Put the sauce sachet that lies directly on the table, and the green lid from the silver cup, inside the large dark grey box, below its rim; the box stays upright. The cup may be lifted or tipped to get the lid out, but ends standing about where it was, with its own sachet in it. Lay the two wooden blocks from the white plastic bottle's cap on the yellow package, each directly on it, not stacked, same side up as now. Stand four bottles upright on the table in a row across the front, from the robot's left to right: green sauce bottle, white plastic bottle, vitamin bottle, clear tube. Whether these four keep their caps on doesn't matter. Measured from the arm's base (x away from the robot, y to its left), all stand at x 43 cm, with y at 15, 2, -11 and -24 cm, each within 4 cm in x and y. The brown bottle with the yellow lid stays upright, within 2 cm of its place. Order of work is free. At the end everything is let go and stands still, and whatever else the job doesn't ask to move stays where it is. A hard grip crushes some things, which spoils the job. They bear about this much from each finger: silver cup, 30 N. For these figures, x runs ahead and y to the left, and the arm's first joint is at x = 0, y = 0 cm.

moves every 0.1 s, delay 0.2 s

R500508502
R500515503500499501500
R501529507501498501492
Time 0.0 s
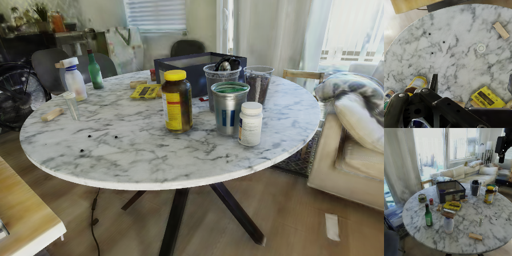C528 R400468389511599491441514580088e326415297

R501540511502498502492
R500543512502497502494
R499546513503497503500
R498547514503497503500
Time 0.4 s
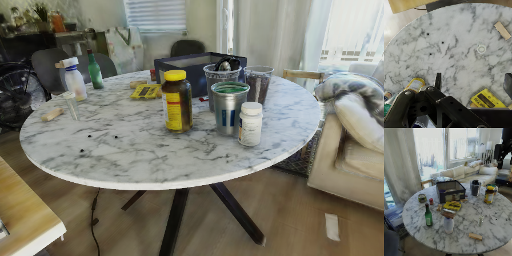C528 R401474389510599491441513580080e327415297

R498548514503496503500
R498537511503497502500
R498537511503496502492
R498538512503496503492
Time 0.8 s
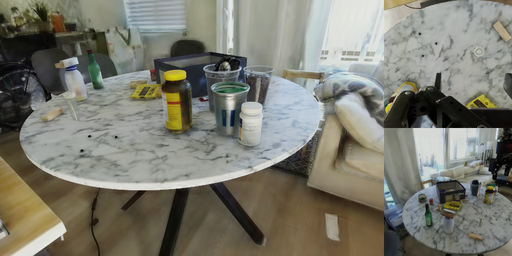C528 R402489393508599492439511578080e329413299

R498544513503496503494
R498536511503497503500
R498538512502497503500
R498539513503496503500
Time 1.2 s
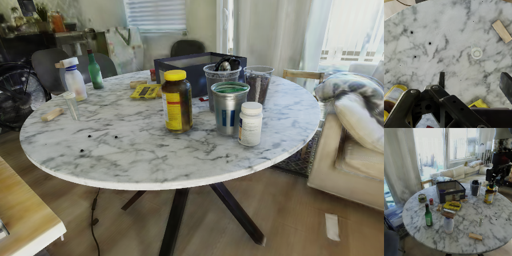C528 R402500395507600494437509577072e331411301

R498544515503496503500
R497536512502497503500
R498538512502497503492
R498539513503497503492
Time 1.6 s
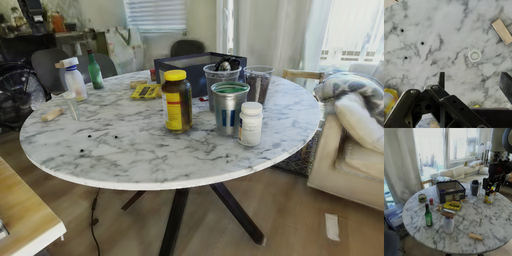C528 R402512398506600496435507576072e336408306

R498544514503496504494
R498536512502497503500
R498534511502497503500
R498530512502497503500
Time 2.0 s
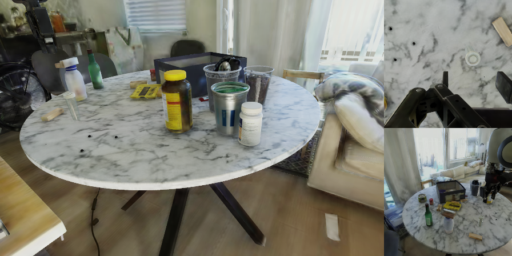C528 R403523400504600497433505574064e341406312

R498528511502497503500
R498525510502498503500
R498522509502498502500
R498517508502498502500
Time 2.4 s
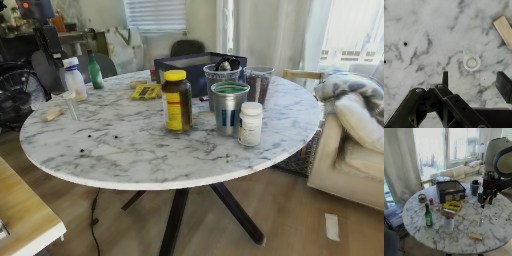C528 R403531402503600498432504573064e346404319

R498514507502498502500
R498511506502498502500
R498510506502498502500
R498510506
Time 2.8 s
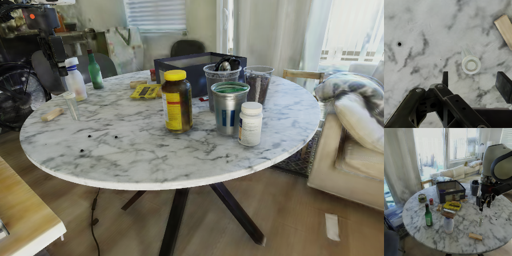C528 R403538404502600498431502573064e351403325

R498510506
R498507505
R498504504
R498502504
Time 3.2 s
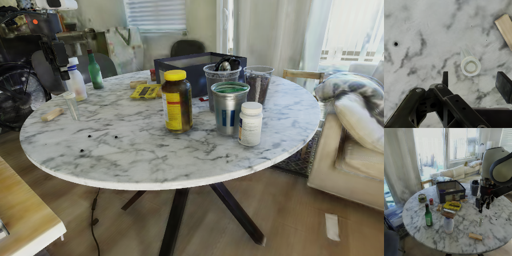C528 R403541404501600498431502572064e353402327

R499500504
R499499504
R499499503
R499499502
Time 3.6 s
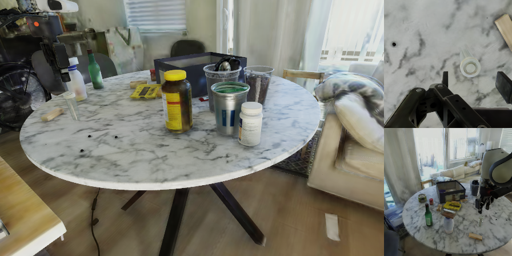C528 R403541405500600499430501572064e354402328

hold
hold
hold
hold
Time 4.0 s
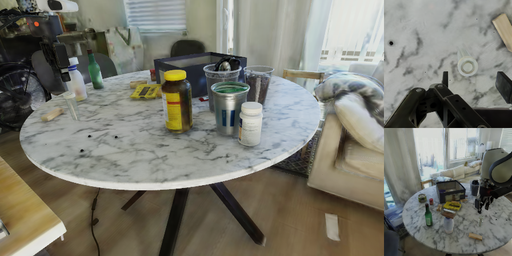C528 R402541405500600500430500571064e354402328

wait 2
R500507500
R501513501
R501527501
R500538501
R500542500
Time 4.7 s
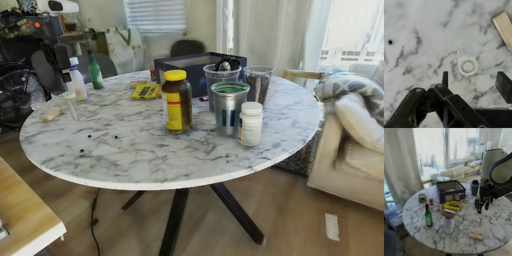C528 R403542406500600501430500571064e355402330

R500540500
R501531500
R502521500
R503511500
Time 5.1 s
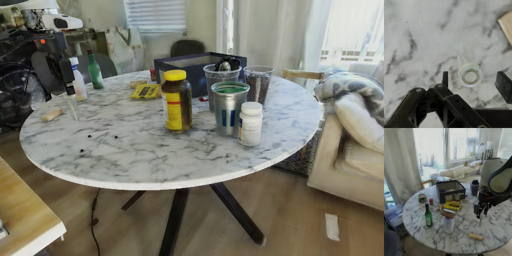C528 R402553406499600501430499571064e361403338

R504505500
R504501501
R504501500
R504501500
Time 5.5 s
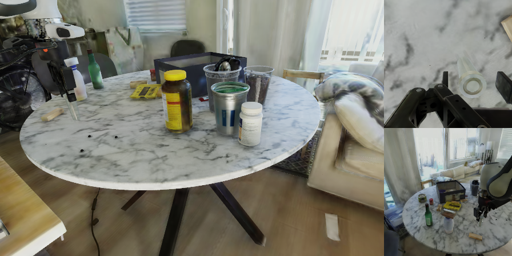C528 R402556406499600501430498572064e364404342

R504501500
R504501500500501499460
R503501500500501499460
R501501500500501499460
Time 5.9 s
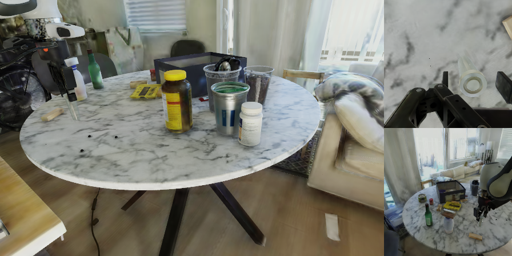C528 R402556406499600500430499571062e364404342

R500501500500500500460
R499500501500500500461
R499500500500500500468
R499500500500500500468
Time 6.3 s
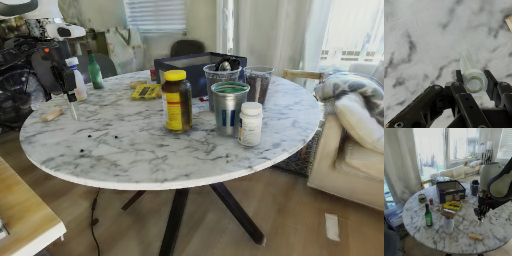C528 R403557406500600500430500571033e365404342

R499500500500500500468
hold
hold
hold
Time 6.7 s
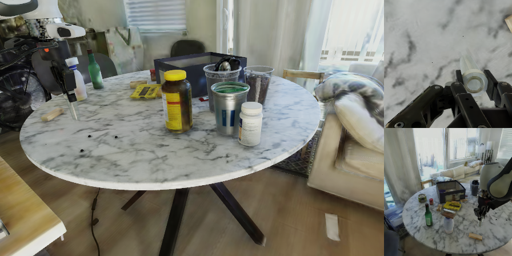C528 R403557406500600500430500571032e364404342

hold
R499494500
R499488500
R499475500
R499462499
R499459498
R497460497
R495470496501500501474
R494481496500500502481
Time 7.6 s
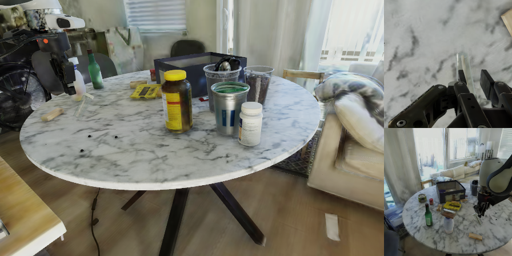C528 R404550407501600500430501571022e361403338

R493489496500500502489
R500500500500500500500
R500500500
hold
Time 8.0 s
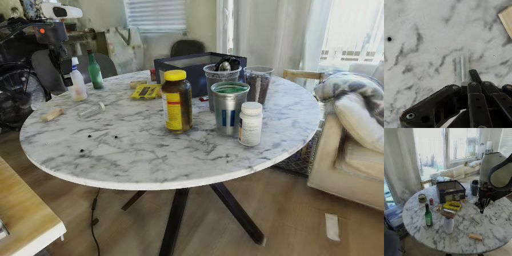C528 R405545407502600500430501572000e357403333

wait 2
R501501501499500501514
R502502501497500503509
R503505503493499507516
R505507505488498511507
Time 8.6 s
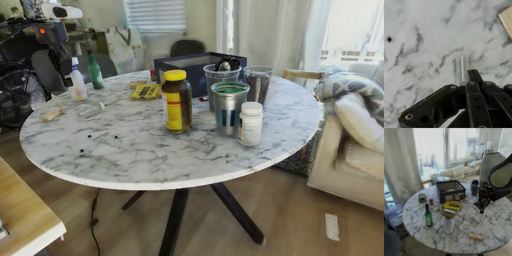C528 R405546407502600500430502572008e358403334

R507510507485497515517
R510512509483496518509
R511514510482496519517
R512516511481496520509
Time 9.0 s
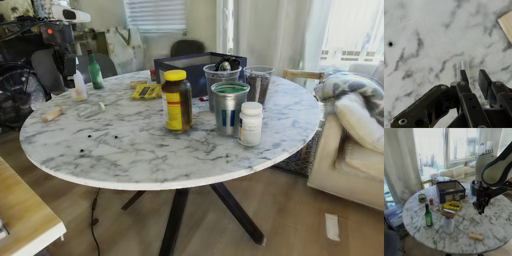C528 R405547407494599490430503571025e363404339

R512516511481496521517
R512516511481496521509
R512516511482496520517
R511514510484496518509
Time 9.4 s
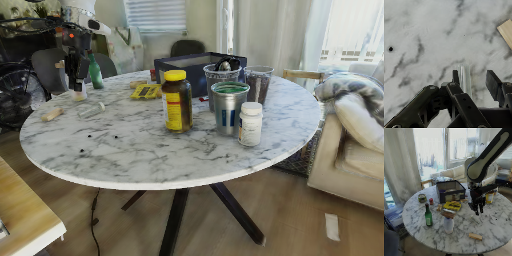C528 R407550409477593472428503570044e375408352

R510511509486496516507
R509508507488496514500
R509506506489496513500
R509504505489496512500
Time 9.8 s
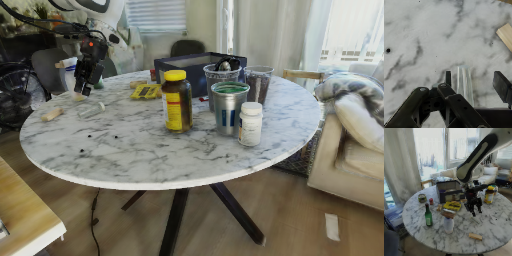C528 R409554411464583458427502568058e386417365

R508503504491496510500
R508503504492497509500
R506501502495497507500
R505498501497497505500
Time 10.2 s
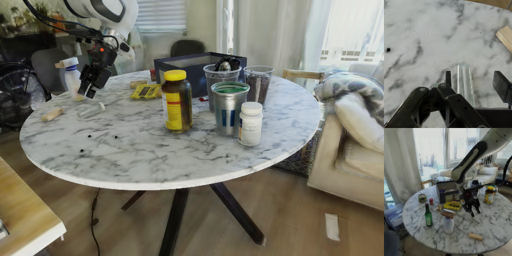C528 R411557413457575450426502567058e393425371

R504496499498497504500
R503494498498497503500
R502494498499497502500
R502494497499497502500
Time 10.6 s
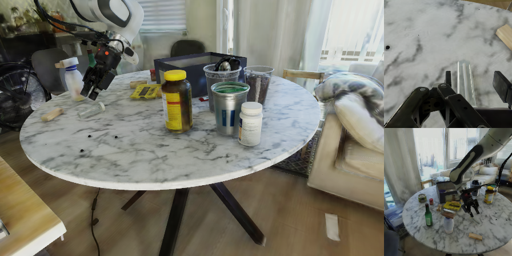C528 R411558414454572448426501567058e395428374

R501496498
R500497498
hold
hold
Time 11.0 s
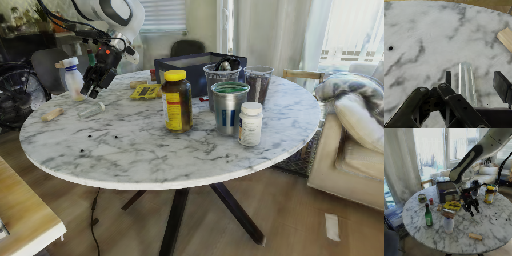C528 R412557413454571447425500566058e395429374

hold
hold
hold
hold
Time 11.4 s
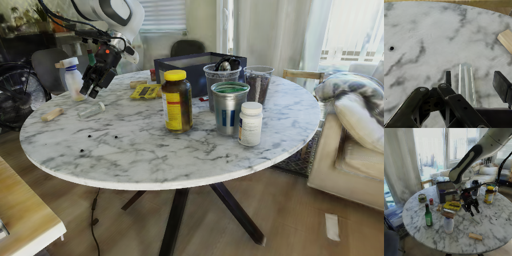C528 R412556413454571446424500565058e395429375

hold
hold
hold
hold
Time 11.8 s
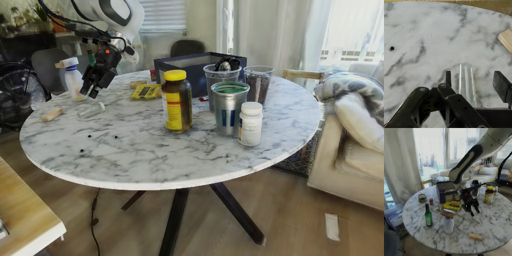C528 R412556413455571446424500565058e395429375

R500506501
R501511501
R501522502500501500500
R502533503
R502537504
R502537503
R503529504
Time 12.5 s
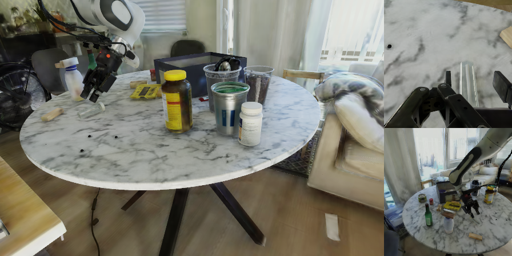C528 R412561413454570446424500565058e396431376

R503520504
R504511504
R504506504
R504504504
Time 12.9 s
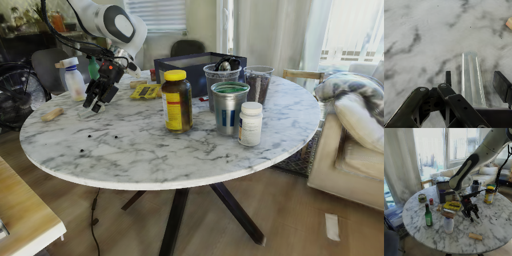C528 R411568412453570446424500565058e398435379

R503504503
R502503502501500499460
R501503501501501499460
R500502500500501500460
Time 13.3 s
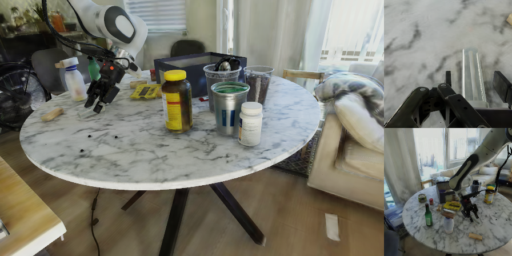C528 R412569413454570446424500565056e399436379

R500501500500501500460
R499501499500500500467
R499500500500500500474
R499500500500500500474
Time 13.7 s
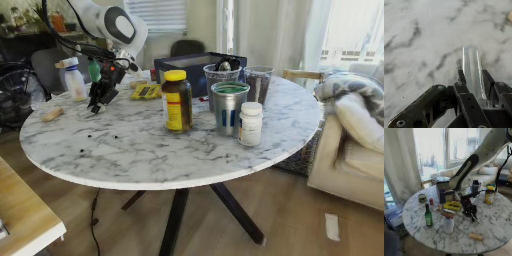C528 R412570414454571447424500565027e399436379

R499500500500500500474
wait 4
R499493500
R499485500
R499468500
R499451500
R498445499
R497447498
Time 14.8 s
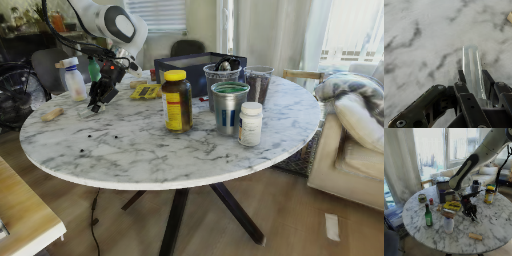C528 R413568414454571447424500565027e398435379

R496461497
R494475496
R492486495
R492491494
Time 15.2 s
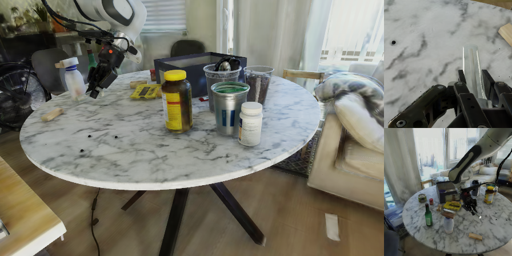C528 R414556415455572447424501565027e395430375

R492491495
R493491496
R494491497
R496492498
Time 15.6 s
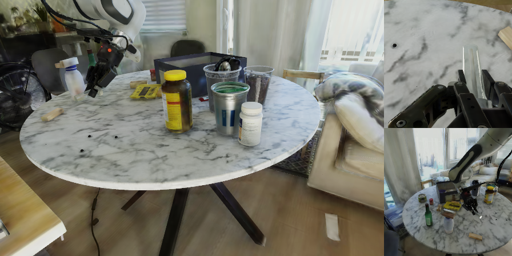C528 R413556414455571446424501565027e395429375

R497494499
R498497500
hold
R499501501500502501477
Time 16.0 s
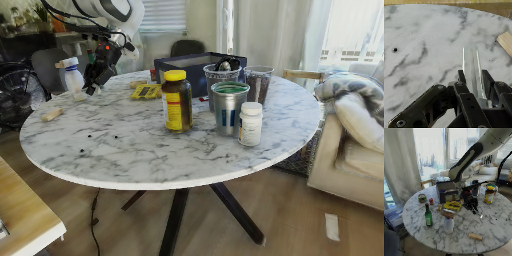C528 R413553413455571446424501564025e394428374

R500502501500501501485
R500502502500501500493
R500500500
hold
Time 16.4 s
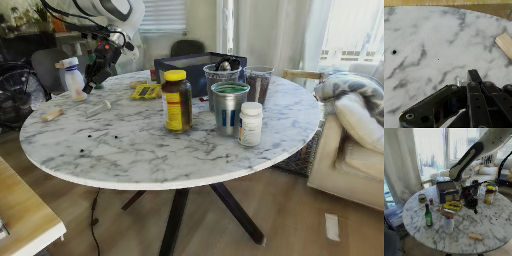C528 R412553413454571447425500566001e394427373

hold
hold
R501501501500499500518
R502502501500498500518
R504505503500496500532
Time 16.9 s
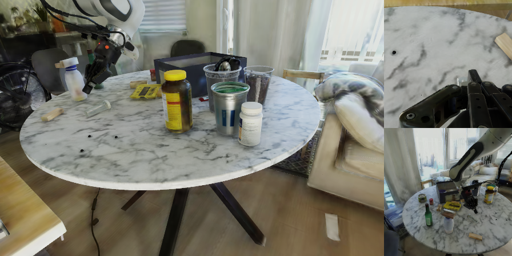C528 R412553413454571447425500566002e394427373

R507508505500494500522
R509511506500492500532
R512513507500491500522
R514514507500490500518
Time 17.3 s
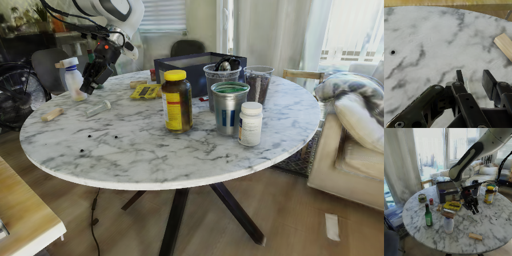C528 R412553414454571447424500565033e394427374

R515515507500490500518
R515515507499489499508
R514514507499490499506
R513513507499490499500
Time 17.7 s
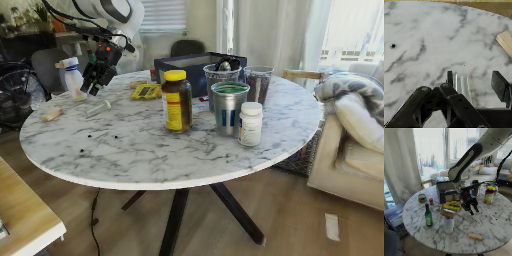C528 R412555414455571445422499563054e395429375

R513512507499491499500
R512510505499492499500
R511508504499493500500
R511507503499494500500
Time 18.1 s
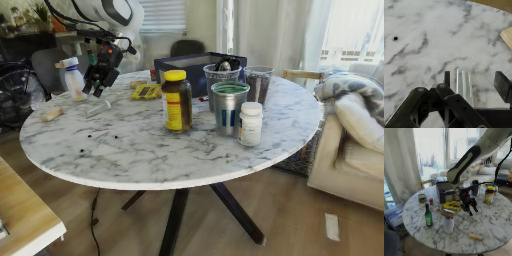C528 R414557416458571443419500559060e395431377

R510506502499494500500
R510505501499494499500
R510505501499494499500
R508505501499495500500
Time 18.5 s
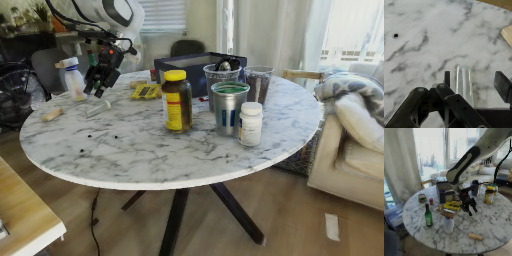C528 R414557416458571443419499558060e396431377

R505504501499497500500
R503502501
R502501500
R502499499
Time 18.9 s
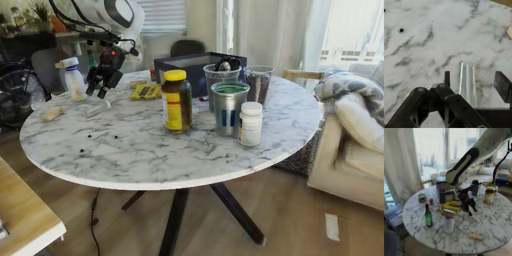C528 R416559417461571441416500554060e396433378

R501498499
R500498499
hold
R499499499
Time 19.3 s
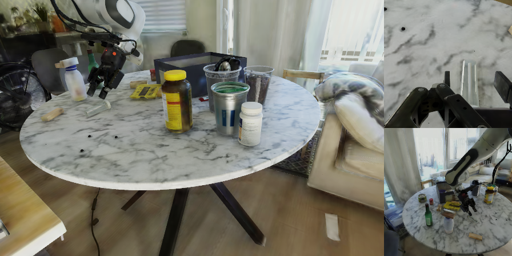C528 R417559417462571440416500554060e396434379

R499499499
R499499499
R499499499
R499499499
R499499499
R499499499
R499499499
R499499499
R499499499
R499499499
R498501500500502500500
R498504500500503500500
R497511501501505500500
R496518502501507500500
R496517504501507500500
R496520505501506500500
R496522507501506500500
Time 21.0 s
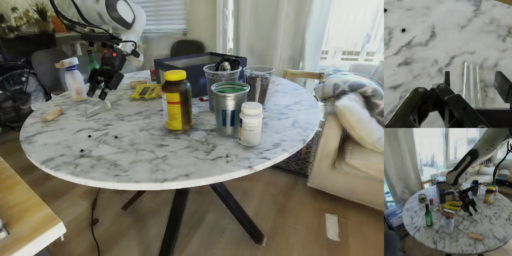C528 R417560416461570441417500555060e396434379

R497523508501506500500
R497522508501505500500
R498521508501505500500
R498520508501505500500
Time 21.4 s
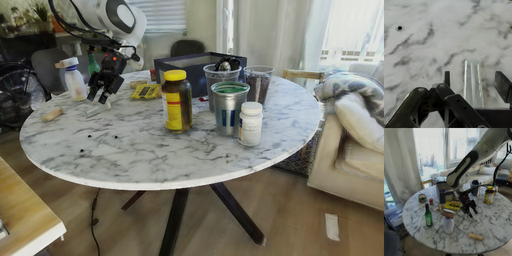C528 R416563415460570441417500557060e397435380

R498520508501505500500
R498517509501505500500
R499516509501504500500
R499515509501504500500
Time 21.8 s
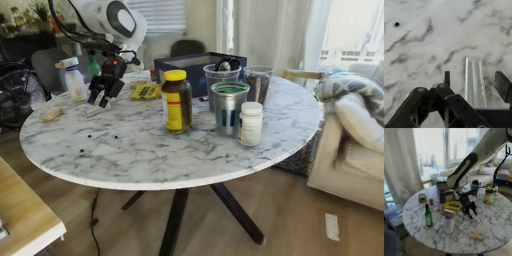C528 R416566415460570441418500557060e398436380

R499513509501504500500
R499512509501504500500
R499511509501504500460
R500511510501504500460
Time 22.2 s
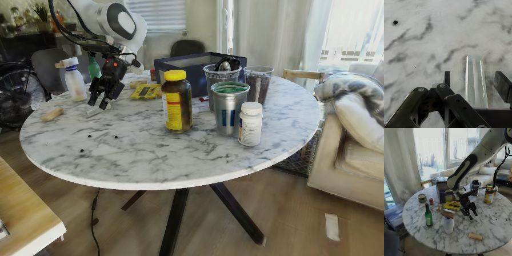C528 R416567415460570441418500557060e398437381

R500511510501504500460
R500510508501504500460
R500507506500503500464
R500504504500502500474
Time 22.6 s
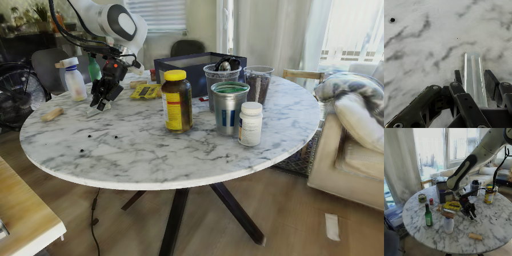C528 R416569416459571442419500558031e398438381

R500504503500501500474
R500504502500501500474
R500504502
R500504502
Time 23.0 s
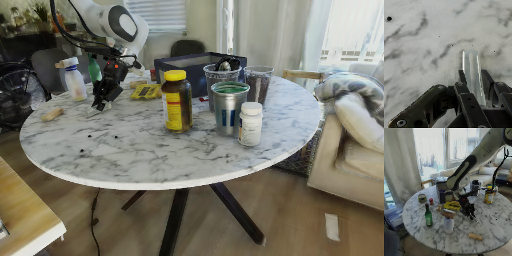C528 R416569417458571443420501560026e399438381

R500504502
R500504502
R500504502
R500504502
R500504502
R500504502
R500504502
R500504502
R500504502
R500504502
R500502502
R500501502
R500496502
R500491501
R500483501
R499475500
R498465498
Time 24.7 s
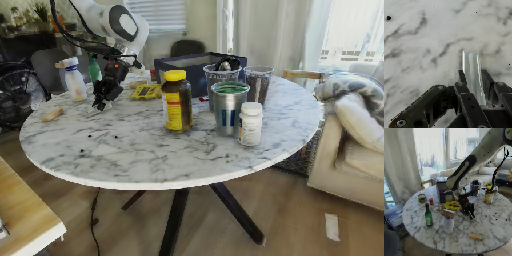C528 R416569417458571444420501560026e399438381

R497457497
R497458496
R496462495
R495472494
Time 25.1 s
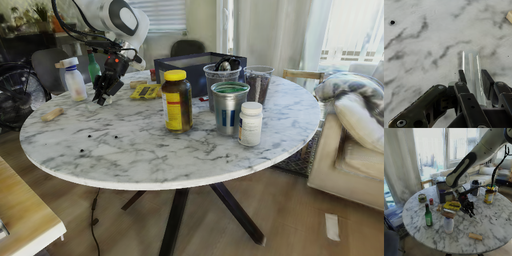C528 R417565418458571444420501560026e398437381

R494480493
R494486492
R493489492
R493489492
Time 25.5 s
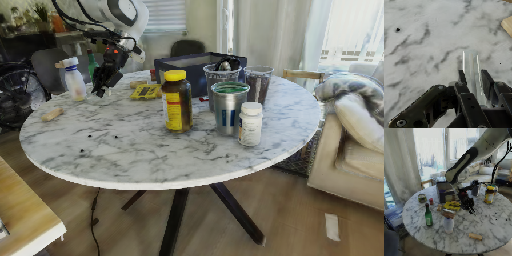C528 R417558419458572444420501561026e396434379

R493489492
R494490493
R496492495
R498494497
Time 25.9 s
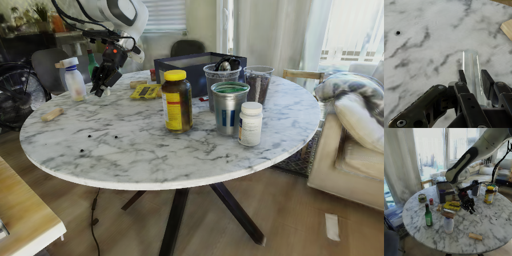C528 R416557418458571443420501560026e396433378

R500497498
hold
R501502500
R501503501
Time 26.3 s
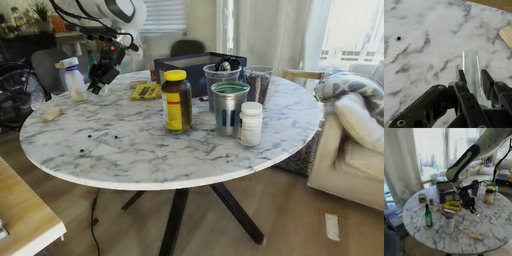C528 R415555417458571444420500560026e396431377

R501503501
R501503502
R501503502
R501503502
R501503502
R501503502
R501503502
R502502502
R502502502
R502501502
R502501502
R502501502
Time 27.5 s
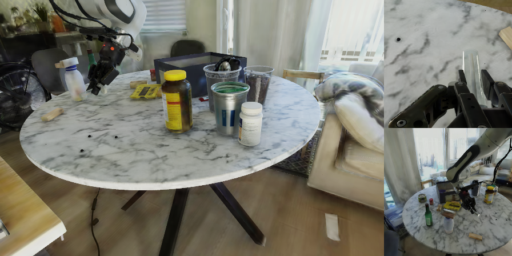C528 R415555417457570443420500560026e396431377

hold
hold
hold
hold
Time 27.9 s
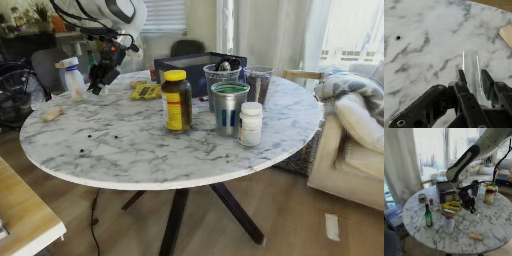C528 R416555417457571444420500560026e396431377

hold
R503500497501500498490
R505500495502501496490
R511500489504505491490
R516498481506508486490
R521495473507510481490
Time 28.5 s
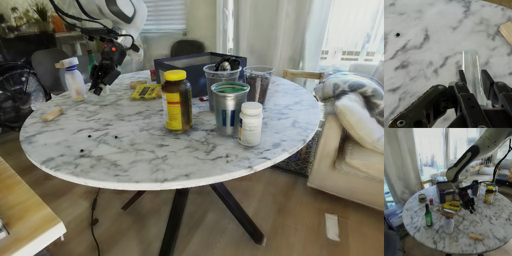C528 R416556418458572445421500561026e396431377

R522491467508512478490
R521489465509512477490
R519488463509513476490
R518489463509513476490
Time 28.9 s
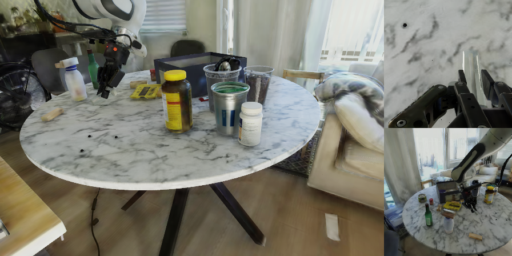C528 R423559416464581453426506567026e394427373

R518489462509513476490
R517490463509513477490
R517491463509513477490
R517491464509513477490
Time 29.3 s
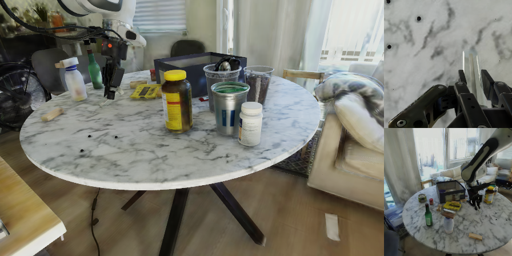C528 R432558409481592467439515578026e388417363

R517491465510513477490
R517491466510513477490
R517491466510513478490
R516491467511513478490
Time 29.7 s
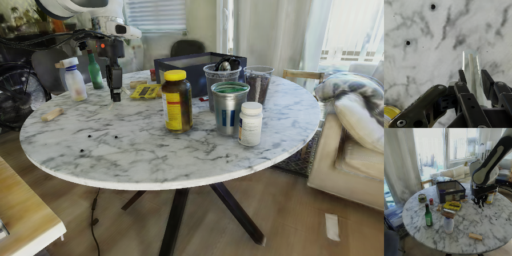C528 R440558402499597477453520586026e383412355

R516492468511514479490
R515492469511514479490
R515493470511514479490
R515493472512514479490
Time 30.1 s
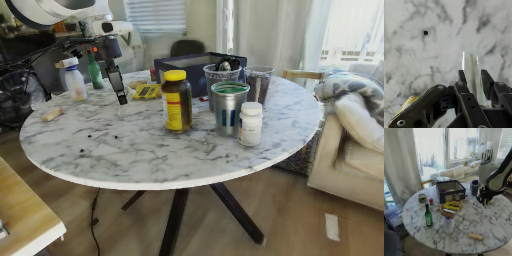C528 R448557394520597485468521593026e381409350

R515493473512514480490
R514494476512513481490
R510494482510510486490
R513494484510510485490
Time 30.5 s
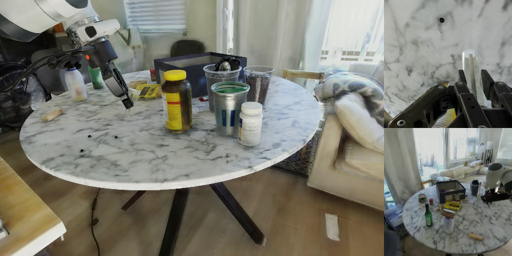C528 R455557386540591490484517597026e382408346

R517494485510510484490
R520494483510511482490
R518496485508510485490
R515500487507508488490
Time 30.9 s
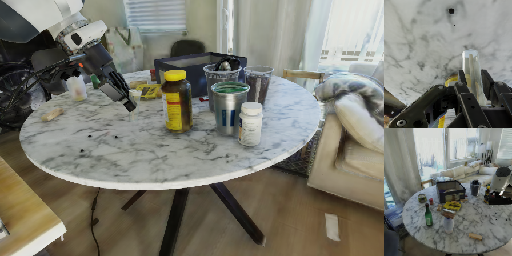C528 R459556381553585494495510599026e382408345

R512504490506506490490
R510506492505505492490
R508508494504504493490
R505506497503503495490
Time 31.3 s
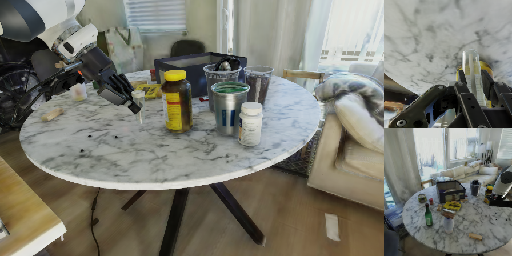C528 R463556377562578495504503600026e383409346

R504507498502502496490
R503507498501501497490
R503509498
R502508498501501498490
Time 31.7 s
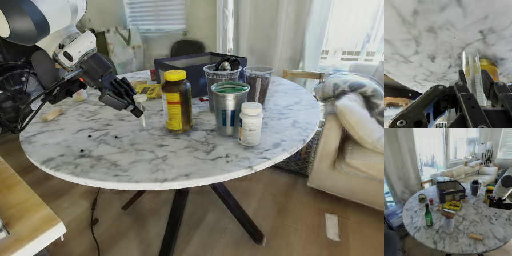C528 R465558376566575495507501600026e384410348

R501506499
R501503499e505501498
Re503500496
R501500498
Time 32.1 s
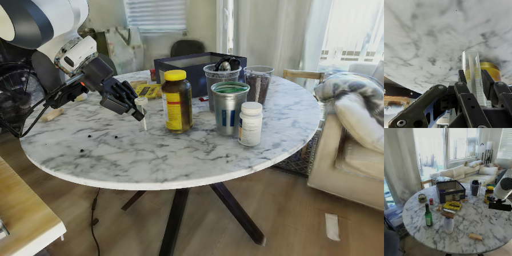C528 R465560376567574494508500600026e386411350

R501499497
R500499498
hold
hold
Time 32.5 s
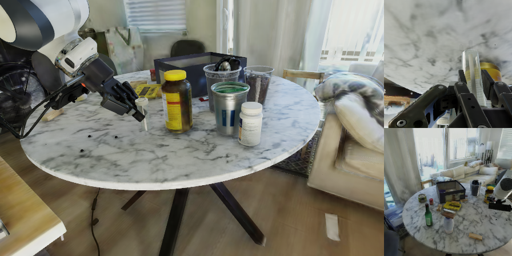C528 R466560375567574494509500600026e387411350

hold
hold
R499499499
R499499498
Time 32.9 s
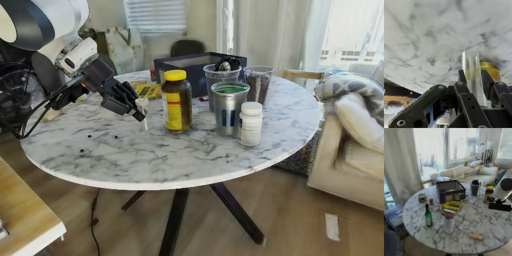C528 R466560376567574495508500600026e387411349

R499499498
R499499499
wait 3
R499499500
R499500500
R499502500
R499503500
R499505500
R499507500
R500509500
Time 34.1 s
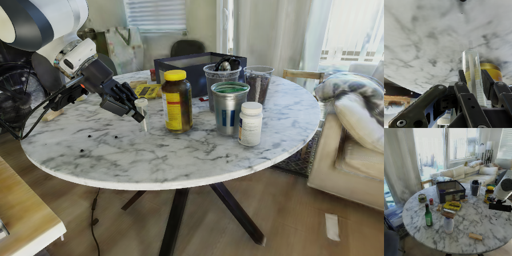C528 R465561375567574494509500600026e387411349

R500511500e511505500
R500512499e513506500
R500513498
R501513498
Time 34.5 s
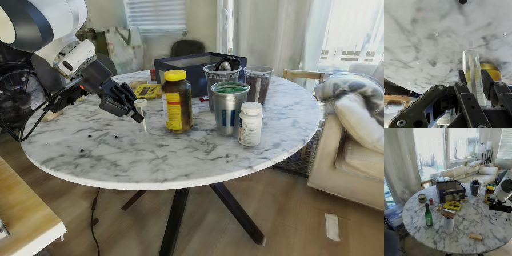C528 R465561375568573495508499600026e387411349

R500512499
R500510501
R500509502
R501508501
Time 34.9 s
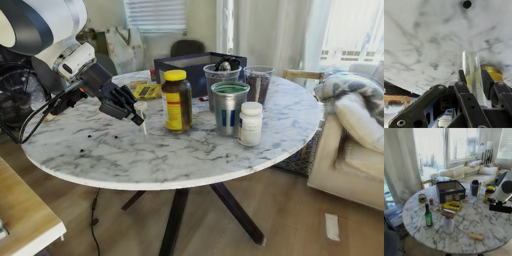C528 R465562374568573495509499600026e389412348

R501508501
R502507501
R502506502
R502504502
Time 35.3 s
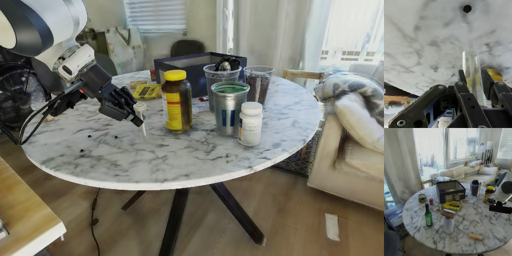C528 R464563374568573495509499600026e389412349

R501504501
R500504501
R500500500500500500490
hold
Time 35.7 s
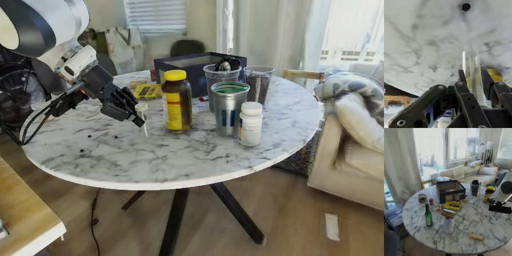C528 R465564375568573495508499600026e390412349

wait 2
R500500500500500500538
R500500500500500500538
R500500500500500500538
R500499500500500500529
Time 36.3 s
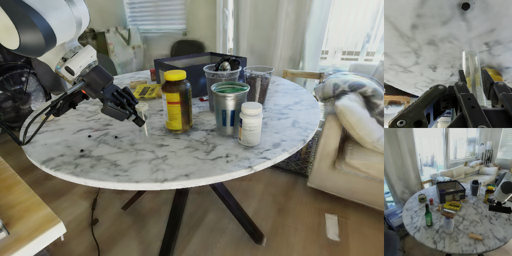C528 R465564375568573495509499600030e390412349

R501497501500500500519
R501497501500500499509
R500497501
R500497500
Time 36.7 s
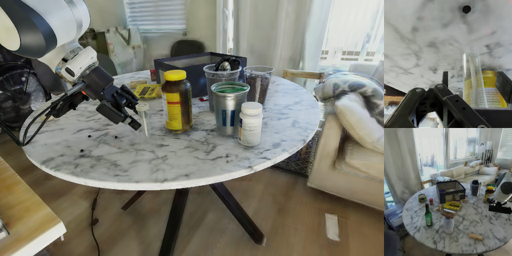C528 R465564375568573494509500600064e391413350

R500498500
R500498500
R499498500
R499498500
R499498500
R499493500
R499489499
R499477499
R497468499
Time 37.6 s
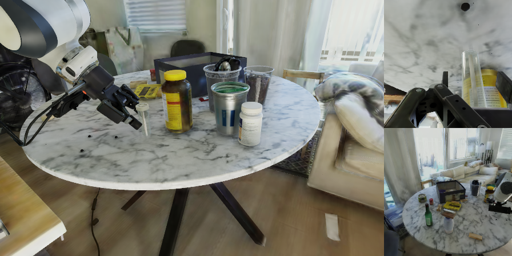C528 R466564375568573494509500600064e390413350

R496457497500501502500
R494450496500501503500
R493440494502505506500
R492433493504508509500
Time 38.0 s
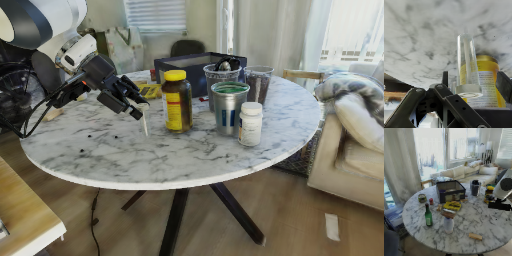C528 R467556376569572495509499600064e385410346

R493426493506512512500
R494422492508514513500
R506432490509515515500
R516443488510516516500e466496471
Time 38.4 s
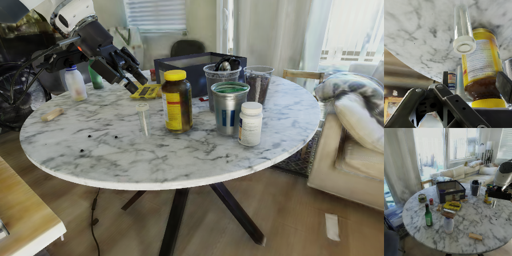C528 R468539376563577490520497598064e372404335

R529463484509516515505
R539480485508514513505
R547494486506512512505
R538503492503508509500
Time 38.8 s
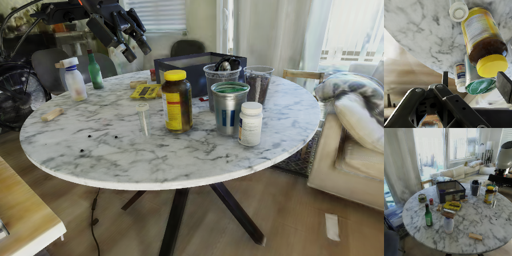C528 R472522373551585488537491593067e362403327

R541508494503508509500
R543509496503509510500
R550508495504510511500
R543506497502507508500
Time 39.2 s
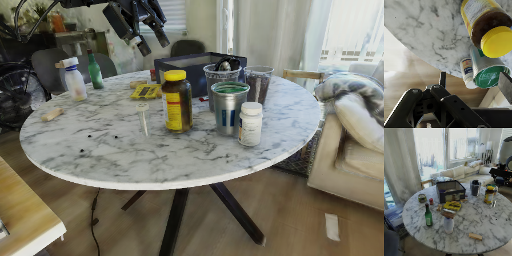C528 R482520369542590489547489587069e367403329

R546506497502507508500
R547507496502508509500
R551506494504510510500
R544505495502508508500
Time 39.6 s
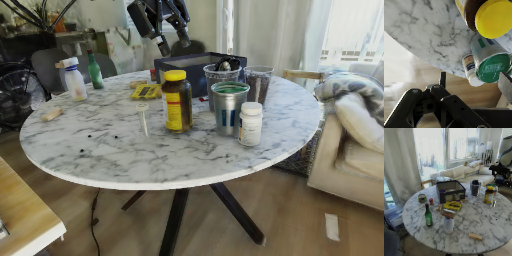C528 R493520367534594489556489582069e376405334

R547507493503508508500
R549509492503509509500
R554509491504510510500
R545508493503507508500
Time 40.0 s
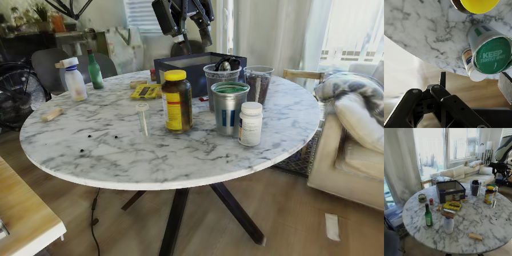C528 R504520365525596490565490575069e385408339

R544517495504508508504
R543526497505509510500
R542530498505510510500
R540534499505509510500
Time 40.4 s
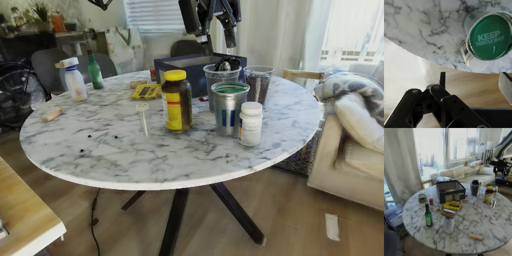C528 R515522361517598492573493568072e395414344

R535536501504508509500
R528534503504506507500
R524530504504505506500
R519524504504504505500
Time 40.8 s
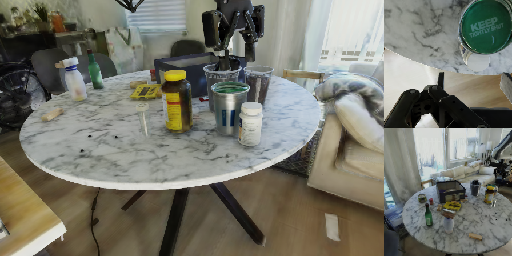C528 R523529359508600495580497560073e407422346

R516519504504504505500
R514515504503503504500
R512514504503503503500
R511514505503503503500
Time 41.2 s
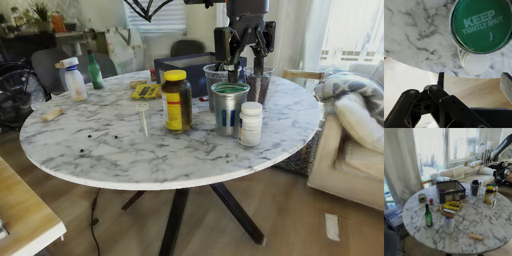C528 R527535359504600496582499557073e413427347

R510515505503503503500
R510515504503503503500
R509513504503503503500
R508510504503503502500
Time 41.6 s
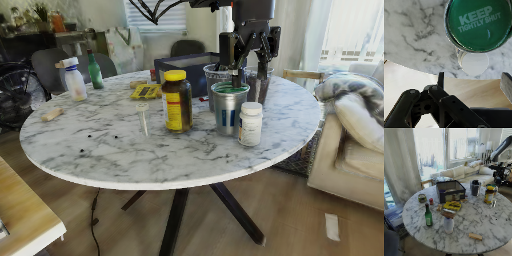C528 R529538359502600497584500555073e416430347

R506508505502502502500
R505506505502502502500
R504505506502502502500
R504506505
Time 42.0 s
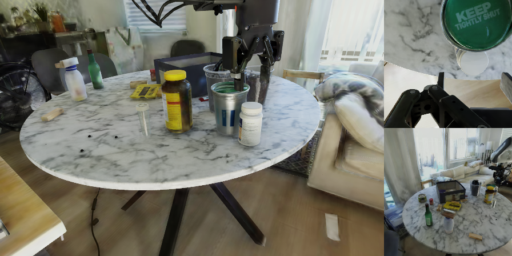C528 R530539358501600498584500554073e417432347

R504506504
R503505502
R502503501
hold
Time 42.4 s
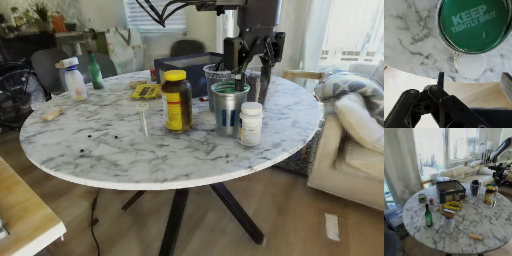C528 R530540359500600499585500553073e418434348

hold
R499498500
R498498500
R498499500
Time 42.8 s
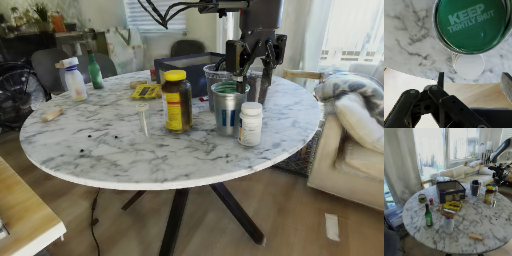C528 R531541360500600500585501552073e419435348

R498499500
R498499500
R498499499
R498499499
R498499499
R498499499
R498499499
R498499499
R498499499
R498499500
R498499500
R498499500
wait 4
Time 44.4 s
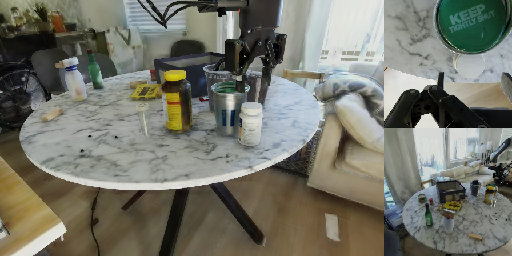C528 R531541360499600500585501552073e419434348

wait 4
R501506501
R501511501
R502520502
R504529503
R506532502
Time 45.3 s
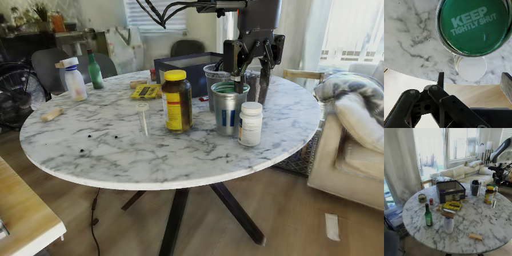C528 R530541360499600500585501552073e419434348

R507533501
R508527500
R509520500
R509513500
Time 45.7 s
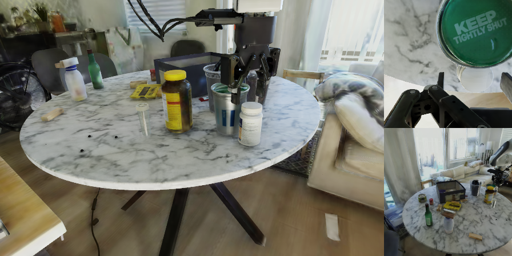C528 R529548361498600499585502553073e420436348

R509508500
R509506501
R509506501
R509506501501500498460
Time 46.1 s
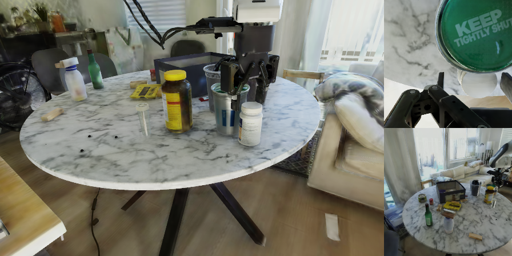C528 R529551360498600499585502553073e421437349

R508505500501500498460
R507505500500500499460
R505503500500500499460
R503501501500499500460
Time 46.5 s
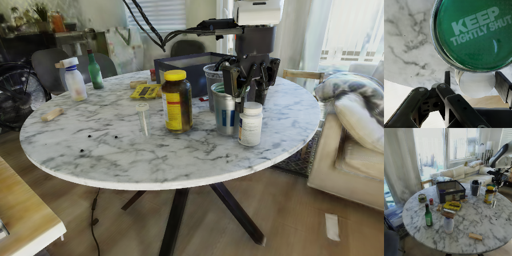C528 R530552360500600500585500552054e421438349

R501501501500499500460
R501501500500499500460
R500501500500500500460
hold
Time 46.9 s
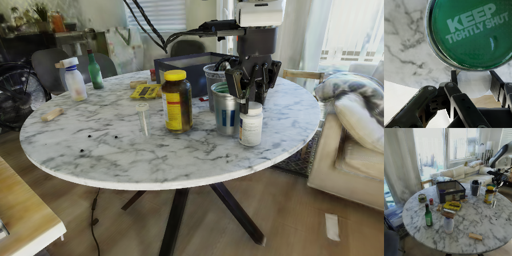C528 R531552361500600500585500552045e422439348

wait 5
R499499498
R499498496
R499495491
R500492487
R499479486
R499467487
R498459492
R495455495
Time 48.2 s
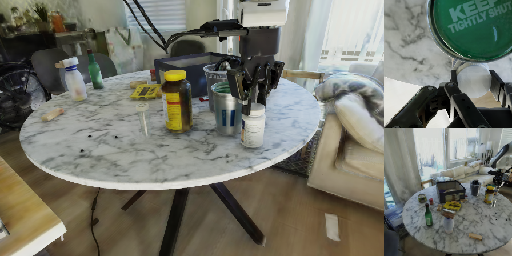C528 R532552358501600500586499552045e422439348

R492462496
R491473496
R491482495
R491487494498498502490
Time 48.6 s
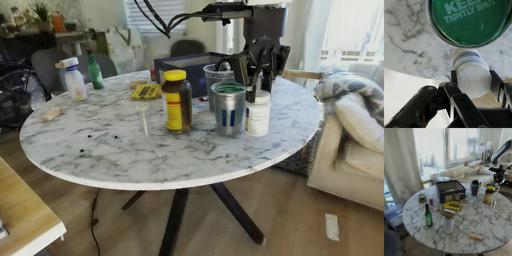C528 R533544358502600501586498552045e421436346

R491489494498499502490
R491488494
R493488494
R494490494
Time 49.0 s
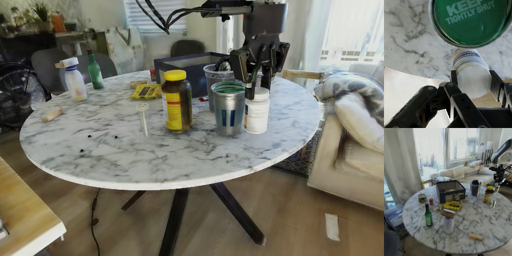C528 R533543358501600502585499552045e420435346

R495494496
R496499498
R497502499
R499503500
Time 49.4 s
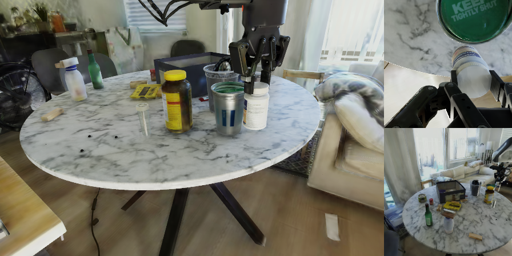C528 R532539356500600500585500552045e419434346

R500502501
R501501502
R502500502
R502500501
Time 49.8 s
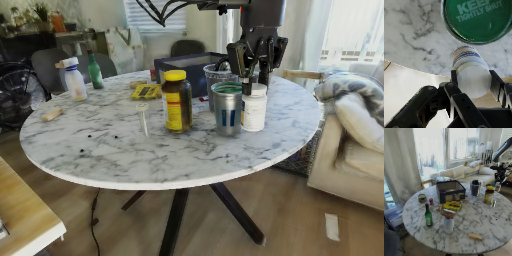C528 R531540356499600500585501553045e419433346

R503500500
R503500500
R503500500
R502500500
hold
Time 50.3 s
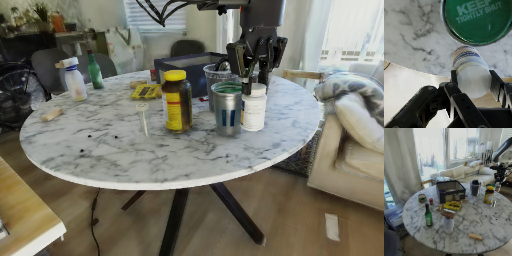C528 R531540356499600500585501553045e419433346

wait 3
R494498498500499500490
R487495496500497500490
R474489492500494500490
R462483488500491500490
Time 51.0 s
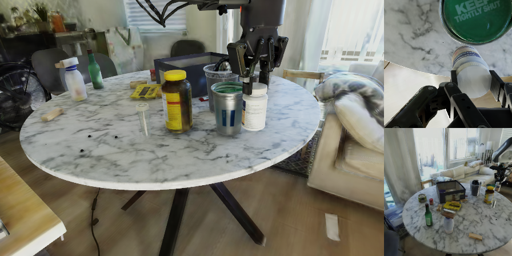C528 R531540356500600500585500553045e418433346

R458480488500490500490
R452477490501490500490
R448477492501489500490
R446479494501489500490
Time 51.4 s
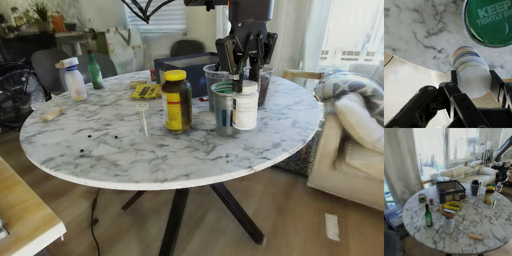C528 R524537353500600499582501557045e413427344

R444481499501489500490
R443482504501489500490
R443483508501489500490
R444483511501489500490
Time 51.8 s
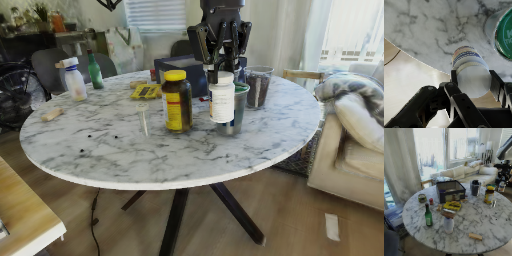C528 R511531352500600499577501564045e402417341

R445484512501490499490
R446484513501490499490
R459487509501492499490
R460487511501492499490
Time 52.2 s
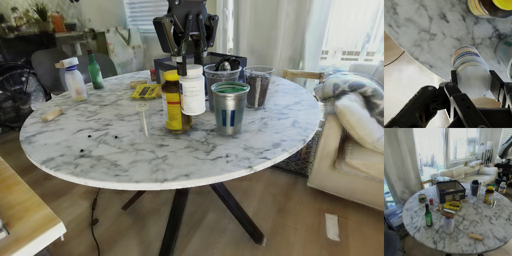C528 R496528355499600499572502570045e391410338

R460487513501492499490
R456487516501491499490
R454487521501490498490
R454488524501490498490
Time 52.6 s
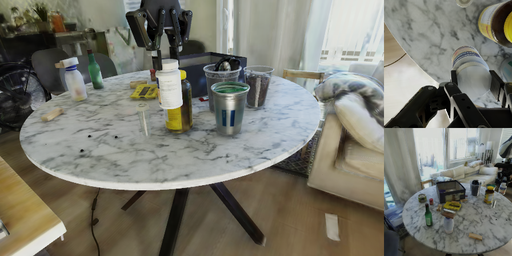C528 R484525359499600499567502574045e381406335

R455488526501490498490
R457490528501491498490
R459491529501491498490
R460493530500491498490
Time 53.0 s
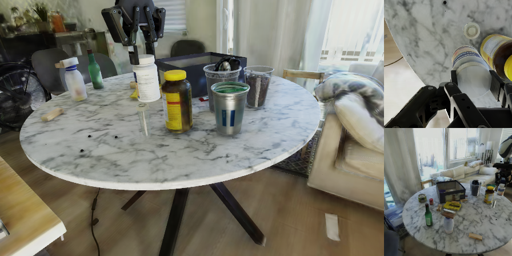C528 R471523366499600500559501581045e372404332

R472493521500493498490
R473496522500493498490
R473498523500492498490
R471500526500492498490
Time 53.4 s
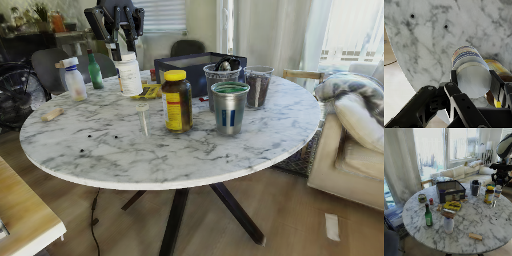C528 R461523374499600500552501585045e365403330

R472509529500491498490
R475517530500490498490
R480521528500490499490
R485528526500490499490
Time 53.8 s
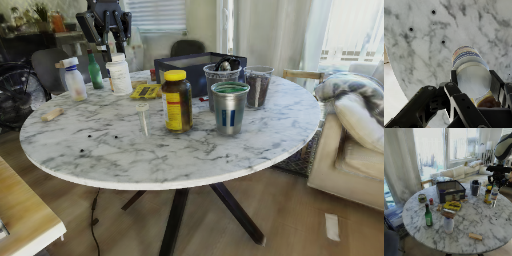C528 R451525382499600500544501590045e362403329

R491534525500490500490
R494539525500490500490
R498531519500492500490
R501530516501493500490
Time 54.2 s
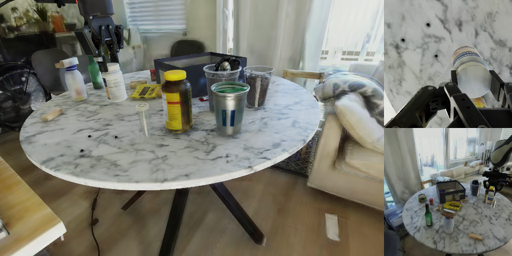C528 R445533389501600500536500593045e364403332

R503527513501494500490
R503525511501495501490
R502523511501496501490
R502520511501496501490
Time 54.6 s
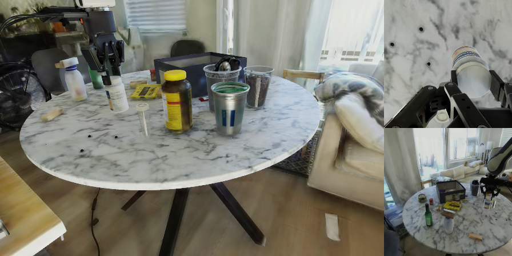C528 R444542393501600499531500595045e370404337

R502515510501497501490
R503512509
R503511508
R504510508
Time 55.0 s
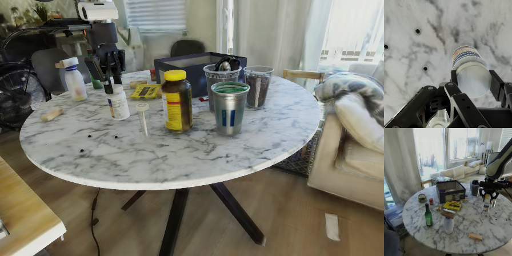C528 R443548394501600499529501596045e374405341

R504511508
R504511507
R503508507
R503506507
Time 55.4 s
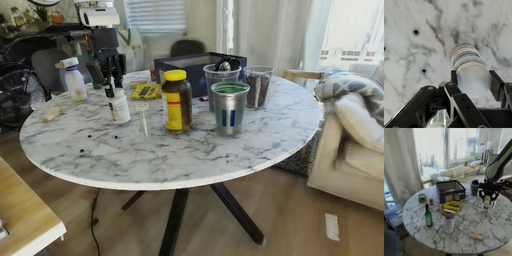C528 R443550394501600499529501596045e375406342

R503503507
R504501507
R504501507
R504500507
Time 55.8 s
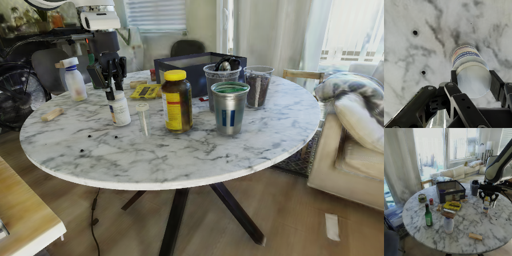C528 R443552394501600499528501596045e377406343

R504501507
R504501506
R503501503
R502501501
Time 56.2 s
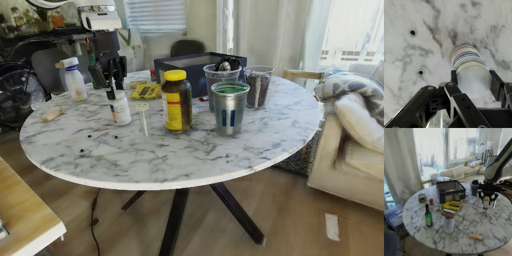C528 R443552395500600500527500596045e377406344

R502500499
R501499498
R500499498
R499499498
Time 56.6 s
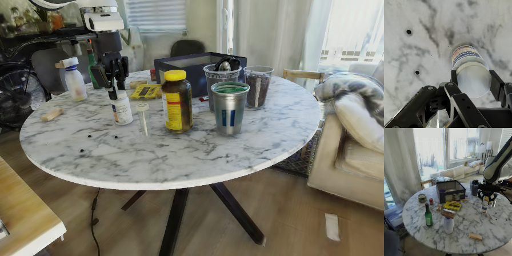C528 R444552396500600500527500596045e378407344

R499499499
R498499499
R498499499
R499499499
R499499499
R499499499
R499499499
R499499499
R499499499
R499499499
R499499499
hold
R499499499500500500526
R499499499500500500526
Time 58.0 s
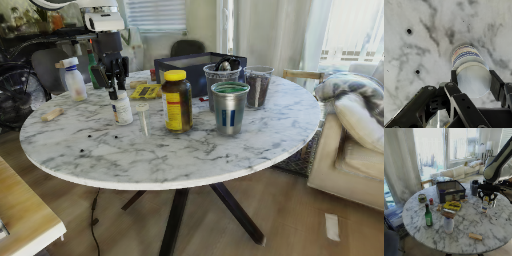C528 R444552396500600500527500596045e378407344

R499499499500500500526
R499499499500500500518
R499499499500500500508
hold
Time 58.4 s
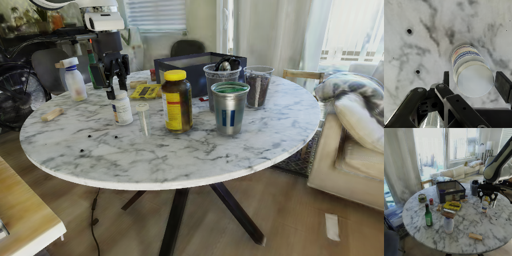C528 R444552396500600500527500596066e378407344

hold
hold
hold
hold
hold
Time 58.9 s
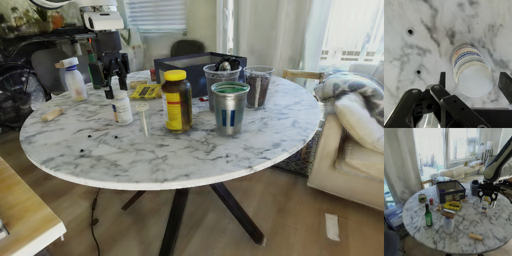C528 R444552396500600500527500596070e377406344

hold
R501493500
R502486500
R510473497500498500500
R519462494500496500500
R536456489500493499505
R550455484500491499505
R555463482500491499507
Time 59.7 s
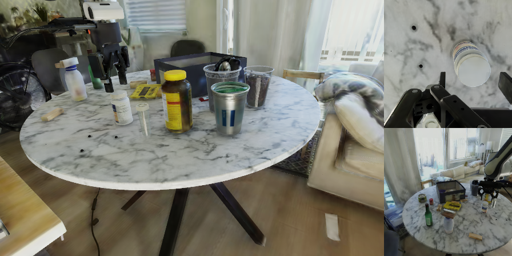C528 R446545395500600500525500597070e374405341

R554471483499491500500
R551478486499491500500
R536489493498493501500
R538495494498493501500
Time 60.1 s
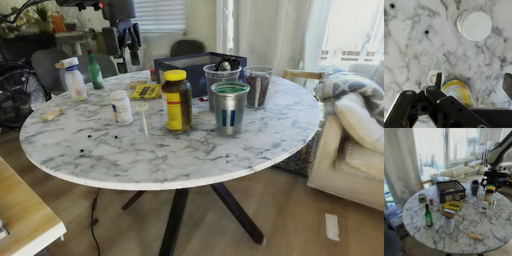C528 R459533389501600502517498598078e373404337

R542499493498493501500
R549499490498492501500
R555502488498492501500
R558504487499492501500
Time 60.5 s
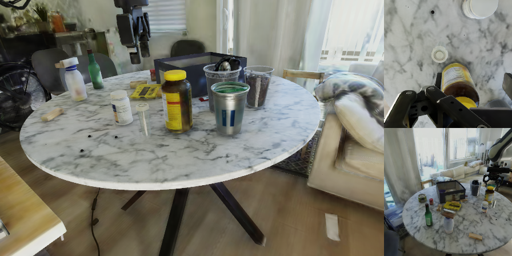C528 R468528386501600501510499599078e375405337

R559507488499492501500
R545509494499494501500
R545511494499494502507
R546512494499494502507
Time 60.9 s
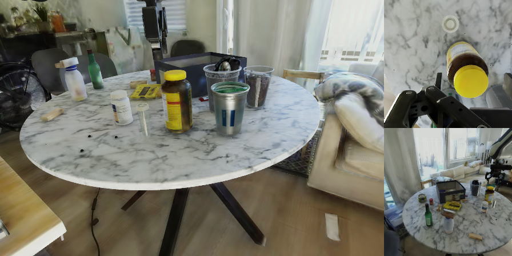C528 R480526381502600501503499600078e381407339

R552512492499493501505
R543512494499495501500
R545514493499494501500
R547515493499493501500
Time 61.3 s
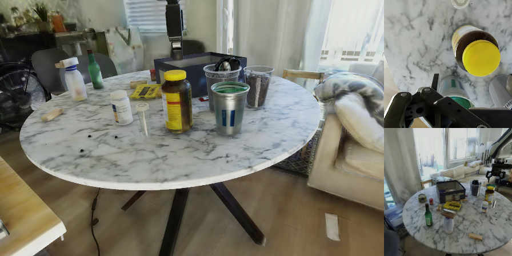C528 R492526377501600501497499600085e389410342

R552515491499493501500
R544514493499494501500
R542515494499495501500
R538515496499495501500
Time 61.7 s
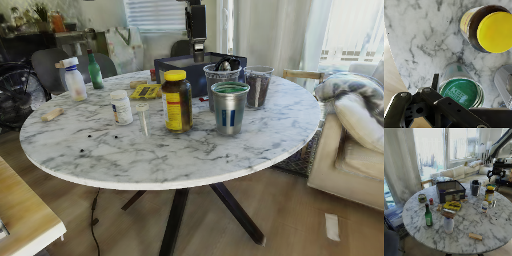C528 R503527374501600501491499600085e396414343

R536515497499495501500
R533514498499496501500
R530514498499496501500
R525513500499497501500
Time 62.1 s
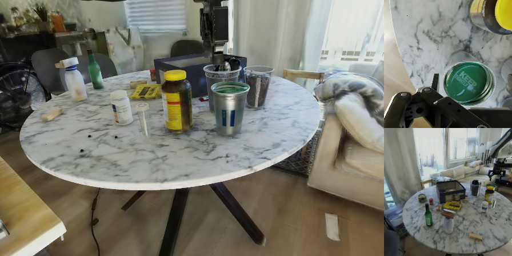C528 R511528371501600501486499599085e402418344

R522513501
R520513502
R519513502500498501500
R519513501
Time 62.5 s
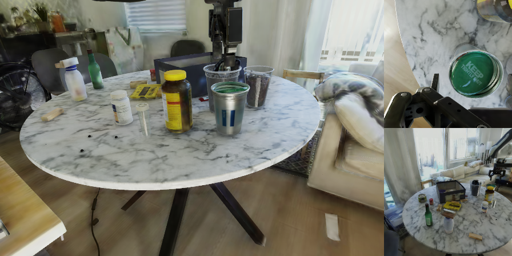C528 R516529369501600500484500599085e406421345

R518513501500497501500
R515512502
R512512503
R510512505
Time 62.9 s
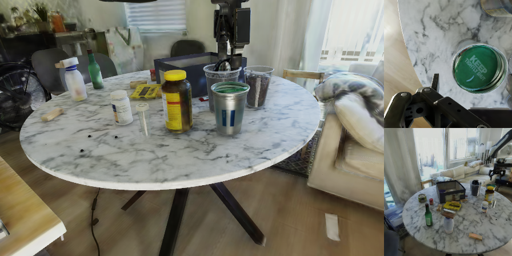C528 R519529368500600501482500598085e408423345

R508511505
R507510505
R505508503
R503504501
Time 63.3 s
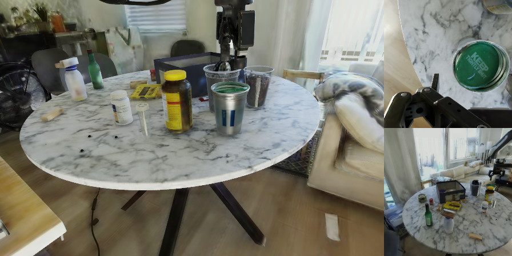C528 R521531369500600500481500598085e410424345

hold
R500498499
R498497499
R498497500
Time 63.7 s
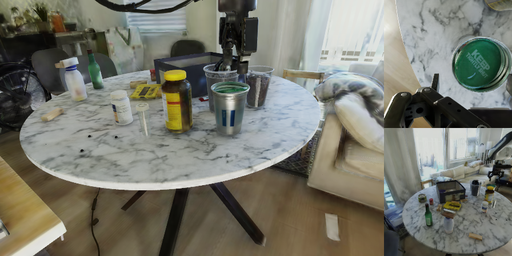C528 R522533369499600500481500598085e412426346

R497498500
R497498500
R497498500
R497498500
R497498500
R497499499
R497499499
R497500499
R498500499
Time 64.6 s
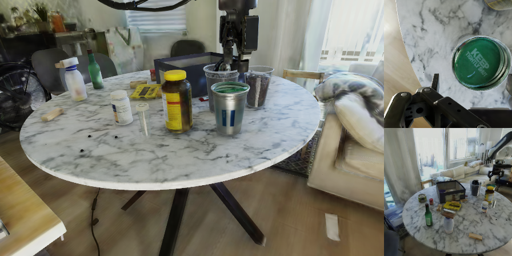C528 R522532369500600500481499598085e412426346

R498501499
hold
hold
hold
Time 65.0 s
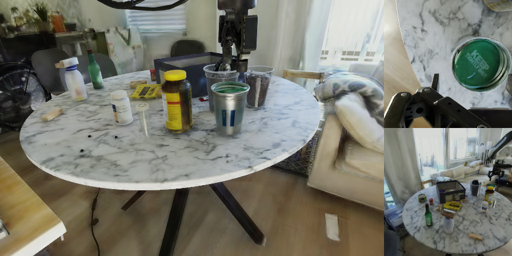C528 R522532369499600500481499598085e412426346

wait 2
R502507500500501499500
R502514499
R503528499500502499500
R504539498
R506543499
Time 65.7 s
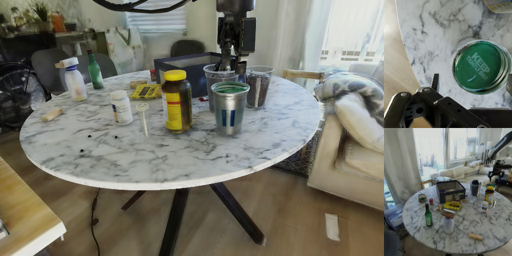C528 R521534369499600500481499598085e412426346

R507543500
R508536501
R508529502
R508523502
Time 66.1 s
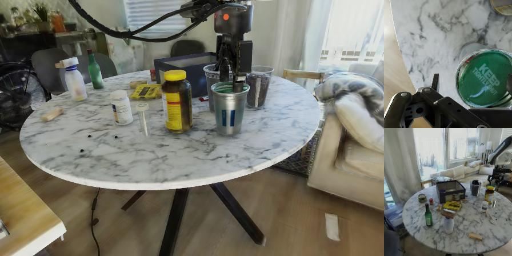C528 R520544368499600500482500598085e414428346

R508520502
R508517502
R507516502
R507515502
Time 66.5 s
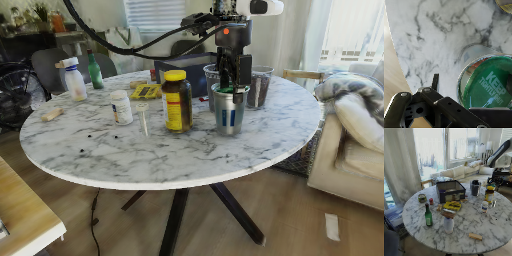C528 R520549368499600500482500598085e416431347

R506514502
R506512501
R507511501
R507503501
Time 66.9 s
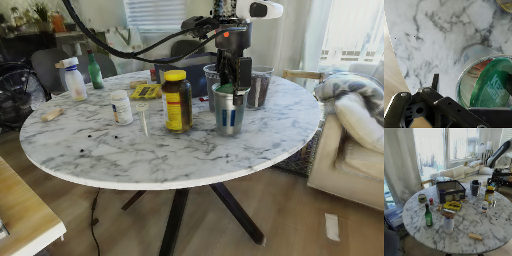C528 R520550368499600500482500598085e416431347

R507496501
R506481502501501499480
R506466502502501500480
R504460504506501501461
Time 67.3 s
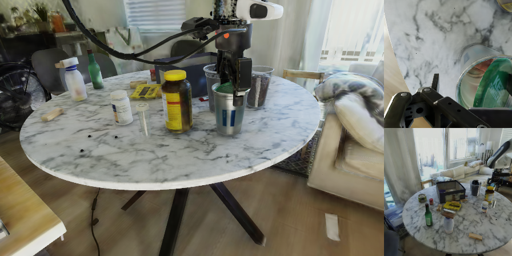C528 R521550368500600500482500598084e416431347

R500459504510501503472
R498468504516501504477
R498477503520500505488
R498487502522499505494
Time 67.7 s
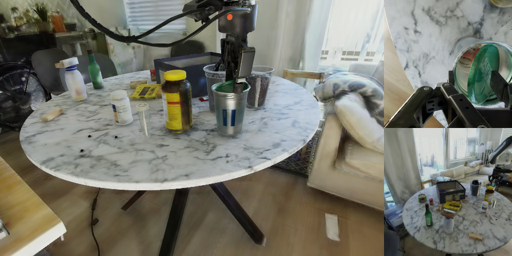C528 R522541370500600507483493598046e415428344

R499493501523498505500
R499496501519498504500
R500498502515498504500
R500500504509499503500
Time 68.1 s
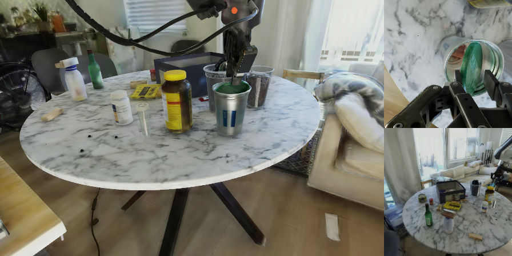C528 R522537370496596528485471595035e415427338

R501502506505499502500
R502502506503499501500
R502502505
R502502503
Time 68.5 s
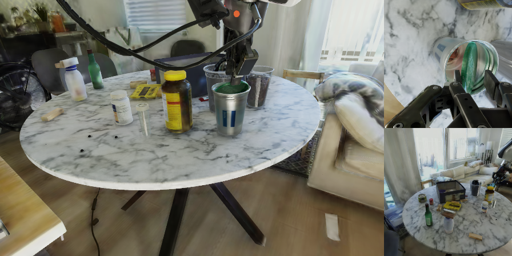C528 R521536369495593537485463592035e415427334

R503502501
R503502501
R503501501
R503501501
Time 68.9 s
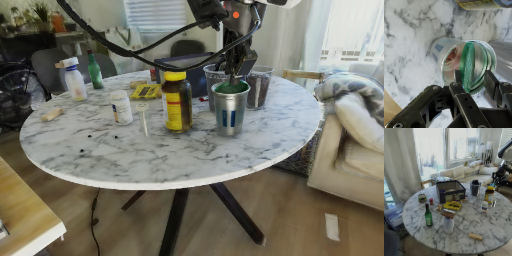C528 R521536370494592538485461591035e416427335

R502500501
hold
hold
hold
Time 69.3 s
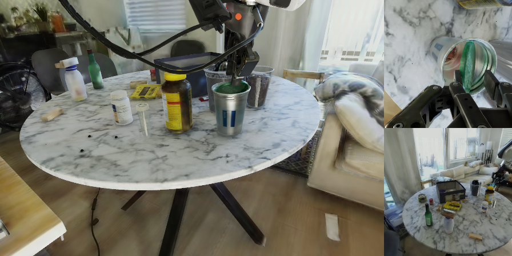C528 R522536370494592539485461591035e417428334

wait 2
R499501500
R499502500
R499505502
R498508503
R498511504
R499512504
R500511503
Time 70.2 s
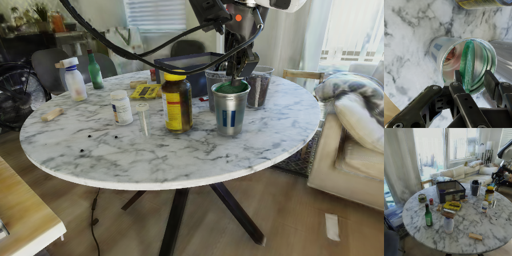C528 R521537371493592539485460591035e417429335

R501509503
R502506502
R503504501
R503503500
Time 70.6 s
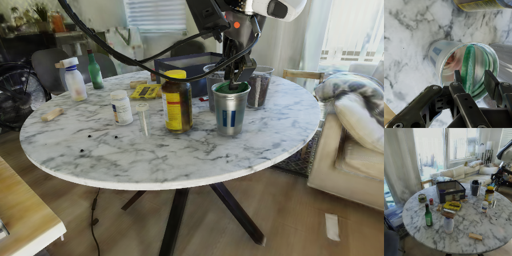C528 R521540372492592539485460590035e418430335

R503502500
R502502500499500499465
R500502500499500499465
R499502500499500500468
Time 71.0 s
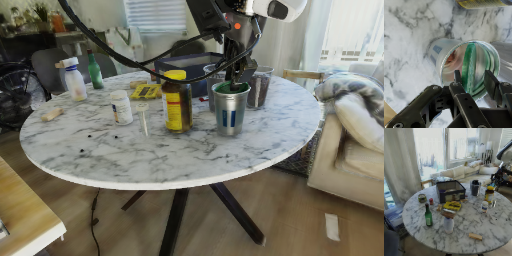C528 R521540372493592539485460591034e418430335

R499501500499500500479
R498501500499499500488
R497503500499499500492
R497502499499500500492
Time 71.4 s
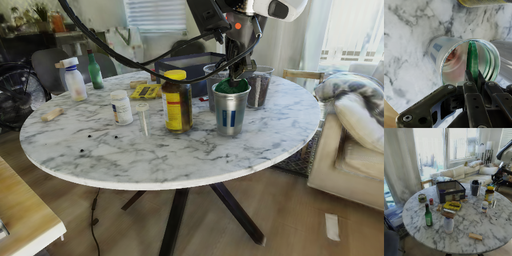C528 R522540372494592539485460591008e418430335

R498502499499500500492
R498502498
R498502498
R498502498
R498502498
R497502498
R497502498
R497496498
R497491498
R497471498
R497451498
R497440497
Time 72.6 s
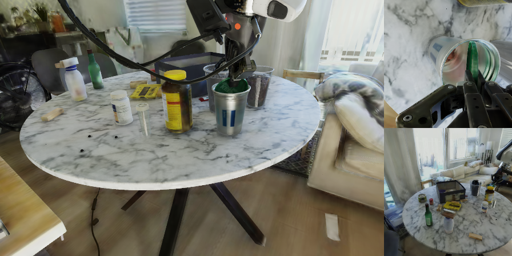C528 R522540373494592539484461591008e417429335

R497436496
R497452495
R498470494
R498485494498501503492
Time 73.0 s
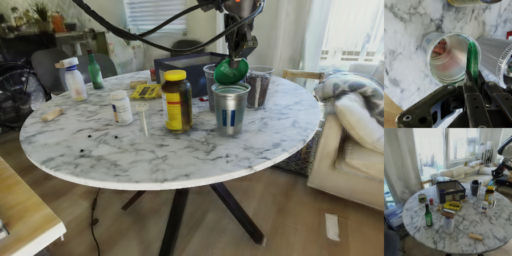C528 R522528374495592540483460590008e414426335

R499492494498501503492
R499493494498501503492
R500493494498501502492
R501493495
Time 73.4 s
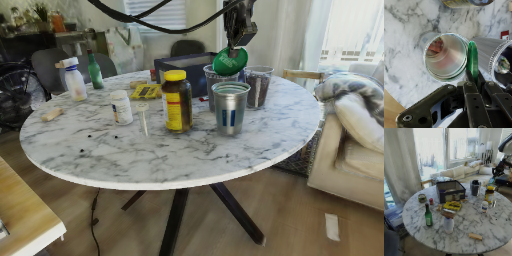C528 R521524374495592540483460590008e412424335

R502493497
R502495498
R501497499
hold
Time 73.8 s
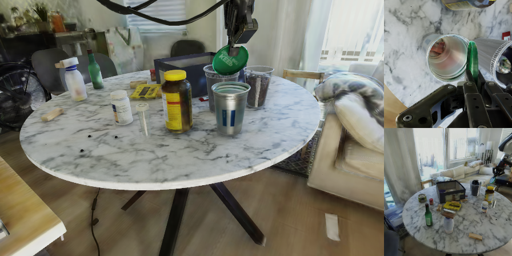C528 R521522372494592538484461591008e412424334

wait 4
R498496505500501500492
R497490510499503501492
R493476523498507501492
R489462534496510501492
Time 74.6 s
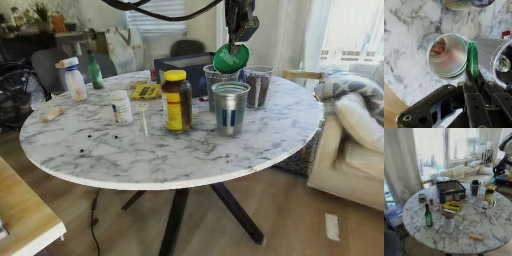C528 R521522372494592538485461591008e412424335

R485459543495511501492
R482462547495511501492
R482470543495511501492
R481482542495511501492
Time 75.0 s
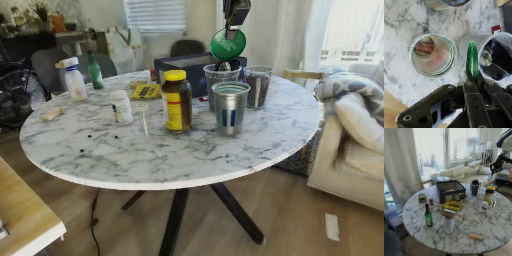C528 R520513381496593536494464593008e409421337

R481492542495511502492
R481498544495511501492
R486500532497508500492
R487501533497508499492
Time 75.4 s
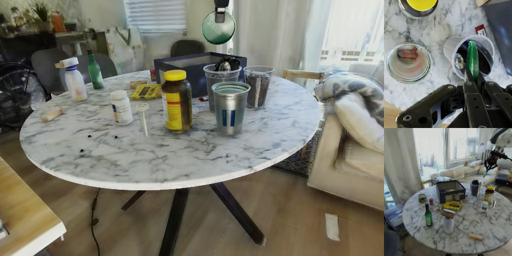C528 R515507394497595531505469595008e405419341

R487500535497509499492
R485500540496511499492
R488500534497508499492
R487500537497508499492
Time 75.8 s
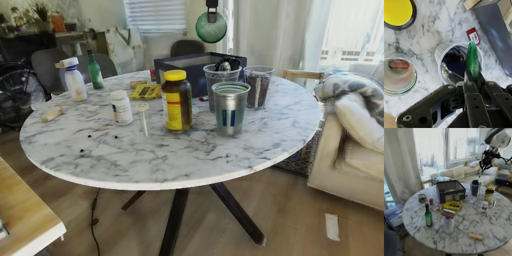C528 R512507405498596528513473595008e404419345

R488500538497509499492
R488500543497510499492
R492500536498508499492
R492500539498508499492
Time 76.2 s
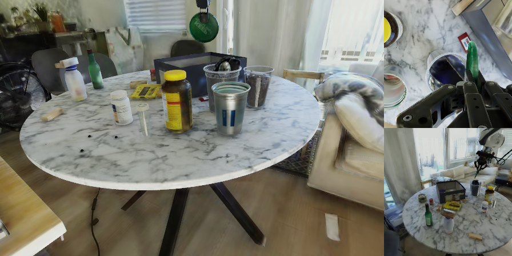C528 R507507415499597524521477595008e402419348

R494501542498509499492
R493503547497510499492
R496504540498507499492
R495504542497508500492
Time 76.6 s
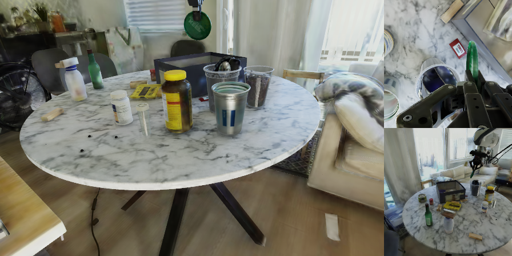C528 R503506425500598521529480593008e401420352

R495504544497508500492
R493503548497510501492
R494503540497507501492
R493506541497508501492
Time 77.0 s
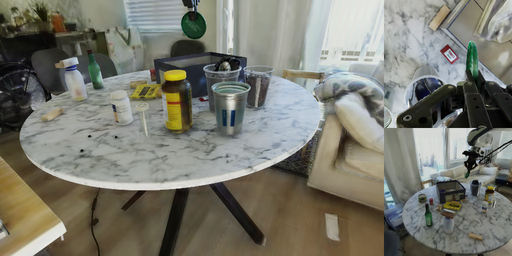C528 R500506437502598518537482591008e402422357

R493509542496509501492
R493511541496510501492
R494523537495511501492
R496535531495512501492
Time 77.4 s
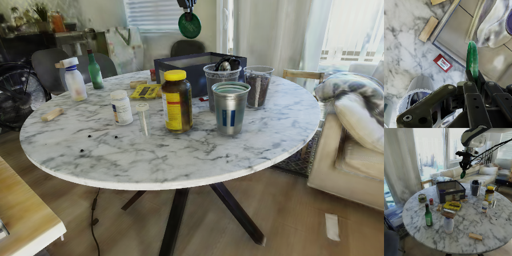C528 R497507447502599515545486588008e403426363

R500536523495510501492
R502542515496509501492
R504545510496509501492
R504548507496510500492
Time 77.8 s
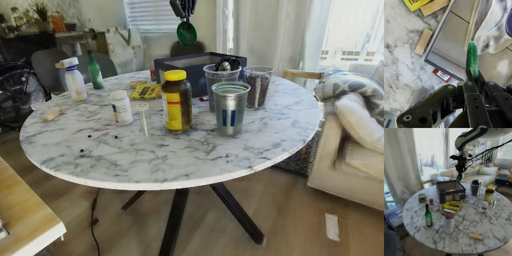C528 R494515455502600510555491583008e405432369

R505537507497507499492
R505538509498507499492
R504540509498508499492
R504545509497509499492
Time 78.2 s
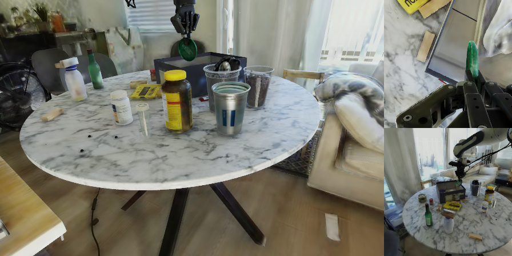C528 R494527455500600505562496578008e407437372

R504538509498507498492
R504537510498506498492
R504533509499505498492
R504529509499504498492
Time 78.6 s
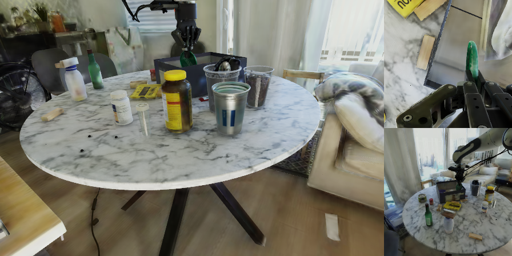C528 R494539455499600502569499573008e409442375

R504527508499503498492e499518514
R504523508499502498492
R502519509
R500516512
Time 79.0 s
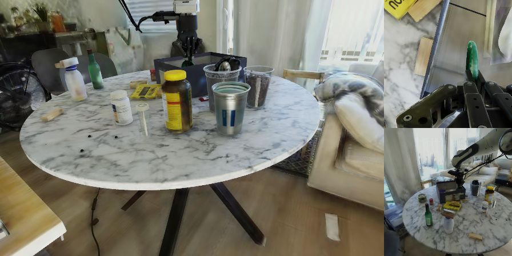C528 R495547454499600499571501570008e410446377

R500514512502502499492
R501513511502502500492
R501513510
R500514510
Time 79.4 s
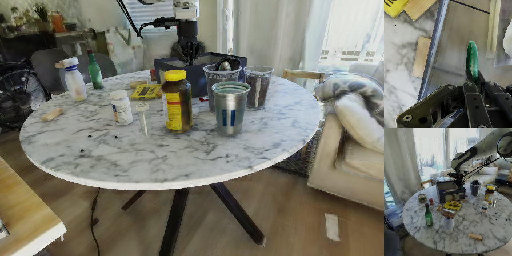C528 R495551454500600498572502569008e410449379

R500512511
R500509511503501499492
R500506511503501499492
R499504511503501500492
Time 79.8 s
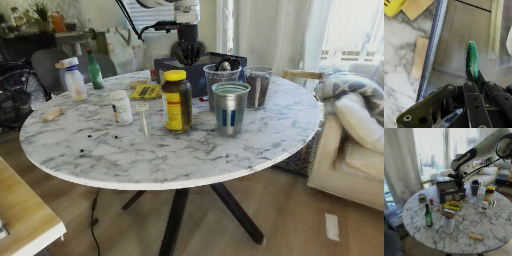C528 R495553454500600497573502569008e411450379

R498504510
R498504510
R499504509
R500503506
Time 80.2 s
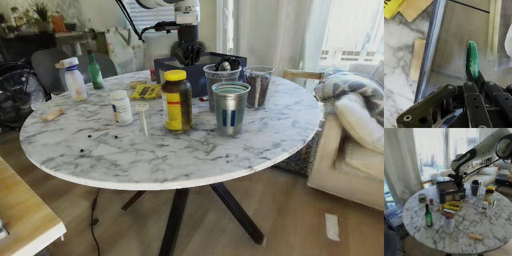C528 R496554455500600498573502568008e411450379

R500502503
hold
hold
hold
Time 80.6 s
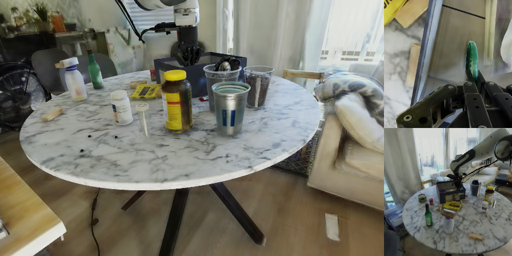C528 R495555457500600500574500568008e410452381

hold
hold
hold
R500499499500499500518
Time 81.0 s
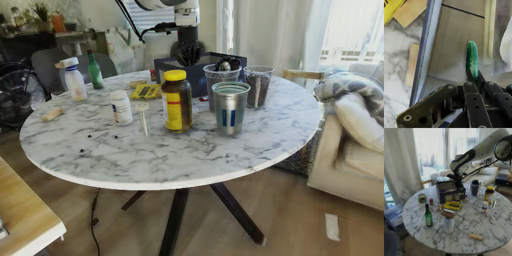C528 R495555457500600500574500568008e411452381

R500499499500499500518
R500499499500500500518
R500499499500500500508
R500499499
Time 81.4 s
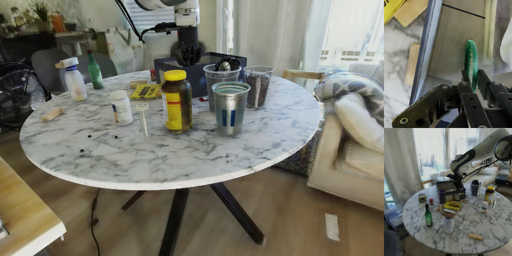C528 R495555457500600500573500568022e411452381

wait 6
R499495500
R499491500
R499479499500501500512
R500468498500502500512
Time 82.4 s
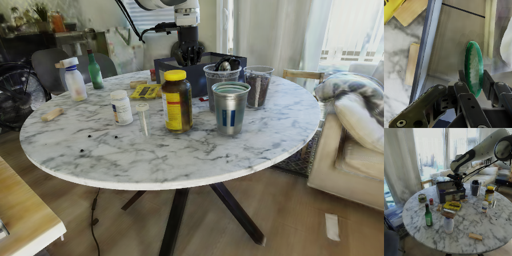C528 R496554457500600500573500568026e410451380

R502459493499506501524
R503453488499510501515
R508459479499515501528
R512468473499518502517
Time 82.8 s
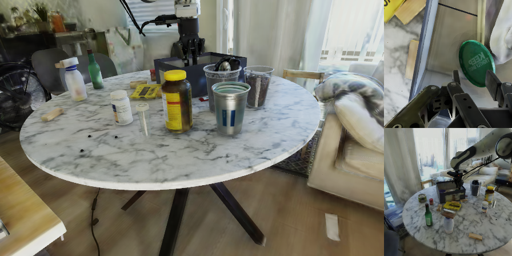C528 R497547457502600501574498567044e410449379

R516482467499519502527
R516493465499518503521
R513500469499516503511
R509503474499514503505
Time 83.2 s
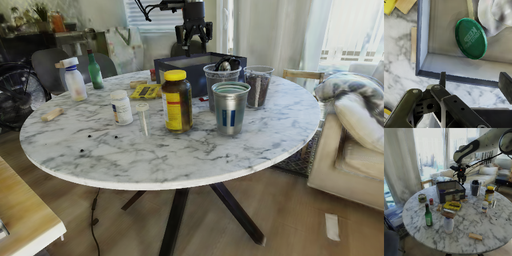C528 R503536450502600501583497556074e410445376

R505503480499512502500
R503502484499510502500
R501502487499508502500
R500501489499507502500
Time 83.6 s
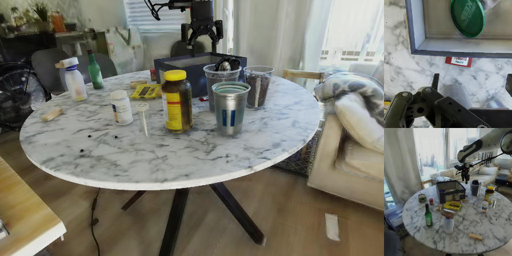C528 R509537442502600501589498546084e412444374

R499501491499506502500
R498502492499506502500
R498502492499506502500
R499502491499507502500
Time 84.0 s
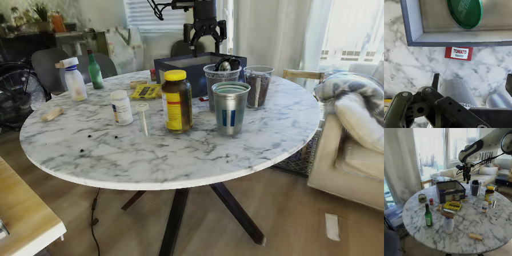C528 R511537439502600500591498542084e412444373

R498502492499506502500
R497502494499505502500
R495502496499504502500
R494502498499503502500
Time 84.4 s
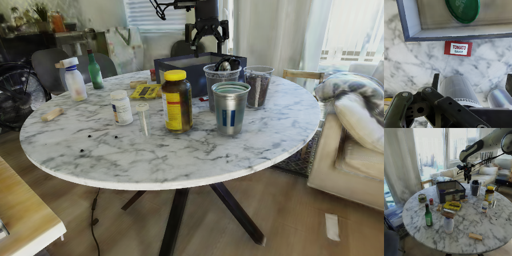C528 R512537437502600500592498539084e413444372

R493502498499503502500
R493502498499503502500
R494502499499502502500
R496501500
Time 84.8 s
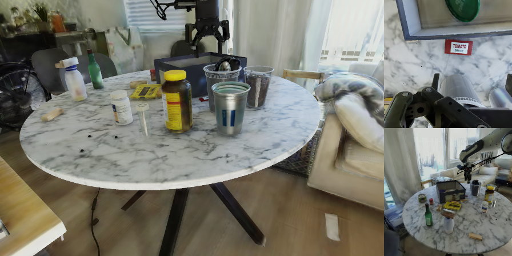C528 R512537437502600500593498538084e413444372

R497500500
hold
hold
hold
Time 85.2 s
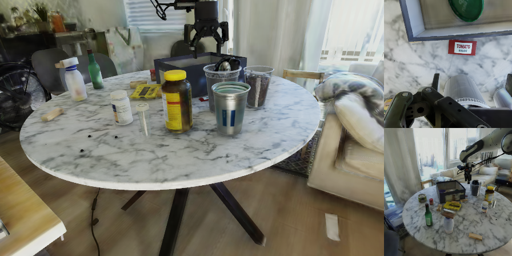C528 R511537436500600499593500536084e413444372

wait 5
R501502500
R501505500500501500500
R501507500
R501510501
R502513501500501500500
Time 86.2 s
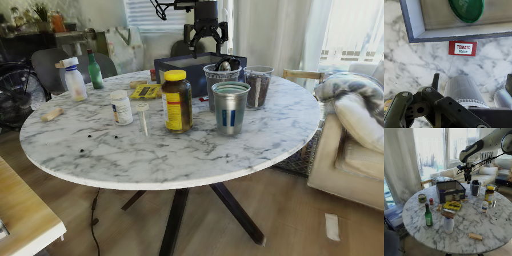C528 R511537437500600499593500536084e413444373

R503514502501502499500
R504514503
R505515503
R506515504
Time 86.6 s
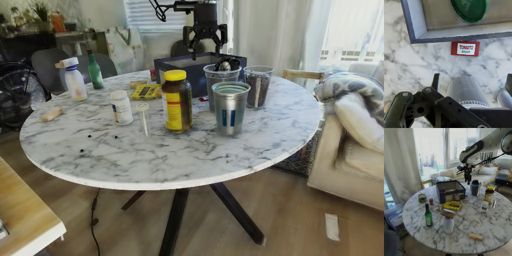C528 R510539436499600499594502535084e413444373

R507516504501501498500
R507517505
R507517505501502498500
R507514505
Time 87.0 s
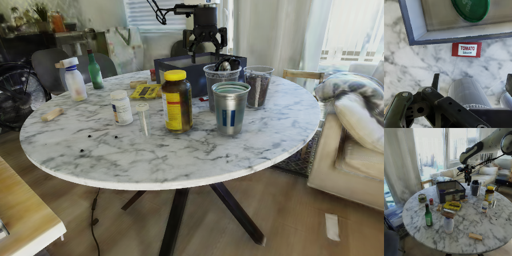C528 R510542436499600499594502534084e413445373

R507514505
R507514505
R507515505
R507516505
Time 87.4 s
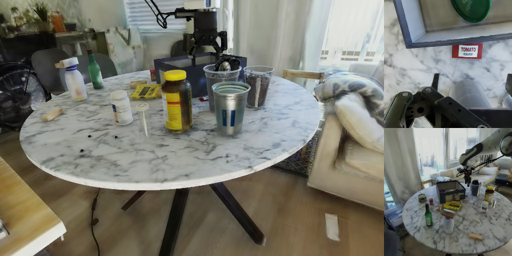C528 R510544436498600499595502533084e414446373

R507517505
R507514505
R507514505
R507514505
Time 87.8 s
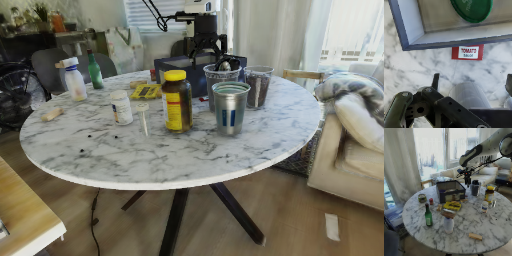C528 R510547436498600499595502532084e414447374

R507515505
R507517505
R507517505
R506515505
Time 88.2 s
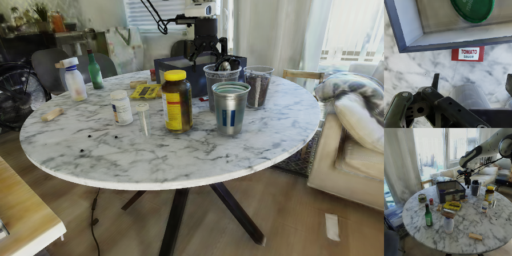C528 R510549436498600499595502532084e414448374

R506514505
R506514506
R506515505
R506517505
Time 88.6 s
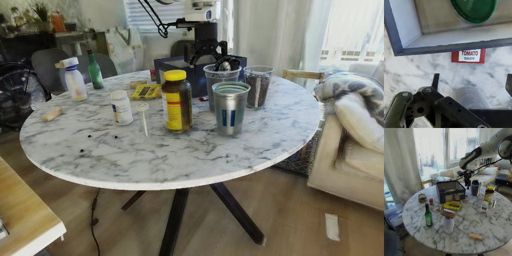C528 R510552436499600499595502532084e415450374

R506517505
R506515505
R506515505
R506515506
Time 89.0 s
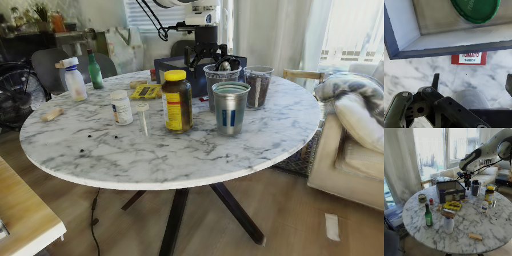C528 R510554436499600499595502532084e415451375

R506516506
R506516506
R506517506
R506514506
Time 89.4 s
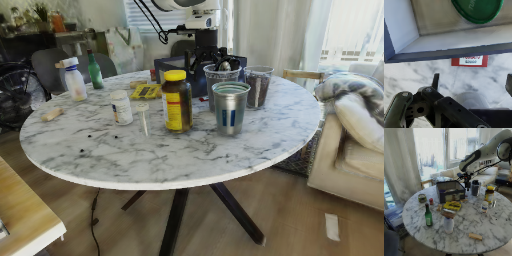C528 R510557436499600498595502532084e416452375

R506514506
R506515506
R506516506
R506517506
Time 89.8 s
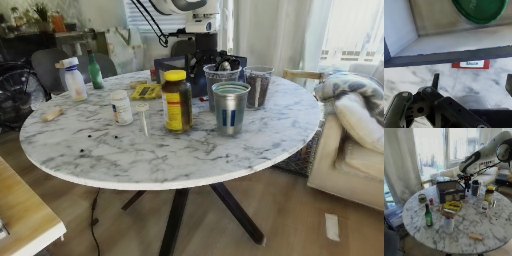C528 R510559436499600498595502532084e416453375

R506517506
R506514507
R506514507
R506514507
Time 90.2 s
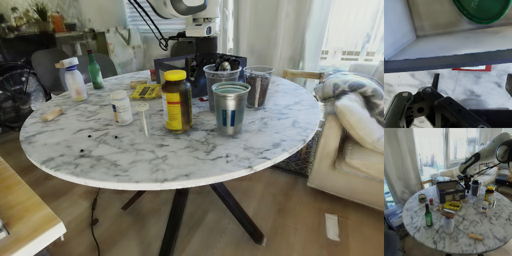C528 R510562436499600498595502532084e416454376

R507516507
R507517507
R507518507
R507515507
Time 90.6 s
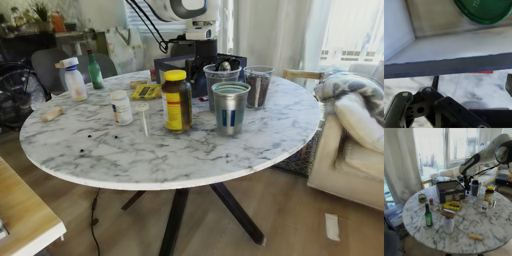C528 R510564435499600498595502532084e417455376

R507514508
R507514508
R507515508
R507516509
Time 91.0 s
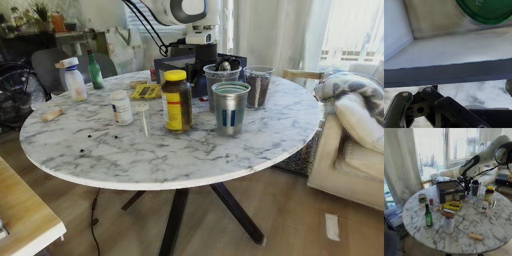C528 R510567435499600498595502532084e417457376

R507516509
R508516509
R508517509
R508515509
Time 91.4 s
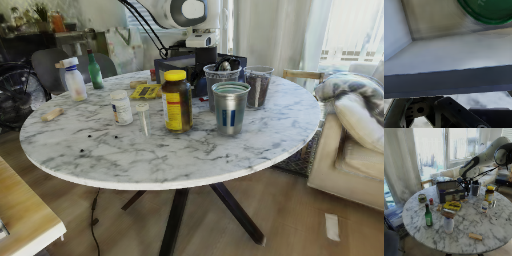C528 R510570435499600498595502532084e417458377

R508514509
R508513509
R507512509
R507512509
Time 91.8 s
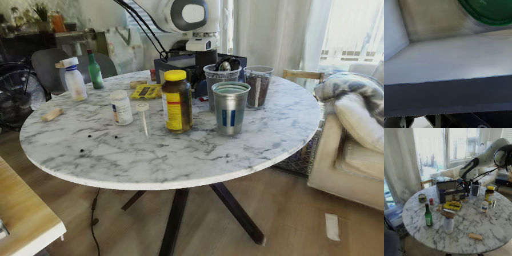C528 R510572435499600498595502532084e418459377

R507512508
R507512509
R507512509
R507512509
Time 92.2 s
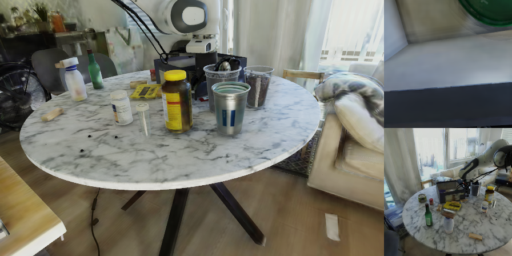C528 R510574435499600498595502532084e418460377

R507512509
R507512509
R507512509
R507512509
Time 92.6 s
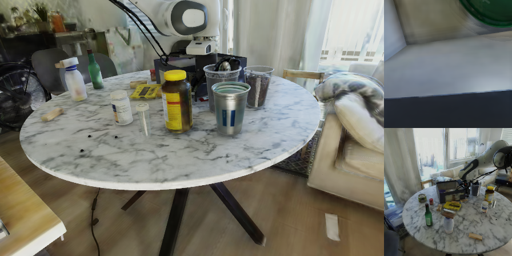C528 R510575435499600498595502532084e418461377

R507512509
R507512508
R507512508
R507512508
R507512508
R507512508
R500500500500500500500
R500500500
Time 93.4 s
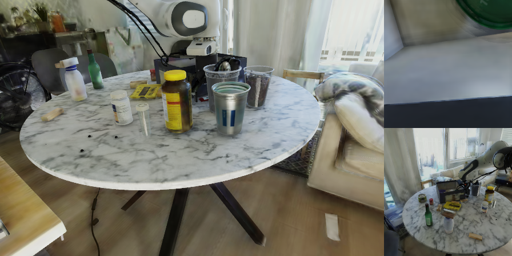C528 R510575436500600498595501532084e418462377

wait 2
R500500500500500500494
R500500500500500500494
R499502499500500500490
R498503498500500501494
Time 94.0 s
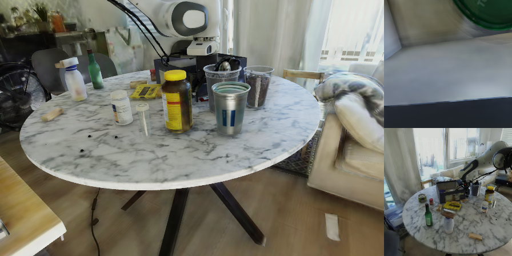C528 R511575436500600498595501532080e418462377

R498503498500500501489
R497504498499500501494
R497504498499500501490
R497504498499500501494
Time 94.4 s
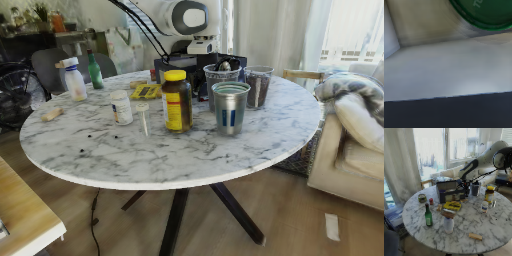C528 R511574437500600499595500532068e418462377

R497504498499500501460
R497505497499500501460
R497505498499500501460
R497505498499500501460
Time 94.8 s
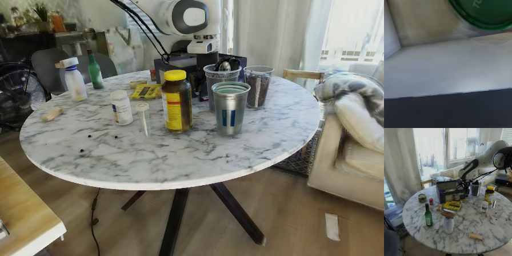C528 R511574437500600499595500532062e418462377

R497505498
R497505498
R497505498
R497505498
R497505497
R497500498
R497500498
R497496498
R497492498
R497483498
R498474499
R499459500
R501446501
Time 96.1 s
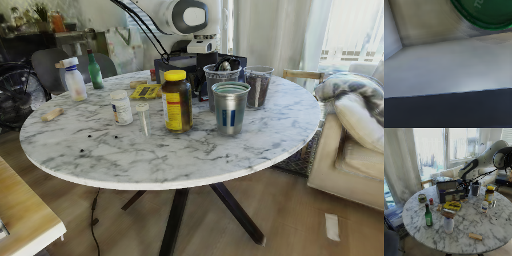C528 R511573436499600498595501532062e418461377

R501445501
R501450499
R501465498
R501480496
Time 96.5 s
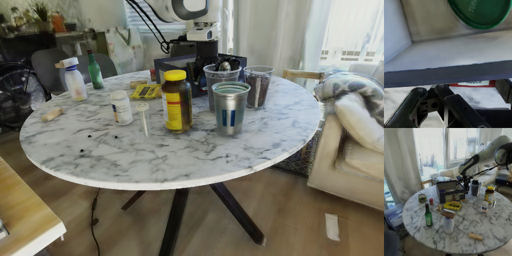C528 R510565437498600499595502531062e417457376

R501491495
R501496495
R500500500500500500490
R500500500
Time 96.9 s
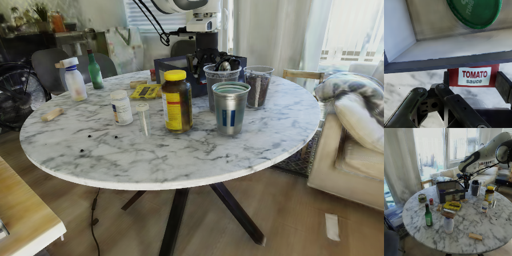C528 R510559437498600499595502531062e416454376

R501498501
R502497501
R503495502
R504494502
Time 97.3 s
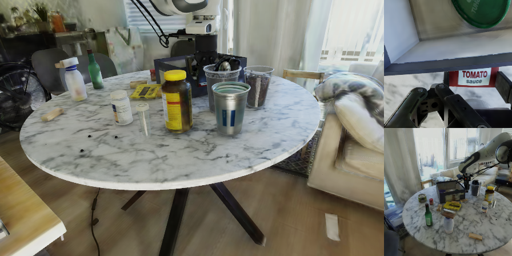C528 R509560437497600498595504531062e416455376

R504494503
R504494503
R505494503
R504494502
R503494501
R502496500
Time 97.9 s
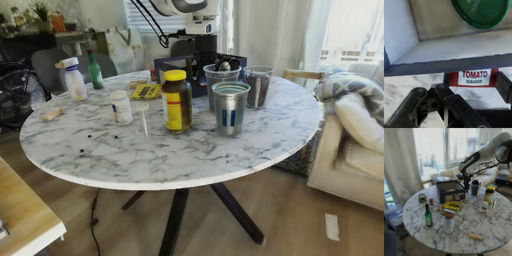C528 R509560437497600499595503531062e416454376

R501497500
hold
hold
hold
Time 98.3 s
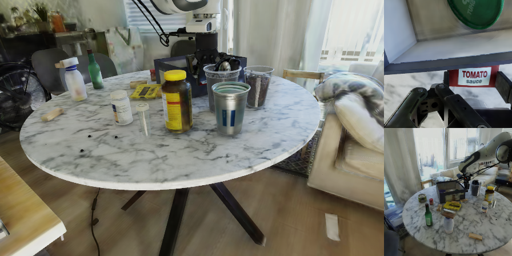C528 R510559438498600499595502531062e416454376

hold
R500492499
R500483499
R500464499499499501490
R498447499499498501490
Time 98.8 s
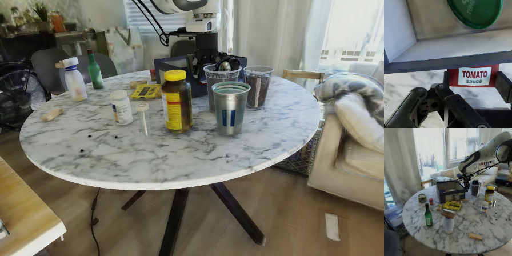C528 R510558438498600499595502531062e416453375

R494440502499492502490
R490441505500487502490
R485456509500479503490
R482471512500474503490
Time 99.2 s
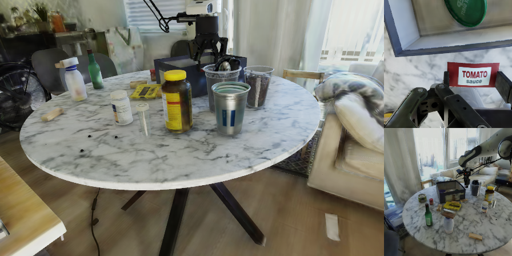C528 R511545438499600499594501534062e415449374

R481487515500471503490
R481497516500470503490
R481502517500470503490
R482503517500469503490
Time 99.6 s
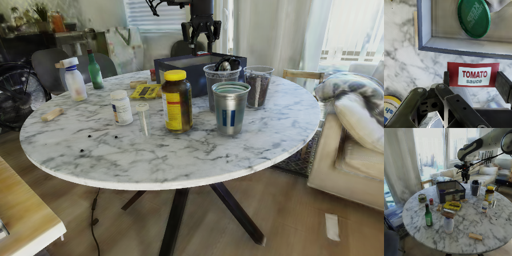C528 R506534443498600500584502554062e412445373

R482502517500469503490
R483502517500469503490
R483503518500469503490
R484503518500469503490
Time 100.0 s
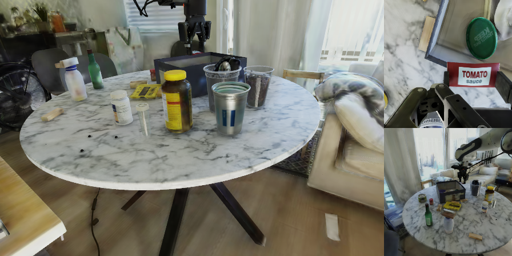C528 R501534449496600500565502576062e412445374

R485504519500469503490
R486506519500469502490
R486507520499469502490
R486508520499469502490
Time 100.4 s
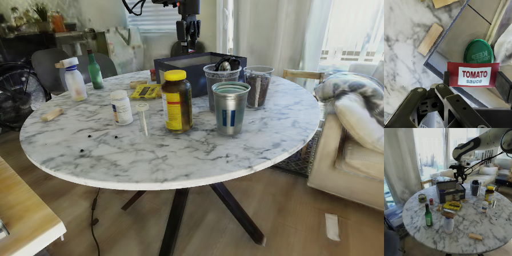C528 R496534454495600500544502590062e411445375

R486508521499469502490
R486508521500469502490
R485508522500469502490
R485508521500469502490
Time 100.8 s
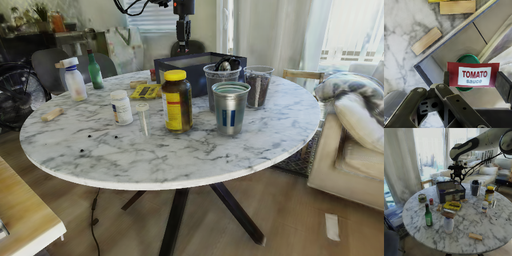C528 R491533459494600499516502599062e411447377

R485508521499469502490
R485508522499469502490
R486514521499470502490
R487519521500471501490
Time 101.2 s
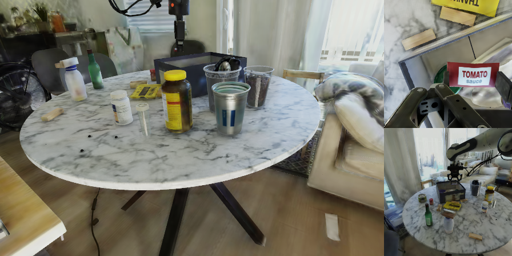C528 R486534465493600498488501599062e410449379

R489533517499475501490
R491544514499479501490
R495553510499485501490
R499557508500490500490
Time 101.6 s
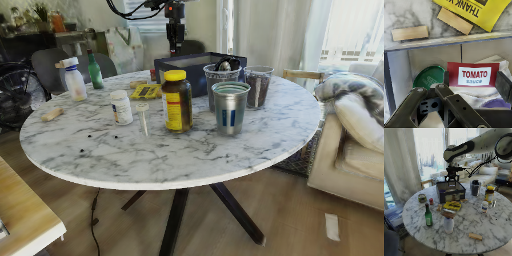C528 R481537471492600496460500592062e410453382

R502546507500493499490
R502541505500495499490
R502535505500496499490
R501532505500497499490
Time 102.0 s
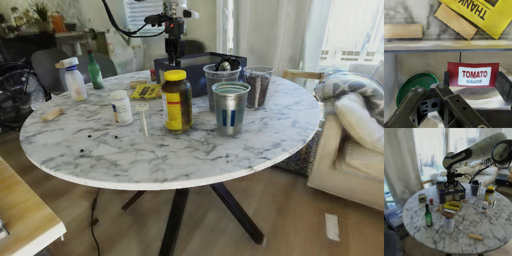C528 R479551472491599495453500588062e411459384

R501527504500497499490
R502525504500497499490
R502523504500497499490
R502521503500497499490
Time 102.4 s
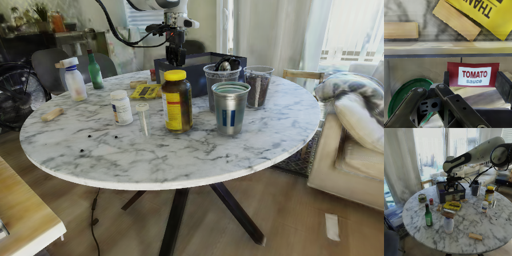C528 R479557472491599496453500588062e412462385

R502520503500497499490
R502519503500497499490
R502517503500496499490
R502517503499496499490
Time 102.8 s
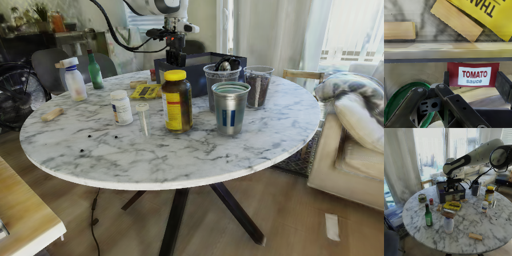C528 R479561472491599496453499588062e412464385

R503517503499497499490
R503516503499497499490
R502514503500497499490
R501511503499497499490
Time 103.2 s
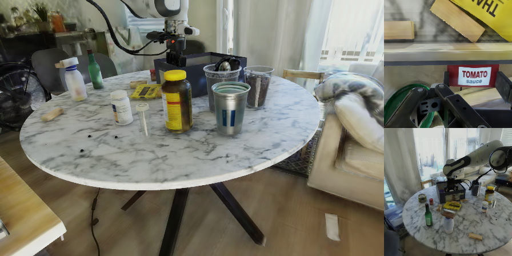C528 R479563472491599496452499588062e412465385

R501510503500497498490
R501509503499497498490
R501509502499497499490
R501509501499497499490
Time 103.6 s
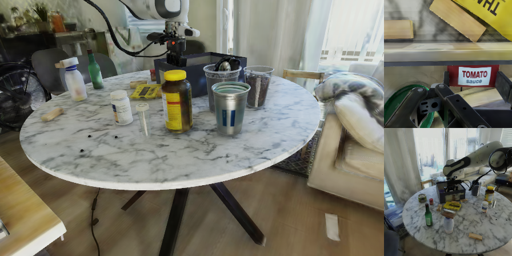C528 R480564472491599496452499588062e413467385

R502507501
R503503500
R502500500
R502498500
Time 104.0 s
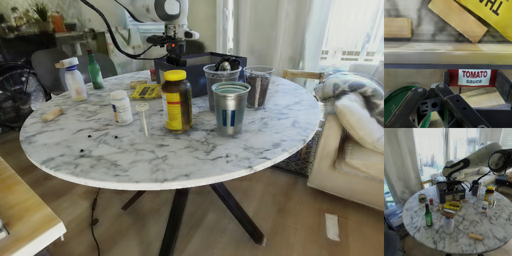C528 R479567473491600495450500587062e412468386

R500498500
hold
R498500499
R498500499
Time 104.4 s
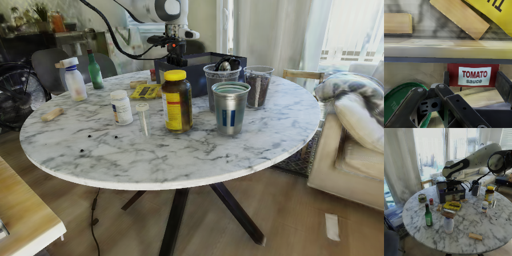C528 R480567473493600495450501586062e412469387

R498500499
R498500499
R498500499
R498500499
R498500499
R498500499
R498500499
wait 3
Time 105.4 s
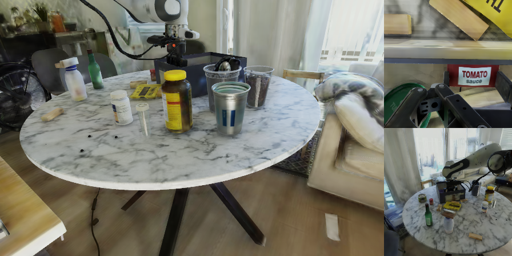C528 R480567473492600495450500587062e412469387

hold
R500500499500500500514
R500499499500500500512
R500499499500500500512
R500499500500500500505
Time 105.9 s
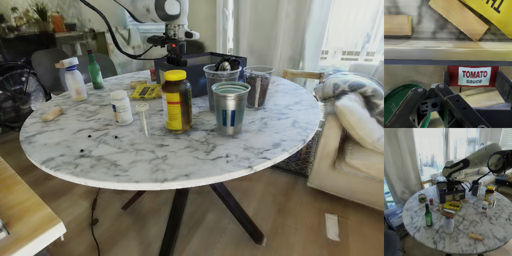C528 R480567473492600495450500587065e412469387

hold
hold
hold
hold
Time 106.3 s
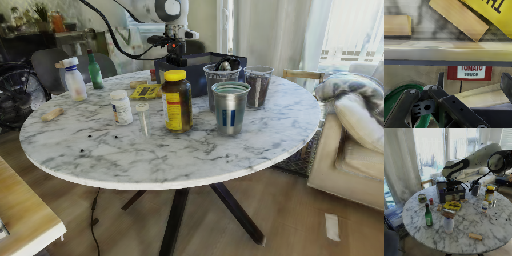C528 R480567473492600495450500587073e412469386

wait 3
R500491500
R500483500
R500462500
R500445499
R494431500500499500500
R488424502500497500500
R473428504501493500500
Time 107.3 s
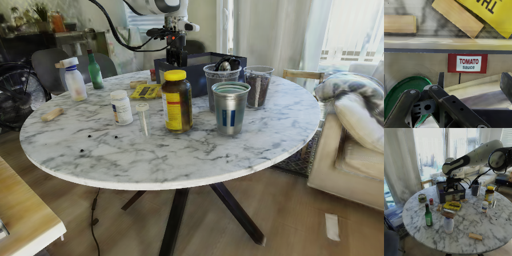C528 R480558473492600495450500587073e411465386

R459435506501490500500
R450452506500489500494
R446466504499488500494
R448477502499489499500
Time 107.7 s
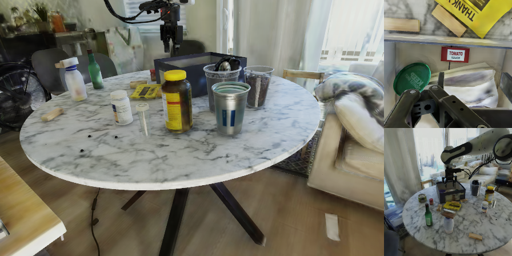C528 R477538475493600497446499584073e408454384

R449487502500489499500
R450494503501489498500
R450497505501489497500
R463499503501492497500
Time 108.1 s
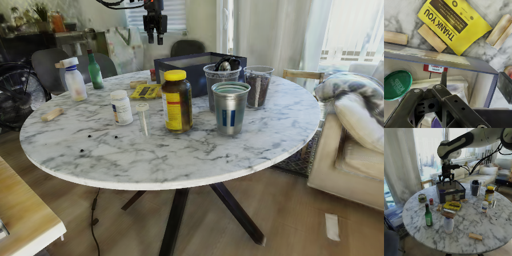C528 R460528478492600496437498577067e401442382

R463498504501492497500
R463497505501491496500
R458496507502490496500
R466496506502492496500
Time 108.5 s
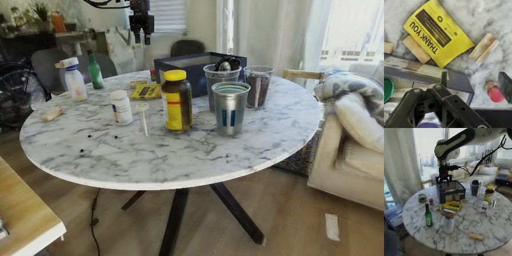C528 R447528480492600496431498572067e397435380

R465495506502492495494
R464494506502491495494
R459494508502490495500
R467494507501491495500
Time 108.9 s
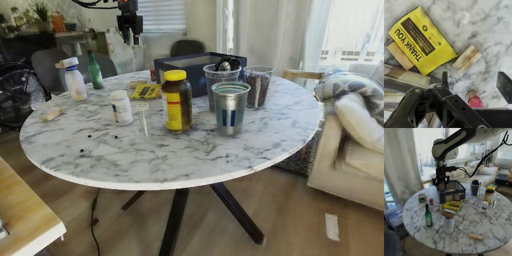C528 R436527482492600496426497567063e392431379

R466494508502491495500
R465494509502491495500
R461494510502490495500
R469494508502491495500
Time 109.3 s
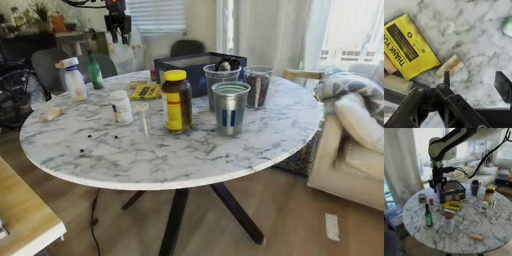C528 R424526484493600496421497561061e388428378

R467493509502491494500
R466493510503491494500
R461493511503490494500
R468494510503492495500
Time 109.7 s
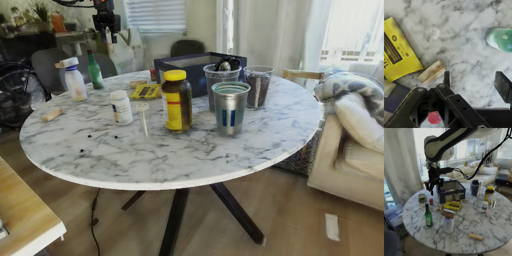C528 R412525486494600496416497555061e384425378

R470494509503492495495
R475494509503493495495
R477494509503494495500
R479494509503494495500
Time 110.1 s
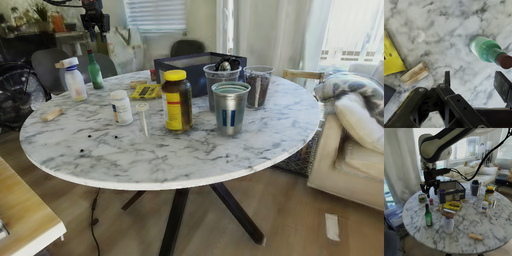C528 R401524488495600497412497548057e381424377

R482494509503495495500
R487495508503496496500
R490495508502497496500
R492496507502497496500
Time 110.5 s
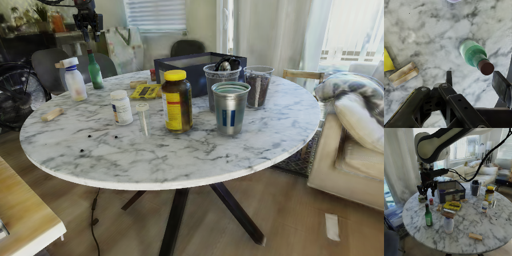C528 R394523489496600497410497544055e379423377

R492496507502497496500
R491496507502497496500
R491496507503497496500
R494496507503497496500
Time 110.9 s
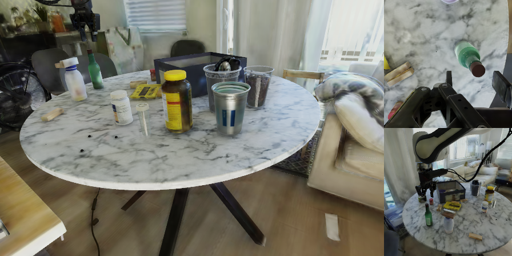C528 R391523489496600497409497542055e378423377

R497496507503498495500
R500496506502498495500
R500496506502499496500
R500496506502499496500
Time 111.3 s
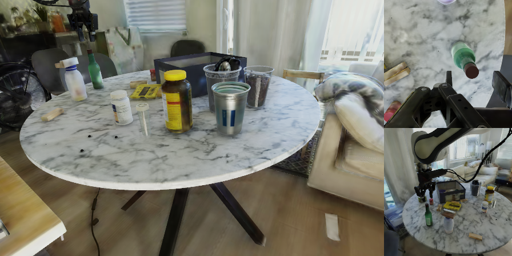C528 R389523490496600497409497540055e378422377

R501496506502499496500
R500496506502499497500
R499498504
R500499503
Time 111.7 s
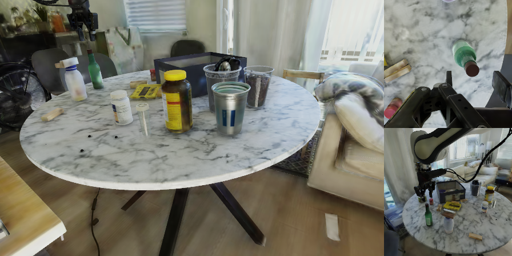C528 R390522490498600498408499539055e377422377

hold
hold
hold
hold
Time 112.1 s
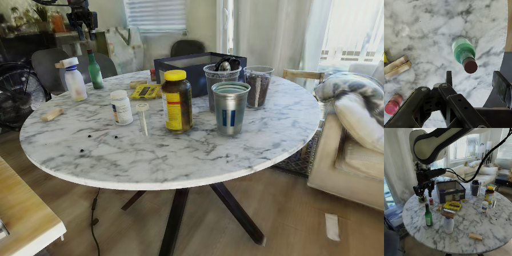C528 R389522491499600499408500539056e377422377

R499507500
R498513501
R497524501
R497533502
R498537502
R499536503
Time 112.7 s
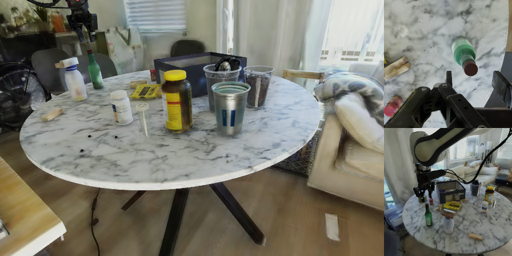C528 R389524491500600500408500539056e377422378

R500528503
R501519504
R501511504
R502506503
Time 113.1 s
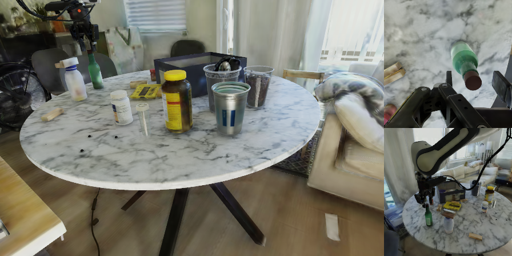C528 R388533491499600499408499539056e378425380

R502504503
R502504503
R502504503500501499460
R502504503500501499460
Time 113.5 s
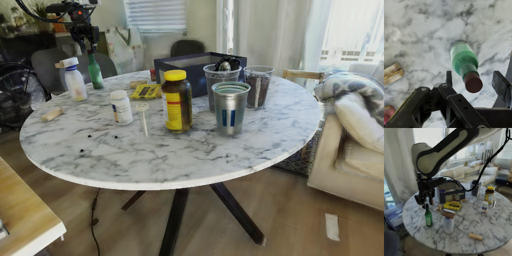C528 R388534491499600499408499539056e379425380

R501504502500501499460
R501504502500500500460
R500503502500500500469
R501501502500500500477
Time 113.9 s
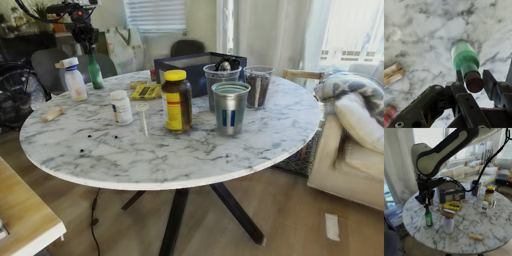C528 R388535491500600499408500540027e378425381

R501501502500500500477
R501501502500500500477
R501501501
hold
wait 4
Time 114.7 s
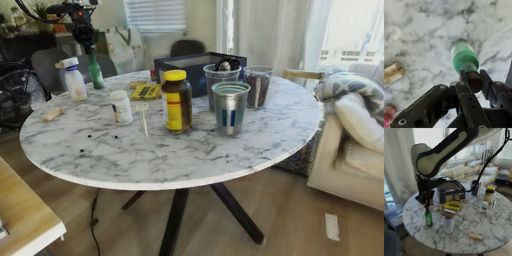C528 R388535492500600500408500540023e378426381

R500498500
R500495500
R500482500
R499468500
R499460499
R498455497
R496462494
R494471493
R493479492
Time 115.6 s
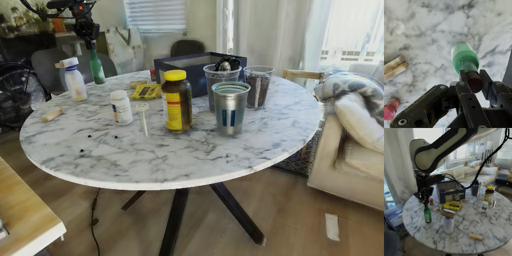C528 R390529494501600500408501540023e378425381

R493484491
R493485492
R493485492
R493485493
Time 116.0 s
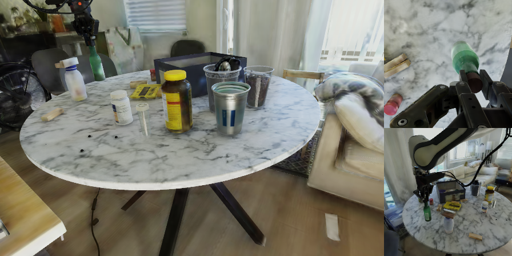C528 R390527494502600500408501540023e377424380

R495488494
R498493495
R500499496
R501503497
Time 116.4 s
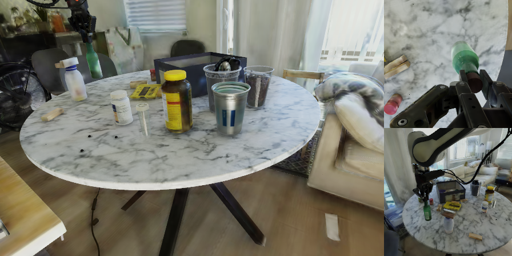C528 R388523492501600499408501540023e377423378

R501505498
R500504499
R500502501
R499500503
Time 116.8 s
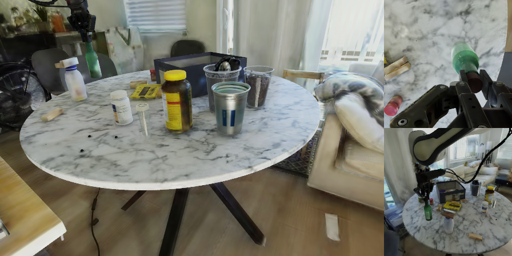C528 R389523491500600499408500540023e377422378

R500500503
R500500503
R501500503
hold
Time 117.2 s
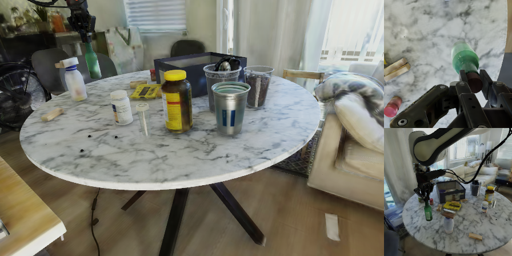C528 R388523491500600499408500539023e377422378

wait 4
R505501494500499500490
R509501488500498500490
R517501476500495500490
R523500466500494500490
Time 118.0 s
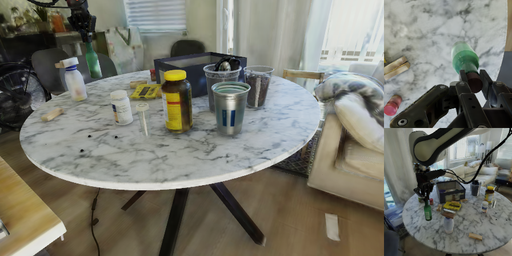C528 R389523491500600500408500539023e377422377

R524498461500493500490
R525496457500493500490
R525496455500492500490
R524496454500492499490
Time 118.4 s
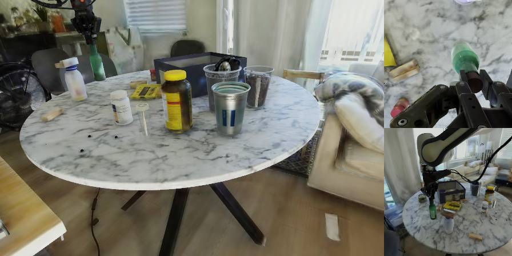C528 R396525484499600499406499534023e378419373

R517496464500493499490
R516497463501493499490
R515497462501493500490
R519497457501492500490
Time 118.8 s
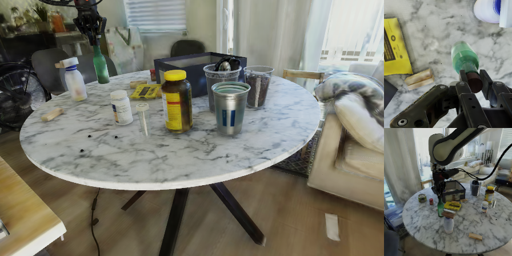C528 R404525474499600499404499528023e378415367

R512498451500491499490
R504498448501490499490
R496497453501491499490
R484497454501491499490
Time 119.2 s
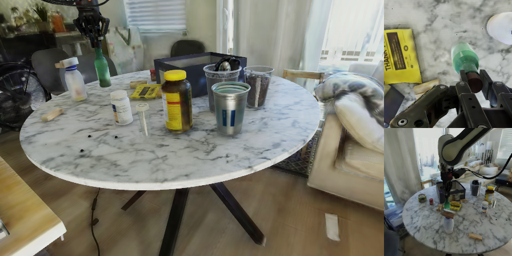C528 R409526464498600499402499521023e376411360

R477497456501492498490
R471498456501491498490
R477497466501493498490
R478499469501494498490
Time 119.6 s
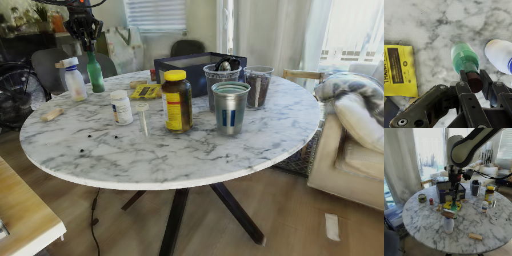C528 R406527450498600499401498512023e369407352

R480500473501494498490
R480502475501495499490
R482501479501495499490
R485503485502496499490
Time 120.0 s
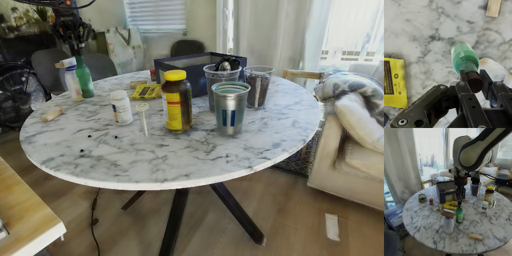C528 R400529440499600498400499506023e363404345

R489504491502497499490
R491504495502497499490
R492504498
R493503500
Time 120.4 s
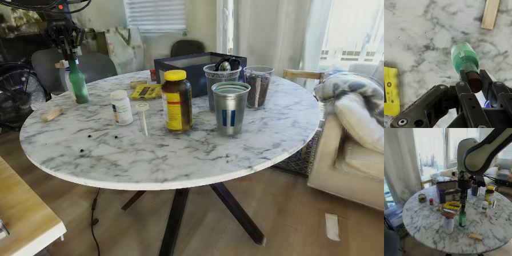C528 R396532435499600499400499503023e359404342

R494503502
R495504503
R495504504
R495502505
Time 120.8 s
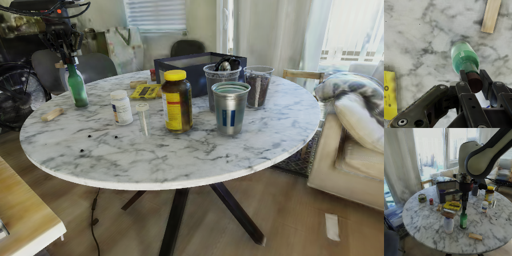C528 R396534433499600499400499503023e359404342

R495500506
R495500506
R495500505
R496500505
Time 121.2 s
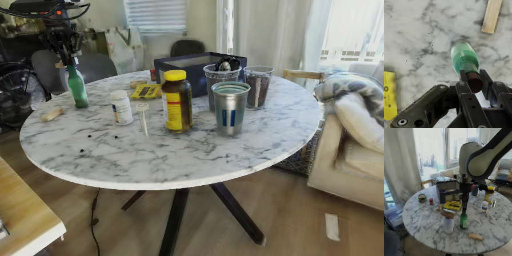C528 R395535433500600499400500503023e359404342

R498500504
R500500503
R501500502
R502500502
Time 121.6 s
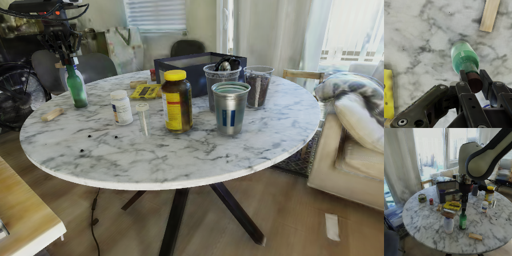C528 R394535434500600500400500501023e359404342

R502500502
R502500502
R501500501
hold
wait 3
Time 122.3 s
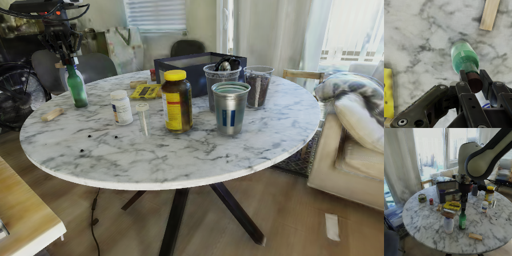C528 R394535435499600500400499501023e359404343

hold
R500500499499500500532
R500500499499500500532
R500500499499500500532
R500500499499500500522
R500500499499500500512
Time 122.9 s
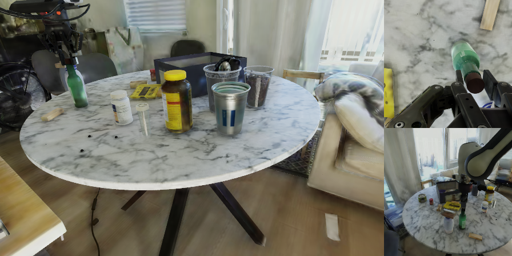C528 R394535435499600500400499501037e360404343

hold
hold
hold
hold
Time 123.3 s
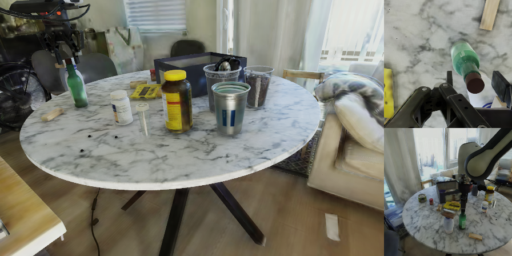C528 R394535435499600500400499501054e360404343

hold
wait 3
R500493500
R500486500
R496473505501502500505
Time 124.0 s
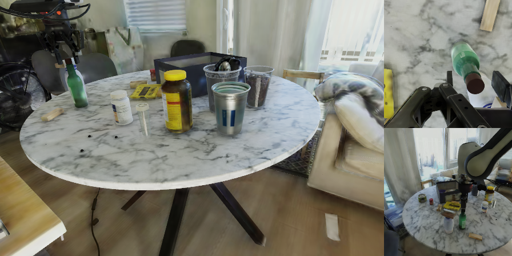C528 R394535434499600499400499501054e360404343

R492461510501504499505
R483462520501507499509
R476467527501510500505
R475478527501509500500
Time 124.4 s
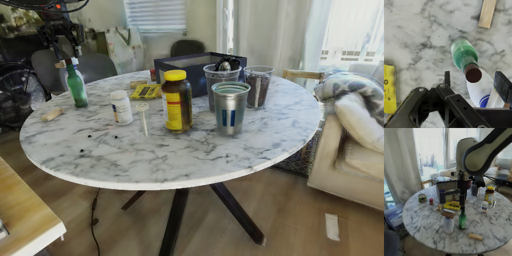C528 R394531436499600499400499502060e359404342

R476491526501508501500
R479501524500507501500
R483506522500507501500
R485508520500506501500
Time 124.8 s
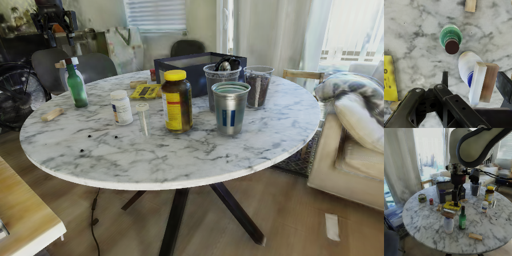C528 R388522444500600500401500512064e357404342

R488507518500504501500
R490505515500503501500
R491504514
R491504512500502500500
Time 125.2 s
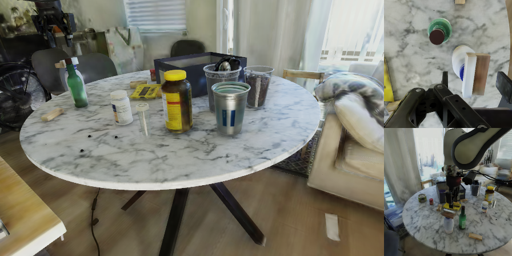C528 R384523449500600499402500518064e360404346

R491503511500502500500
R490503511501502500500
R491503510
R493502507
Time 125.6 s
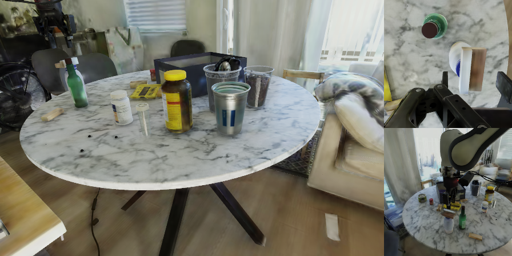C528 R383524452500600499402500520064e361405348

R495502506
R496501505
R497501504
R497501504
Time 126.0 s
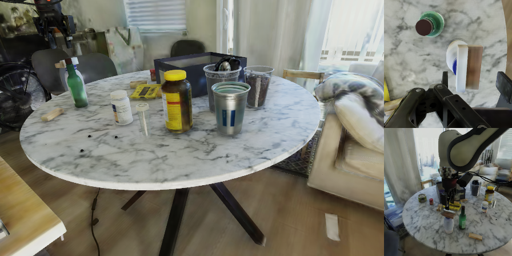C528 R381525453500600499402500521064e362405349

R497501503
R497501503
R498500503
R500500502
R502500501
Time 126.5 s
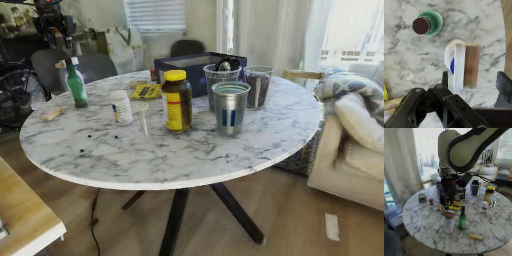C528 R380525454500600499402500521064e362405350

R503501500
R502501499
hold
hold
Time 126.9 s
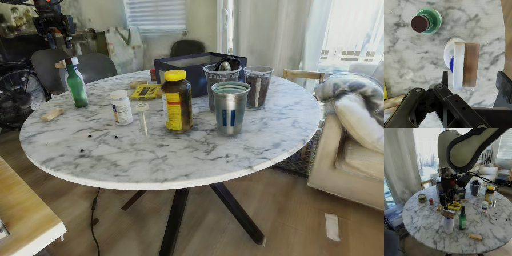C528 R380525454500600500402500521064e362405350

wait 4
R501505499500500500493
R501511500500500500493
R502522500500500500495
R502531501
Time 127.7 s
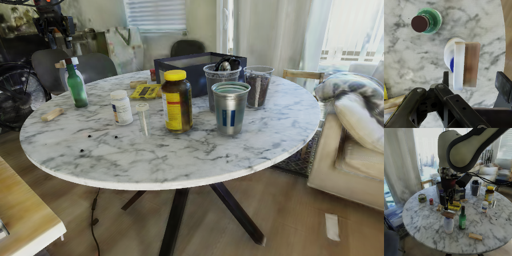C528 R380525454500600500402500521060e362406350

R502533501
R502531500
R502523500
R502515500
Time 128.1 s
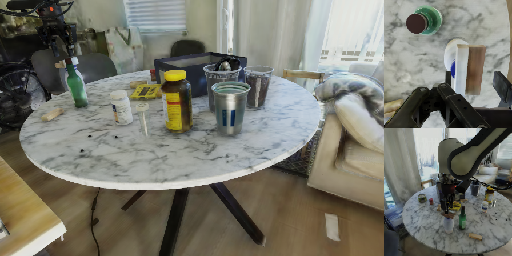C528 R381533455500600500402499520057e365407353

R502507500
R502503499
R503501499
R503500499
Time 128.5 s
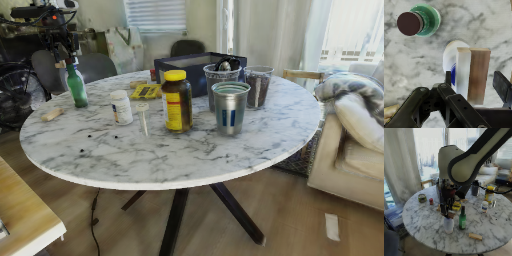C528 R380538455499600500402499520057e368408356

R503500499
R503500499
R502500499499501499460
R502500499499501499460
R500500499499501500460
R499500499500500500460
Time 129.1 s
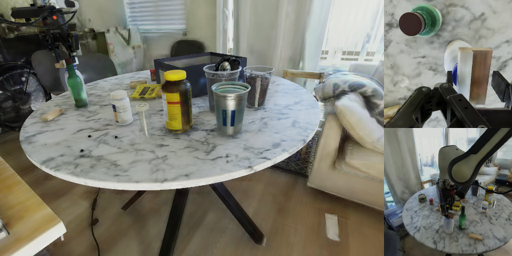C528 R381538455499600500402499521049e368408356

R498501499499500500462
R498501499499500500462
R498501499499500500462
R498501499
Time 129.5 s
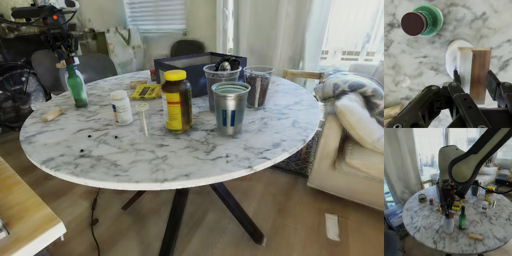C528 R382538455500600500402500521038e368408356

R498501499
R498501499
R498501499
R499501499
hold
R500497499
R500494499
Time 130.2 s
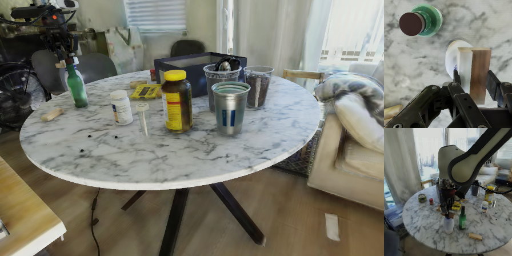C528 R381538455500600500402500521038e367408356

R500481499
R500468501
R500460502
R500455503
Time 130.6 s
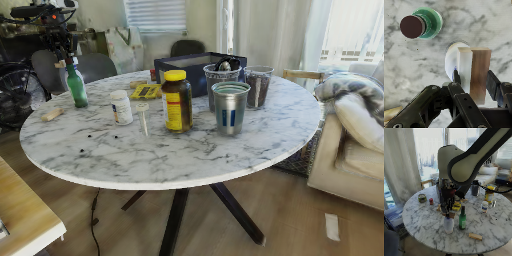C528 R381537454500600498402501521038e367408356

R498464501503499501490
R497475501503499502490
R497485500503498502490
R497490500502498502490
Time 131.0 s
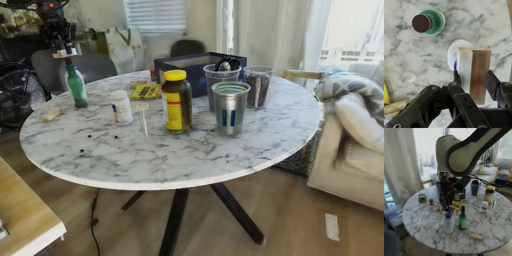C528 R382529455501600497403502523038e365407353

R498492500502498502490
R498492500502498502490
R499492500
R500494499
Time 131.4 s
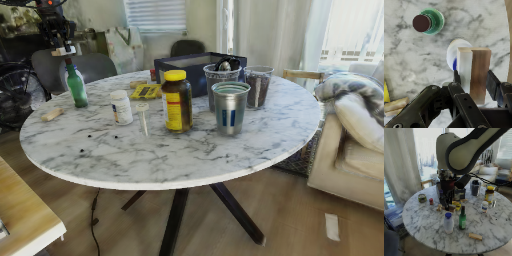C528 R381527455501600498402501522038e364406352

R501496498
R502499497
R502501498
R501502499
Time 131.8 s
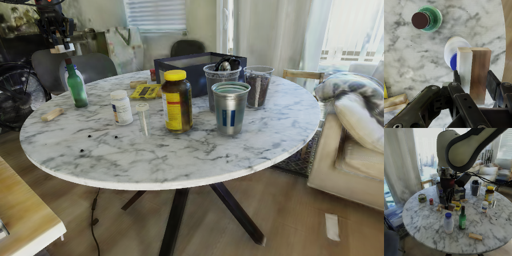C528 R381525455500600500402500521038e363406351

hold
hold
hold
hold
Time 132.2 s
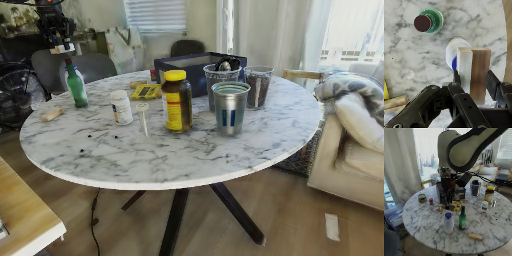C528 R381525454500600500402500521038e363406350

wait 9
R508502503
R515503505
R529505509
R540507512500498500490
R545508514
R549512514500496500490
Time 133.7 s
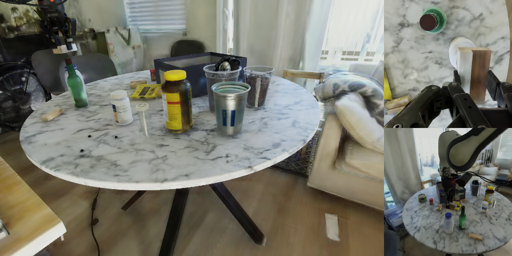C528 R383525454499600500402500522038e363406350

R550515514500496499490
R551516514500496499490
R537513512499496499490
R536517510499496499490
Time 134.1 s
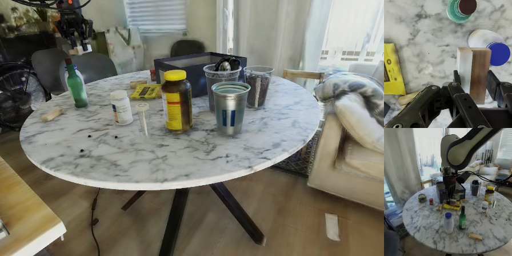C528 R398528457499600500402499521038e370408355

R537521508499496499490
R542525506500496498490
R535521505500497498490
R536523505500497498490
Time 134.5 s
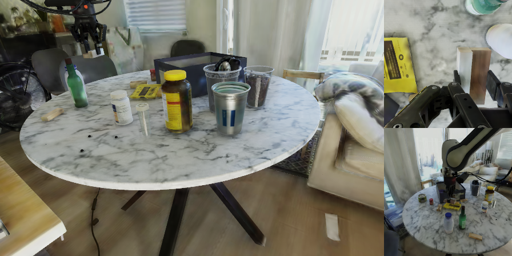C528 R408532459498600500402498519038e376411359

R537525504499496499490
R541527504499495498490
R535523504499496498490
R537525504500496498490
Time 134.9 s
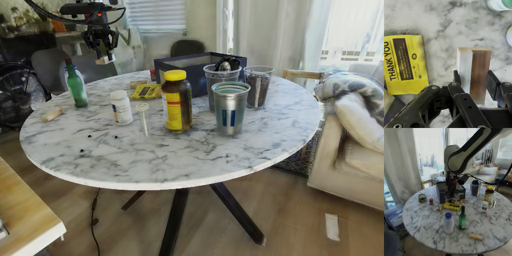C528 R418538459498600500402498518038e381414362

R538527504500496499490
R542529504499496498490
R535524503499496498490
R536526504499496498490
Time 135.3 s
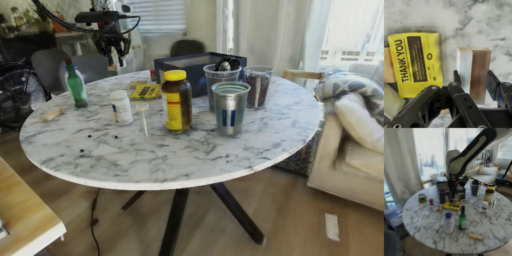C528 R427544458498600501401498516038e387418365

R537528505499496498490
R541531504499496498490
R532525504499496498490
R529527504499497498490
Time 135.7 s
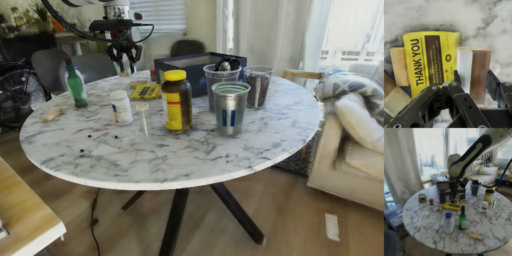C528 R437550458498600500401498515038e393423368

R524527505499497498490
R522526505499497498490
R520524504499497498490
R517523503499497498490
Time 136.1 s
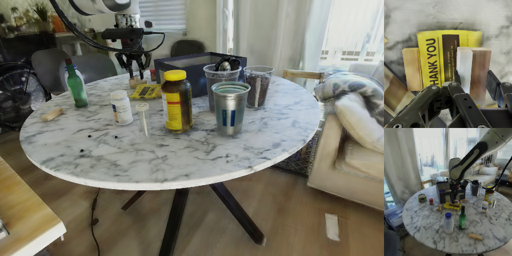C528 R444557459498600500401498514038e398428370

R514521503499497497490
R511518502499497497490
R509516502499497497490
R508515502499497497490
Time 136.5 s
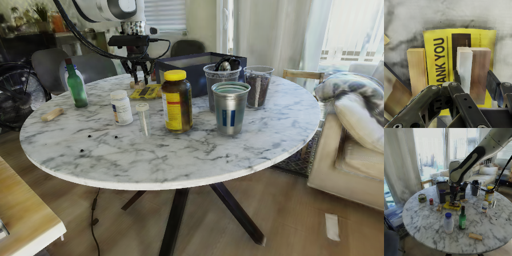C528 R447562459497600500401497514038e401432372

R508513501499497497490
R507513501499497497490
R507513500499497497490
R506511500499497497490
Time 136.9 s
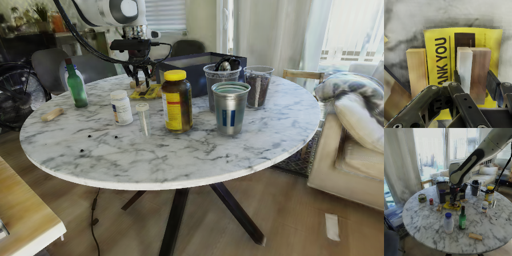C528 R447565460497600501401497513038e402433373

R506509500499497497490
R506507500499497497490
R506505500498497497490
R506505500498498498490
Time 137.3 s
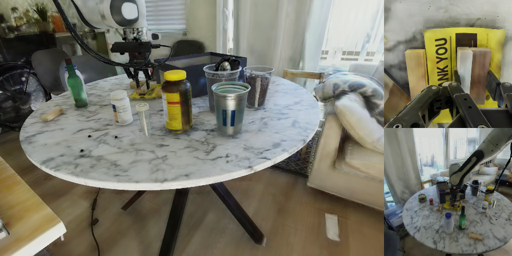C528 R448567460497600501401497513038e403434374

R506505499498498498490
R505505499498498498490
R502504499
R500503500
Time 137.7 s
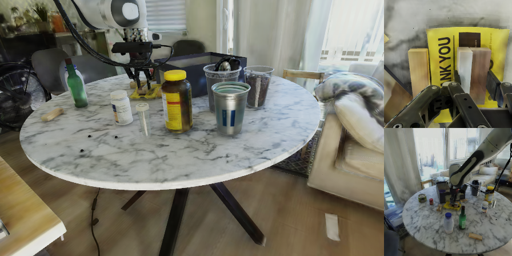C528 R449567460498600501401498512038e403435374

R499503500
R499503499
R499503499
R499503499
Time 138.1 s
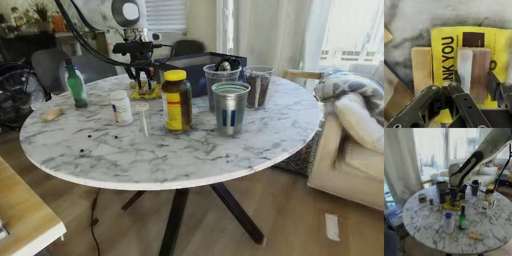C528 R449567460500600500401500511038e403435375

R499502499
R499502499500500501520
R499502499500500501520
R499502499500500501520
R499501499500500500513
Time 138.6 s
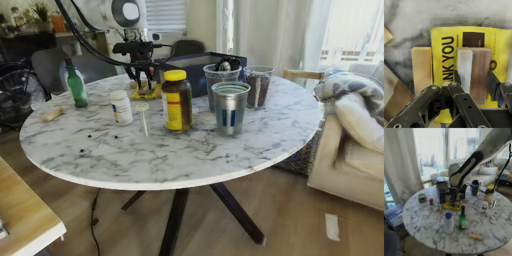C528 R449568460500600500401500511041e403435375

R501497500
R501494501
R501494501
R500495500
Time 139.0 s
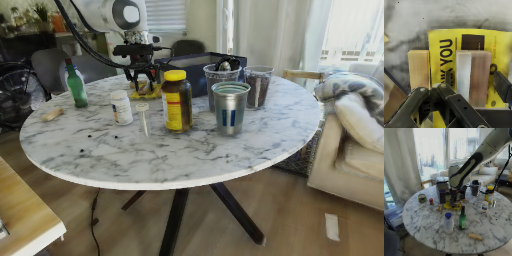C528 R449569460499600499401499511058e403436375

R499496499
R499497498
R498497498
R498497498
R498490498
R497483497
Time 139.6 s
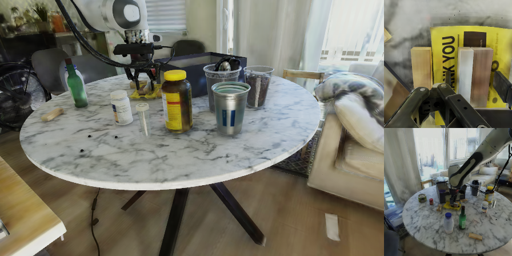C528 R450569460500600500401500511058e403436375

R490468496
R482454495
R466445494500501502500
R453440492500502502500
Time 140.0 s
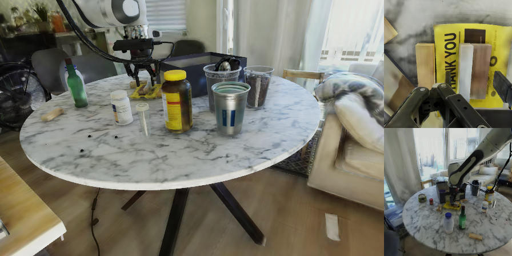C528 R450564461501600500401501510058e401433374

R442442490500504503506
R437444487500504503506
R439456486500504502506
R442467487500504502500
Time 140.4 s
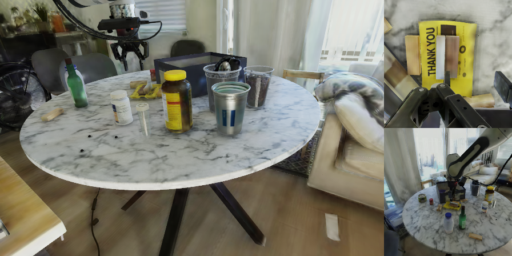C528 R441549462502600500400502509060e395424369

R446477488500504502500
R446486489500504503500
R446490491500504503500
R445493492500504502500
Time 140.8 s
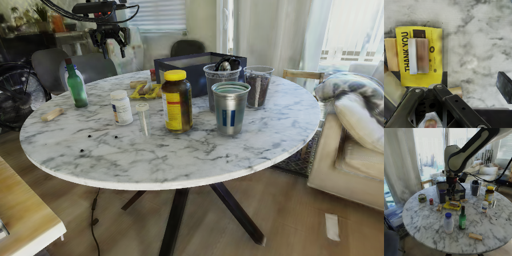C528 R424536459502600500400502509065e383415362

R459495494501504502500
R458494495501504502500
R457494496502504502500
R452494497502504502500
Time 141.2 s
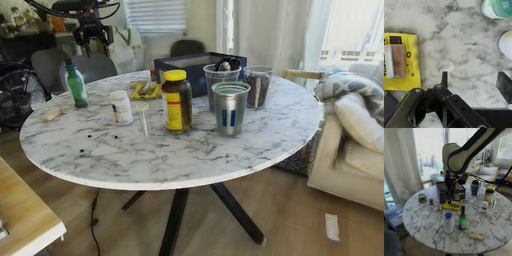C528 R411535458501600499400502510065e378412360

R460495498502504502500
R462494498502504502505
R466495499502504502505
R468495500503504502500
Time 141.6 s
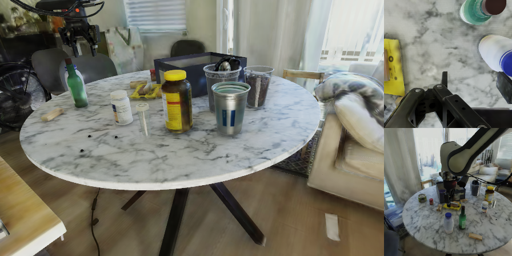C528 R399533456501600498401501511066e372409357

R470496501503504502500
R474496501503504502500
R478496501502503502500
R481497502502503502500
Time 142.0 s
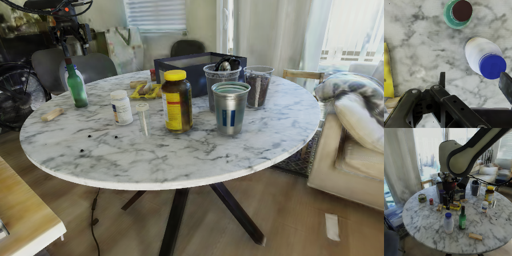C528 R391532455501600498401502511070e369408356

R483497502502503502500
R483497502502504502500
R483497502502504502500
R482497503502503503500
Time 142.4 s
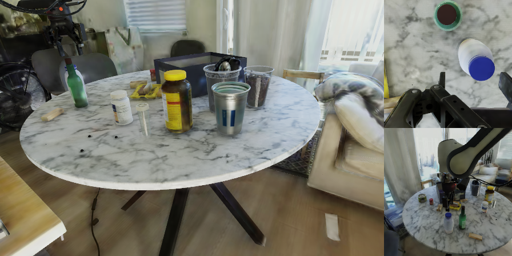C528 R387532455502600498401502511070e367408355

R485497503502503503500
R488497503502503503500
R491498503502503502500
R492498503502503502500
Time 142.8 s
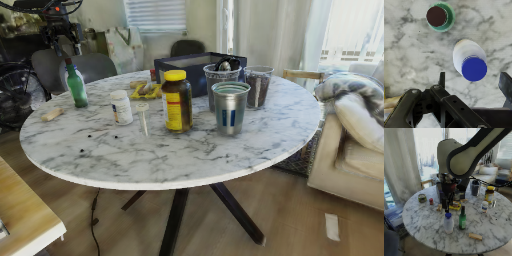C528 R385532455502600498401502512070e367407354

R492498503502503502500
R492498503502503502500
R493498503502503502500
R496499502
R498499501
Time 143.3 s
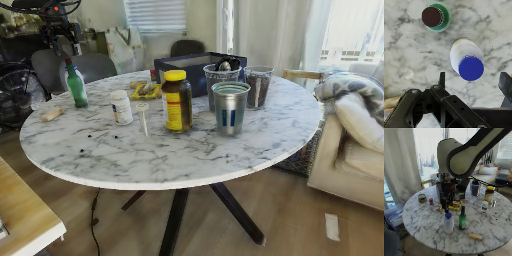C528 R383531455500600499401501513070e366407354

hold
hold
hold
hold
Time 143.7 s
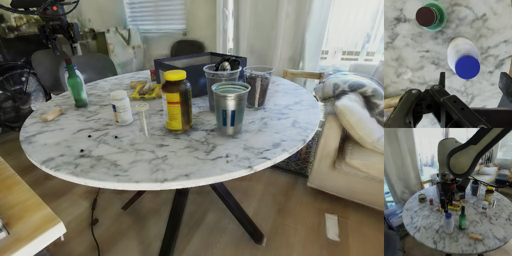C528 R383531455500600500401500515070e366407354

R501506501
R501512501
R501521501
R501530502
R502533503
R503534504
R504527504
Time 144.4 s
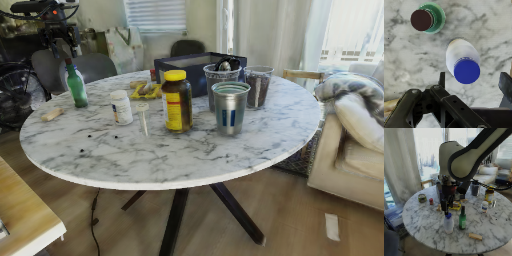C528 R382535455499600501401499516070e367407355

R505520504
R506513504
R506508504
R506506504
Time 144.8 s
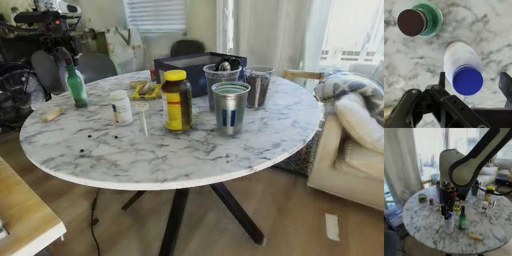C528 R381541454498600500401498516070e369409358

R506506504
R505506504500498498460
R503504504500499499460
R502502504500499500460
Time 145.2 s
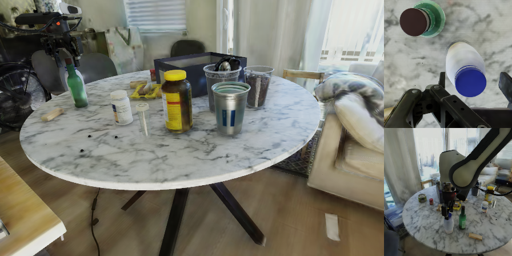C528 R382542454499600500401499515070e370409358

R501500503500500500460
R501499502500500500460
R500499500500500500462
R500499500500500500462
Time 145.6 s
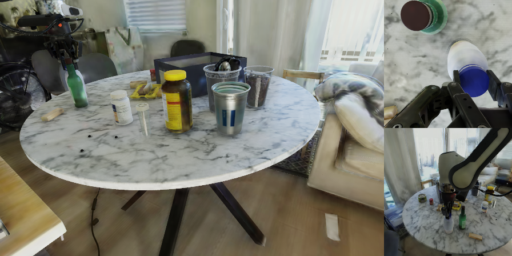C528 R383543455500600500401500515039e371410360

R500499500500500500462
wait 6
R500496500
R500493500
R500479500
R500466499
R499460498
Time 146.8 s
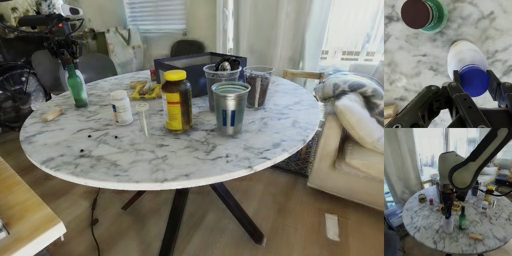C528 R383543456500600501401500515039e371410360

R497457496
R495466494
R494477493
R494487492
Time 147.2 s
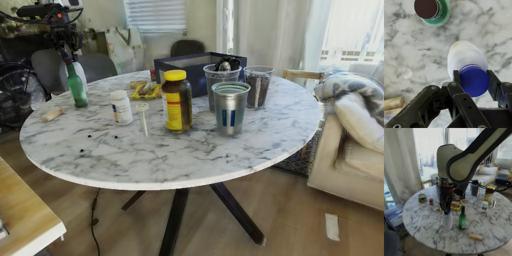C528 R384535457501600500401501516039e369409357

R494492493
R495494493499498503490
R496494494
R498494495
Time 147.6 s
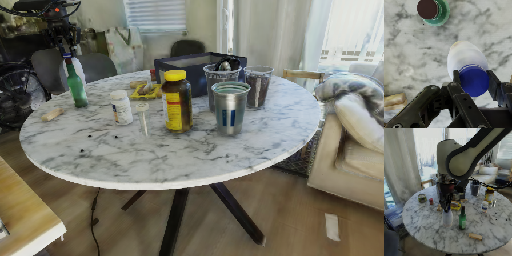C528 R383532457501600500401501515039e367408355

R501496496
R502498497
R502501497
R501502499
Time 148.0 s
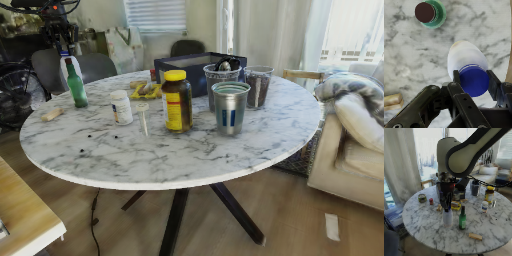C528 R382531456499600500401499514039e366407354

hold
hold
R500501502
R500500502
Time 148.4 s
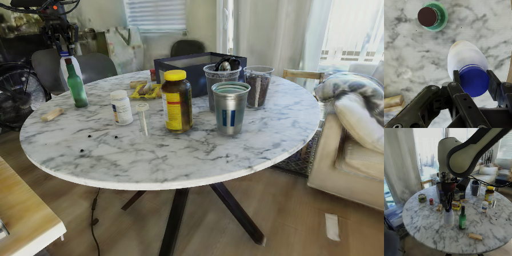C528 R383531455499600499401499514039e366407353

R500500502
R500500502
R500500502
R500500502
R500500502
R500500502
R500500502
R500500502
R500501502
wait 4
R508501504
R515502506
R529503511
R541504515
R547506516
R552507509
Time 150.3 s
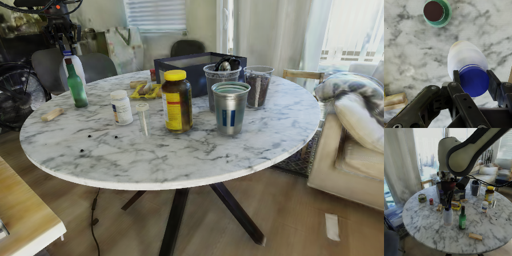C528 R386530457499600501401499515039e367407354

R553507501
R549506495498498498490
R545504483497498498490
R541503474497498498490
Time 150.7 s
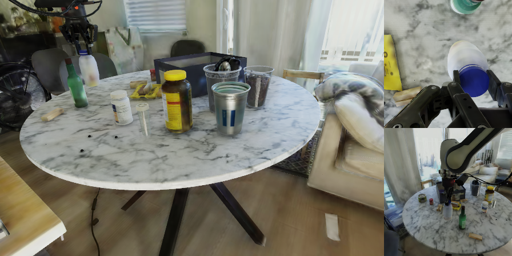C528 R400531460498600502401497516039e373409357

R539502466497498498490
R529501469497498498490
R523501462498498498490
R519499456498498498490
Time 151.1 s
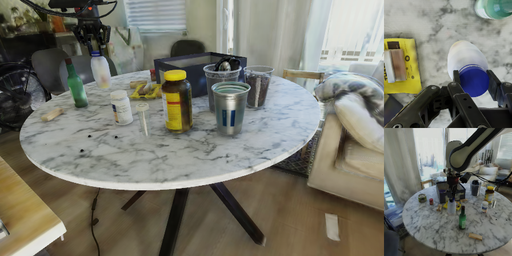C528 R411532456498600502401497516039e376410357

R518498449
R513497459
R507498456
R500500453
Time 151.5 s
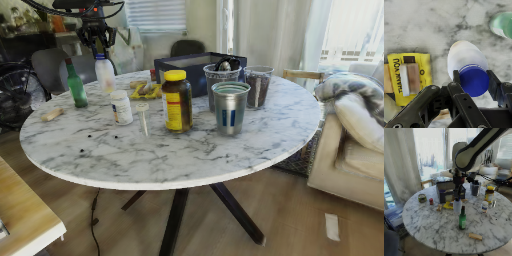C528 R418534447498600500401498515039e375409354

R497502446
R497501453
R497501453
R497502455
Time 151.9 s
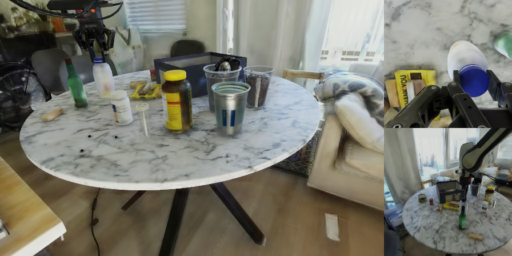C528 R420535434498600499401498515039e371406348

R496503457
R497503461
R497506469
R498507476
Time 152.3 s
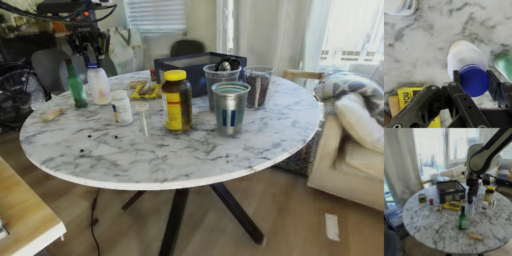C528 R419537424498600499401498515039e366404344

R498508482
R499508485
R500507487
R501504489
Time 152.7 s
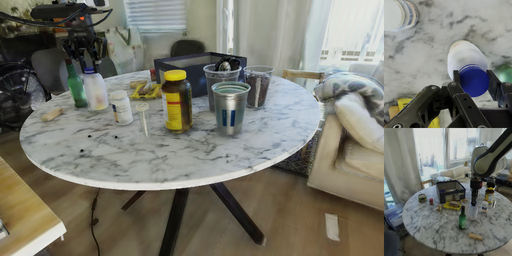C528 R418539419499600499401499515039e364404342

R501505491
R501506493
R501508494
R501507495
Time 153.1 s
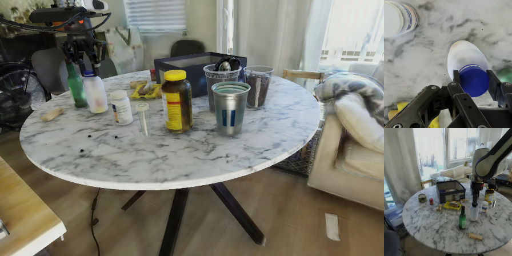C528 R418541417499600500401499515039e365404342

R501506495
R502504495
R502503496
R502502496
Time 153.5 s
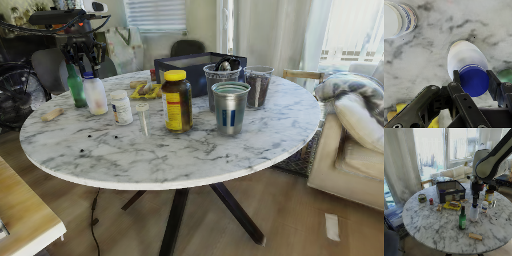C528 R418543417499600500401499515039e365404342

R502502495
R502502496
R501501497
R501501498
hold
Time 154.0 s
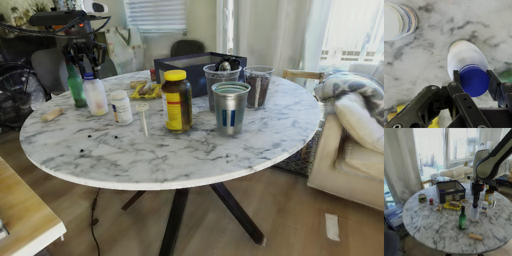C528 R418543416499600500401499515039e365404342

hold
hold
R499500500500500499530
R499500500500500499530
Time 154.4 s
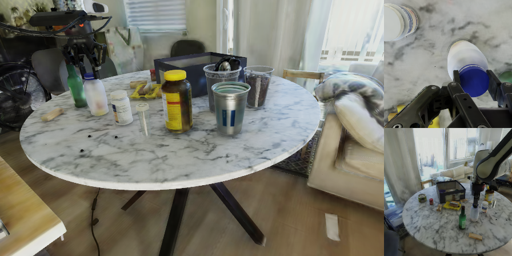C528 R419543416499600500401499514039e365404342

R499500500500500500530
R498500499500501500521
R498500499500501500511
R498500499
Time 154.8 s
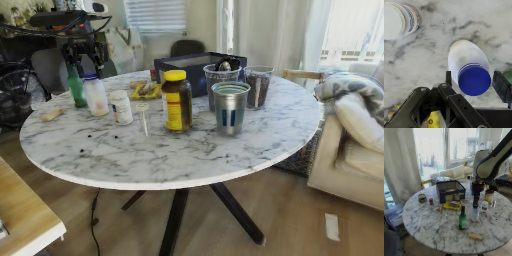C528 R419543416500600500401500514062e365404342

hold
hold
hold
hold
hold
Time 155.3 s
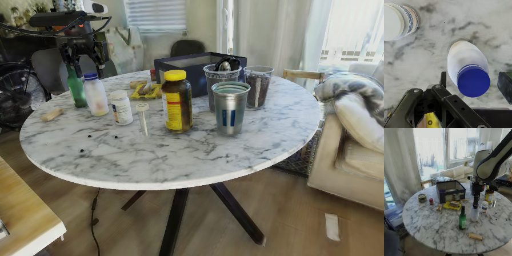C528 R418543416500600500401500514068e365404342

hold
hold
R500493500500500500508
R500486500500500500508
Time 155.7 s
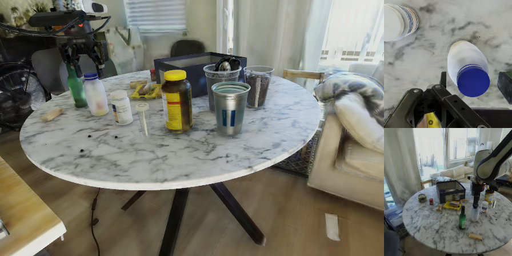C528 R418543416500600500401500514068e365404342

R500468500500500500515
R498452499499500501509
R497438499499500502510
R497431501
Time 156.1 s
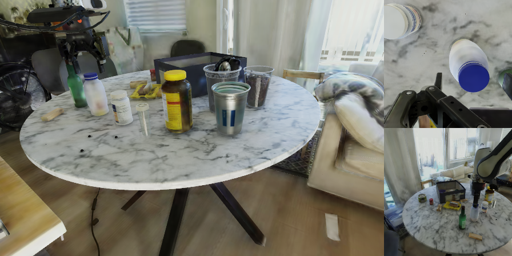C528 R419539416501600500401501515082e362403340

R496441501
R496454501501498503500
R495474501500498503500
R496488501500498504500
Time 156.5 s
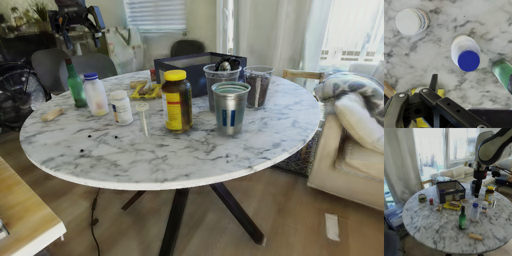C528 R420522415503600500401503516088e353403332

R496497502500498504500
R497500503500498505500
R497500503500498505500
R497500503500498505500
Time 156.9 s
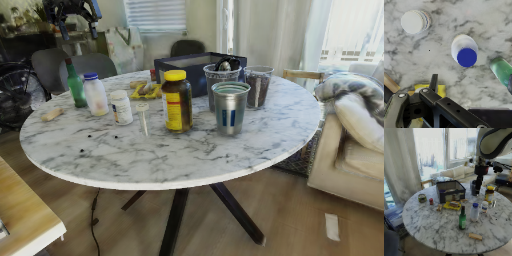C528 R419517415504600500401504516088e349403329

R498500504500498504500
R500500504
R501501503
R501502502
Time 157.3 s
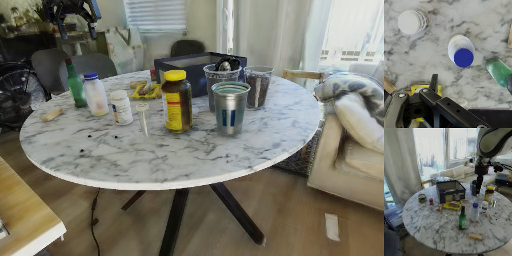C528 R418517415501600501401501515088e350403329

R501502501
hold
hold
hold
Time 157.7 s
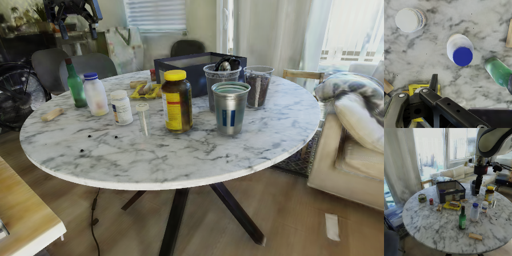C528 R418517416499600500401499514088e351403330

hold
hold
hold
hold
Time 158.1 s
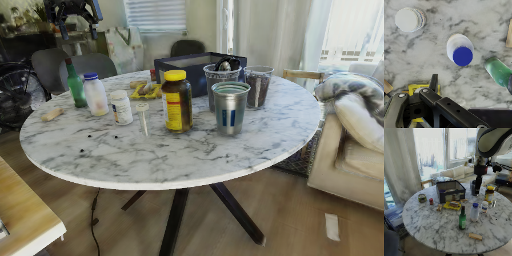C528 R418517416499600500401499514088e351403330

hold
hold
hold
hold
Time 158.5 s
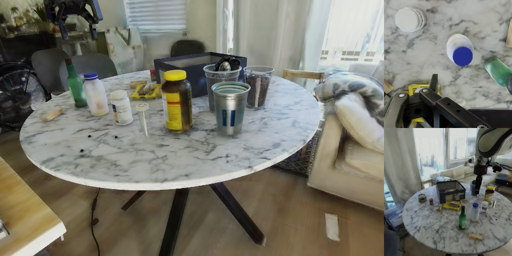C528 R418517416499600500401499514088e351403330

hold
hold
hold
hold
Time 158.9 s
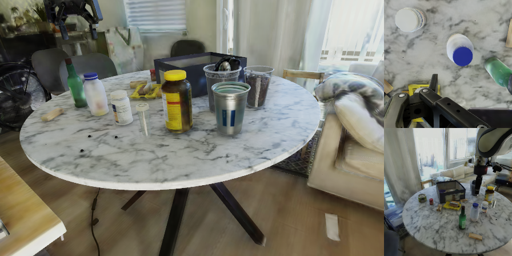C528 R418517416499600500401499514088e351403330

done
